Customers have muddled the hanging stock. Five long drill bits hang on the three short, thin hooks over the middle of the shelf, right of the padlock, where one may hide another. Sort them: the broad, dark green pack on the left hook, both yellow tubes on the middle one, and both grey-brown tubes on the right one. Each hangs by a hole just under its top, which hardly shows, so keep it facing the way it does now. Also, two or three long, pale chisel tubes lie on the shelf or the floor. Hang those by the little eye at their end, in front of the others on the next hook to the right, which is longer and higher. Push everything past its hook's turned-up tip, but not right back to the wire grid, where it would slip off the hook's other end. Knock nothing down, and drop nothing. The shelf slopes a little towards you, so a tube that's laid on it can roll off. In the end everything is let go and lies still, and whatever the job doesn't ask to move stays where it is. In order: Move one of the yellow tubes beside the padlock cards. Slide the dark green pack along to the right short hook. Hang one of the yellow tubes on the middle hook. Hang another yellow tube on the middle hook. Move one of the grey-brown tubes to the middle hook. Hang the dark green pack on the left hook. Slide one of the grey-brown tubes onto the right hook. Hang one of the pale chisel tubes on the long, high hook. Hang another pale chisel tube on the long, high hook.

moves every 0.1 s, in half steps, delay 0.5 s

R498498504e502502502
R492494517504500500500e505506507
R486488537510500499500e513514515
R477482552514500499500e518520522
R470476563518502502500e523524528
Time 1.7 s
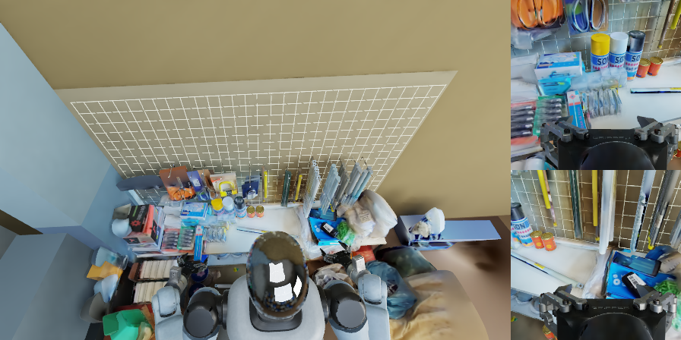C551 R586786361477556579596498529104e585748213 L422788351516561578598502479104e444750209

R461468575522502502500e529528537
R454462580522504502500e532532545
R448452583524504502500e537534552
R442444583526504505500e539534558
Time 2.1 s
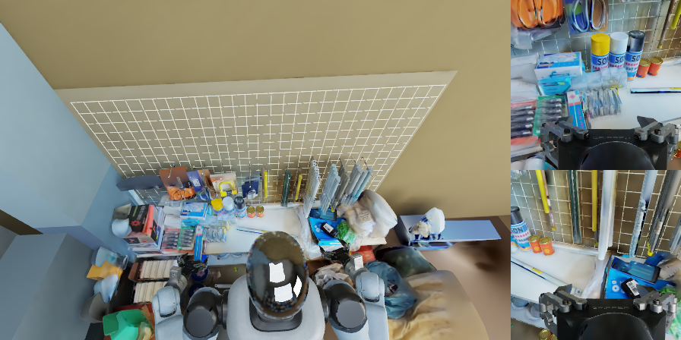C551 R585784367478553582596496529104e587750216 L422788351516561578598502479104e444750209

R440442579526506505500e540532562
R439442570525506507500e542528566
R438442560523506508500e543524571
R443446551521508508500e543520573
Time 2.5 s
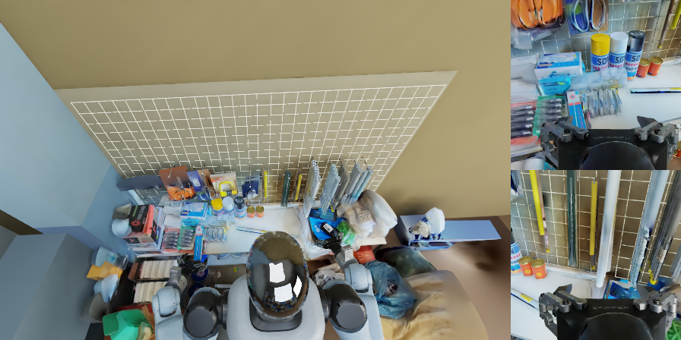C551 R578777382481540590597492524104e592755223 L422788351516561578598502479104e444750209

R444450543519510508500e543516575
R449458531515510508500e541512574
R454464522513508507500e539508572
R464472515511510507500e537502570
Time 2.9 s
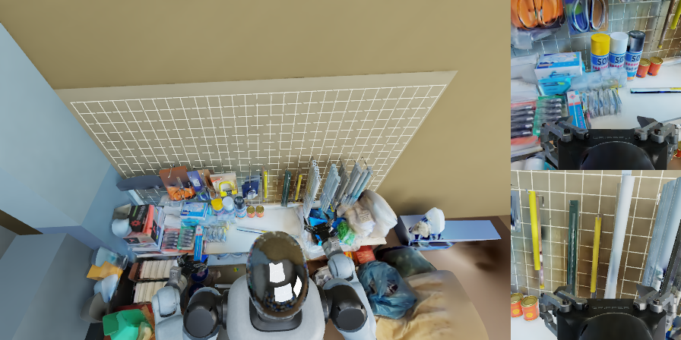C551 R568764398485521597598491517104e601761236 L422788351516561578598502479104e444750209

R471482507508510505500e536498566
R476490502506510505500e532496561
R484496498504510504500e529492555
R490502495502510502500e526492547
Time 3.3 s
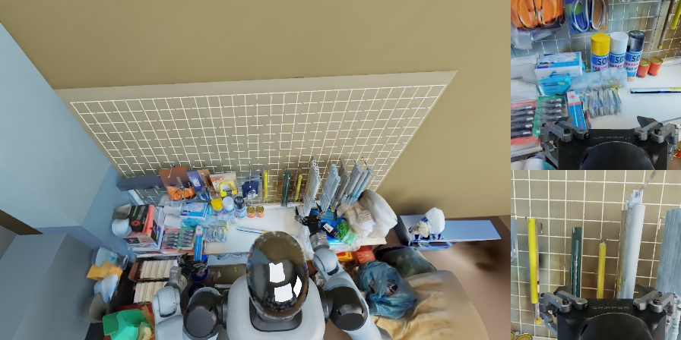C551 R559753406493508599600495508104e609764250 L422788351516561578598502479104e444750209

R495502493502508502500e522490538
R497504494502506502500e517490530
R500506496e512492521
R500506498498502500500e507496513
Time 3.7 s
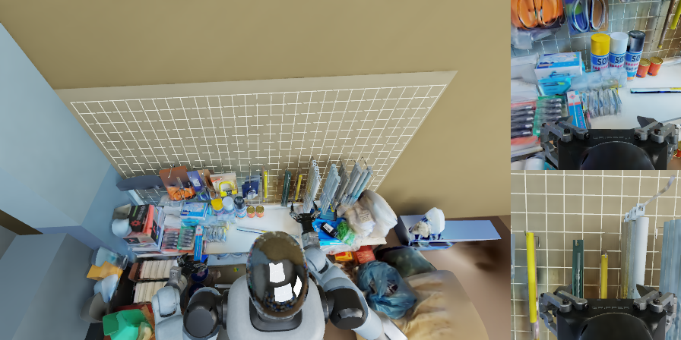C551 R555749408502502600600498499104e616764263 L422788351516561578598502479104e444750209

R500504498e501500508
hold
hold
hold
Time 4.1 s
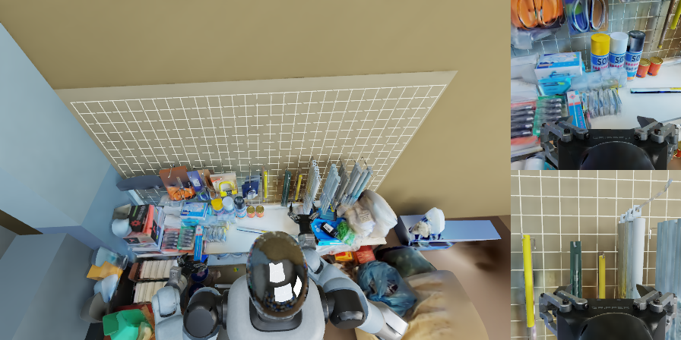C551 R555749407507500600600500493104e620762270 L422788351516561578598502479104e444750209

hold
R500500520500500500460
R502502542500500500460
R507502573502500500460
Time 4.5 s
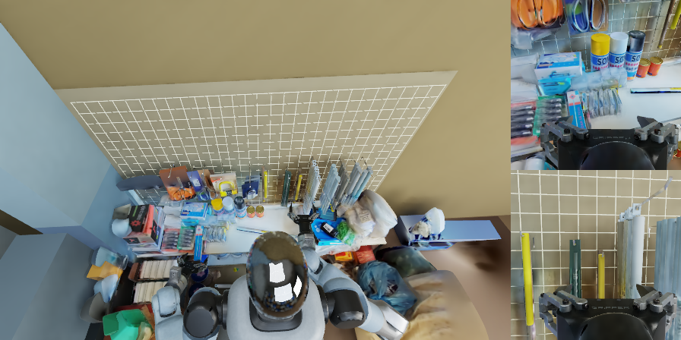C551 R555750406508501600600500492104e621762272 L422788351516561578598502479104e444750209

R511502595502502498460
R512500602500502498467
R511500597500502500479
R512498588502502500492
R509502577
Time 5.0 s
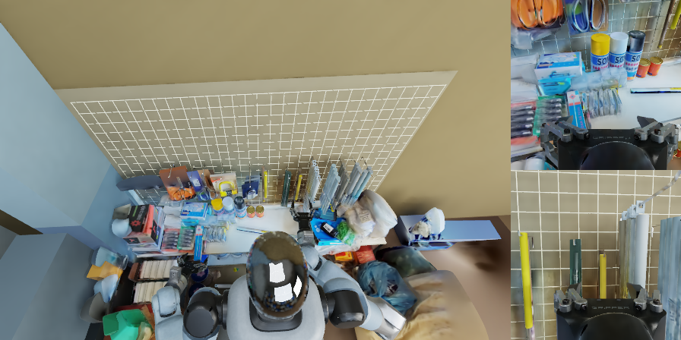C551 R554750412507501600600500493070e619763276 L422788351516561578598502479104e444750209

R509502555
R507502535
R504502517500500500468
R501502506500500500468
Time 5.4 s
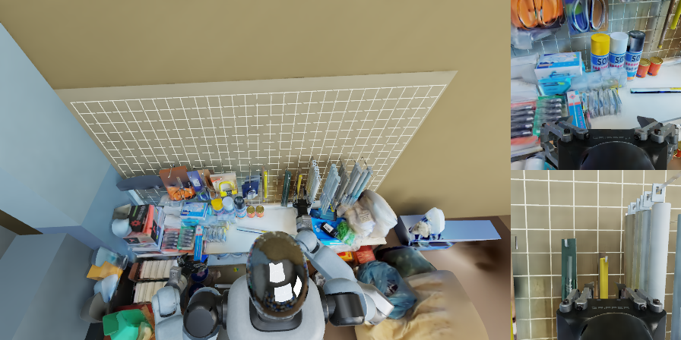C551 R555750430508500600600500492033e614767288 L422788351516561578598502479104e444750209

R502502502500500500479
R500500502500500500485
R500502502500500500485
R500500502500500500485
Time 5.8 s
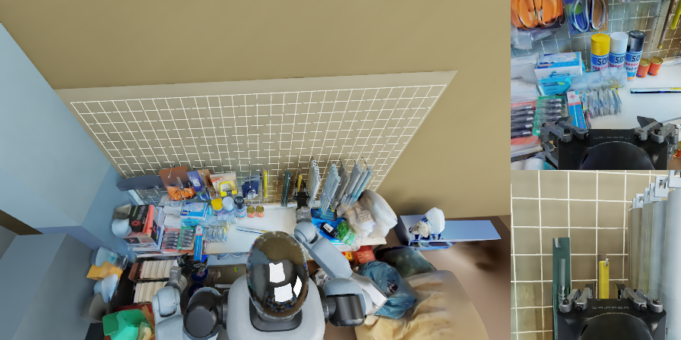C551 R557750440508500600600499492027e611768295 L422788351516561578598502479104e444750209

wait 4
R502492498
R502482496
R503480490
R503480488
R502488480
R503492474
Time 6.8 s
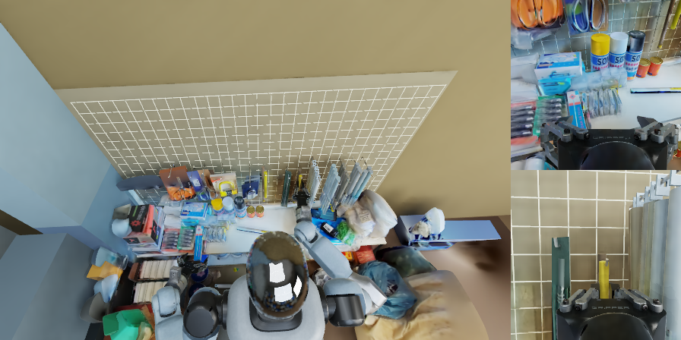C551 R557750441508500600600499492016e611768295 L422788351516561578598502479104e444750209

R503492470
R503488468
R504490462
R502492456
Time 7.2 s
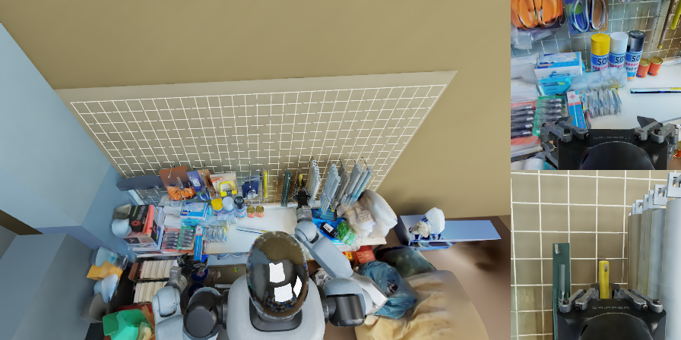C551 R557747439508500600600499492016e612768294 L422788351516561578598502479104e444750209

R480488456
R458480458
R415472466
R390466473498496502490
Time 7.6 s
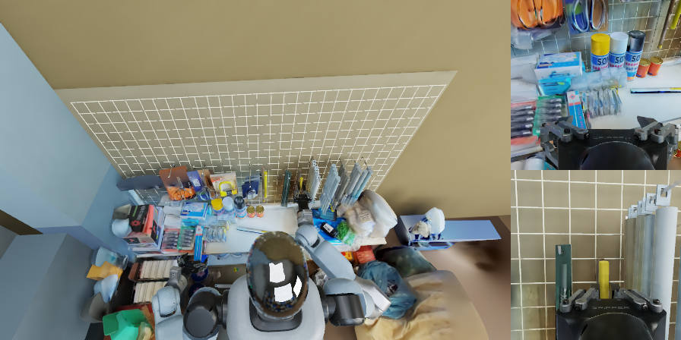C551 R557747433508501600600499492016e614767291 L422788351516561578598502479104e444750209

R375460484498490504490
R378458490498488502490
R380462496496486500490
R379464500494484501490e436504582
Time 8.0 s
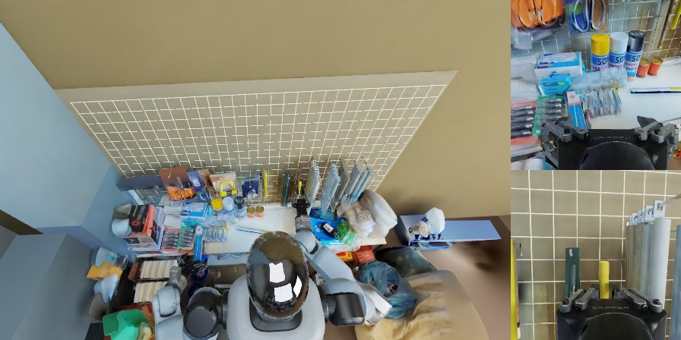C551 R552745425509501600600498491016e611769289 L422788351516561578598502479104e444750209

R405472511494488501490e458490582
R428474519498492500490
R464486521
R488496517e516478542
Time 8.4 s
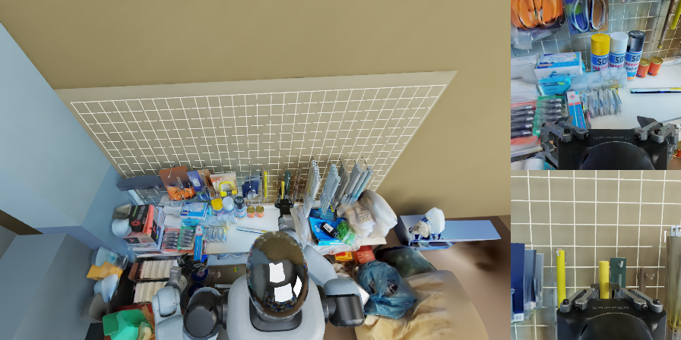C551 R528739422503504600600499497016e596775299 L422788351516561578598502479104e444750209

R501500510e527478531
R504494504
hold
hold
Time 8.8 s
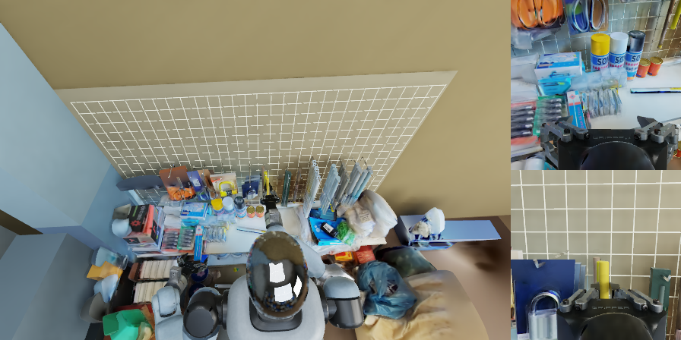C551 R510734425495507600600500505016e587775312 L422788351516561578598502479104e444750209

hold
R501502508
R500506516
R498506520e523478528
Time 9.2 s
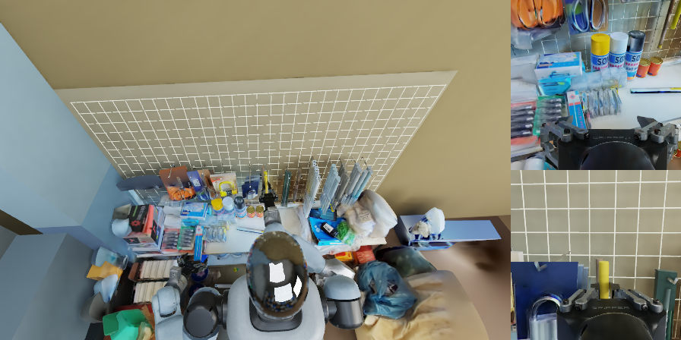C551 R509734426495508600600499505016e588773317 L422788351516561578598502479104e444750209

R500504520e527472535
R502498520
R498502518
R498506516502498498490
R498510516504496500490e527480515
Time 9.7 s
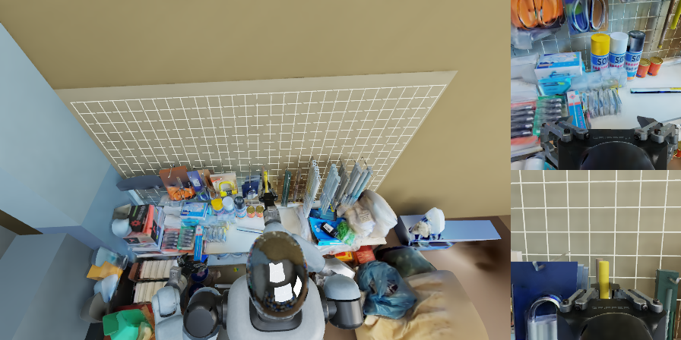C551 R509735428495508600600500505016e589772318 L422788351516561578598502479104e444750209

R501512514506496501490e533478513
R499510512508496499490
R499506506
R500506504
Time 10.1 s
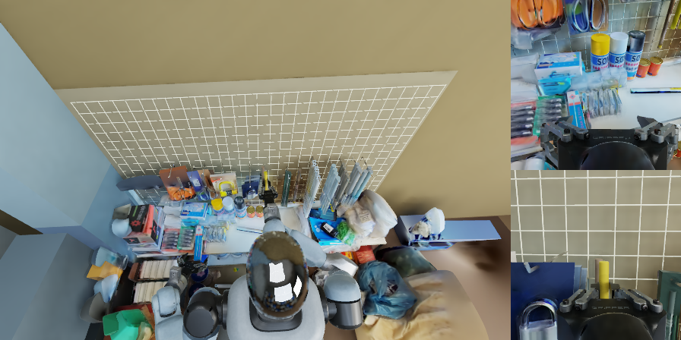C551 R509735432495507600600499505016e592768322 L422788351516561578598502479104e444750209

hold
hold
hold
hold
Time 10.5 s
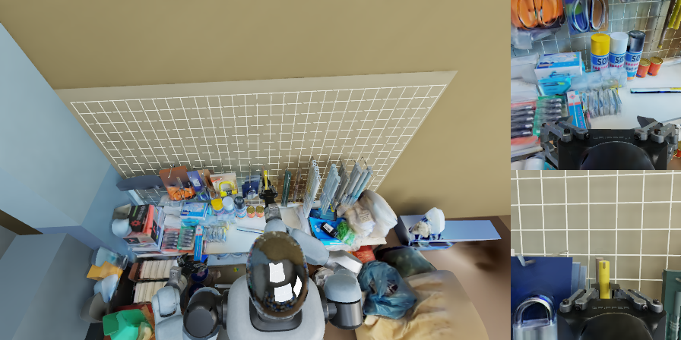C551 R509736434492503600600500508016e596765324 L422788351516561578598502479104e444750209

hold
hold
R500500500500500500516
R500500500500500500516
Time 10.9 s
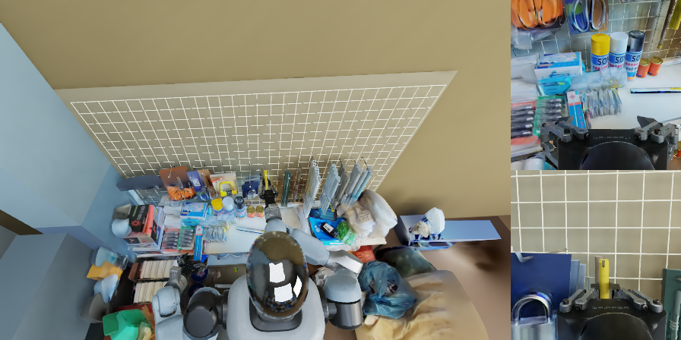C551 R509737435492503600600499508016e597765324 L422788351516561578598502479104e444750209

R500500500500500500514
R500500500498500500505
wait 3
R504498482
R505500466
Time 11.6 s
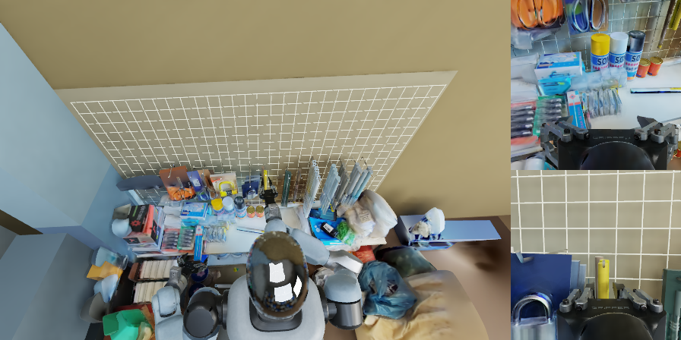C551 R509737435492502600600499508030e597765324 L422788351516561578598502479104e444750209

R521504446500500500514
R537510431500502500514
R571516457502506500510
R592522487502510500500
R608524507502512498500
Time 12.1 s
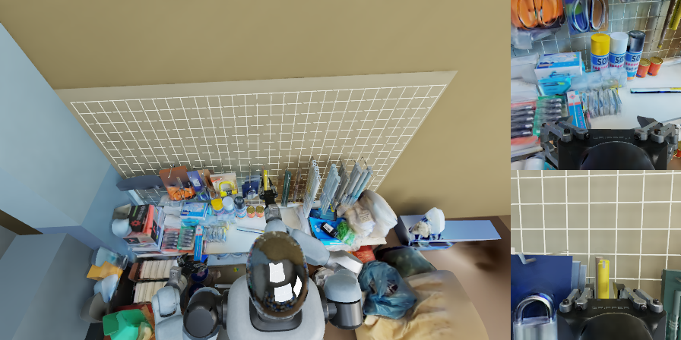C551 R509736433492503600600500508031e598765323 L422788351516561578598502479104e444750209

R602524506502512500500
R578520506500508500500
R548514503500504498500
R522504500
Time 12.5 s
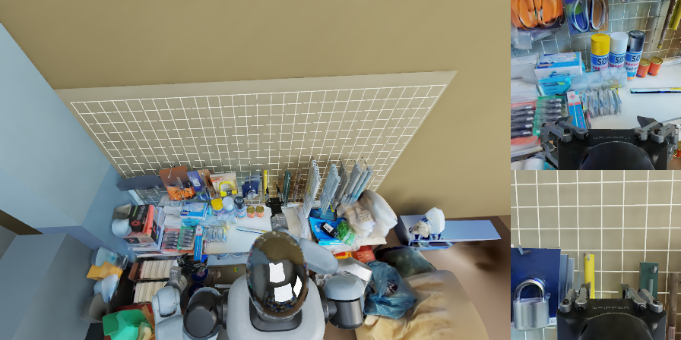C551 R520738424495502600600500505044e606765315 L422788351516561578598502479104e444750209

R506504499
hold
hold
R501502512
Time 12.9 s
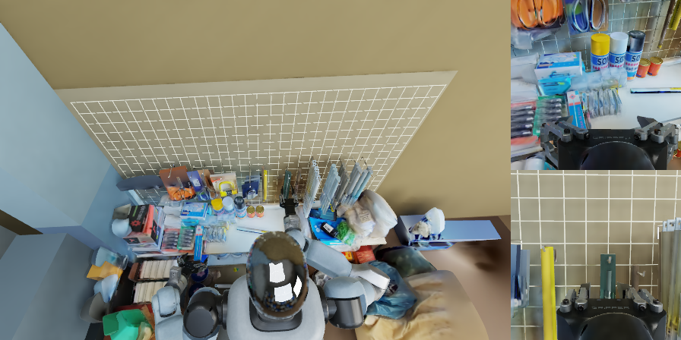C551 R538742425502500600600500498044e618760307 L422788351516561578598502479104e444750209

R500502524
R504500543
R503500555
R505500557
R503502553
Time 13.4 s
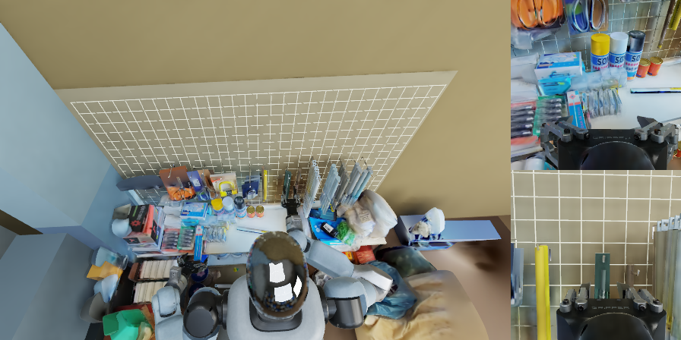C551 R539743425503500600600499497044e619759306 L422788351516561578598502479104e444750209

R502502538
R504502524
R501502512498502502460
R501502506498500502460
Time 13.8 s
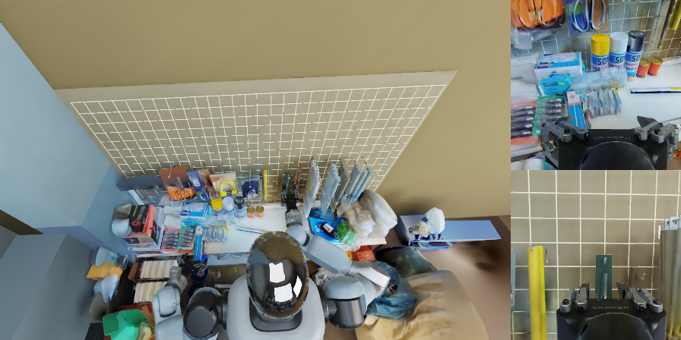C551 R539742433502500600600499498044e617759310 L422788351516561578598502479104e444750209

R502500502500500500467
R502500500500500498472
R502500500500500500472
R502500500500500500472
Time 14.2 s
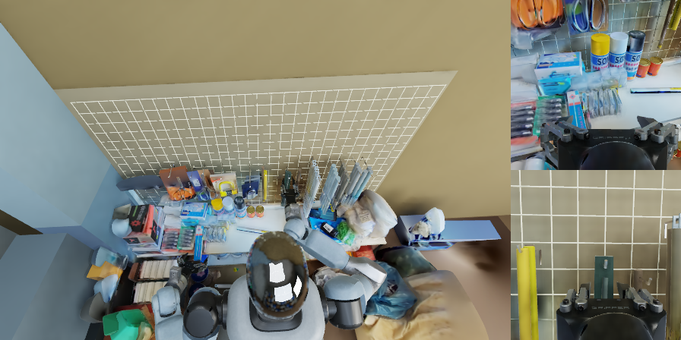C551 R540742440503500600600499497039e615759313 L422788351516561578598502479104e444750209

hold
hold
hold
hold
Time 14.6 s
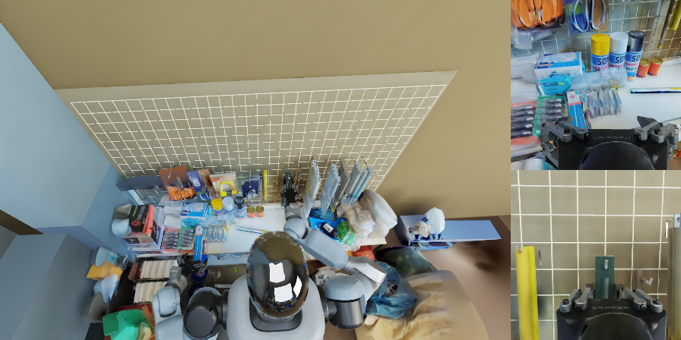C551 R539743440503501600600500497029e615759313 L422788351516561578598502479104e444750209

R500492496
R501482492
R500478476
R500478462
R498486462
R497490468
R497490470
R497490468
R496492461
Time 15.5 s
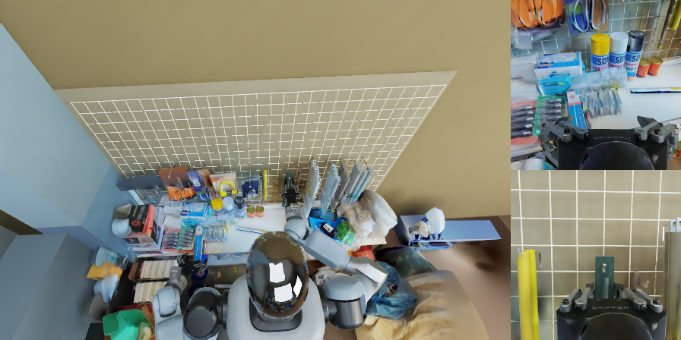C551 R540741437503501600600499497029e616759313 L422788351516561578598502479104e444750209

R496496455
R513504467500500500490
R532514483496500500490
R564526508494500501490
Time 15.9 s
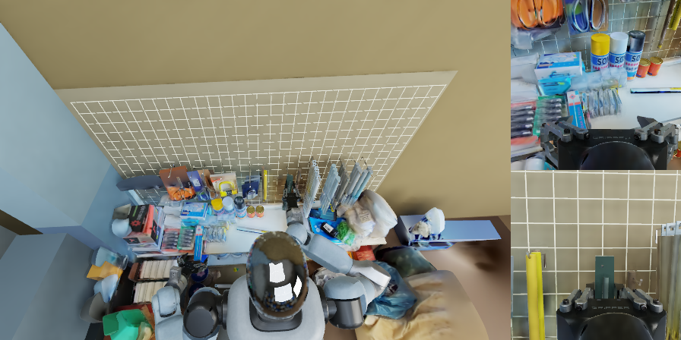C551 R540739431503501600600500497029e618758309 L422788351516561578598502479104e444750209

R580530526492500501490
R571526537494502499490
R546514539496500500490
R519506528
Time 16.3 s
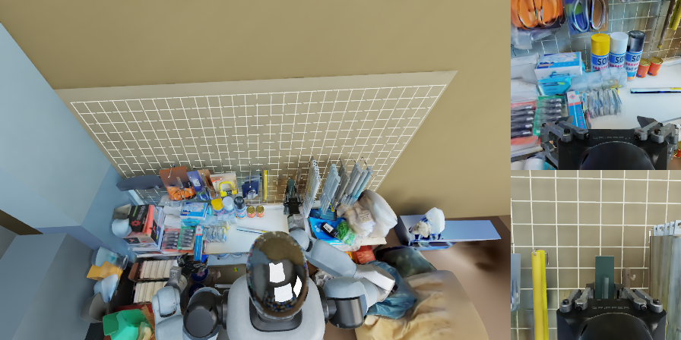C551 R543741424503502600600499497029e622757305 L422788351516561578598502479104e444750209

R510494519
R497494510
R498496504
R498496502
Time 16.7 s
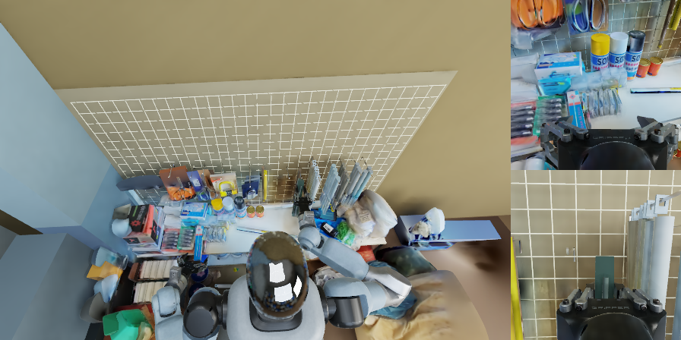C551 R555747429503508600600500497029e630749300 L422788351516561578598502479104e444750209

R498496502
R498496502
R498494502
R498496500
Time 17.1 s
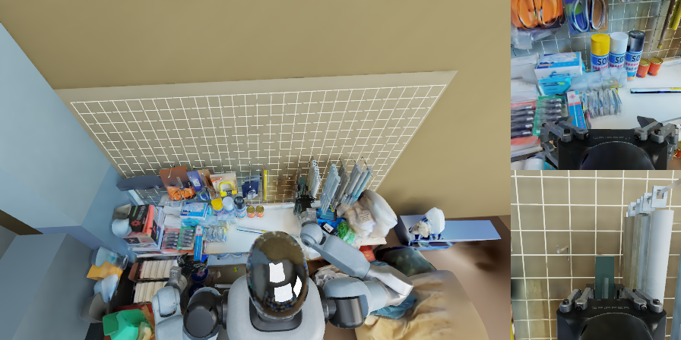C551 R558748432503508600600499497029e631748301 L422788351516561578598502479104e444750209

R498496500e494508497
hold
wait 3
R497500508
R496502516
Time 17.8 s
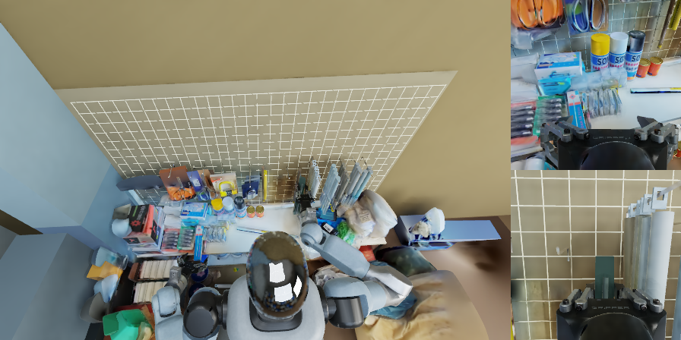C551 R557747432503508600600500497029e630749300 L422788351516561578598502479104e444750209

R498502520
R500504520
R500504518500504498490
R502504518500506498490
R502506520502506500490
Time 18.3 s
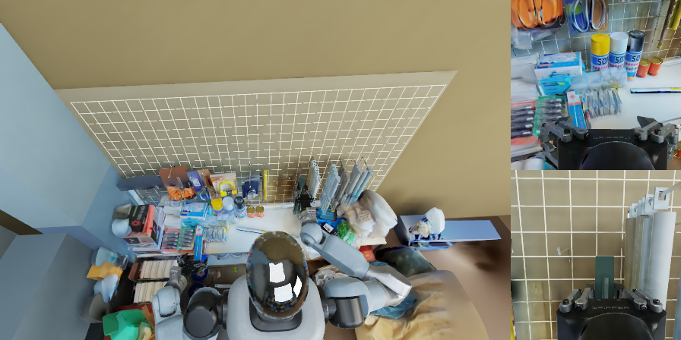C551 R557747433503508600600500497029e630750301 L422788351516561578598502479104e444750209

R502510520504506500490
R502512518506506501490
R503514514506504501490
R503510508
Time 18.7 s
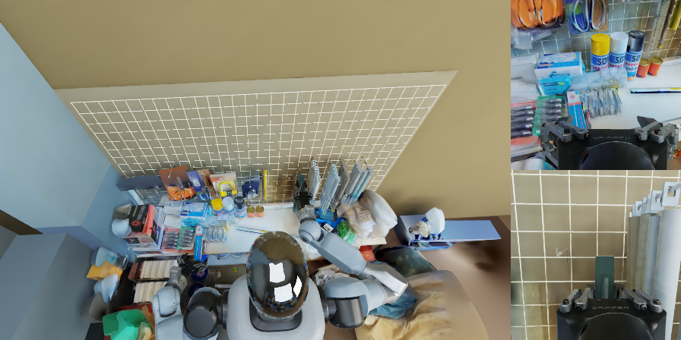C551 R557747437504508600600499496029e627751303 L422788351516561578598502479104e444750209

R502508502
R498504500
hold
hold
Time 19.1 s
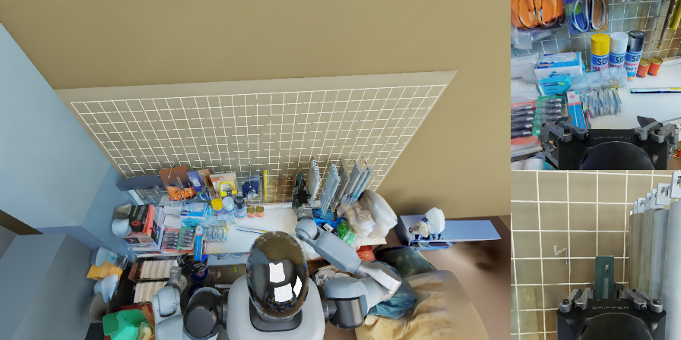C551 R557748440507504600600500493029e624754305 L422788351516561578598502479104e444750209

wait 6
R500500500500500500517
R500500500500500500517
R500500500500500500515
R500502500500500500505
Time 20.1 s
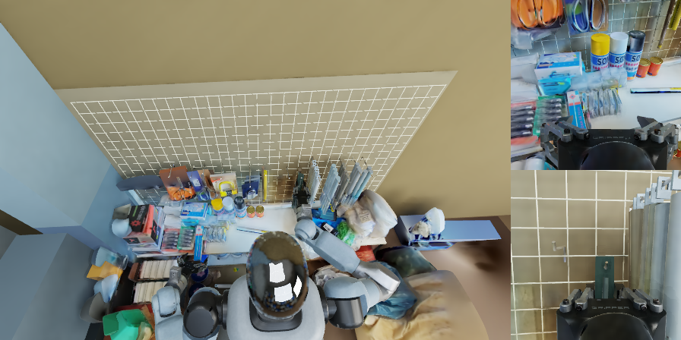C551 R557749441508503600600500492029e623755306 L422788351516561578598502479104e444750209

hold
hold
hold
R500500482
R498500462
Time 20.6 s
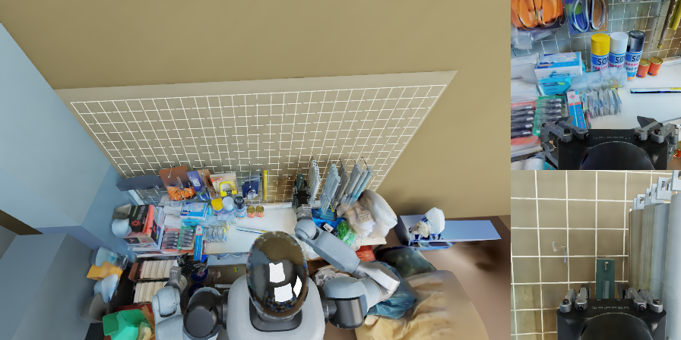C551 R557749441508503600600500492044e623755306 L422788351516561578598502479104e444750209

R485494430500498500487
R471490411500494500487
R425478426502482500490
R390468451502472500500
R372464477502472500500
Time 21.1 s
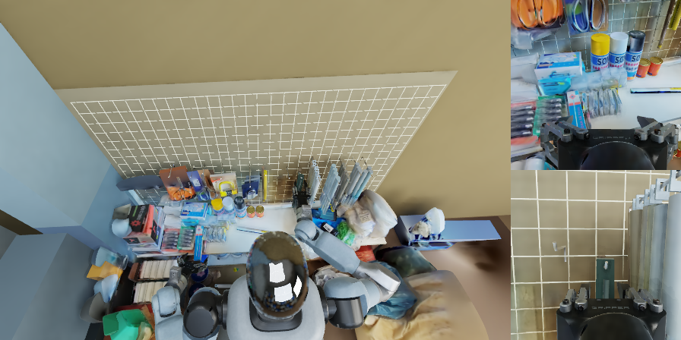C551 R557749439508503600600500492044e624755304 L422788351516561578598502479104e444750209

R370464493502474500500
R373470506502478502500
R382474515502482500500e430536553
R412484512502486500500
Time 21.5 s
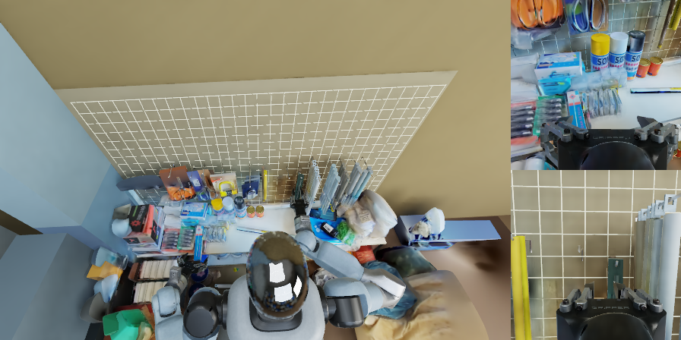C551 R547746425501502600600499499032e626755300 L422788351516561578598502479104e444750209

R445490509502492500500
R477498506
R490498501
R500502500
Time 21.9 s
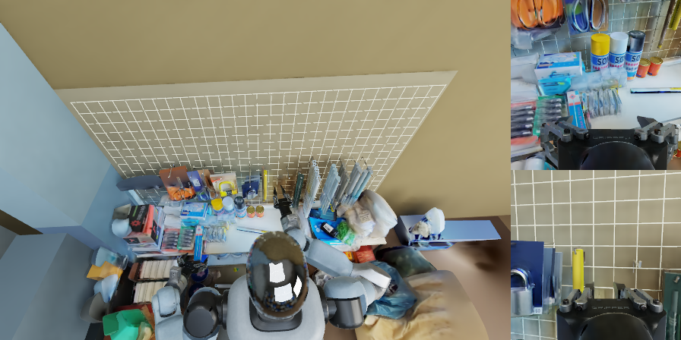C551 R521740424483501599599500517032e617760309 L422788351516561578598502479104e444750209

hold
hold
R499500512
R496500524
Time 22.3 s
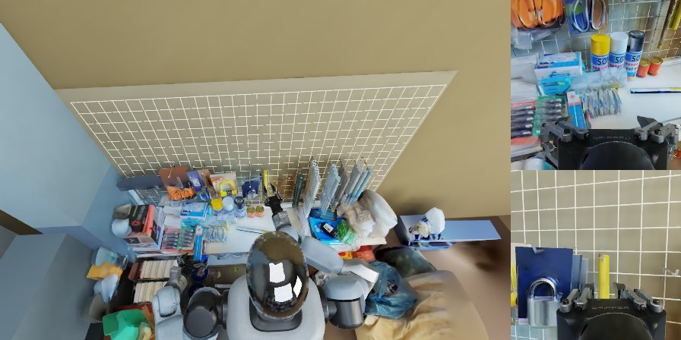C551 R510738425478500598598500522032e610763314 L422788351516561578598502479104e444750209

R490500537
R490500545
R494500538
R499500526
R501500512500500500469
R501498506500500500469
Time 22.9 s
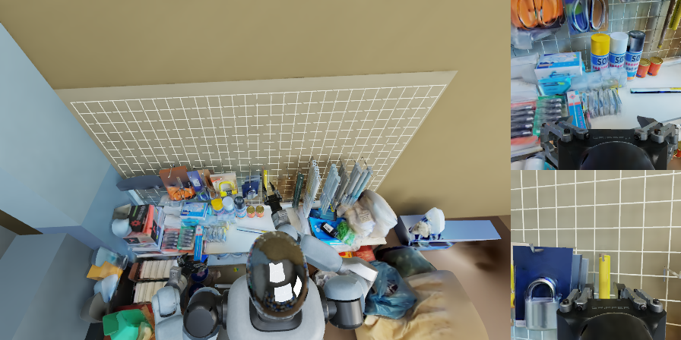C551 R509738428478500598598499522032e609763316 L422788351516561578598502479104e444750209

R502498502500500500479
R502498502500500500485
R502498502500500500485
R502498502500500500485
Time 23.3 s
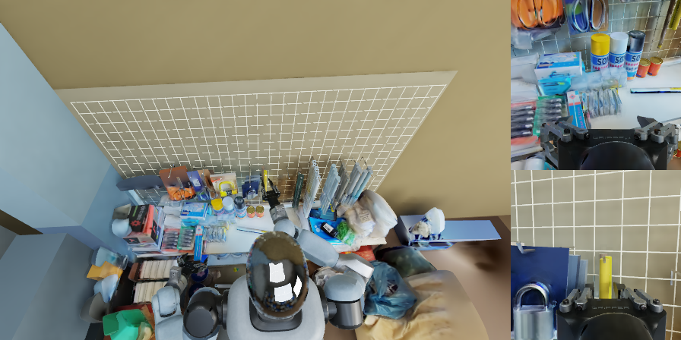C551 R508738434478500598598499522027e606763319 L422788351516561578598502479104e444750209

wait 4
R502492498500516500490
R502484498500532500490
R497482494500524502490
R497488492500510502490
R501494486
R496494478500502500490
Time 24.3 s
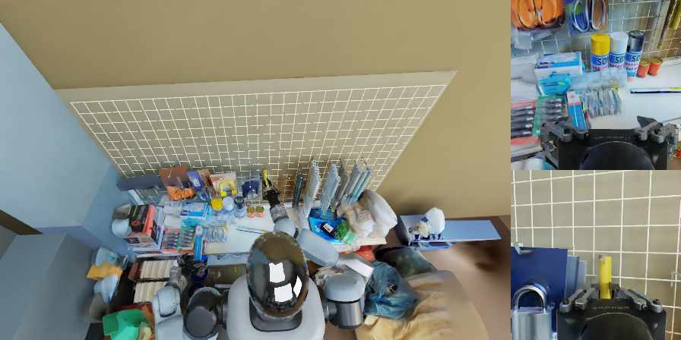C551 R509738435480501598598499520016e605763320 L422788351516561578598502479104e444750209

R497496472
R497494468
R498494460e511498493
R499494452e513500491
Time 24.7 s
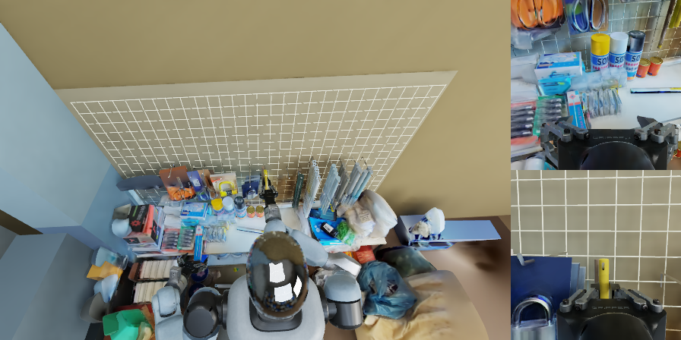C551 R509735434493501600600499507016e595767322 L422788351516561578598502479104e444750209

R516502457
R536508465498500500490
R570514481496500500490
R591514491494500501490
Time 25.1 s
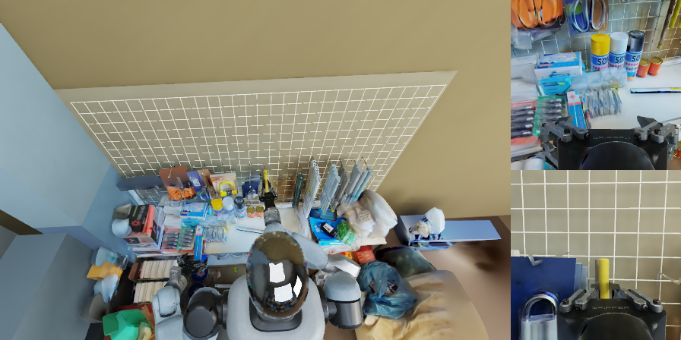C551 R510735429495501600600499505016e595768320 L422788351516561578598502479104e444750209

R607514496494502499490
R601514496494500499490
R578510506
R555504515
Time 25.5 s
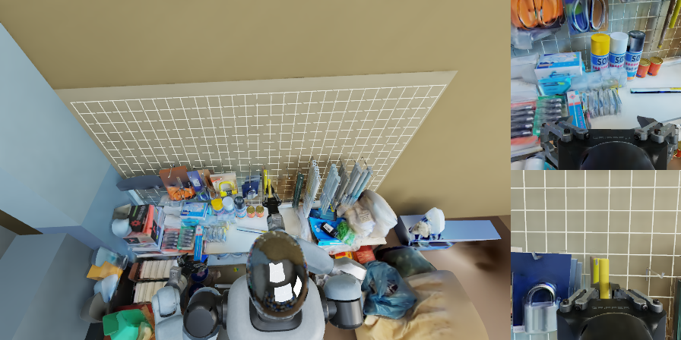C551 R515736422494502600600499506016e602766316 L422788351516561578598502479104e444750209

R523502516
R511504515
R499502508
hold
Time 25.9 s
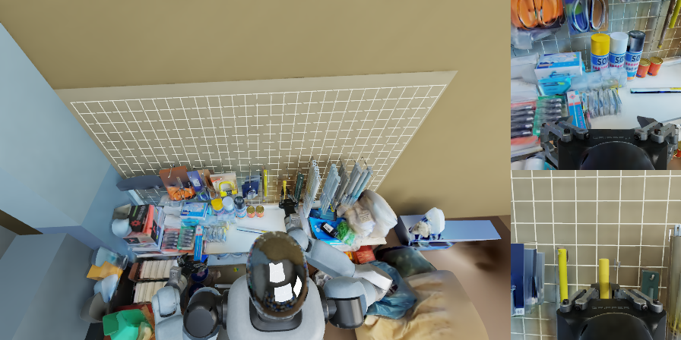C551 R535740422494507600600499506016e619759306 L422788351516561578598502479104e444750209

hold
hold
hold
hold
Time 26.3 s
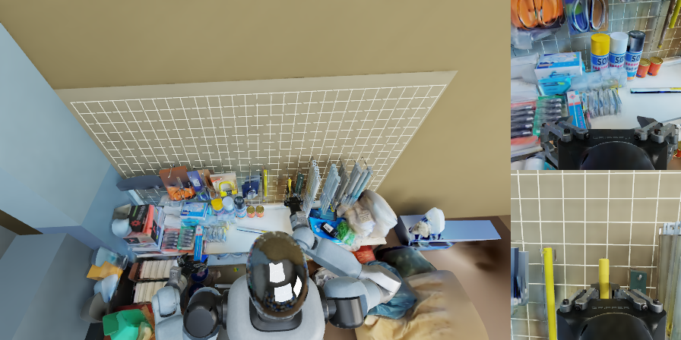C551 R540740425494507600600498506016e624755304 L422788351516561578598502479104e444750209

hold
R497502508498500502490
R497504514
R500502518
R502502520
R500502518
R500502516
R499504530
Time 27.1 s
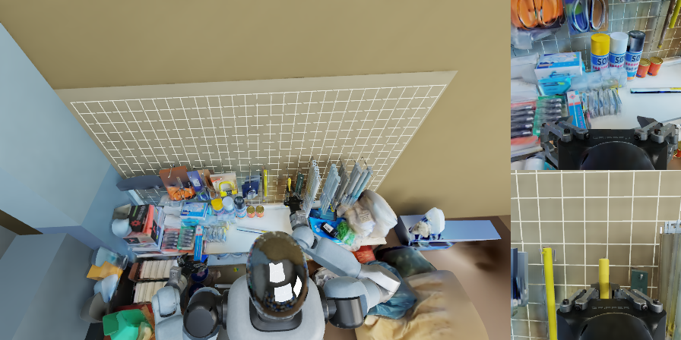C551 R539740426494507600600500506016e623755305 L422788351516561578598502479104e444750209

R500504544
R501506554504502498490
R502510559
R499514550504500498490
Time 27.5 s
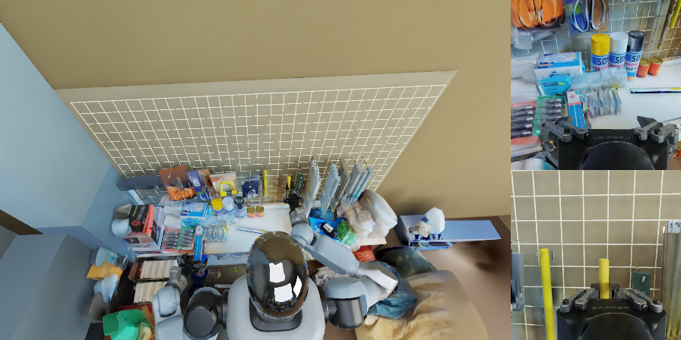C551 R539741429494507600600500506016e622756307 L422788351516561578598502479104e444750209

R502510542506500501490
R500510522
R501508508
hold
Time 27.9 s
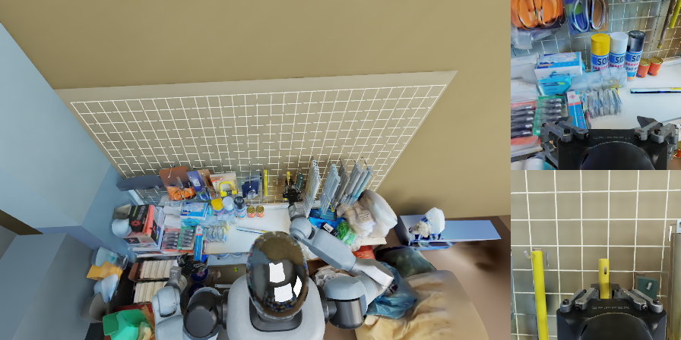C551 R538741438494506600600500506016e619757311 L422788351516561578598502479104e444750209

hold
hold
R498502498500500498516
R498502498500500498516
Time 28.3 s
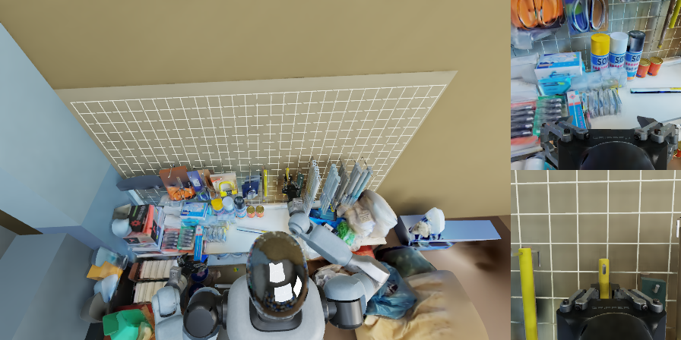C551 R539742445495503600600500505016e617757314 L422788351516561578598502479104e444750209

R500500500500500500514
R500502500500500500505
hold
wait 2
R502500482
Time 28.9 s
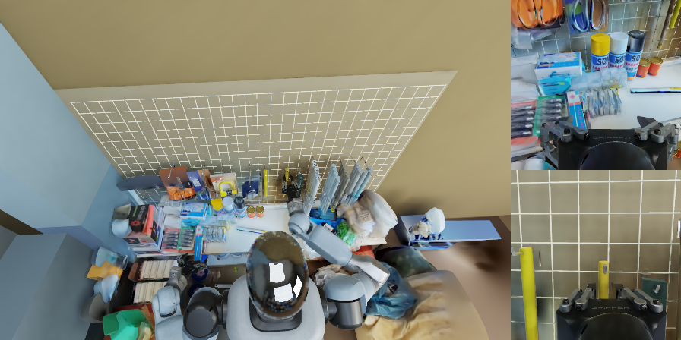C551 R538742445494503600600499506028e617757314 L422788351516561578598502479104e444750209

R504500464
R504498434
R504496414
R495494405
R487494406
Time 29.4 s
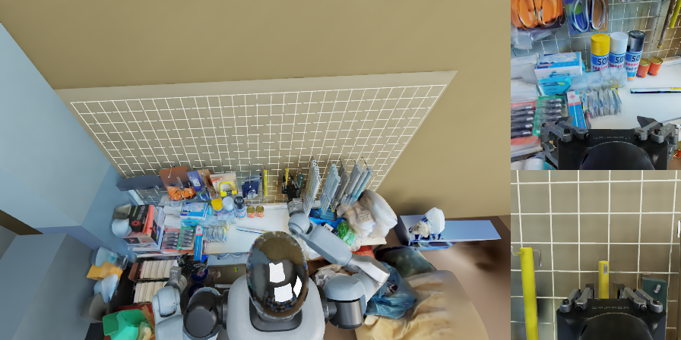C551 R539742445494503600600500506031e618757313 L422788351516561578598502479104e444750209

R439488448500492502500
R395484490502488502500
R380478514504488502500
R390486519502490500500
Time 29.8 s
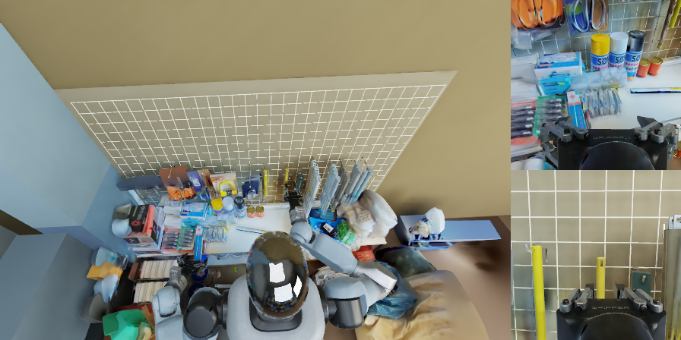C551 R540742432495503600600499505031e621757307 L422788351516561578598502479104e444750209

R422490515502492500500
R449494511
R477498506e477510508
R492498501
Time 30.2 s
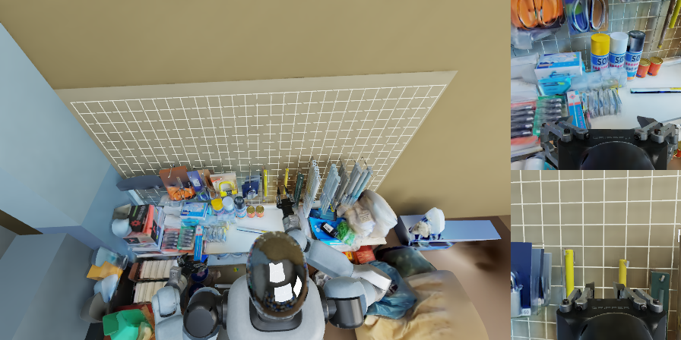C551 R526740423490502599599500510031e617760307 L422788351516561578598502479104e444750209

hold
hold
hold
R498498518
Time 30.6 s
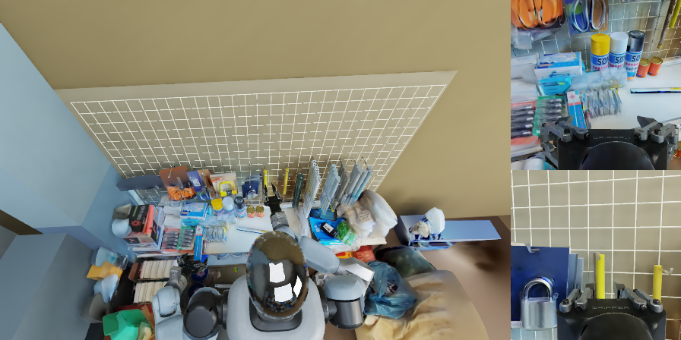C551 R511738426485501599599500515031e606765315 L422788351516561578598502479104e444750209

R495500534
R493498556500498500500
R489500567
R497498554
R497500534
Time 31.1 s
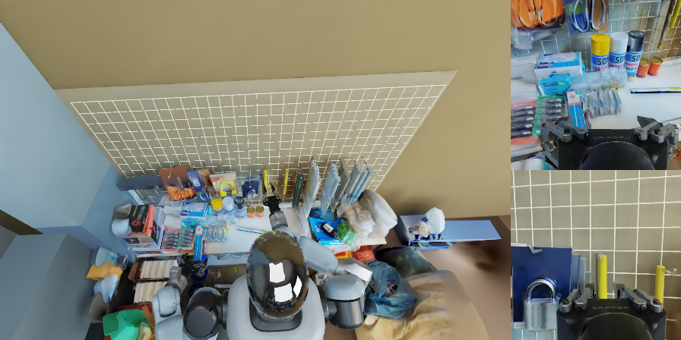C551 R511738426485501599599500515031e605765316 L422788351516561578598502479104e444750209

R498500516500500500469
R499498506500500500469
R500498502500500500479
R500498502500500500484
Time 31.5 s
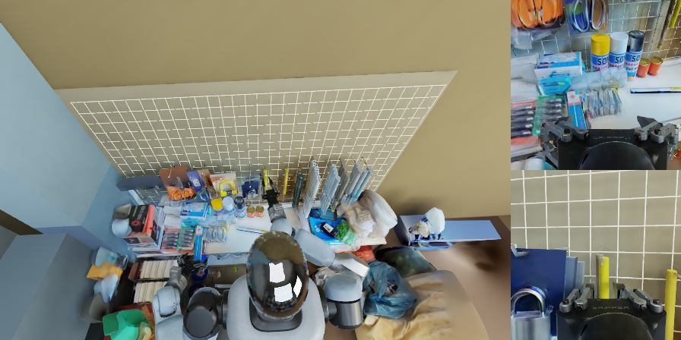C551 R509738436484501599599500516031e602764321 L422788351516561578598502479104e444750209

R500498500500500500484
R500498500500500500484
hold
hold
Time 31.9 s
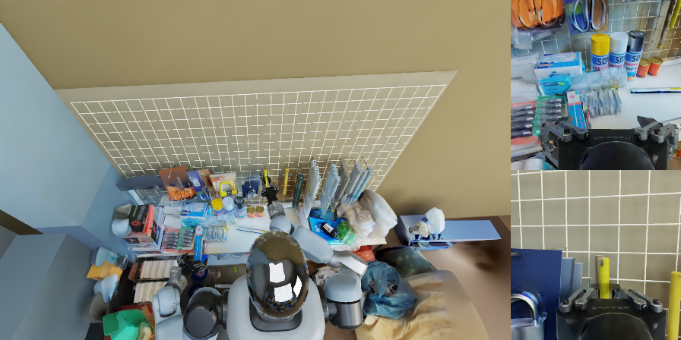C551 R509738440484501599599499516017e601764323 L422788351516561578598502479104e444750209

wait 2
R500490496
R501482494
R500480478
R502486464
R500494462
R501498468
R499496468
R499494468
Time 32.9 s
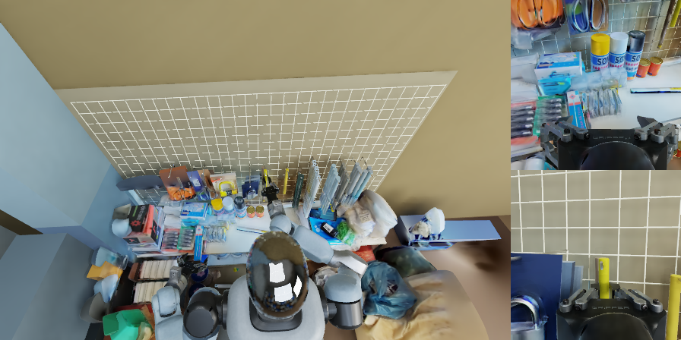C551 R509736439484501599599499516017e601764323 L422788351516561578598502479104e444750209

R500496460
R500496454
R518508460
R537508467498498500490
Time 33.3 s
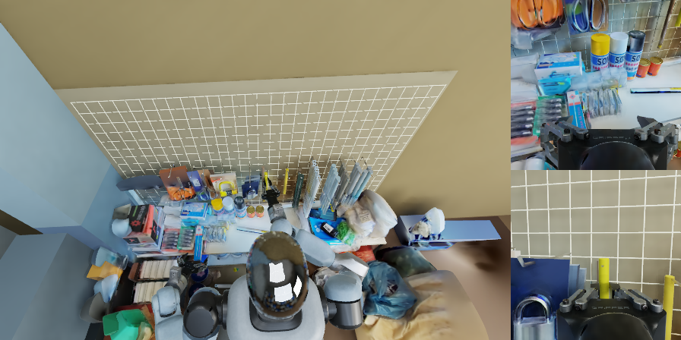C551 R509735432484501599599499516017e602765320 L422788351516561578598502479104e444750209

R572512483496500500490
R593512493494500499490
R607514498494502497490e598438445
R605512496494500497490
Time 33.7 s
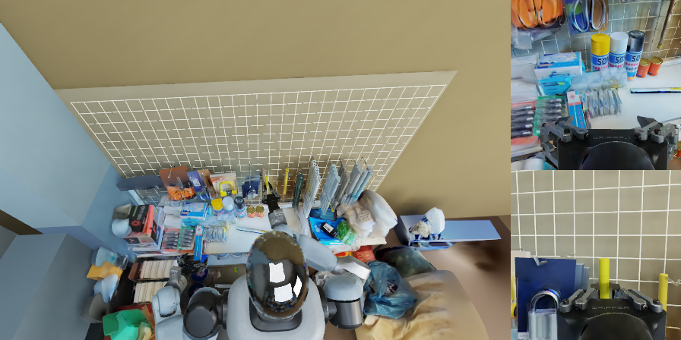C551 R510734425484501599599499516017e605765316 L422788351516561578598502479104e444750209

R578510506
R555506517
R526506519
R514504517
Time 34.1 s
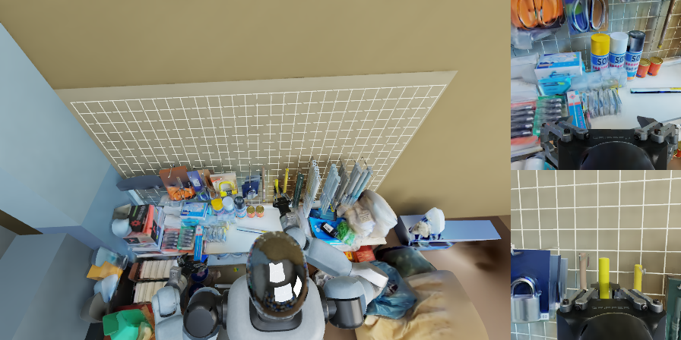C551 R525737422484505599599500516017e618759308 L422788351516561578598502479104e444750209

R501502508
hold
hold
hold
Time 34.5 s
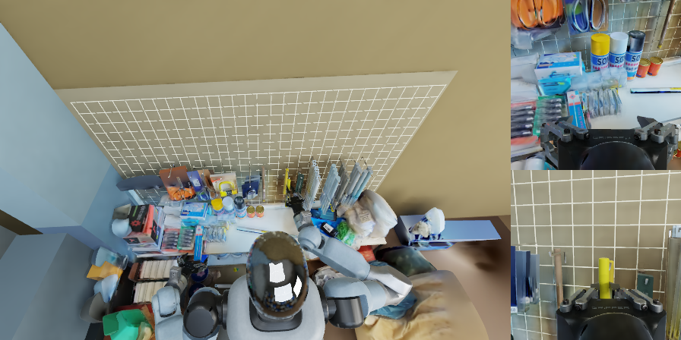C551 R538739424483507598599499517017e630749301 L422788351516561578598502479104e444750209

R499506508
R498510516498500500490
R500508520
R498504520
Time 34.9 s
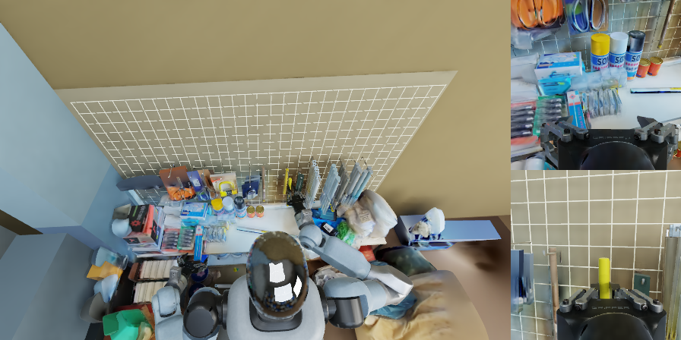C551 R539739425484507598599499516017e631748301 L422788351516561578598502479104e444750209

R498504518
R498504516
R498506520
R497506526
R499510530502500500490
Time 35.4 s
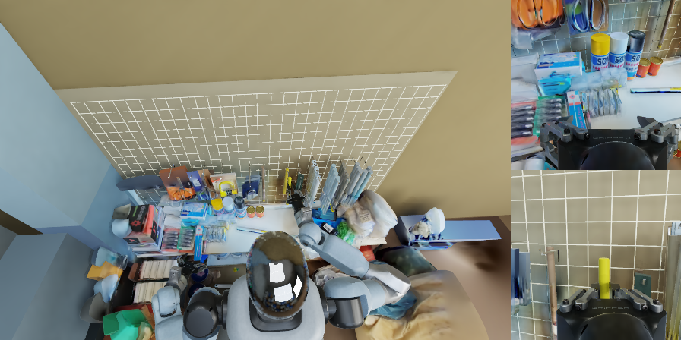C551 R539740428484507598599499516017e630749303 L422788351516561578598502479104e444750209

R499512532506500501490
R499514528
R500512524504502500490
R501504514
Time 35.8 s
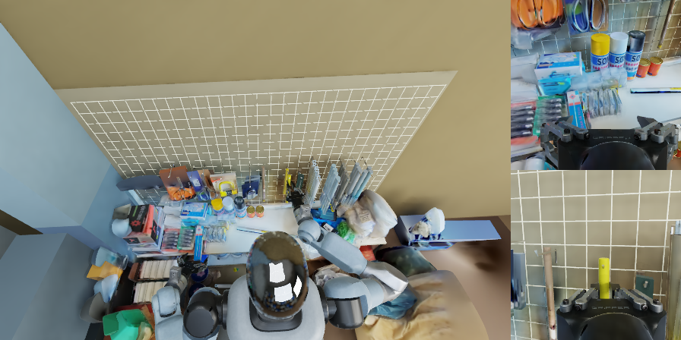C551 R539740432484507598599499516017e628750305 L422788351516561578598502479104e444750209

R500506504
hold
hold
hold
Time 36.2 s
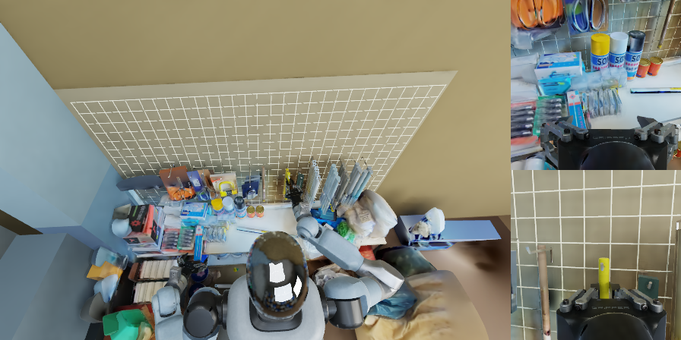C551 R539742438484504599599499516017e626752307 L422788351516561578598502479104e444750209

hold
hold
R500500500500500500515
R500500500500500500515
R500500500500500500513
R500502500500500500505
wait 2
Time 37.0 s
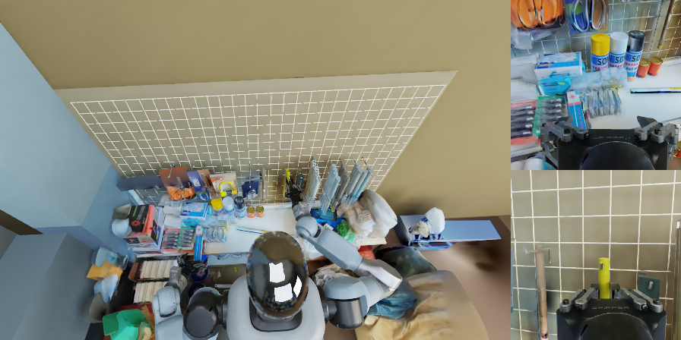C551 R539742439484503599599499516017e625752308 L422788351516561578598502479104e444750209

hold
R504500480
R508500461
R509496429
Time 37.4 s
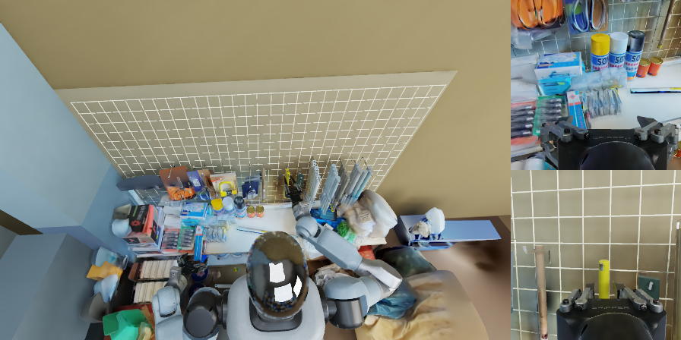C551 R539742439484503599599499516030e625752307 L422788351516561578598502479104e444750209

R511492409
R454486435502494502500
R398480476502490502500
R371478501504488502500
R376478512504490502500
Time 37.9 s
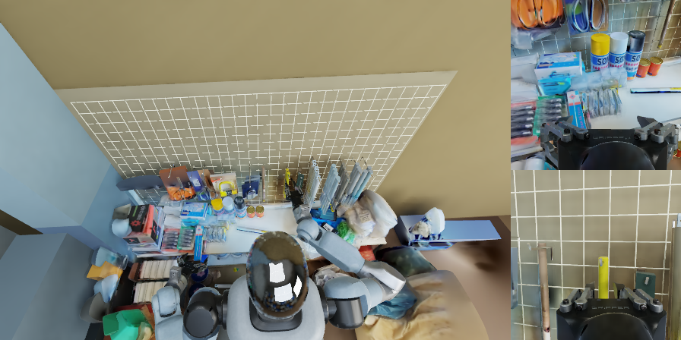C551 R540743434484504599599499516031e627752305 L422788351516561578598502479104e444750209

R412488514502494502500
R443490508502496500500
R477498506
R492498503
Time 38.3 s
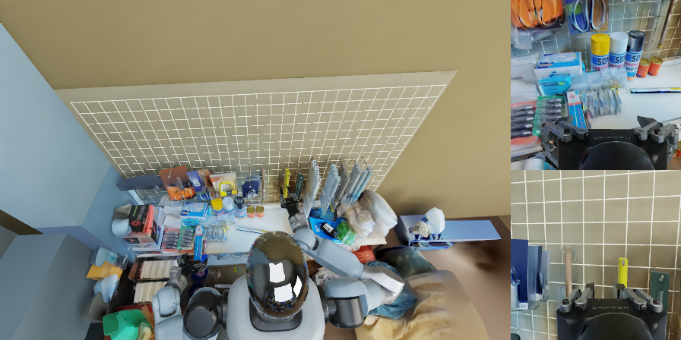C551 R528740424480502598598499520031e624754304 L422788351516561578598502479104e444750209

hold
hold
hold
R496500516
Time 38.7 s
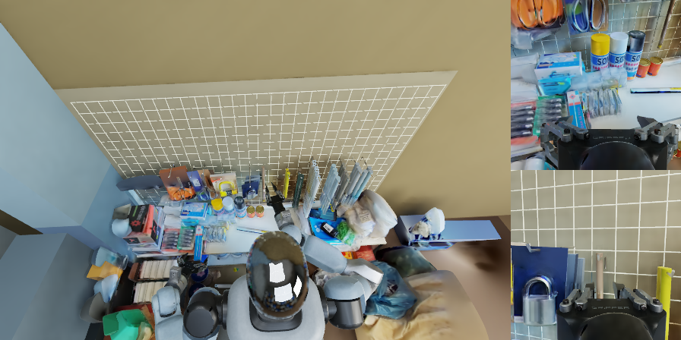C551 R512738426476501597597499524031e613761313 L422788351516561578598502479104e444750209

R493500529
R485500553
R481500569
R483498573
R487498569
R491498549
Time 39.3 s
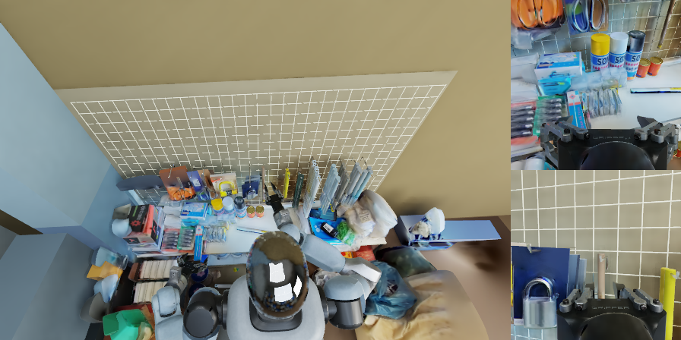C551 R511738428476500597597499524031e611761315 L422788351516561578598502479104e444750209

R495500534
R496500516500500502470
R499498506500500502470
R500498500500500502480
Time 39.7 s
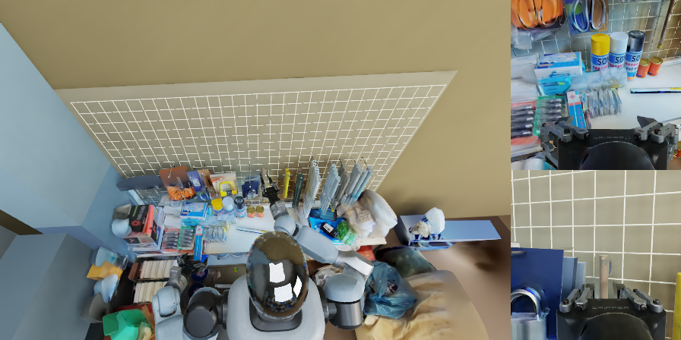C551 R507738440475501597597499525031e605761322 L422788351516561578598502479104e444750209

R502498500500500500486
R502498500500500500485
R500498500500500500485
hold
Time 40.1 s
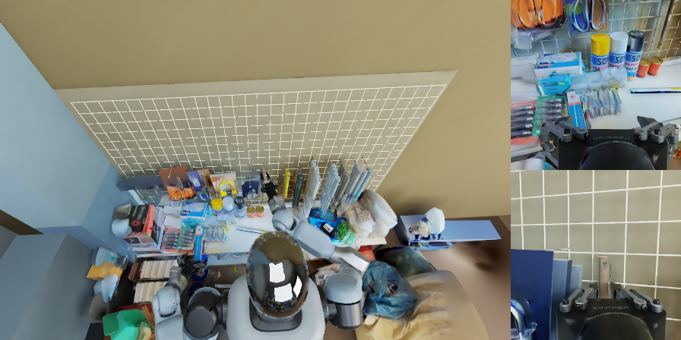C551 R505738445476501597597499524019e602761325 L422788351516561578598502479104e444750209

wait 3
R501494494
R499488488
R501484474
R502486464
R500490454
R499492450
R498494458
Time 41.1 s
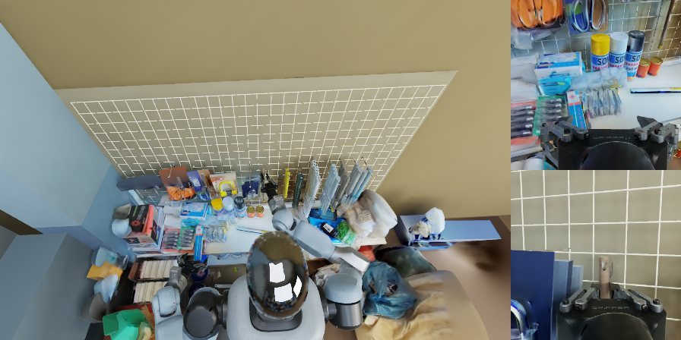C551 R505737445476501597597499524016e603761325 L422788351516561578598502479104e444750209

R497496466
R499494468
R497494466
R498494460
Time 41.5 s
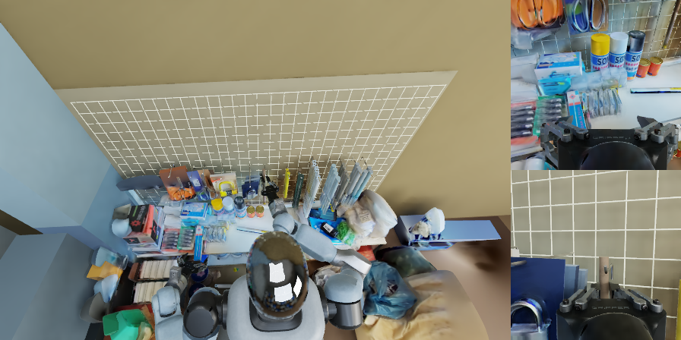C551 R506735438476501597597499524016e604762323 L422788351516561578598502479104e444750209

R498498456
R518504460
R537508467498498500490
R570514483494500499490
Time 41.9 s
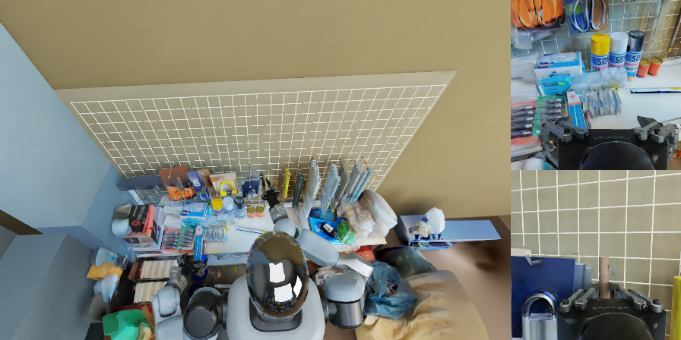C551 R506734431476501597597499524016e606762319 L422788351516561578598502479104e444750209

R589514493494500499490
R603514498496500498490
R603516496496500498490
R580512508496500498490
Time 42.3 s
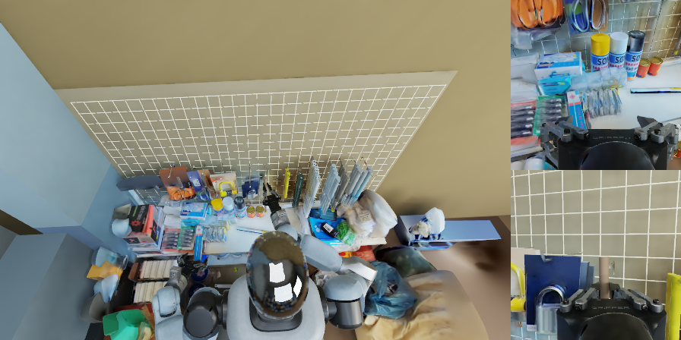C551 R509735424476501597597499524016e610762315 L422788351516561578598502479104e444750209

R553508517
R526502519
R512504517
R499500508
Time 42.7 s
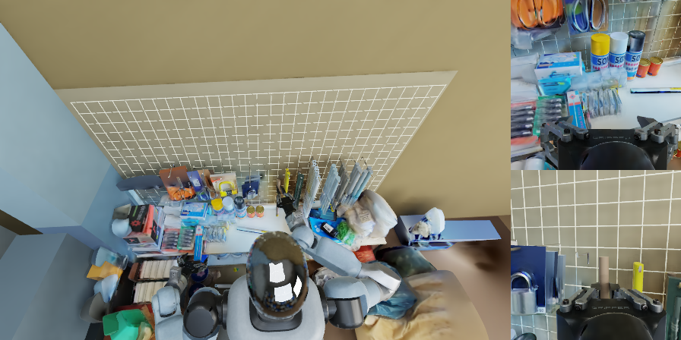C551 R527739422475506597597500525016e625753305 L422788351516561578598502479104e444750209

R500498504
hold
hold
R497498508
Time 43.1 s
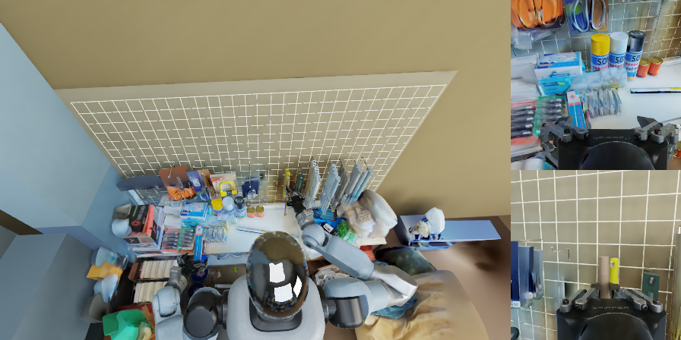C551 R536740425475507597597499525016e633746300 L422788351516561578598502479104e444750209

R496498516
R498500520
R500504520
R498504518
R498504518
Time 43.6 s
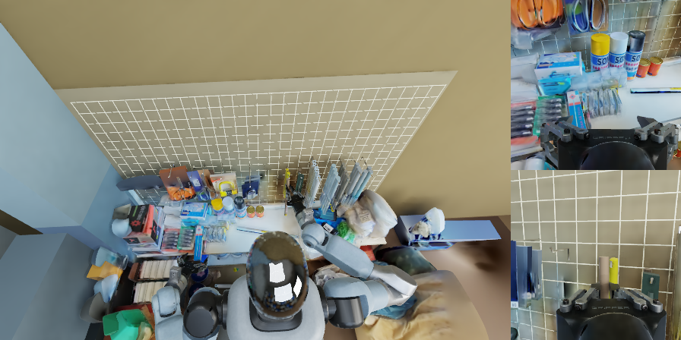C551 R536740426475507597597499525016e633746301 L422788351516561578598502479104e444750209

R496508516
R498512516502500500490
R497512514506500503490
R499512512506500503490
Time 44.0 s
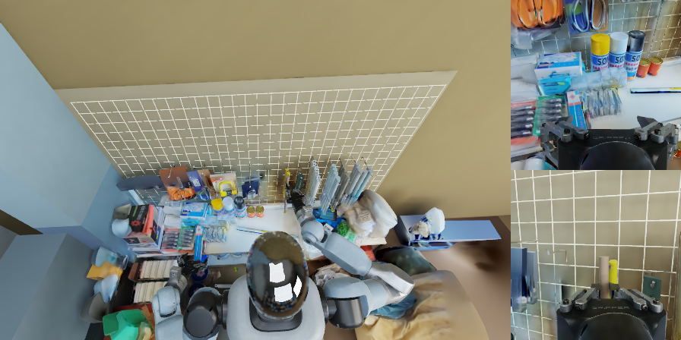C551 R536740430476507597597499525016e631747302 L422788351516561578598502479104e444750209

R497512506
R498508502
R498502500
hold
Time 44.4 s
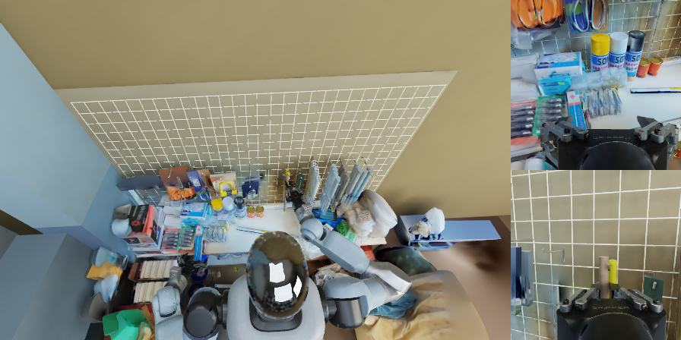C551 R536741433476505597597499524016e630748304 L422788351516561578598502479104e444750209

hold
R498502500500500500517
R498502500500500500517
R500500500500500500514
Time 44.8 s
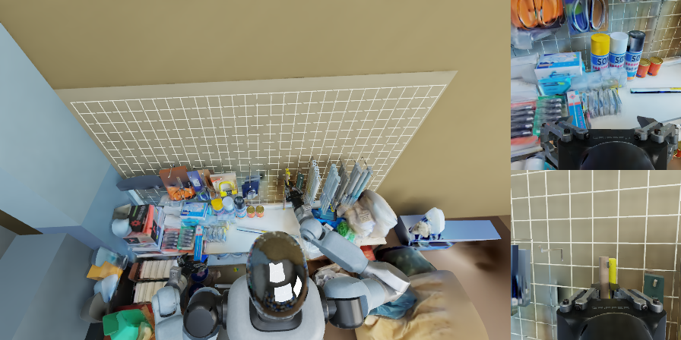C551 R536742434476504597597500524016e629749304 L422788351516561578598502479104e444750209

R500502500500500500505
hold
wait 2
R506502480
R510500463
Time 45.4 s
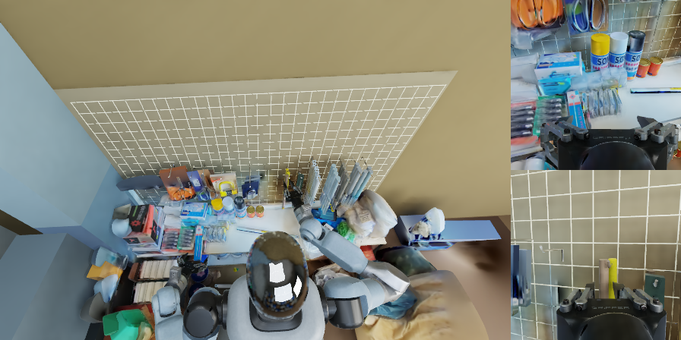C551 R536742434475503597597500525030e629749304 L422788351516561578598502479104e444750209

R535506451502510500514
R555510447502520500514
R572530483502534500510
R580536522504544500500
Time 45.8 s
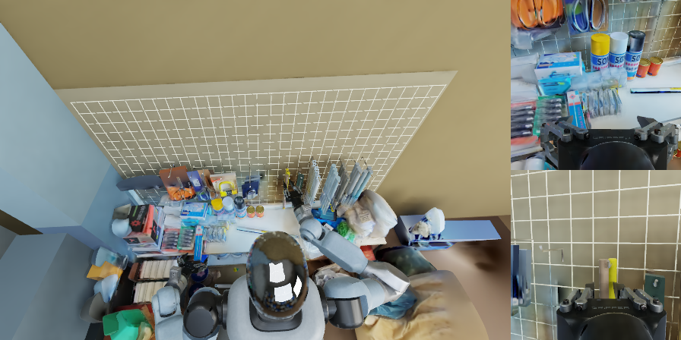C551 R536742434475503597597500525031e630749303 L422788351516561578598502479104e444750209

R559538530500536502500
R540530522500522500500
R521508512502510500500
R508506505
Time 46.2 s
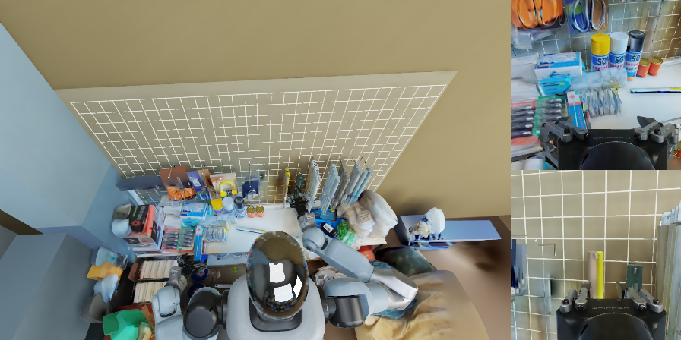C551 R545744426486502599599499514043e632748297 L422788351516561578598502479104e444750209

hold
hold
hold
R503500512
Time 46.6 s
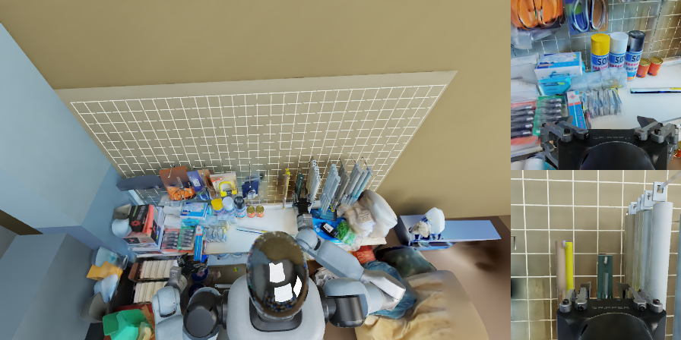C551 R556750430507500600600499493044e626755298 L422788351516561578598502479104e444750209

R504500524
R502500538
R503498547
R506498539
R505498527
R503500512500500500460
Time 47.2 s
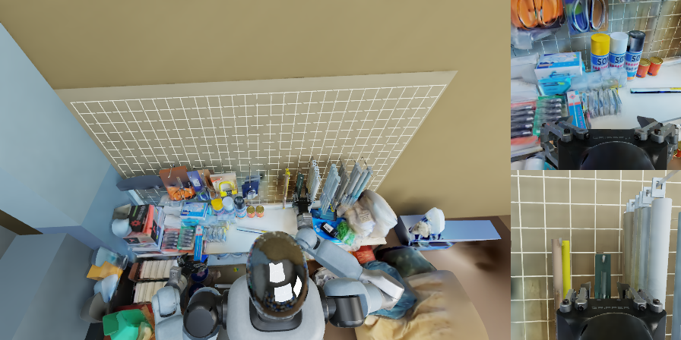C551 R557750432508500600600500492044e625756299 L422788351516561578598502479104e444750209

R502498504500500500460
R502498502500500500467
R502498500500500500472
R502498500500500500472
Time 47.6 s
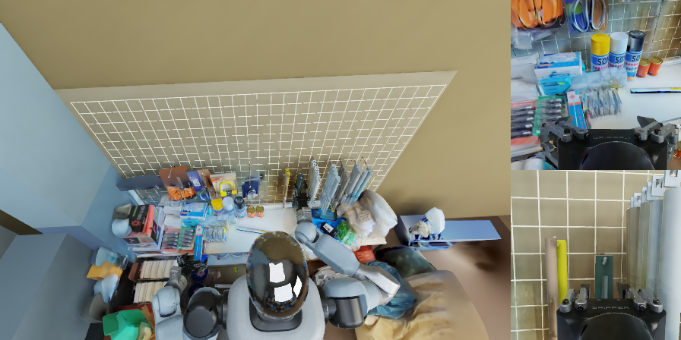C551 R557750439508500600600500492044e623757303 L422788351516561578598502479104e444750209

R502498500500500500472
hold
hold
hold
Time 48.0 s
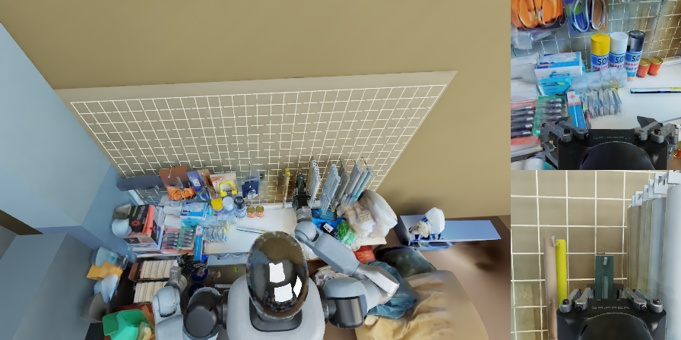C551 R557750440508501600600500492029e623757303 L422788351516561578598502479104e444750209

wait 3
R500490500
R498482498
R498480496500498500490
R497480494
R497486490502494500490
R496490483502492500490
R500494476
R497490472500496502490
R498492464
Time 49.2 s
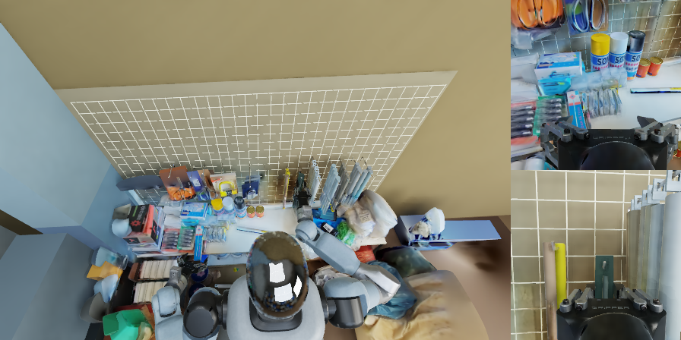C551 R558749440508502600600499492029e624756303 L422788351516561578598502479104e444750209

R500492458
R474488457
R452482459
R411474465
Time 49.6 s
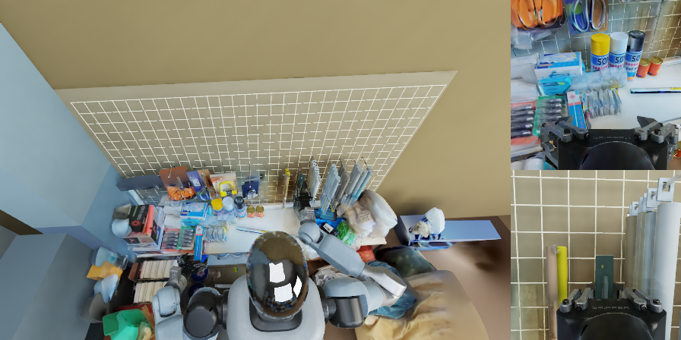C551 R557747436504501600600499496029e627753300 L422788351516561578598502479104e444750209

R388466475500496500490
R371462485498492502490
R374464492498490502490
R376466498496490502490
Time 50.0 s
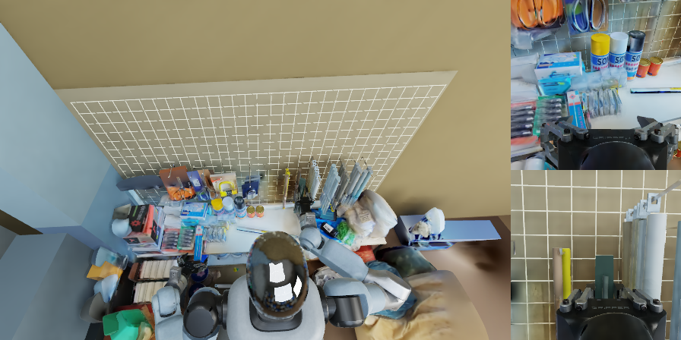C551 R556746429504502600600499496029e627753298 L422788351516561578598502479104e444750209

R377470500494490501490
R399474510496492502490
R422482520498494500490
R462492522
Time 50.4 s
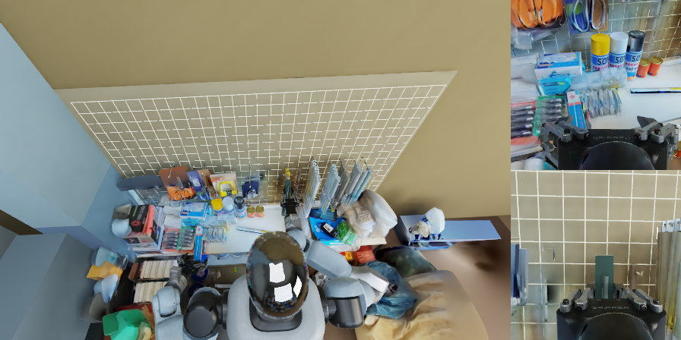C551 R534741424501504600600499499029e614763306 L422788351516561578598502479104e444750209

R484498517
R497500510e506488517
R498498504e507490513
R498496500
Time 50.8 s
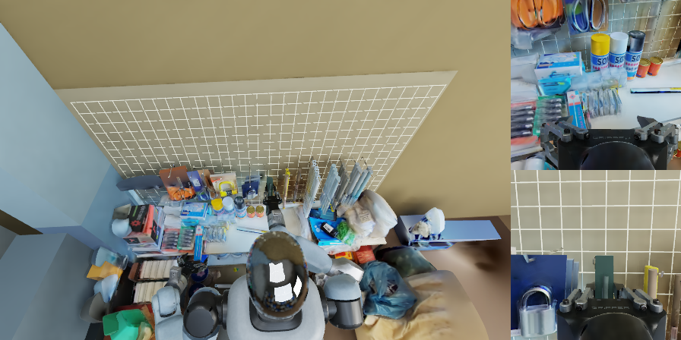C551 R513736425495507600600499505029e597769317 L422788351516561578598502479104e444750209

R496498500
R496498500
R496498500
hold
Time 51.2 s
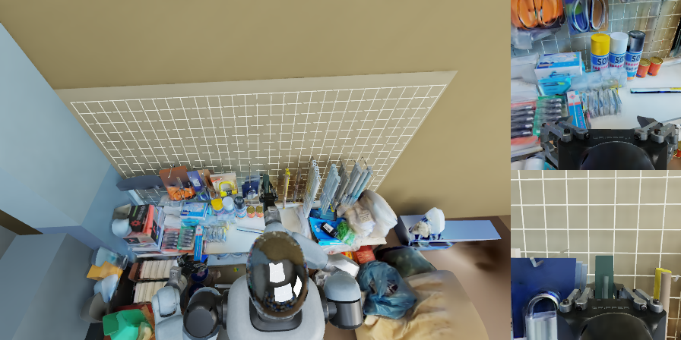C551 R510735428495508600600499505029e593768321 L422788351516561578598502479104e444750209

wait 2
R499500508
R498500516
R496500520
R498500522
R500500520e510484521
R500502518e512482521
R502504524502494500490
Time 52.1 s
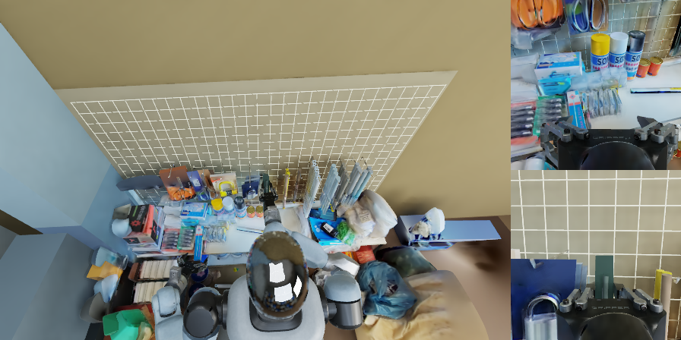C551 R509735429495507600600499505029e594767323 L422788351516561578598502479104e444750209

R499510532504488500490
R501512532504486500490
R501510526506488501490
R503506514504494500490
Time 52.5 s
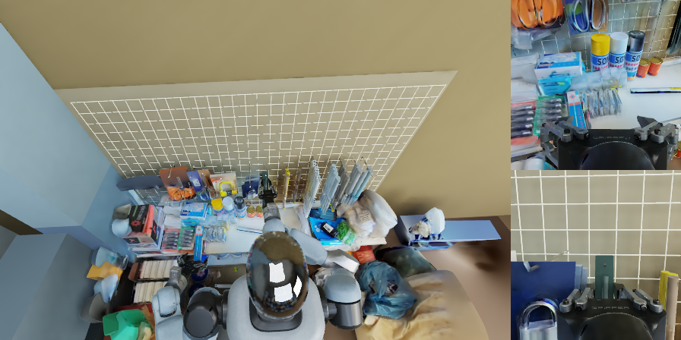C551 R509735433495507600600500505029e594765325 L422788351516561578598502479104e444750209

R504504504
hold
hold
hold
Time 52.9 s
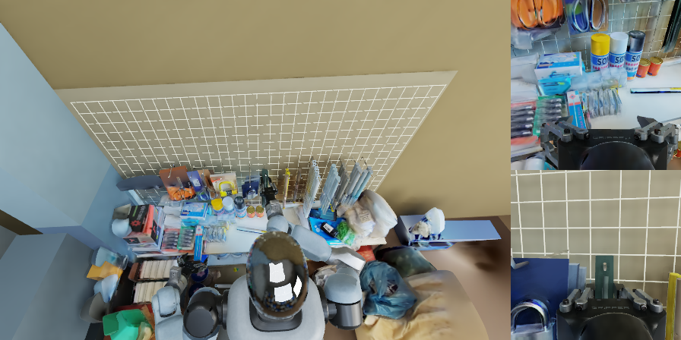C551 R508736438487504599599500513029e600762326 L422788351516561578598502479104e444750209

R498500500500500500517
R498500500500500500517
R498500500500500500515
R498504500500500500505
hold
R496504500
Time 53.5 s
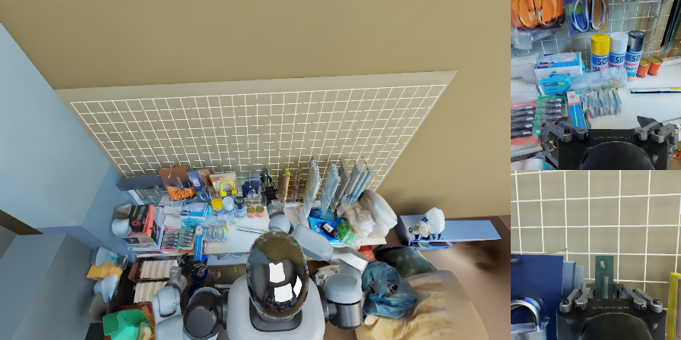C551 R508737439485503599599500515029e601761326 L422788351516561578598502479104e444750209

R496504498
R500502482
R504502464
R512498435
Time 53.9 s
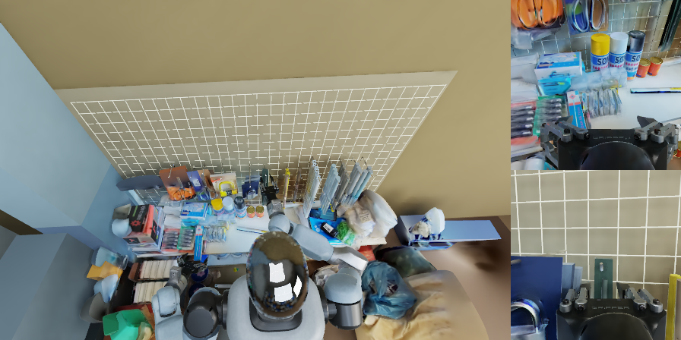C551 R509736439486502599599500514043e601761326 L422788351516561578598502479104e444750209

R522498418
R559506435500512500488
R590516461502522500487
R610522487504526500490
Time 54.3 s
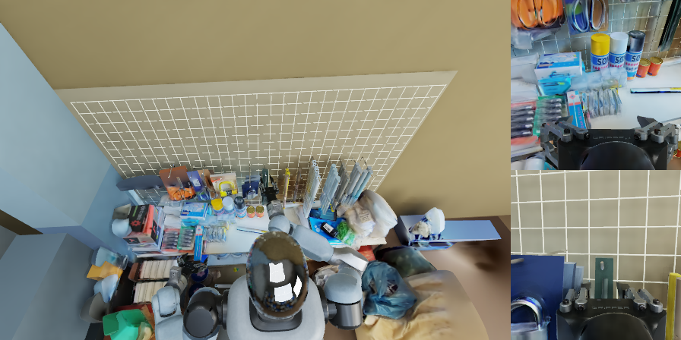C551 R509737437486503599599500515043e602762325 L422788351516561578598502479104e444750209

R615524499502528500500
R588518503502524498500
R558510502502516498500e503510468
R532506503500508500500e498510478
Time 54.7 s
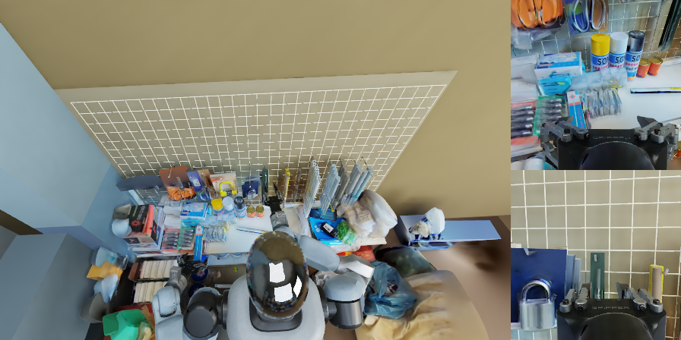C551 R516738425490503599600500510038e608763317 L422788351516561578598502479104e444750209

R516504504
R508498503
R506498501
R508498501
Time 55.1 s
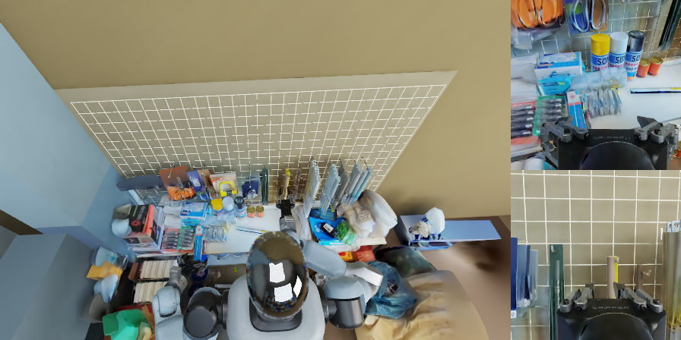C551 R534742424506501600600500494032e613763310 L422788351516561578598502479104e444750209

R508498501
R506498501
hold
hold
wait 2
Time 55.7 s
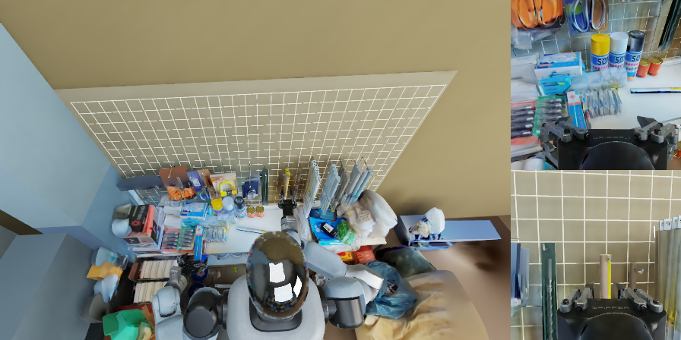C551 R537743424508501600600500492032e613764308 L422788351516561578598502479104e444750209

hold
hold
R501500514
R501500526
R502500542
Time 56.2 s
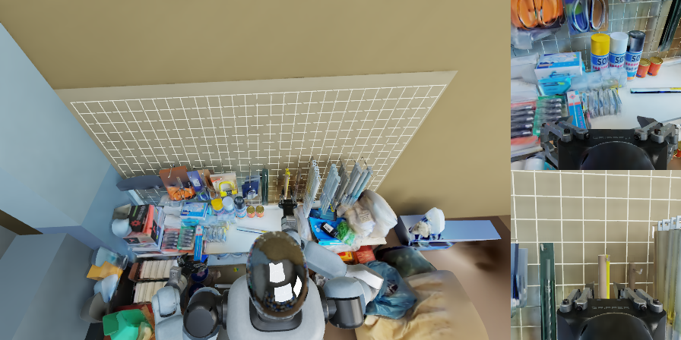C551 R537743424508501600600500492032e613764308 L422788351516561578598502479104e444750209

R501502550
R502500542
R501500528
R499500514502500500469
R497500506502500500469
R496502502500500500479
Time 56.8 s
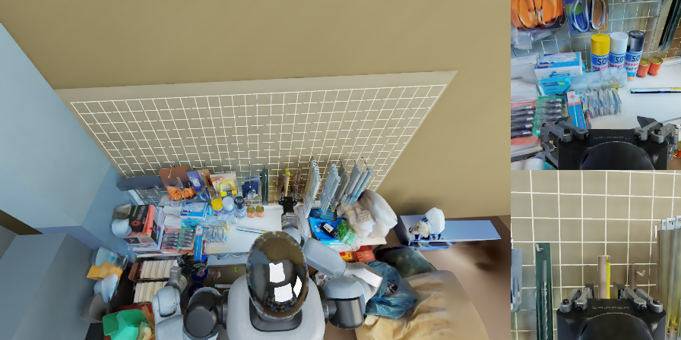C551 R538743429508501600600500492032e612763310 L422788351516561578598502479104e444750209

R498504500498500500485
R498504500500500500485
R498502500500500500485
hold
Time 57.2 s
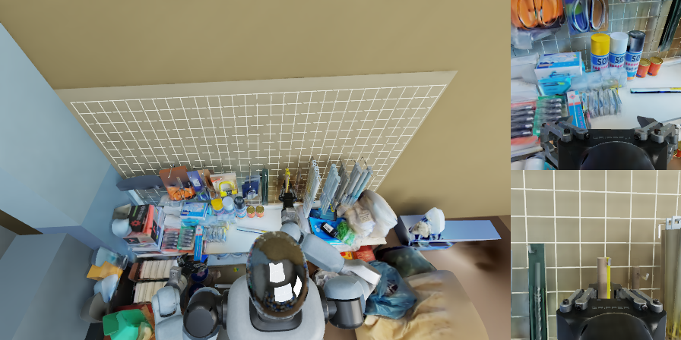C551 R538742434509500600600500491019e611763312 L422788351516561578598502479104e444750209

hold
hold
hold
R498492500
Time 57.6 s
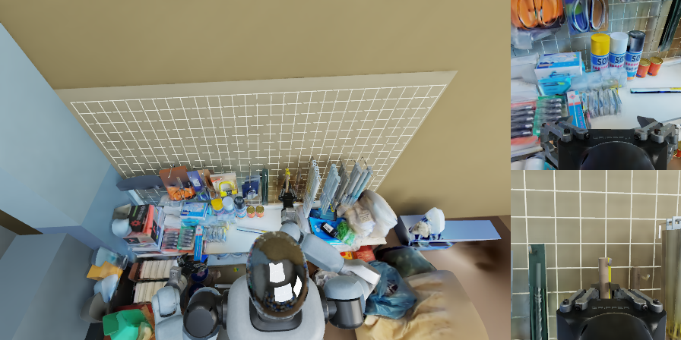C551 R538742434509500600600500491016e611763312 L422788351516561578598502479104e444750209

R498484498
R499480494
R499478490
R502482484
R502486478
R503488472
R501486470
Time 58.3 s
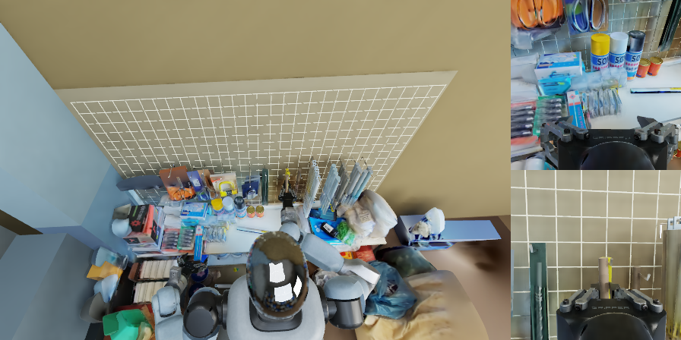C551 R538742434509501600600499491016e610763313 L422788351516561578598502479104e444750209

R500490462
R500492456
R519502468498498500490e518502458
R538510484e531494455
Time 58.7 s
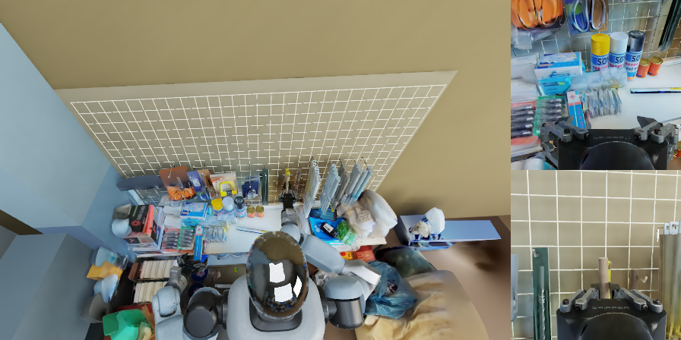C551 R538740431509501600600500491016e611763312 L422788351516561578598502479104e444750209

R569520509496500502490
R584532526492500501490
R573520535494502499490
R549512537
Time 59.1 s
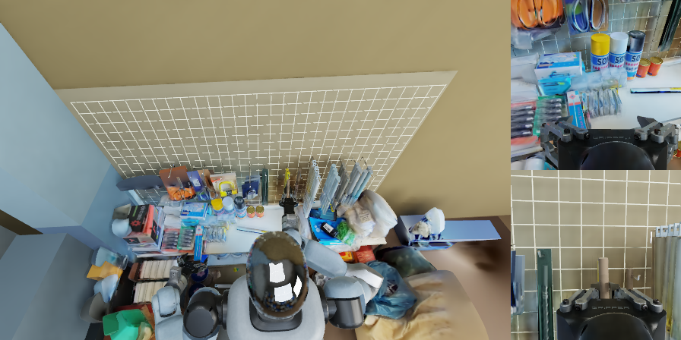C551 R538740424509502600600499491016e614763308 L422788351516561578598502479104e444750209

R521500528
R512494519
R501492510
R499492506
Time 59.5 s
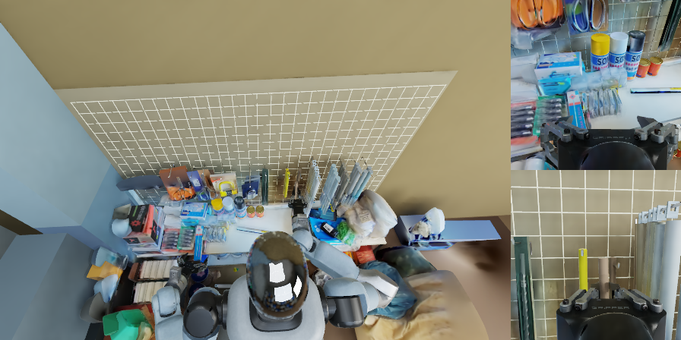C551 R551746426508507599600499492016e622758300 L422788351516561578598502479104e444750209

R500492502
R500492502
R500492502
R500492500
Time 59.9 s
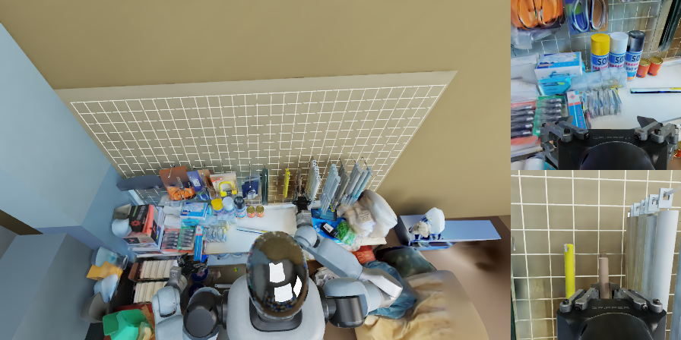C551 R555748430508508599600499492016e624756300 L422788351516561578598502479104e444750209

R500494500
R500496500
R500496500
hold
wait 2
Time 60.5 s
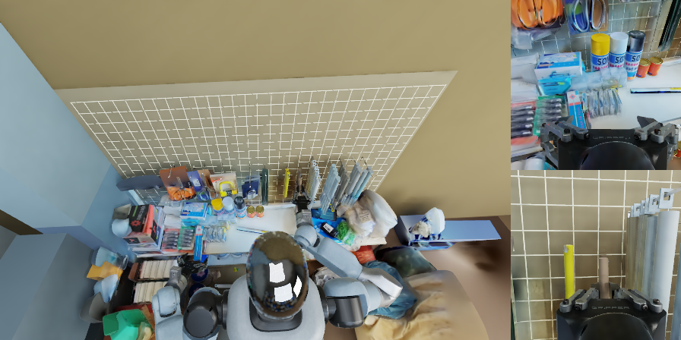C551 R555748431508508599600499492016e624756300 L422788351516561578598502479104e444750209

hold
R499498508
R498498516
R500502520
R500506520
R500506518
R500506518
R499510526
R499514534502500500490
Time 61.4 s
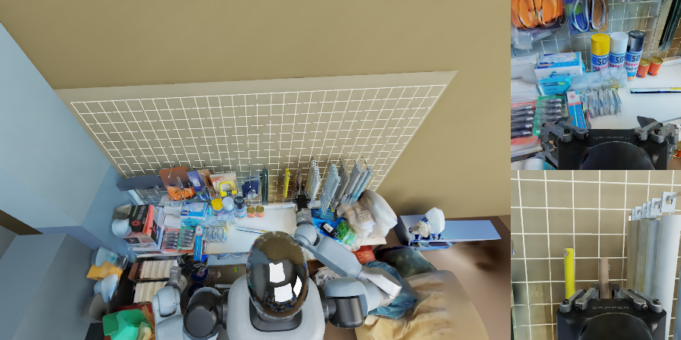C551 R555746432508507599600499492016e624756301 L422788351516561578598502479104e444750209

R499516530504500500490
R500518524506502499490
R499512514
R497512506
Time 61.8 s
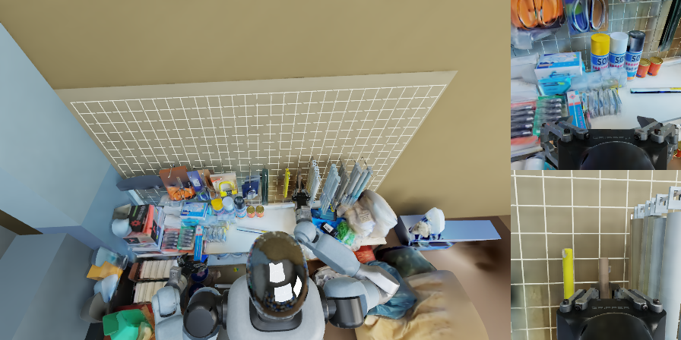C551 R555747436508507599600499492016e622757303 L422788351516561578598502479104e444750209

R498506500
R498504500
R498504500
R498504500
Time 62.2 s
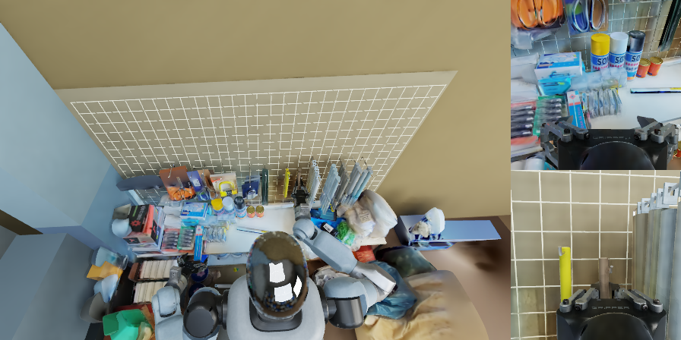C551 R555748441509503600600500491016e620758306 L422788351516561578598502479104e444750209

R498504500
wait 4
R500500500498500500516 L517508512500506504460
R500500500498500500516 L532516523497514508460
R500496484500500500514 L568530547497526512460e409504531
R499498468500500500505 L588546563494536518460e380512559
R498500436500498500500 L606554569492542519463
R497498411 L603552572492542519475
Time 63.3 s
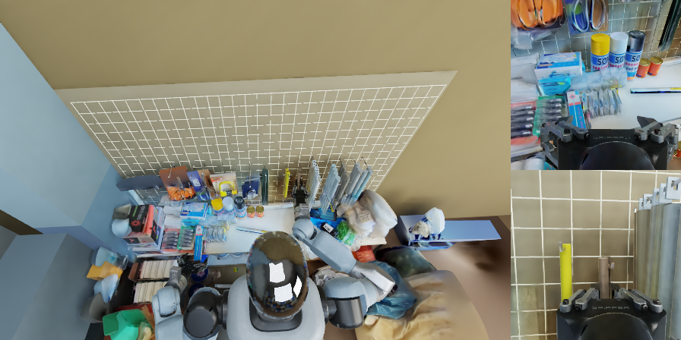C551 R555749442509503600600499491017e620758306 L423788352516561578598502479100e442750210

R491484391506480503506 L606550571494544520490
R485470384511462507506 L604552570496548522500
R497478389508452501500 L598550564496550524500
R496494395504446498500 L591548559496550524500
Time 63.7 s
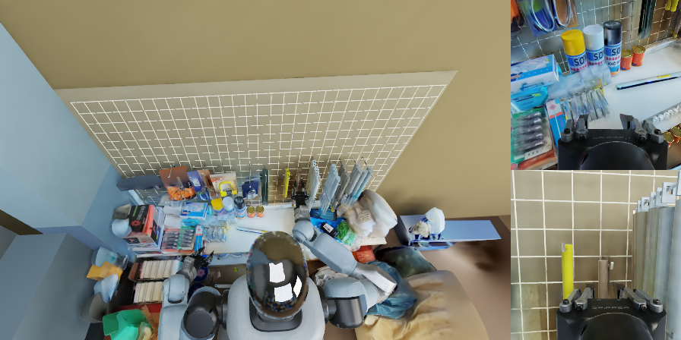C551 R555748437509503600600499491031e622757303 L436795361524566572591512460045e426752218

R505510404501446494500 L581542552496550522500
R509524410497446494500 L574540549498552522500
R515534425495450491500 L570534547498552522500
R520542438493456489500 L570532543498552524500
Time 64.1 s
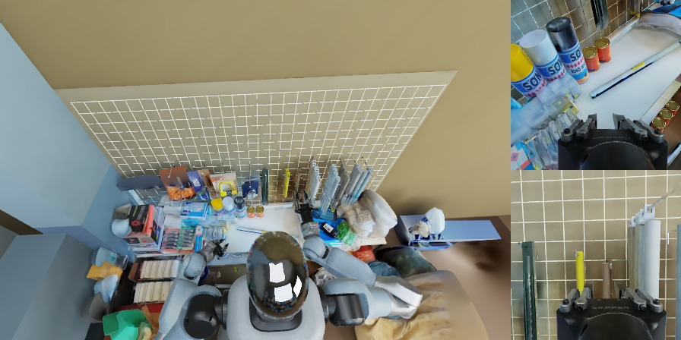C551 R553744416491497600600503509035e637740289 L457805375534573560570522432028e406758244

R518536460495470491500 L580526546495550526500
R516524475497482494500 L590526545493548527500e562514651
R509510491498492498500 L598516544491540529500e584510653
R508502503 L603512540489532531500
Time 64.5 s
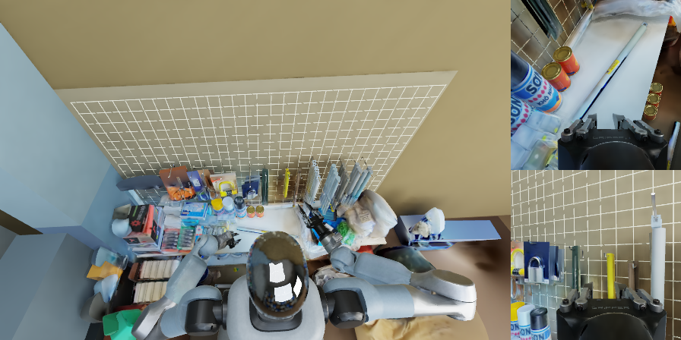C551 R551744396452495588588502548036e650698284 L473813385541580543537529412028e398759274

R504502502 L575504531491520525500
R502504500 L546502523494510518500
R502504500 L513504511497502508500
L506502505
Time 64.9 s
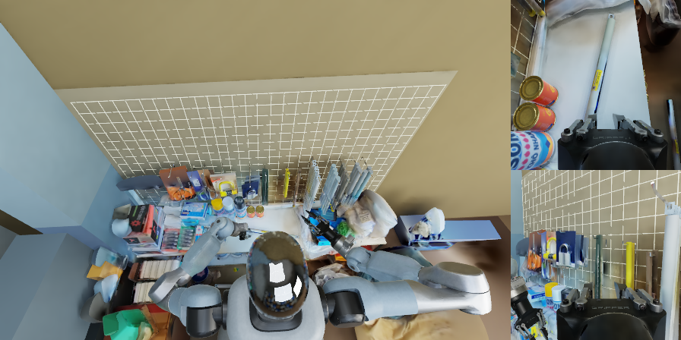C551 R553750387435500576576500565036e650684285 L490819393537589525499528404028e405761303

L496502502
hold
hold
hold
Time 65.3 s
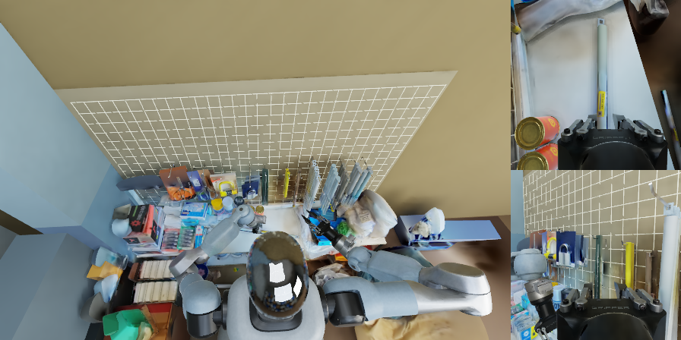C551 R553750388435500576576499565036e650684285 L504820398526595516483521404028e418759324

L502514502
L506526505
L512546503
L516558506
L514556503
L512546503
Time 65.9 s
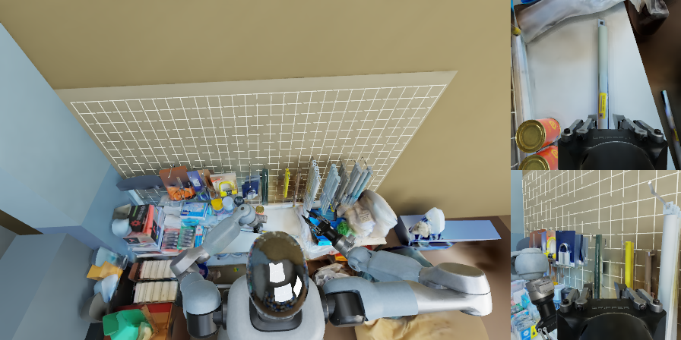C551 R554750388435500576576500565036e650684285 L504820398526595516483521404028e420759325

L508530501
L504518498
L502510500500500500473
L504506500500500500473
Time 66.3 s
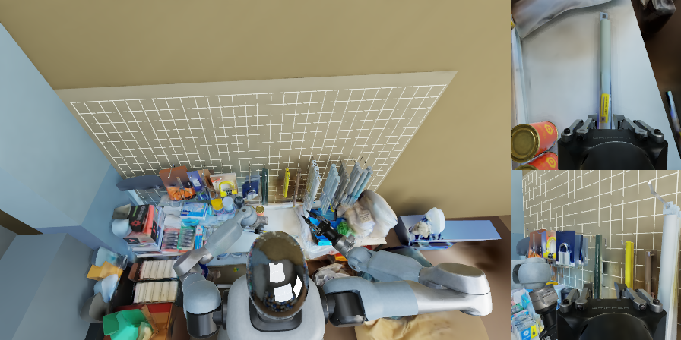C551 R554750388435500576576500565036e650684285 L506829400526595517483521404028e423761324

L504504498500500500482
L502502498500500500490
L502502498500500500490
L502502498500500500490
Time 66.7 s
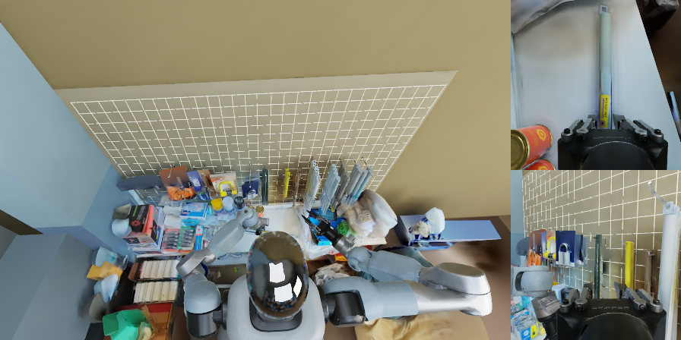C551 R554750388435500576576500565036e650684285 L507834401526595516484521404023e425763324

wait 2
L498486498
L496472496
L496434496503498494490
L500402500507494487490
L512400503515486471490
L524418498518482460490
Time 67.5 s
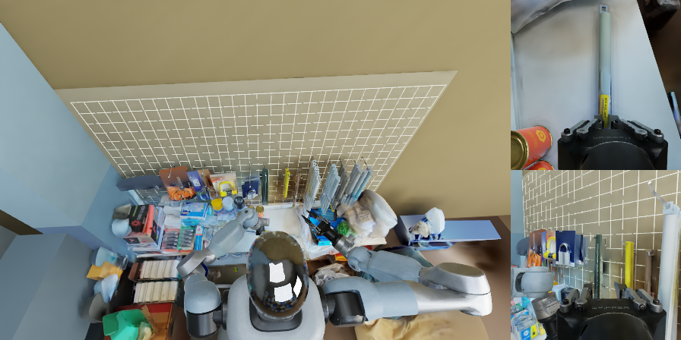C551 R554750388435500576576500565036e650684285 L508834401526595516484521404011e425763323

L523436490516478455490
L523434492517478453490e512558381
L525434492519480454490e530558374
Re501508490 L527434493519478454490
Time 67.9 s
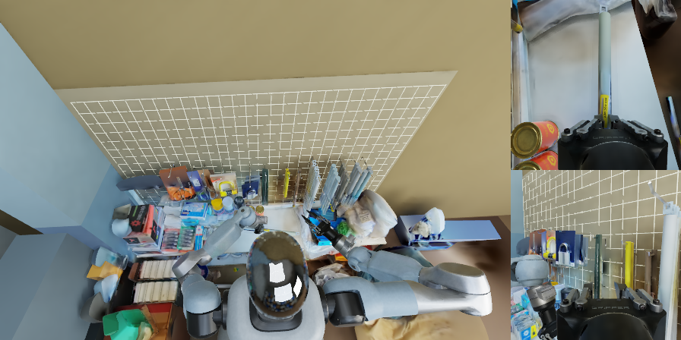C551 R554750388435500576576500565036e650684285 L507822400531593520489524404011e421763320

Re501508490 L525434492517478453490
R498496502 L523434492517478453490
R486508501497504506500 L523434492517478453490
R474516499497506514500 L523436492517478453490e560518395
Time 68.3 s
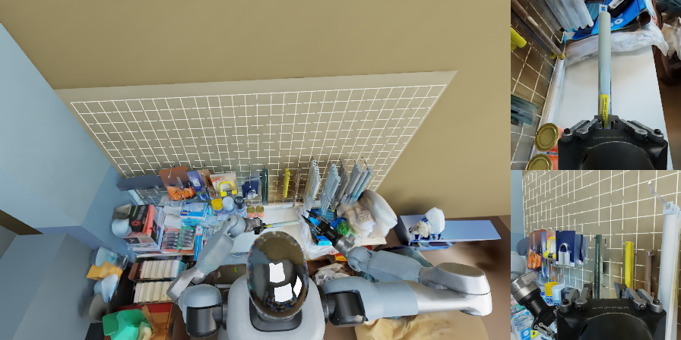C551 R554750388435500576576500565036e650684285 L512809399553576537513536407011e419771301

R446532495493510525500 L521436492519478454490
R432546495491516535500 L521436492519476454490
R424550493488516537500 L519442492516478457490
R426546493489514535500 L519444494514482459490e522496456
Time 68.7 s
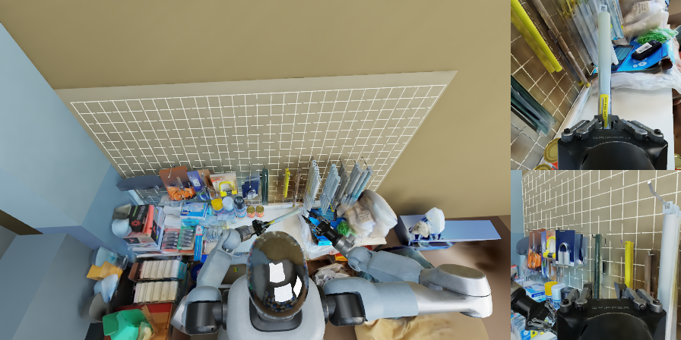C551 R554750388436500577577500564036e650687284 L516797398567551554540537416011e427778278

R446534497492508523500 L510462497509486473490e490494483
R462524496494504516500 L513480495506494484490
R480510500499500506500e487538491 L511484495505498492490
R484504496e493520493 L504490498e494500501
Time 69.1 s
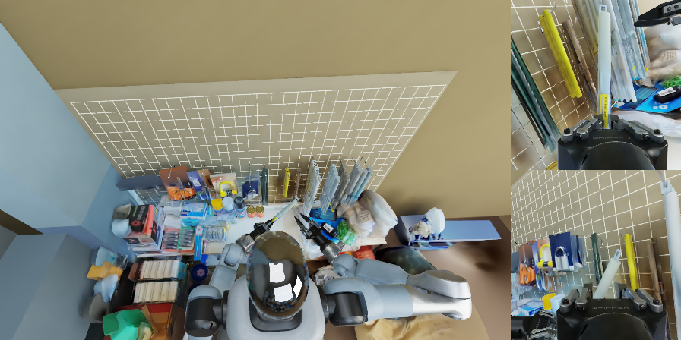C551 R544756388444492583581518556036e650707285 L521785397568520570564531429011e439781260

R492498501 L500492500e489500505
R488496499 L502490500
R488496499 L502488502
R488496499 L502488502
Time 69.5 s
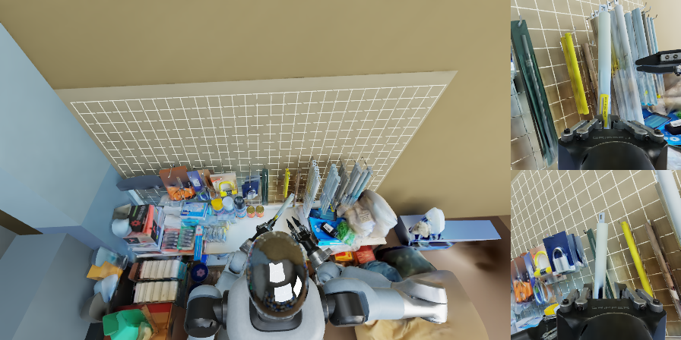C551 R536762388452489587581533549036e645726284 L523779396564505577574522437011e441780255

R490498499 L500490502
R492500499 L500492502
R496500500 L500496500
hold
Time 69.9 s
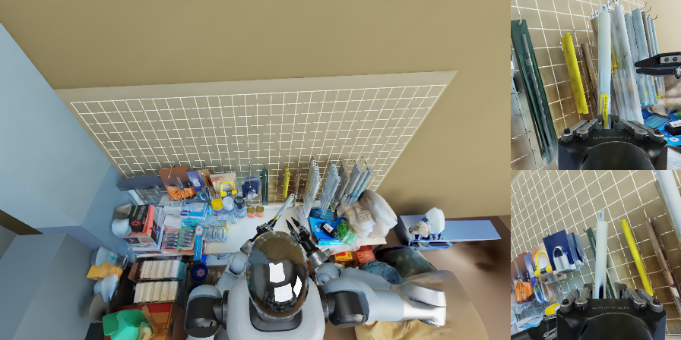C551 R536763388452488587581533549036e645728283 L523779396564505577575522437011e440780255

hold
hold
hold
R493498511
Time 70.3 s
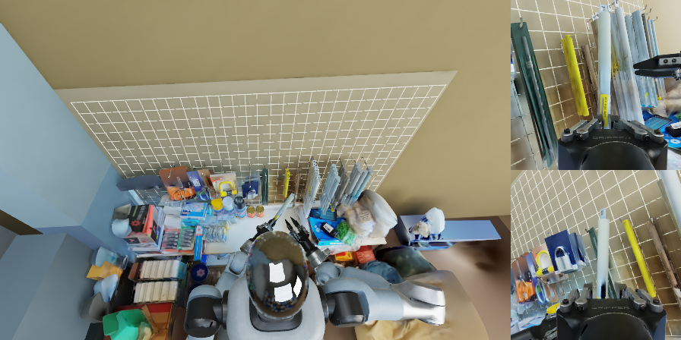C551 R535763388451488586580533550036e645728283 L523778396564504577575522437011e440780255

R488496525
R480490540500500502500
R475488552e476554498
R475486550e473558493
R484490545
R489494531
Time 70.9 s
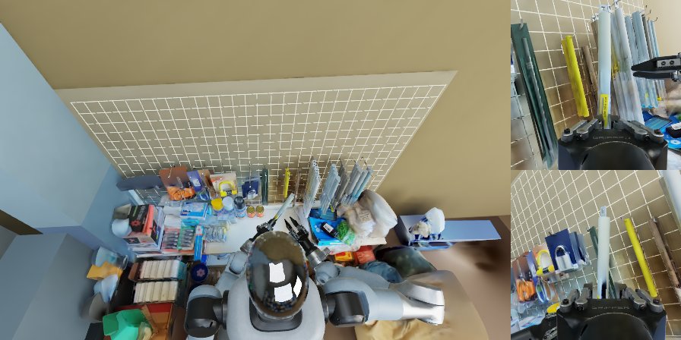C551 R534763389450489586580533550036e644730284 L523778396564504577575522437011e440780255

R492492521
R497496510500502502464
R501498506500502502464e493512491
R502500502500502500475e495508489
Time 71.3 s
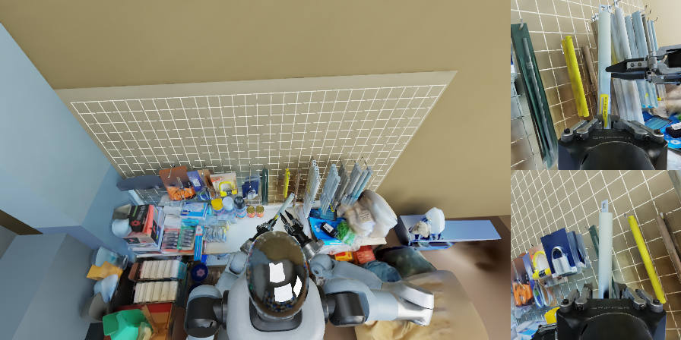C551 R528761397450488586579533551036e640738284 L523778396564504577575522437011e440780255

R500500500500500500491
R500500500500500500491
R500500500500500500491
hold
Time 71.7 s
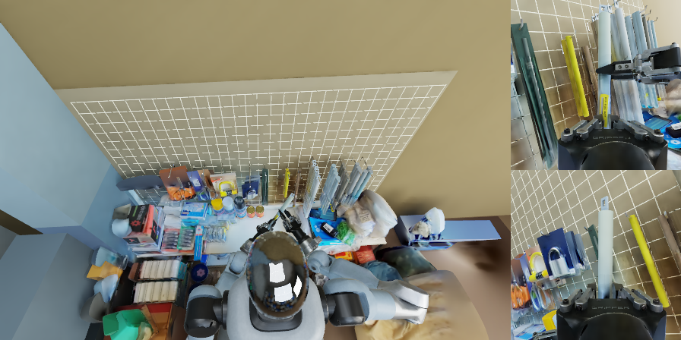C551 R527760401451488586580534550018e638742285 L523778396564504577575522437011e440780255

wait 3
L500500500500500500532
L500500500500500500532
L500500500500500500526
L500502500500500500509
hold
hold
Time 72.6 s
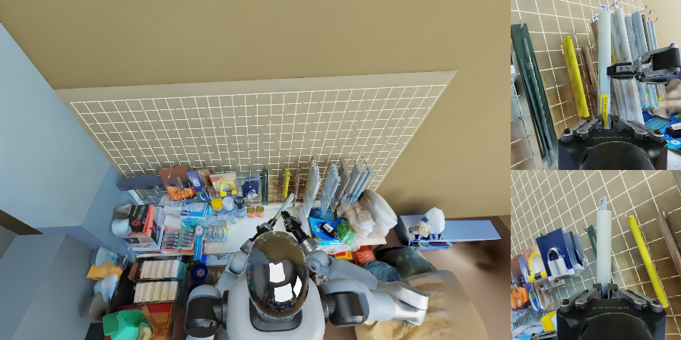C551 R527760401451488586580534550011e638742284 L523778396564504577575522437013e440780255

hold
hold
L487502487
L475500471
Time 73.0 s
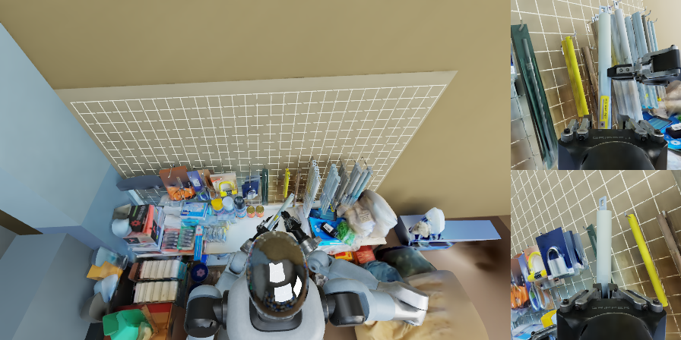C551 R527761401451488586580534550011e637742284 L523778396564503577575522437041e440780255

R515486491498494500491 L443500446496498500540e441466444
R528474483496486502491 L421500428494496499540e430448419
R558456459496476498491e560364482 L394508435486486503540
R578448441495468493491e566304486 L382510450476478504533
R593464429500468482491 L374512457471476505522
R594484421505472474491 L373508459473476505511
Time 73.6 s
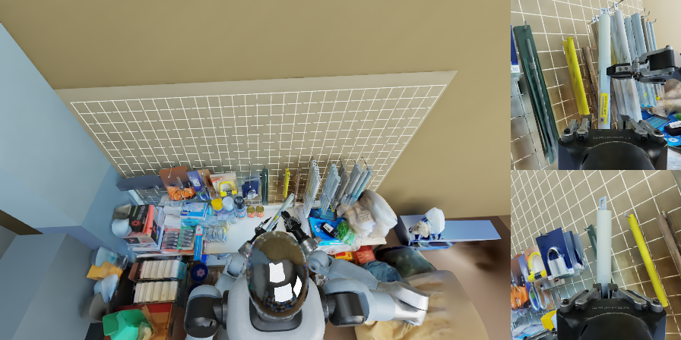C551 R527760400450489586579534550011e639739284 L520778392564504577575521437047e437777250

R598498419501474472491 L374510457473476505500
R600494423497474472491 L376508454473478505500
R604466444496478476491 L376508452475480508500e500432434
R600450462494480477491 L376506452475480508500e506436438
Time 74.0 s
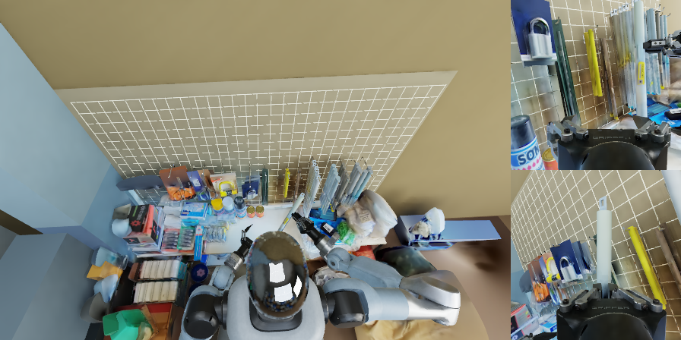C551 R540752391435492576570534563011e648712283 L498780380555514582581515443097e427766234

R560468502495488485491e486464454 L374508450475480506500
R528490539497496492491e510530463 L376510450477482508500
R506494539 L374514450477482506500
R505494529 L376514452478482504500
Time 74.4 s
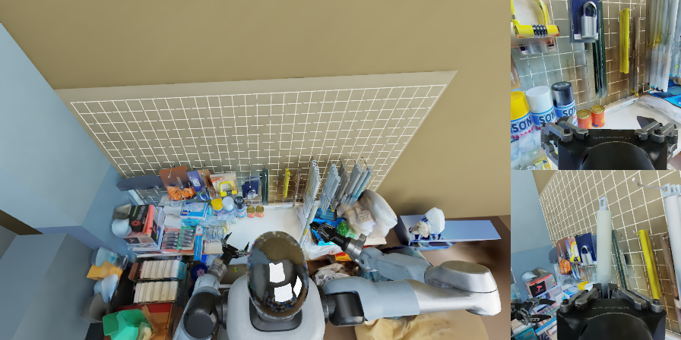C551 R558748374421504561560523577011e648675283 L473783372541532586589507455103e423753220

R503500512 L380516454480482504500
R501498506 L388518457482482504500
Re503512488 L419516468486488503500
Re503514486 L446512479490492501500
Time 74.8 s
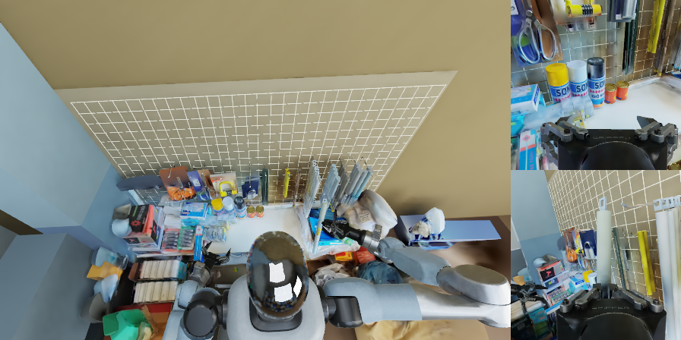C551 R568744374417513554555521581011e645666277 L449784362528547583594504466103e424740209

L475508488494496501500e486480497
L491506493e486484499
hold
hold
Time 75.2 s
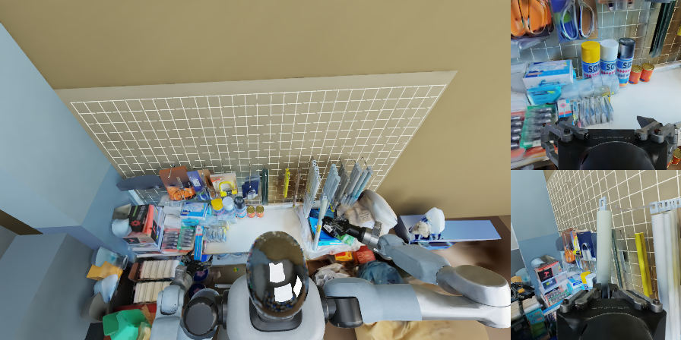C551 R568743377417513554555520581011e646668277 L427786354518558579597502477103e425733205

hold
hold
hold
hold
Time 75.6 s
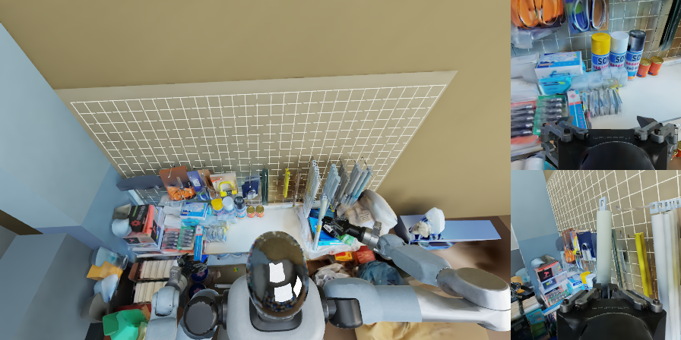C551 R568743377417513554555520581011e646669275 L422788351515561578598502479103e423731204

R501504512502500502491
R502508524502502504491
R500508524
R500508520
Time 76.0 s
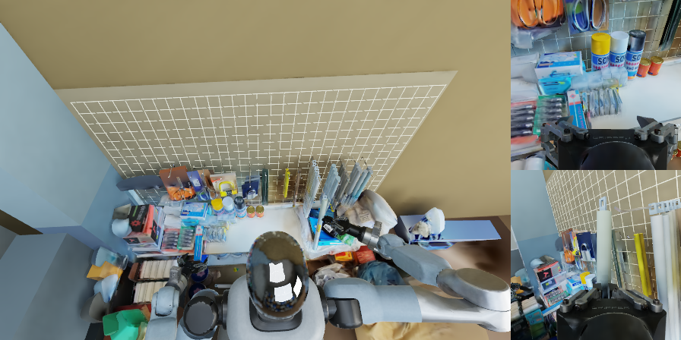C551 R568743377417513554556520581011e646669275 L422788351515561578598502479103e423730204

R500508518
R500508520
R498510520
R498512520
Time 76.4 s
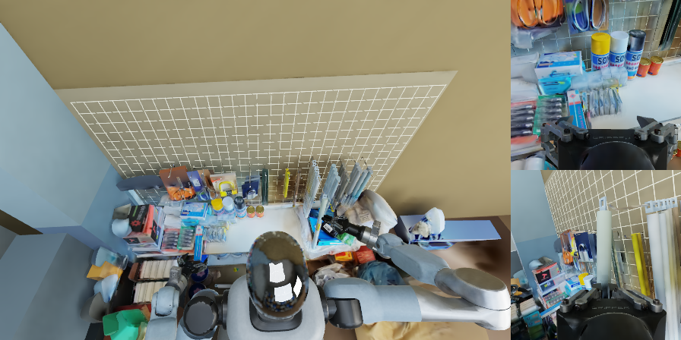C551 R569744380417511555556521580011e647673276 L422788351515561578598502479103e423730204

R500508524504500500491
R501504532508500501491
R500502542510500501491
R501500548508500499491
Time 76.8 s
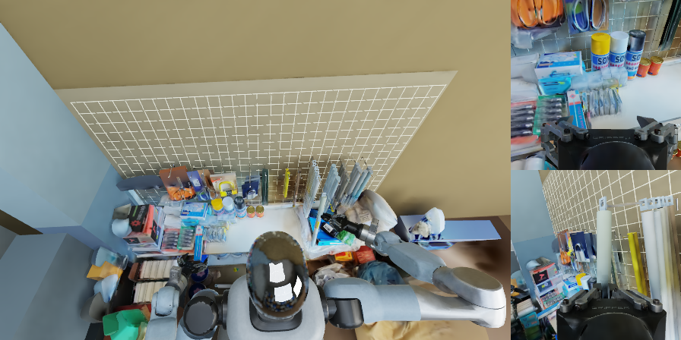C551 R568746383417511555556521580011e648677278 L422788351515561578598502479103e423730204

R503500555512500499491
R503500557516500500491
R503500557520502500491
R505500555520502498491
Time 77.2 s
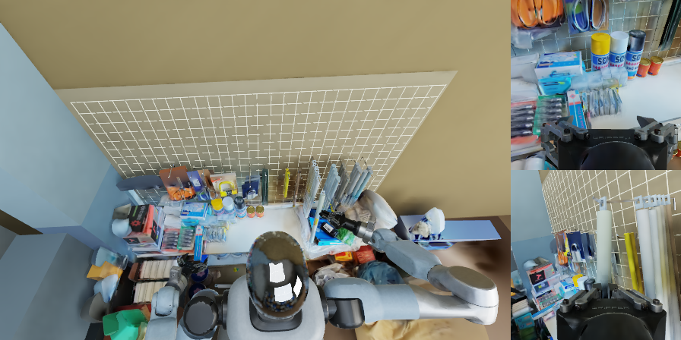C551 R568748389417509555556518581011e650684280 L422788351515561578598502479103e423730204

R503500547518500500491
R504500539516500500491
R504500520508500501491
R503500506
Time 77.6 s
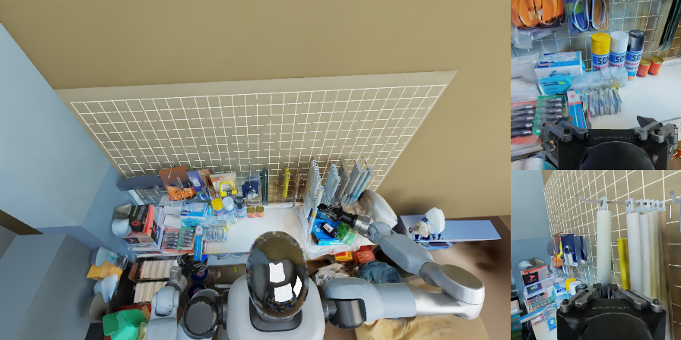C551 R568748399417504555555510583010e650695284 L422788351515561578598502479103e423730204

hold
hold
hold
R500500500500500500514 L501510494495500491460
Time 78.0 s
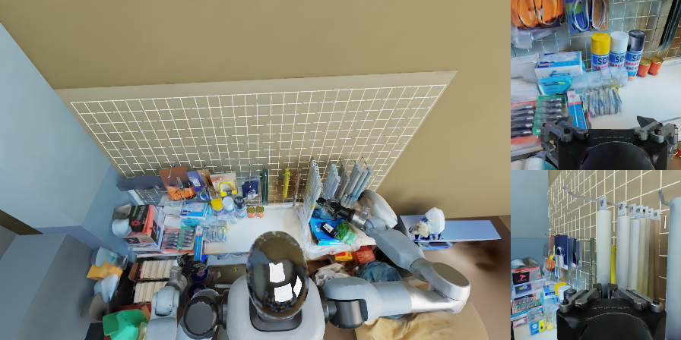C551 R568748407417498555556500583011e650705289 L422788351515561578598502479103e423730204

R500500500500500500513 L503520488489500485460
R513500491500500500511 L496544476476498474460
R528500483 L497556468467498463460e431476529
R535510471498512498515 L493562465464498460464e414466538
R532520463494522499514 L490570459462500462476
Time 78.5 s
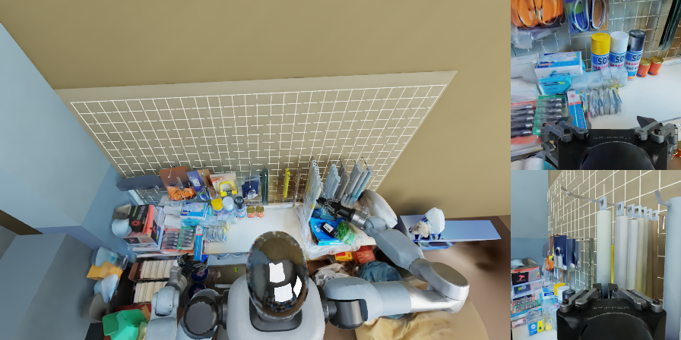C551 R568748407417498556556500583011e650705289 L423788351516561578598500479099e422730205

R470518433494516499510 L494570459462498460490
R414508415498508498500 L496570463462496458500e416464558
R392498417500512500500 L499574466462492460500e409450569
R398496430498520500500 L500582462462490462500
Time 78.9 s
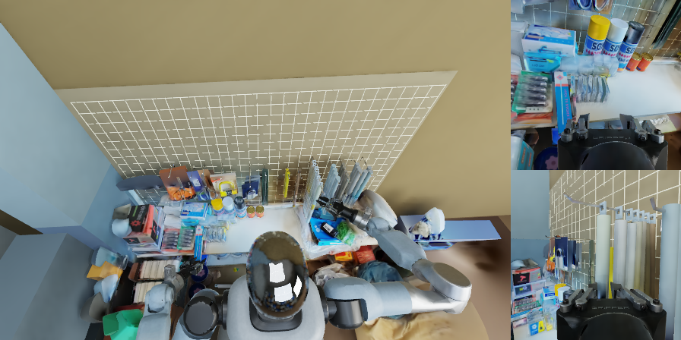C551 R572747406418497557557500582024e650702288 L425795347531567567595475481044e414728209

R424498452496518502500 L505586468461484464500
R449496471496514504500 L510586477461480464500e442490579
R479500488498508502500 L514588483463476468500e455504574
R487500491 L515592487463470472500
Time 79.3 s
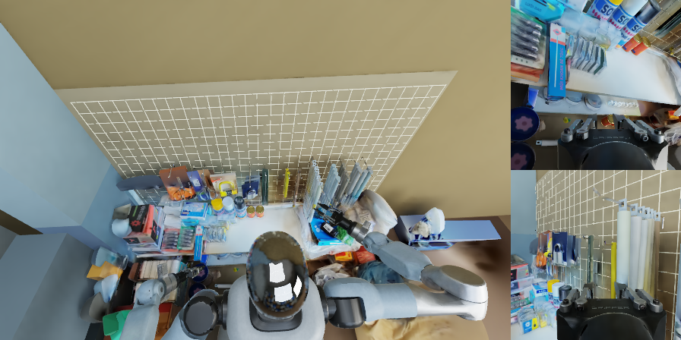C551 R567750395426500568568498574036e650689283 L426807341551570550583444493028e399723219

L522592496464466476500
L530588505464464478500e505554533
L535586511466462483500e512556523
L535584515469460487500
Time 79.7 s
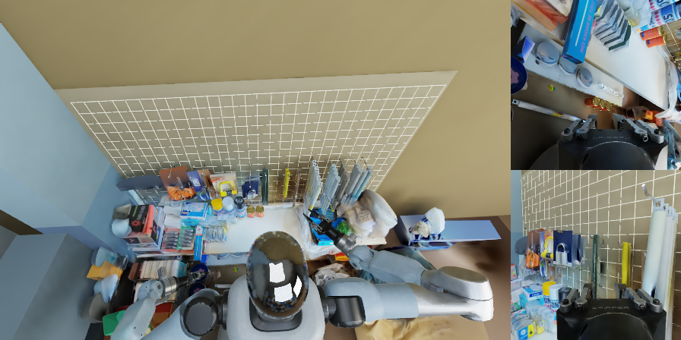C551 R555749388435501576576499565036e650685282 L429822336565565539564425519028e386720233

L540582518469458489500
L540582522469458489500e531564513
L542582526469458491500e532564519
L542590522468458495500
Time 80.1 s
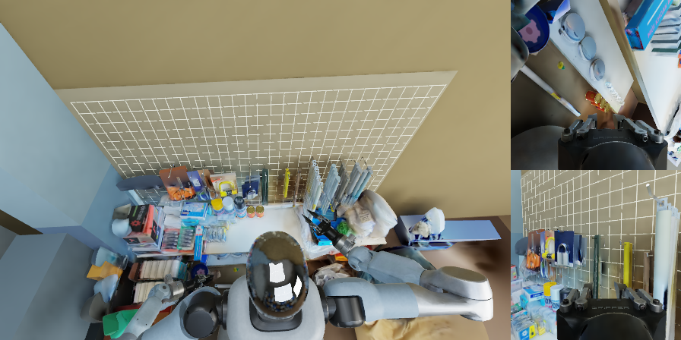C551 R554749388436501577577499564036e650685282 L434840336565564540541426553028e385728241

L556598522468458499500
L558604522468458503500
L566606521471466511500
Re501506490 L569610515472474519500
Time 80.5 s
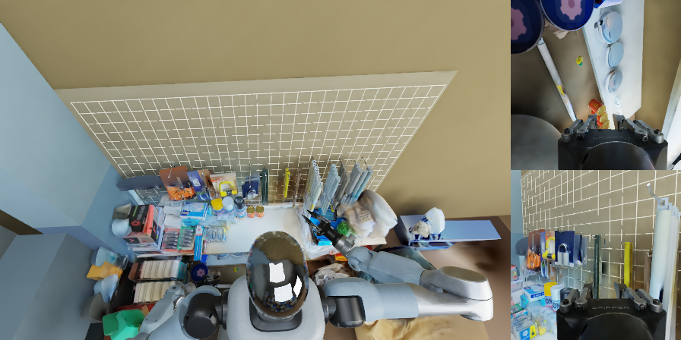C551 R554749388436501576576500564036e650685282 L441857339558569543515439578028e392742242

Re501508490 L574610505475490530500
L575610497478502538500e607578559
L573600495482508540500e606568563
L573594491484510539500
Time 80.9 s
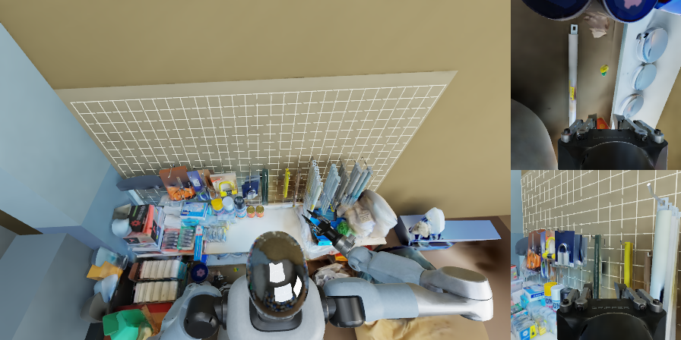C551 R554749388436501576576500564036e650685282 L451878342543581541490459591028e405758245

L547568495489510529500
L531546495492508517500
L504522498495502510500
L502508500
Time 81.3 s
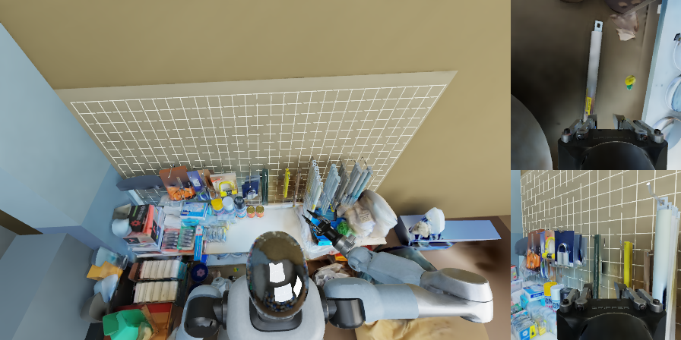C551 R554750388436501577577500564036e650686281 L465900342519594528493473596028e424774254

hold
hold
hold
hold
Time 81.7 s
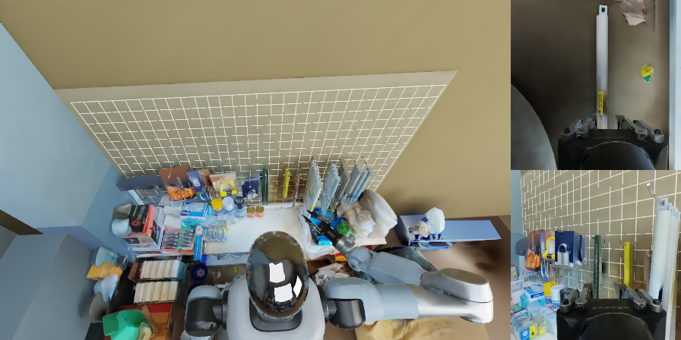C551 R554749388436501577577500564036e650686281 L473912341503598521502479598028e438781265

hold
hold
hold
hold
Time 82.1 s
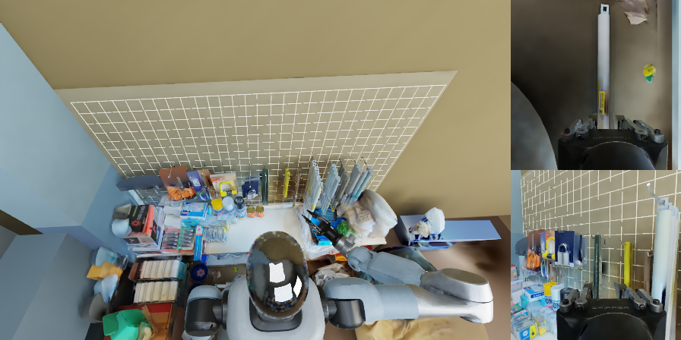C551 R554749388436501577577500564036e650686281 L474912341502598520502480598028e439781265

hold
hold
L498512502
L495524506502500504500
L491544509501498506500
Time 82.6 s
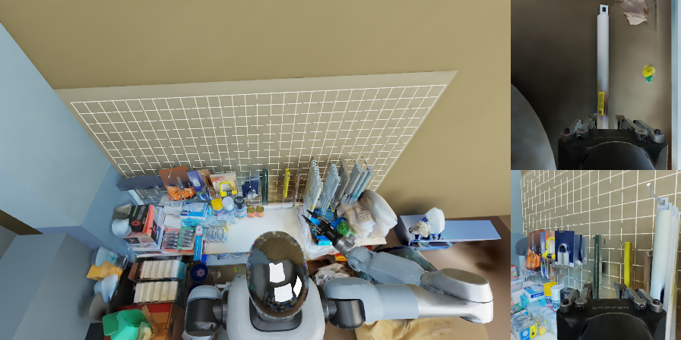C551 R554750388436501577577500564036e650686281 L473912341502598520502480598028e439782266

L491558509499496506500
L487554507497498506500
L487544505
L494528503
L496516500
L500510500500498500473e492498519
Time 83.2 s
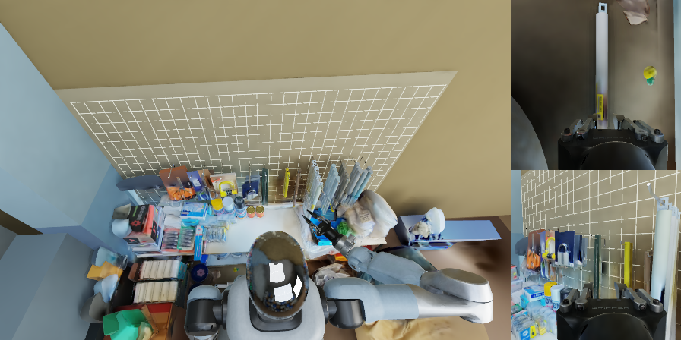C551 R554750388436501577577500564036e650686281 L473918343499598521502479598028e443783270

L502508502500498500473e488498521
L496504504502502502483
L496502502500502500490
L494502497500500500490
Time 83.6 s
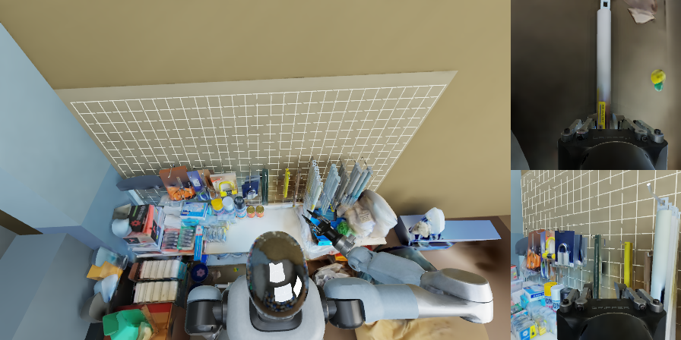C551 R554750388436501577577500564036e650686281 L471926344496598520502480598028e448784277

L494502497500500500490
L496502498
L496502498
L496502496
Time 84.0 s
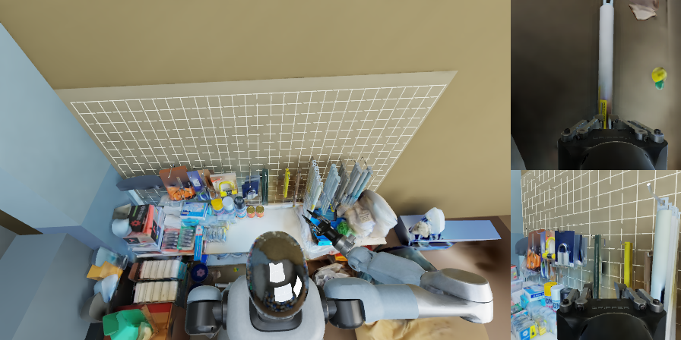C551 R554750388436501577577500564036e650686281 L472927344497598521501479598011e447784279

L498500496
L498500498
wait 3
L500486496
L501470494
L506432497502500496490
L518400502503500490490
L524376500506500477490
L532364499510500463490
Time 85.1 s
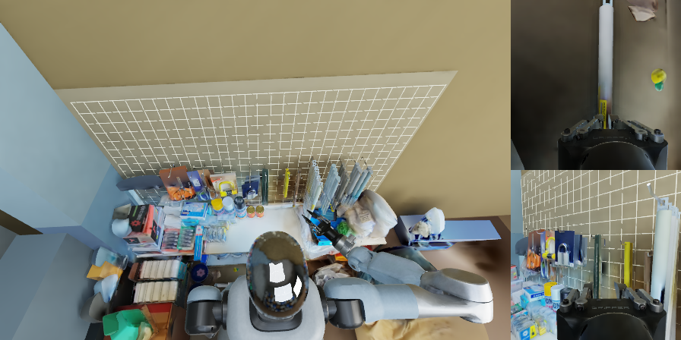C551 R554750388436501577577500564036e650686281 L471926344497598520501480598011e445783278

L527360495510500459490
L527358493510500459490
L526356497516500461490e448444411
L522358498519500466490e461442410
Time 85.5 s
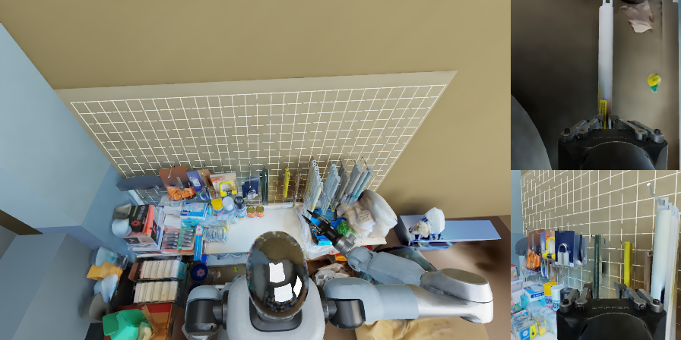C551 R554750388436501577577500564036e650686281 L470913340500598519500481598011e435780268

L520358502525498472490
L515358512530496479490
L517356516536496485490
L516356518539494490490
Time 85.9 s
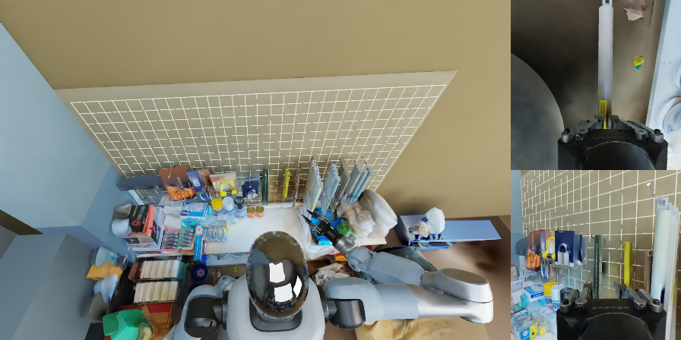C551 R554750388436501577577500564036e650686281 L474887337527593525493476597011e418770252

L516356522545494496490e512440419
L516358526548492501490e526446420
L517362528550492503490
L517366530552494507490
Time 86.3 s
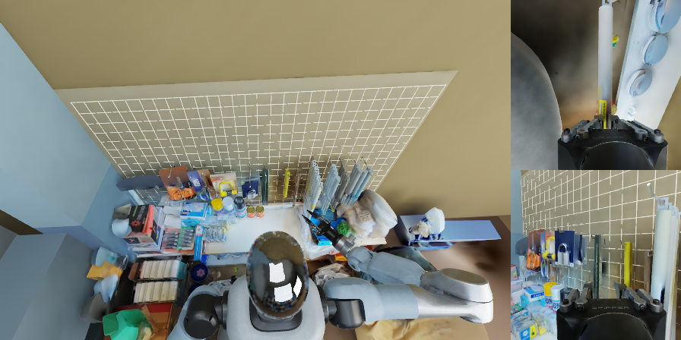C551 R554750388436501577577500564036e650686281 L476861338541581541486461591011e411757236

L519382530553500511490
Re501508490 L521394528553504513490
Re501508490 L520414526549506517490e524500484
L520426524546508521490e523510490
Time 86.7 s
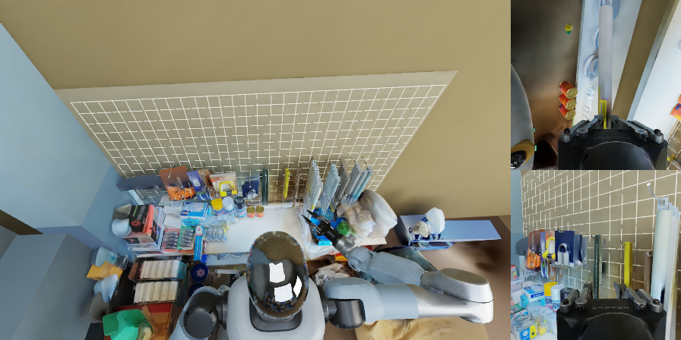C551 R554750388436501577577500564036e650686281 L478834342539564566483434574011e411746222

L522440524546512525490
L522448526546514527490
L522458526543516528490
L524464524541518530490
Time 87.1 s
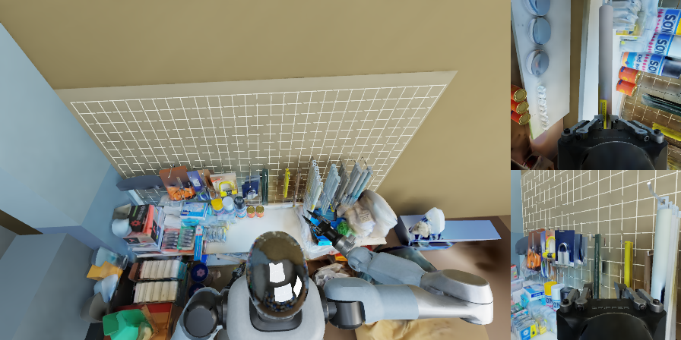C551 R554750388436501577577500564036e650687280 L481811348536538585492410543011e414741216

L524468524541520530490
L524470524541520532490
L524474526541520532490e495532536
L526472525541520532490e496532538
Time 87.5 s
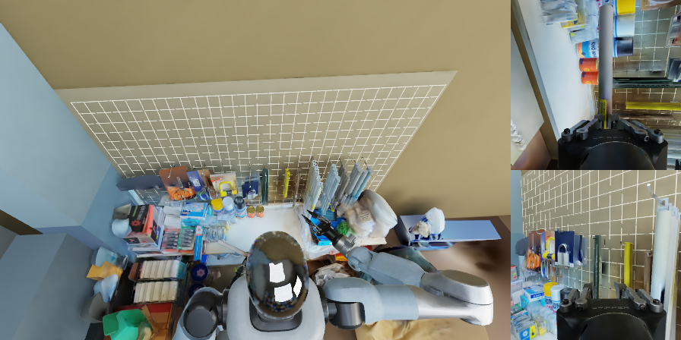C551 R554749388436500577577500564036e650687280 L486800352540516590512402512011e415744217

L525472529541518532490
L527468531541518532490
L535466534541518532490
L539464536541516534490
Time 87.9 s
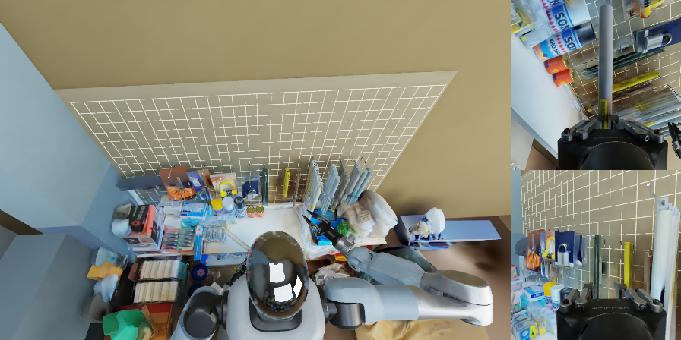C551 R554749388436501577577500564036e650687280 L491795356551502586534408481011e412749224

R494508497502506500500 L548460543543512534490
R490516495504512502500 L553458551543510534490
R479524492504514504500 L572454565541506534490
R473528491504514504500 L583452576541502534490e552564565
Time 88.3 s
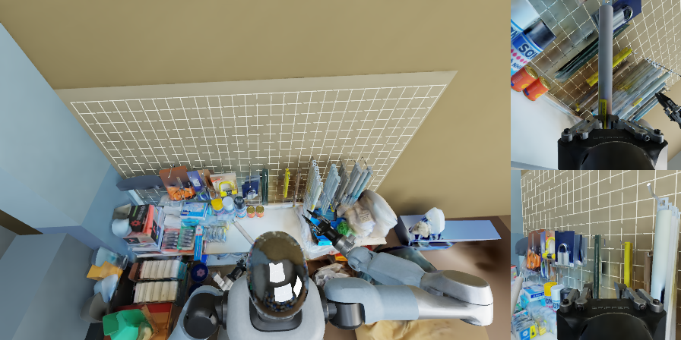C551 R554749388436501577577500564036e650688280 L496791361564493577550428452011e411755233

R459532490507514507500 L597448582537496528490e576570564
R449538489509514507500 L598448588532490523490
R455534488506514505500 L595454580528490521490
R469528489502514500500 L589456575526490519490
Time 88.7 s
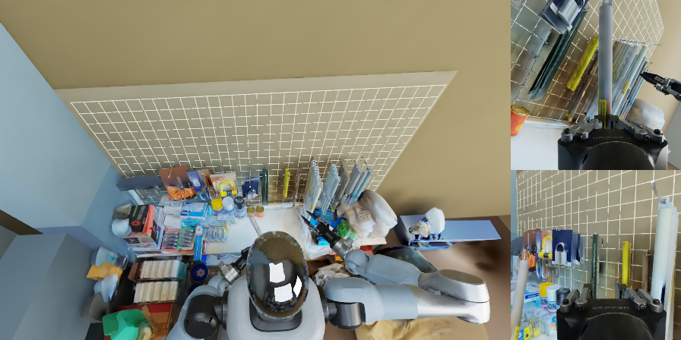C551 R553752388440499580580498560036e650691282 L506786369573492568560460431011e411763244

R477516490500510500500 L563468554519492514490
R481510488500508500500 L543474534511496507490
R493504493500506498500 L519486516506498503490
R496502496 L509488507
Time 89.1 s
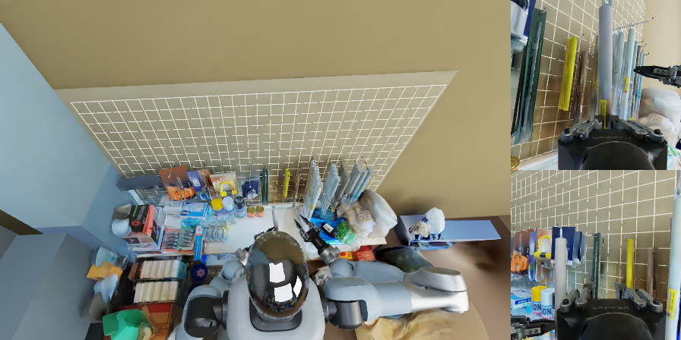C551 R544757386448491585586497552036e650705289 L524779385572492569568492428011e424774256

L504490502
L504488502
L504488502
L504488502
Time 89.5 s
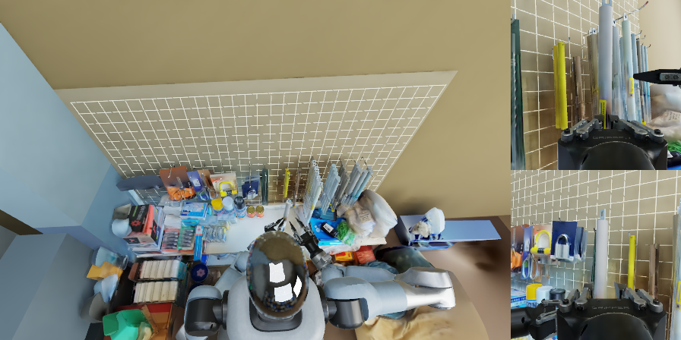C551 R540760385454491588589495546036e648714293 L535775394569491571572506431011e433780265

L502490502
L502494500
L500496500
L500496500
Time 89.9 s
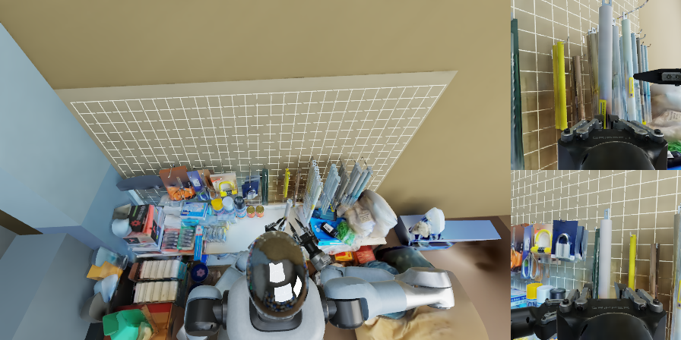C551 R540760384455491589589495545036e648715293 L536775395569491572572506431011e434780266

hold
hold
R497498514
R491496525
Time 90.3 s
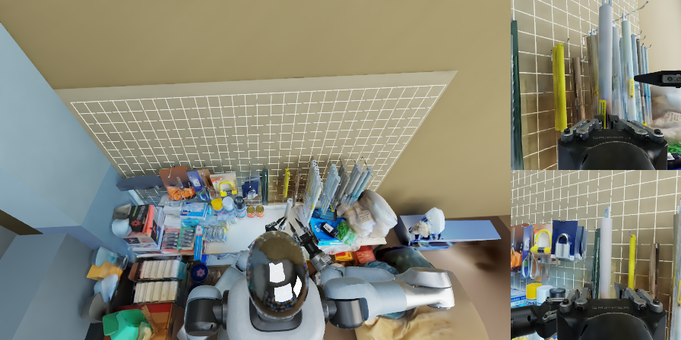C551 R540760384455491589589496545036e648715293 L536774395569490572572506431011e434780266

R482488544500500502500
R479488554
R477486552
R477490546
R483494532
R490494521
R495498512500500500464
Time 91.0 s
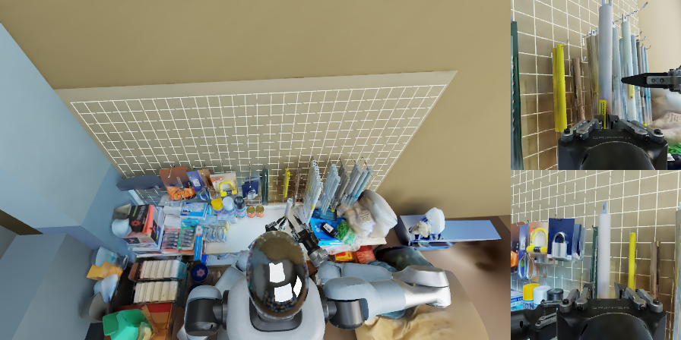C551 R538760390455492589589497545036e647717295 L536774395569490571572506431011e434780266

R497498506500500500464e499510494
R498500502500500500475e499508494
R500500502500500502490
R500500502500500500491
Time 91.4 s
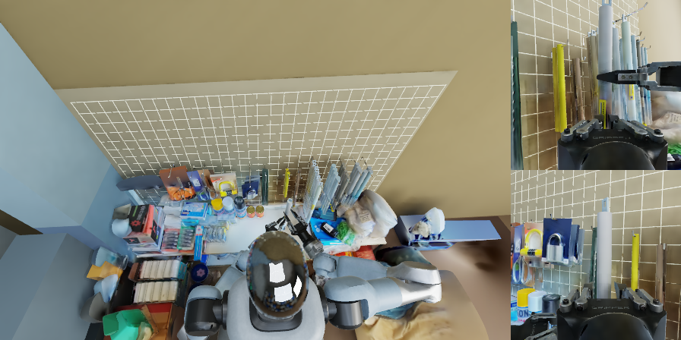C551 R534758397455492589589497545036e645721298 L536774395569490571572506431011e434780266

R500500502500500500491
hold
hold
hold
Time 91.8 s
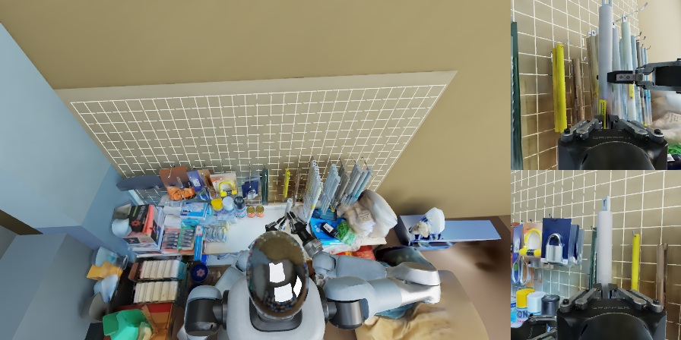C551 R534758398455492589589496545010e645722298 L536774395569490571572506431011e434780266

hold
L500500500500500500532
L500500500500500500532
L500502500500500500526
L500502500500500500509
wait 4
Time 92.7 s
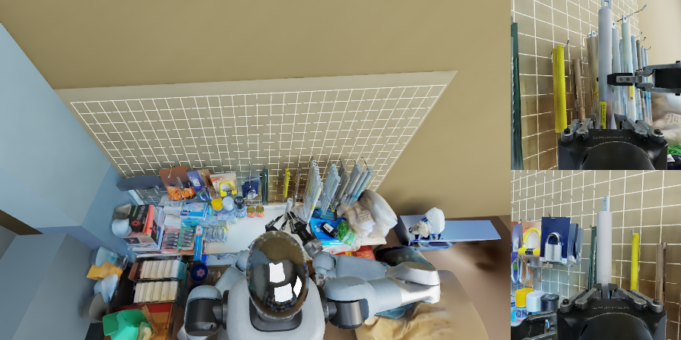C551 R534759399455492589590496544010e645722298 L536773395569490571572506431036e434780266

L487504487
L475506471
R506496499494492497491 L441512448498498504500
R514494499488486495491 L416512434495498508500
R540480500481474490491 L393510441488492517540
R551472493473464487491 L382506456484488525540
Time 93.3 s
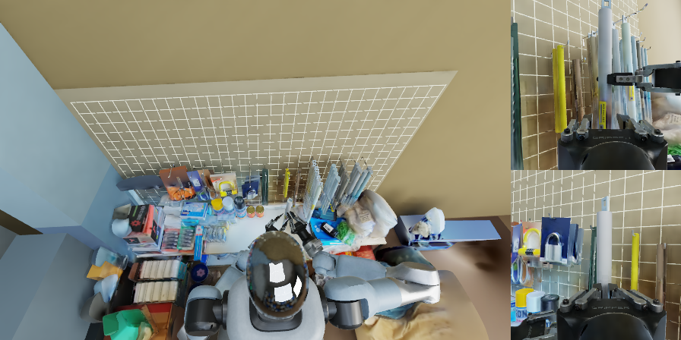C551 R534758399455492589589497544010e645722298 L536773395569489571572507431041e433780265

R587452478475464490491 L377502464481486526540
R599444457474464497491 L377504466481484526533e437422429
R616450447478472502491 L377508464482482522522e451420427
R614450441483476504491 L377510464482482518511
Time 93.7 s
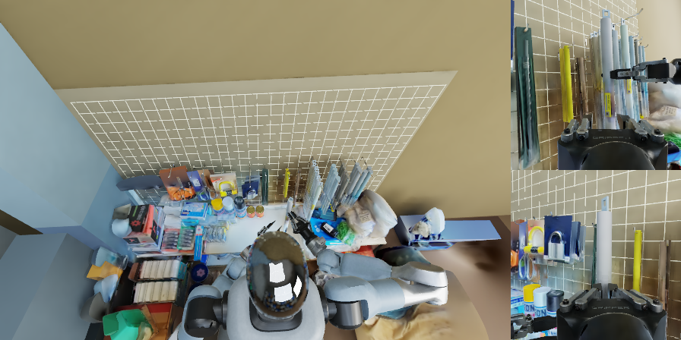C551 R535759397447500585585499553010e647713294 L523777385568495573573508432047e423773255

R598466421489474511491 L377516462482482516500
R589474412494470516491 L377518460483480514500
R560496464497480512491 L378522456483478512500e493412425
R538504524500494504491e509524527 L378522456483478508500e509418425
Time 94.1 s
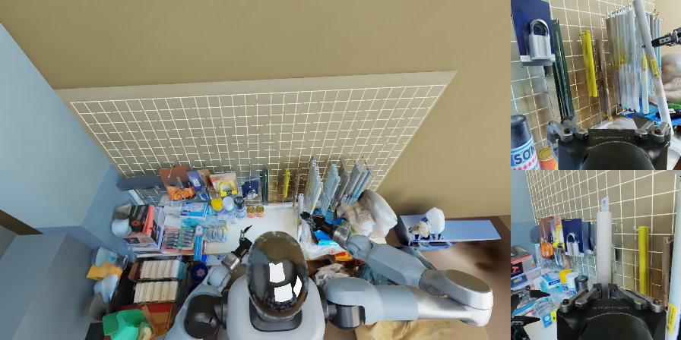C551 R549750388426517565567509574010e650687278 L498778378559516579578513439097e407758242

R511498535 L376520454479478506500
R507500527 L376518454477478506500
R505502515 L378516452476476502500
R505502507 L378516450474474499500e544450442
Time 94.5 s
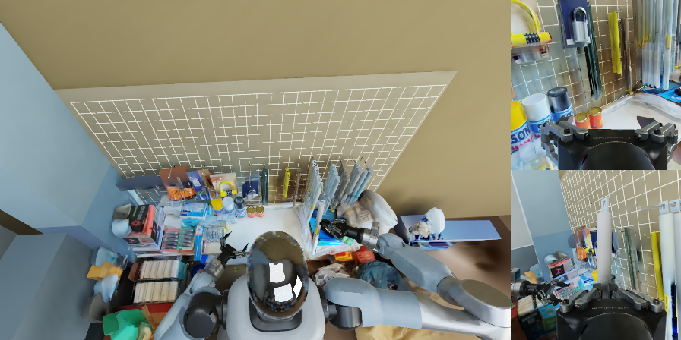C551 R565742371412513546548520586010e647676269 L473781371546531583584514448103e400741229

R506500505 L384514452474474499500e545462452
R504500504 L392510457476476498500
R504500504 L425506469482484498500
R504500504 L450506479488490501500
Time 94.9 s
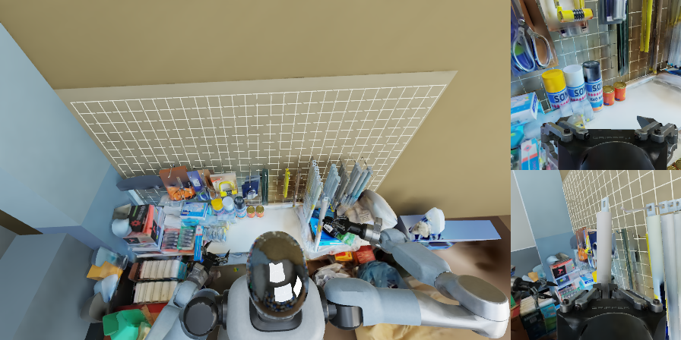C551 R568742375411512544545520587010e649679272 L448785362531544584591510461103e403726216

R504500502 L477506488494494501500
L491506493
L498504496
L500504496
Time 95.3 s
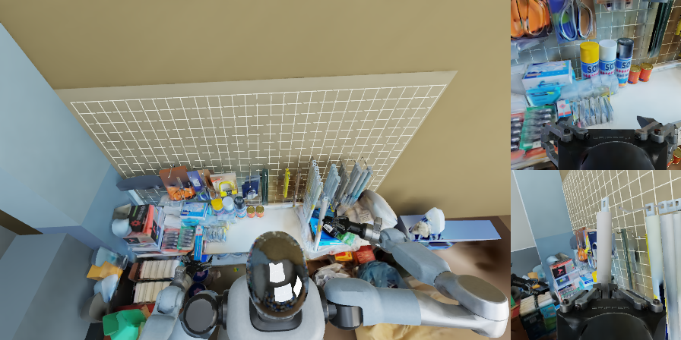C551 R568743376411512544545520587010e649680273 L427787354519557580597502476103e410718207

L500504496
L500504498
hold
hold
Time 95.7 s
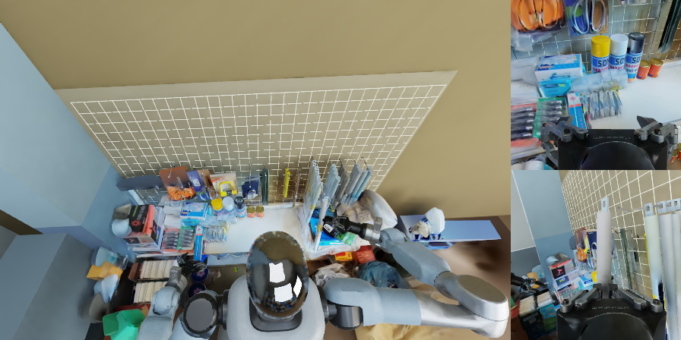C551 R568743376411512544546520587010e649680273 L422787352515560579598502479103e411717206

hold
hold
R500502516498498498491
R499506530
R497504530
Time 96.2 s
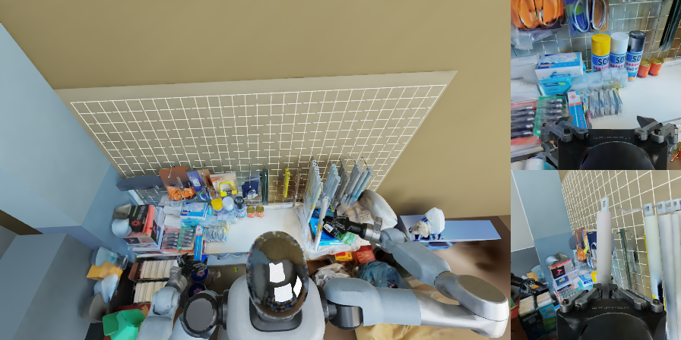C551 R568743376411512544546520586010e649680273 L422788352515561578598502479103e411717206

R498508522
R498510518
R498510518
R498510518
R498510518
R498508524506500499491
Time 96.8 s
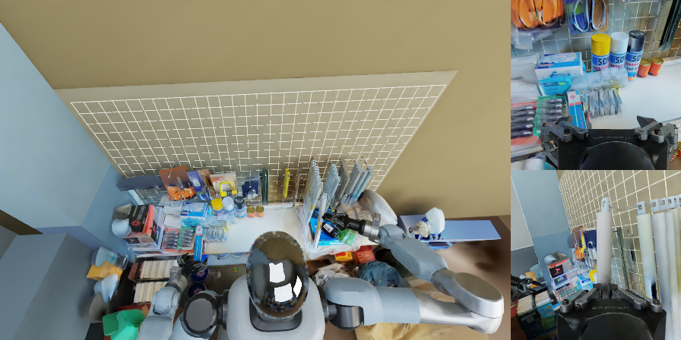C551 R568744381411513544546521586010e650683275 L422788351515561578598502479103e411717206

R497504532510500499491
R498502544516500500491
R499502552520500500491
R499502554526500501491
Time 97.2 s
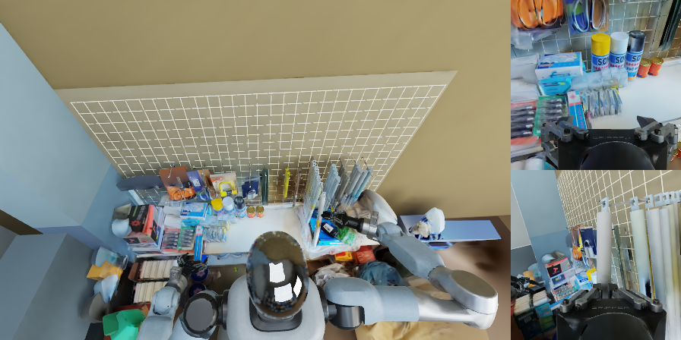C551 R568746384411513544546521586010e650687278 L422788352515561578598502479103e411717206

R501502552530500501491
R501502532518500500491
R503500512
hold
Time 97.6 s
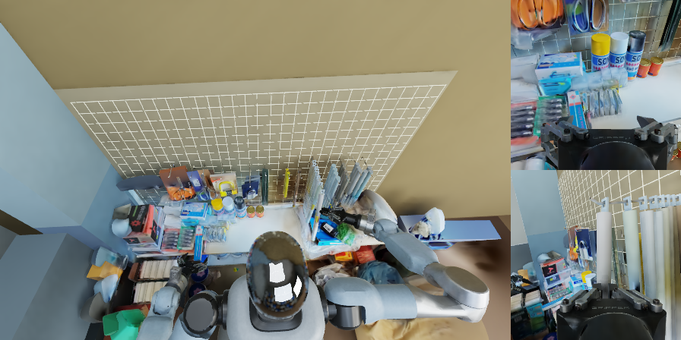C551 R568747391411510545546514588010e651693283 L422788352515561578598502479103e411717206

hold
hold
R498500500500500500514
R498500500500500500514
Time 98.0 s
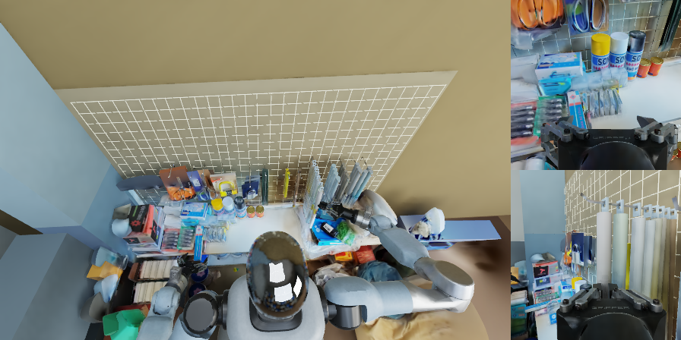C551 R568748399411503546546501589010e650701289 L422788352515561578598502479103e411717206

R500500500500500500511
hold
hold
hold
hold
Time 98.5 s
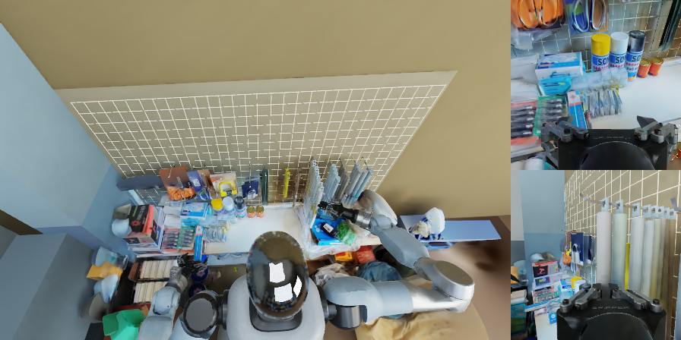C551 R568748399411503546546500589016e650701289 L422788352515561578598502479103e411717206

R515500493
R530500485
R562500464500506500540
R584504446498512500540
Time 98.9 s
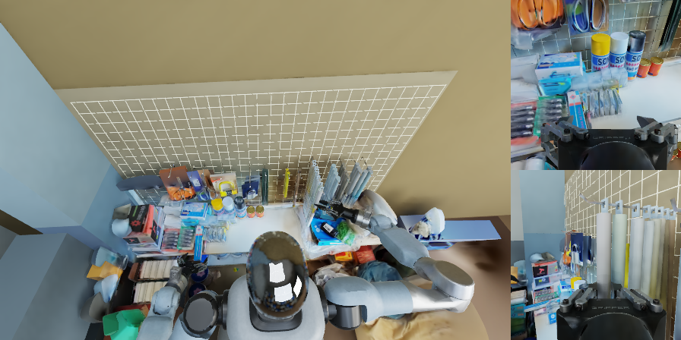C551 R568747399411503546546500589022e650700289 L422788352515561578598502479103e411717206

R580508421498526498540
R562506404498538500540
R532508417496528502540
R514508443496516502529
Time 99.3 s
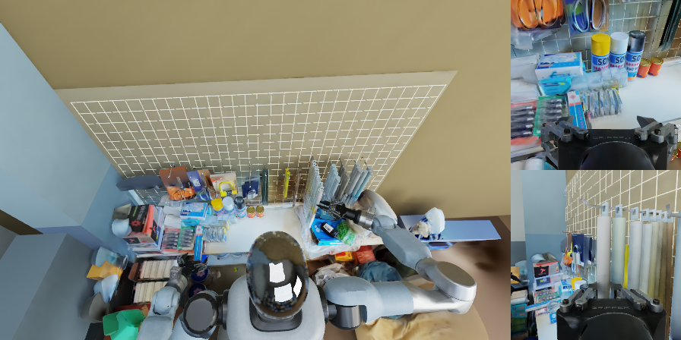C551 R572746397411502546546500589027e650697286 L422788352515561578598502479103e411717206

R504496480502508502514
R501496494
R496498500
hold
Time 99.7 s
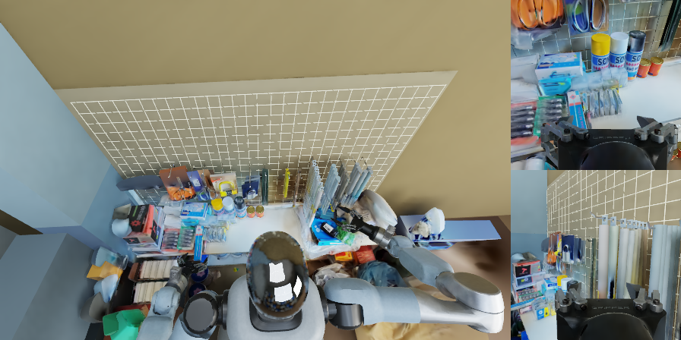C551 R588747383422503563563499578082e649681274 L422788352515561578598502479103e411717206

hold
hold
hold
hold
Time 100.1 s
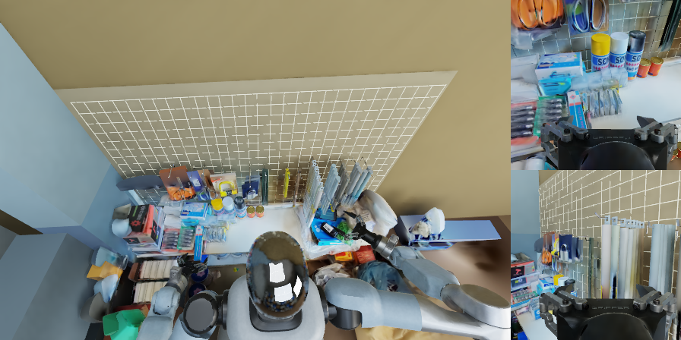C551 R590747379426502567567499574103e648679267 L422788352515561578598502479103e411717206

hold
hold
hold
hold
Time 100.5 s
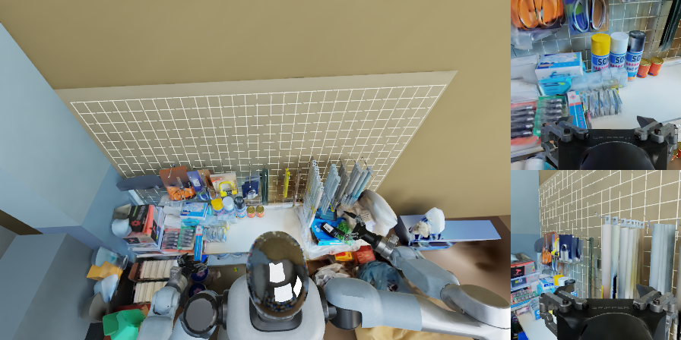C551 R589747378426502567567500574103e648679267 L422788352515561578598502479103e411717206

hold
hold
hold
hold
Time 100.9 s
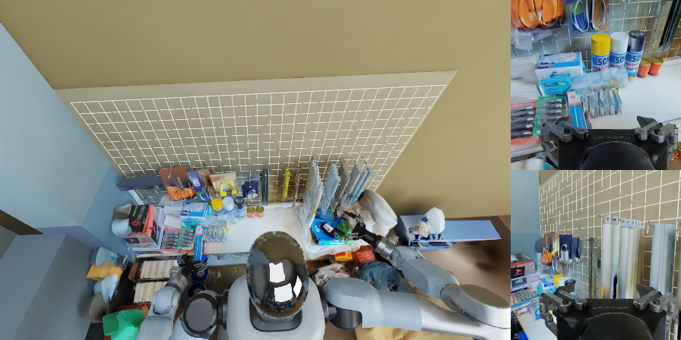C551 R589747378426502567567500574103e648679267 L422788352515561578598502479103e411717206

hold
hold
hold
hold
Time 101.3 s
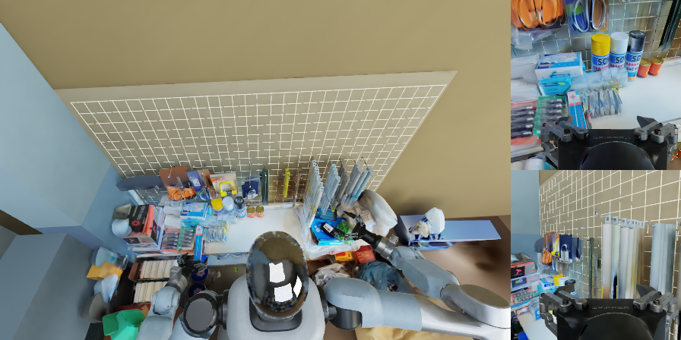C551 R589747378426502567567500574103e648679267 L422788352515561578598502479103e411717206

done
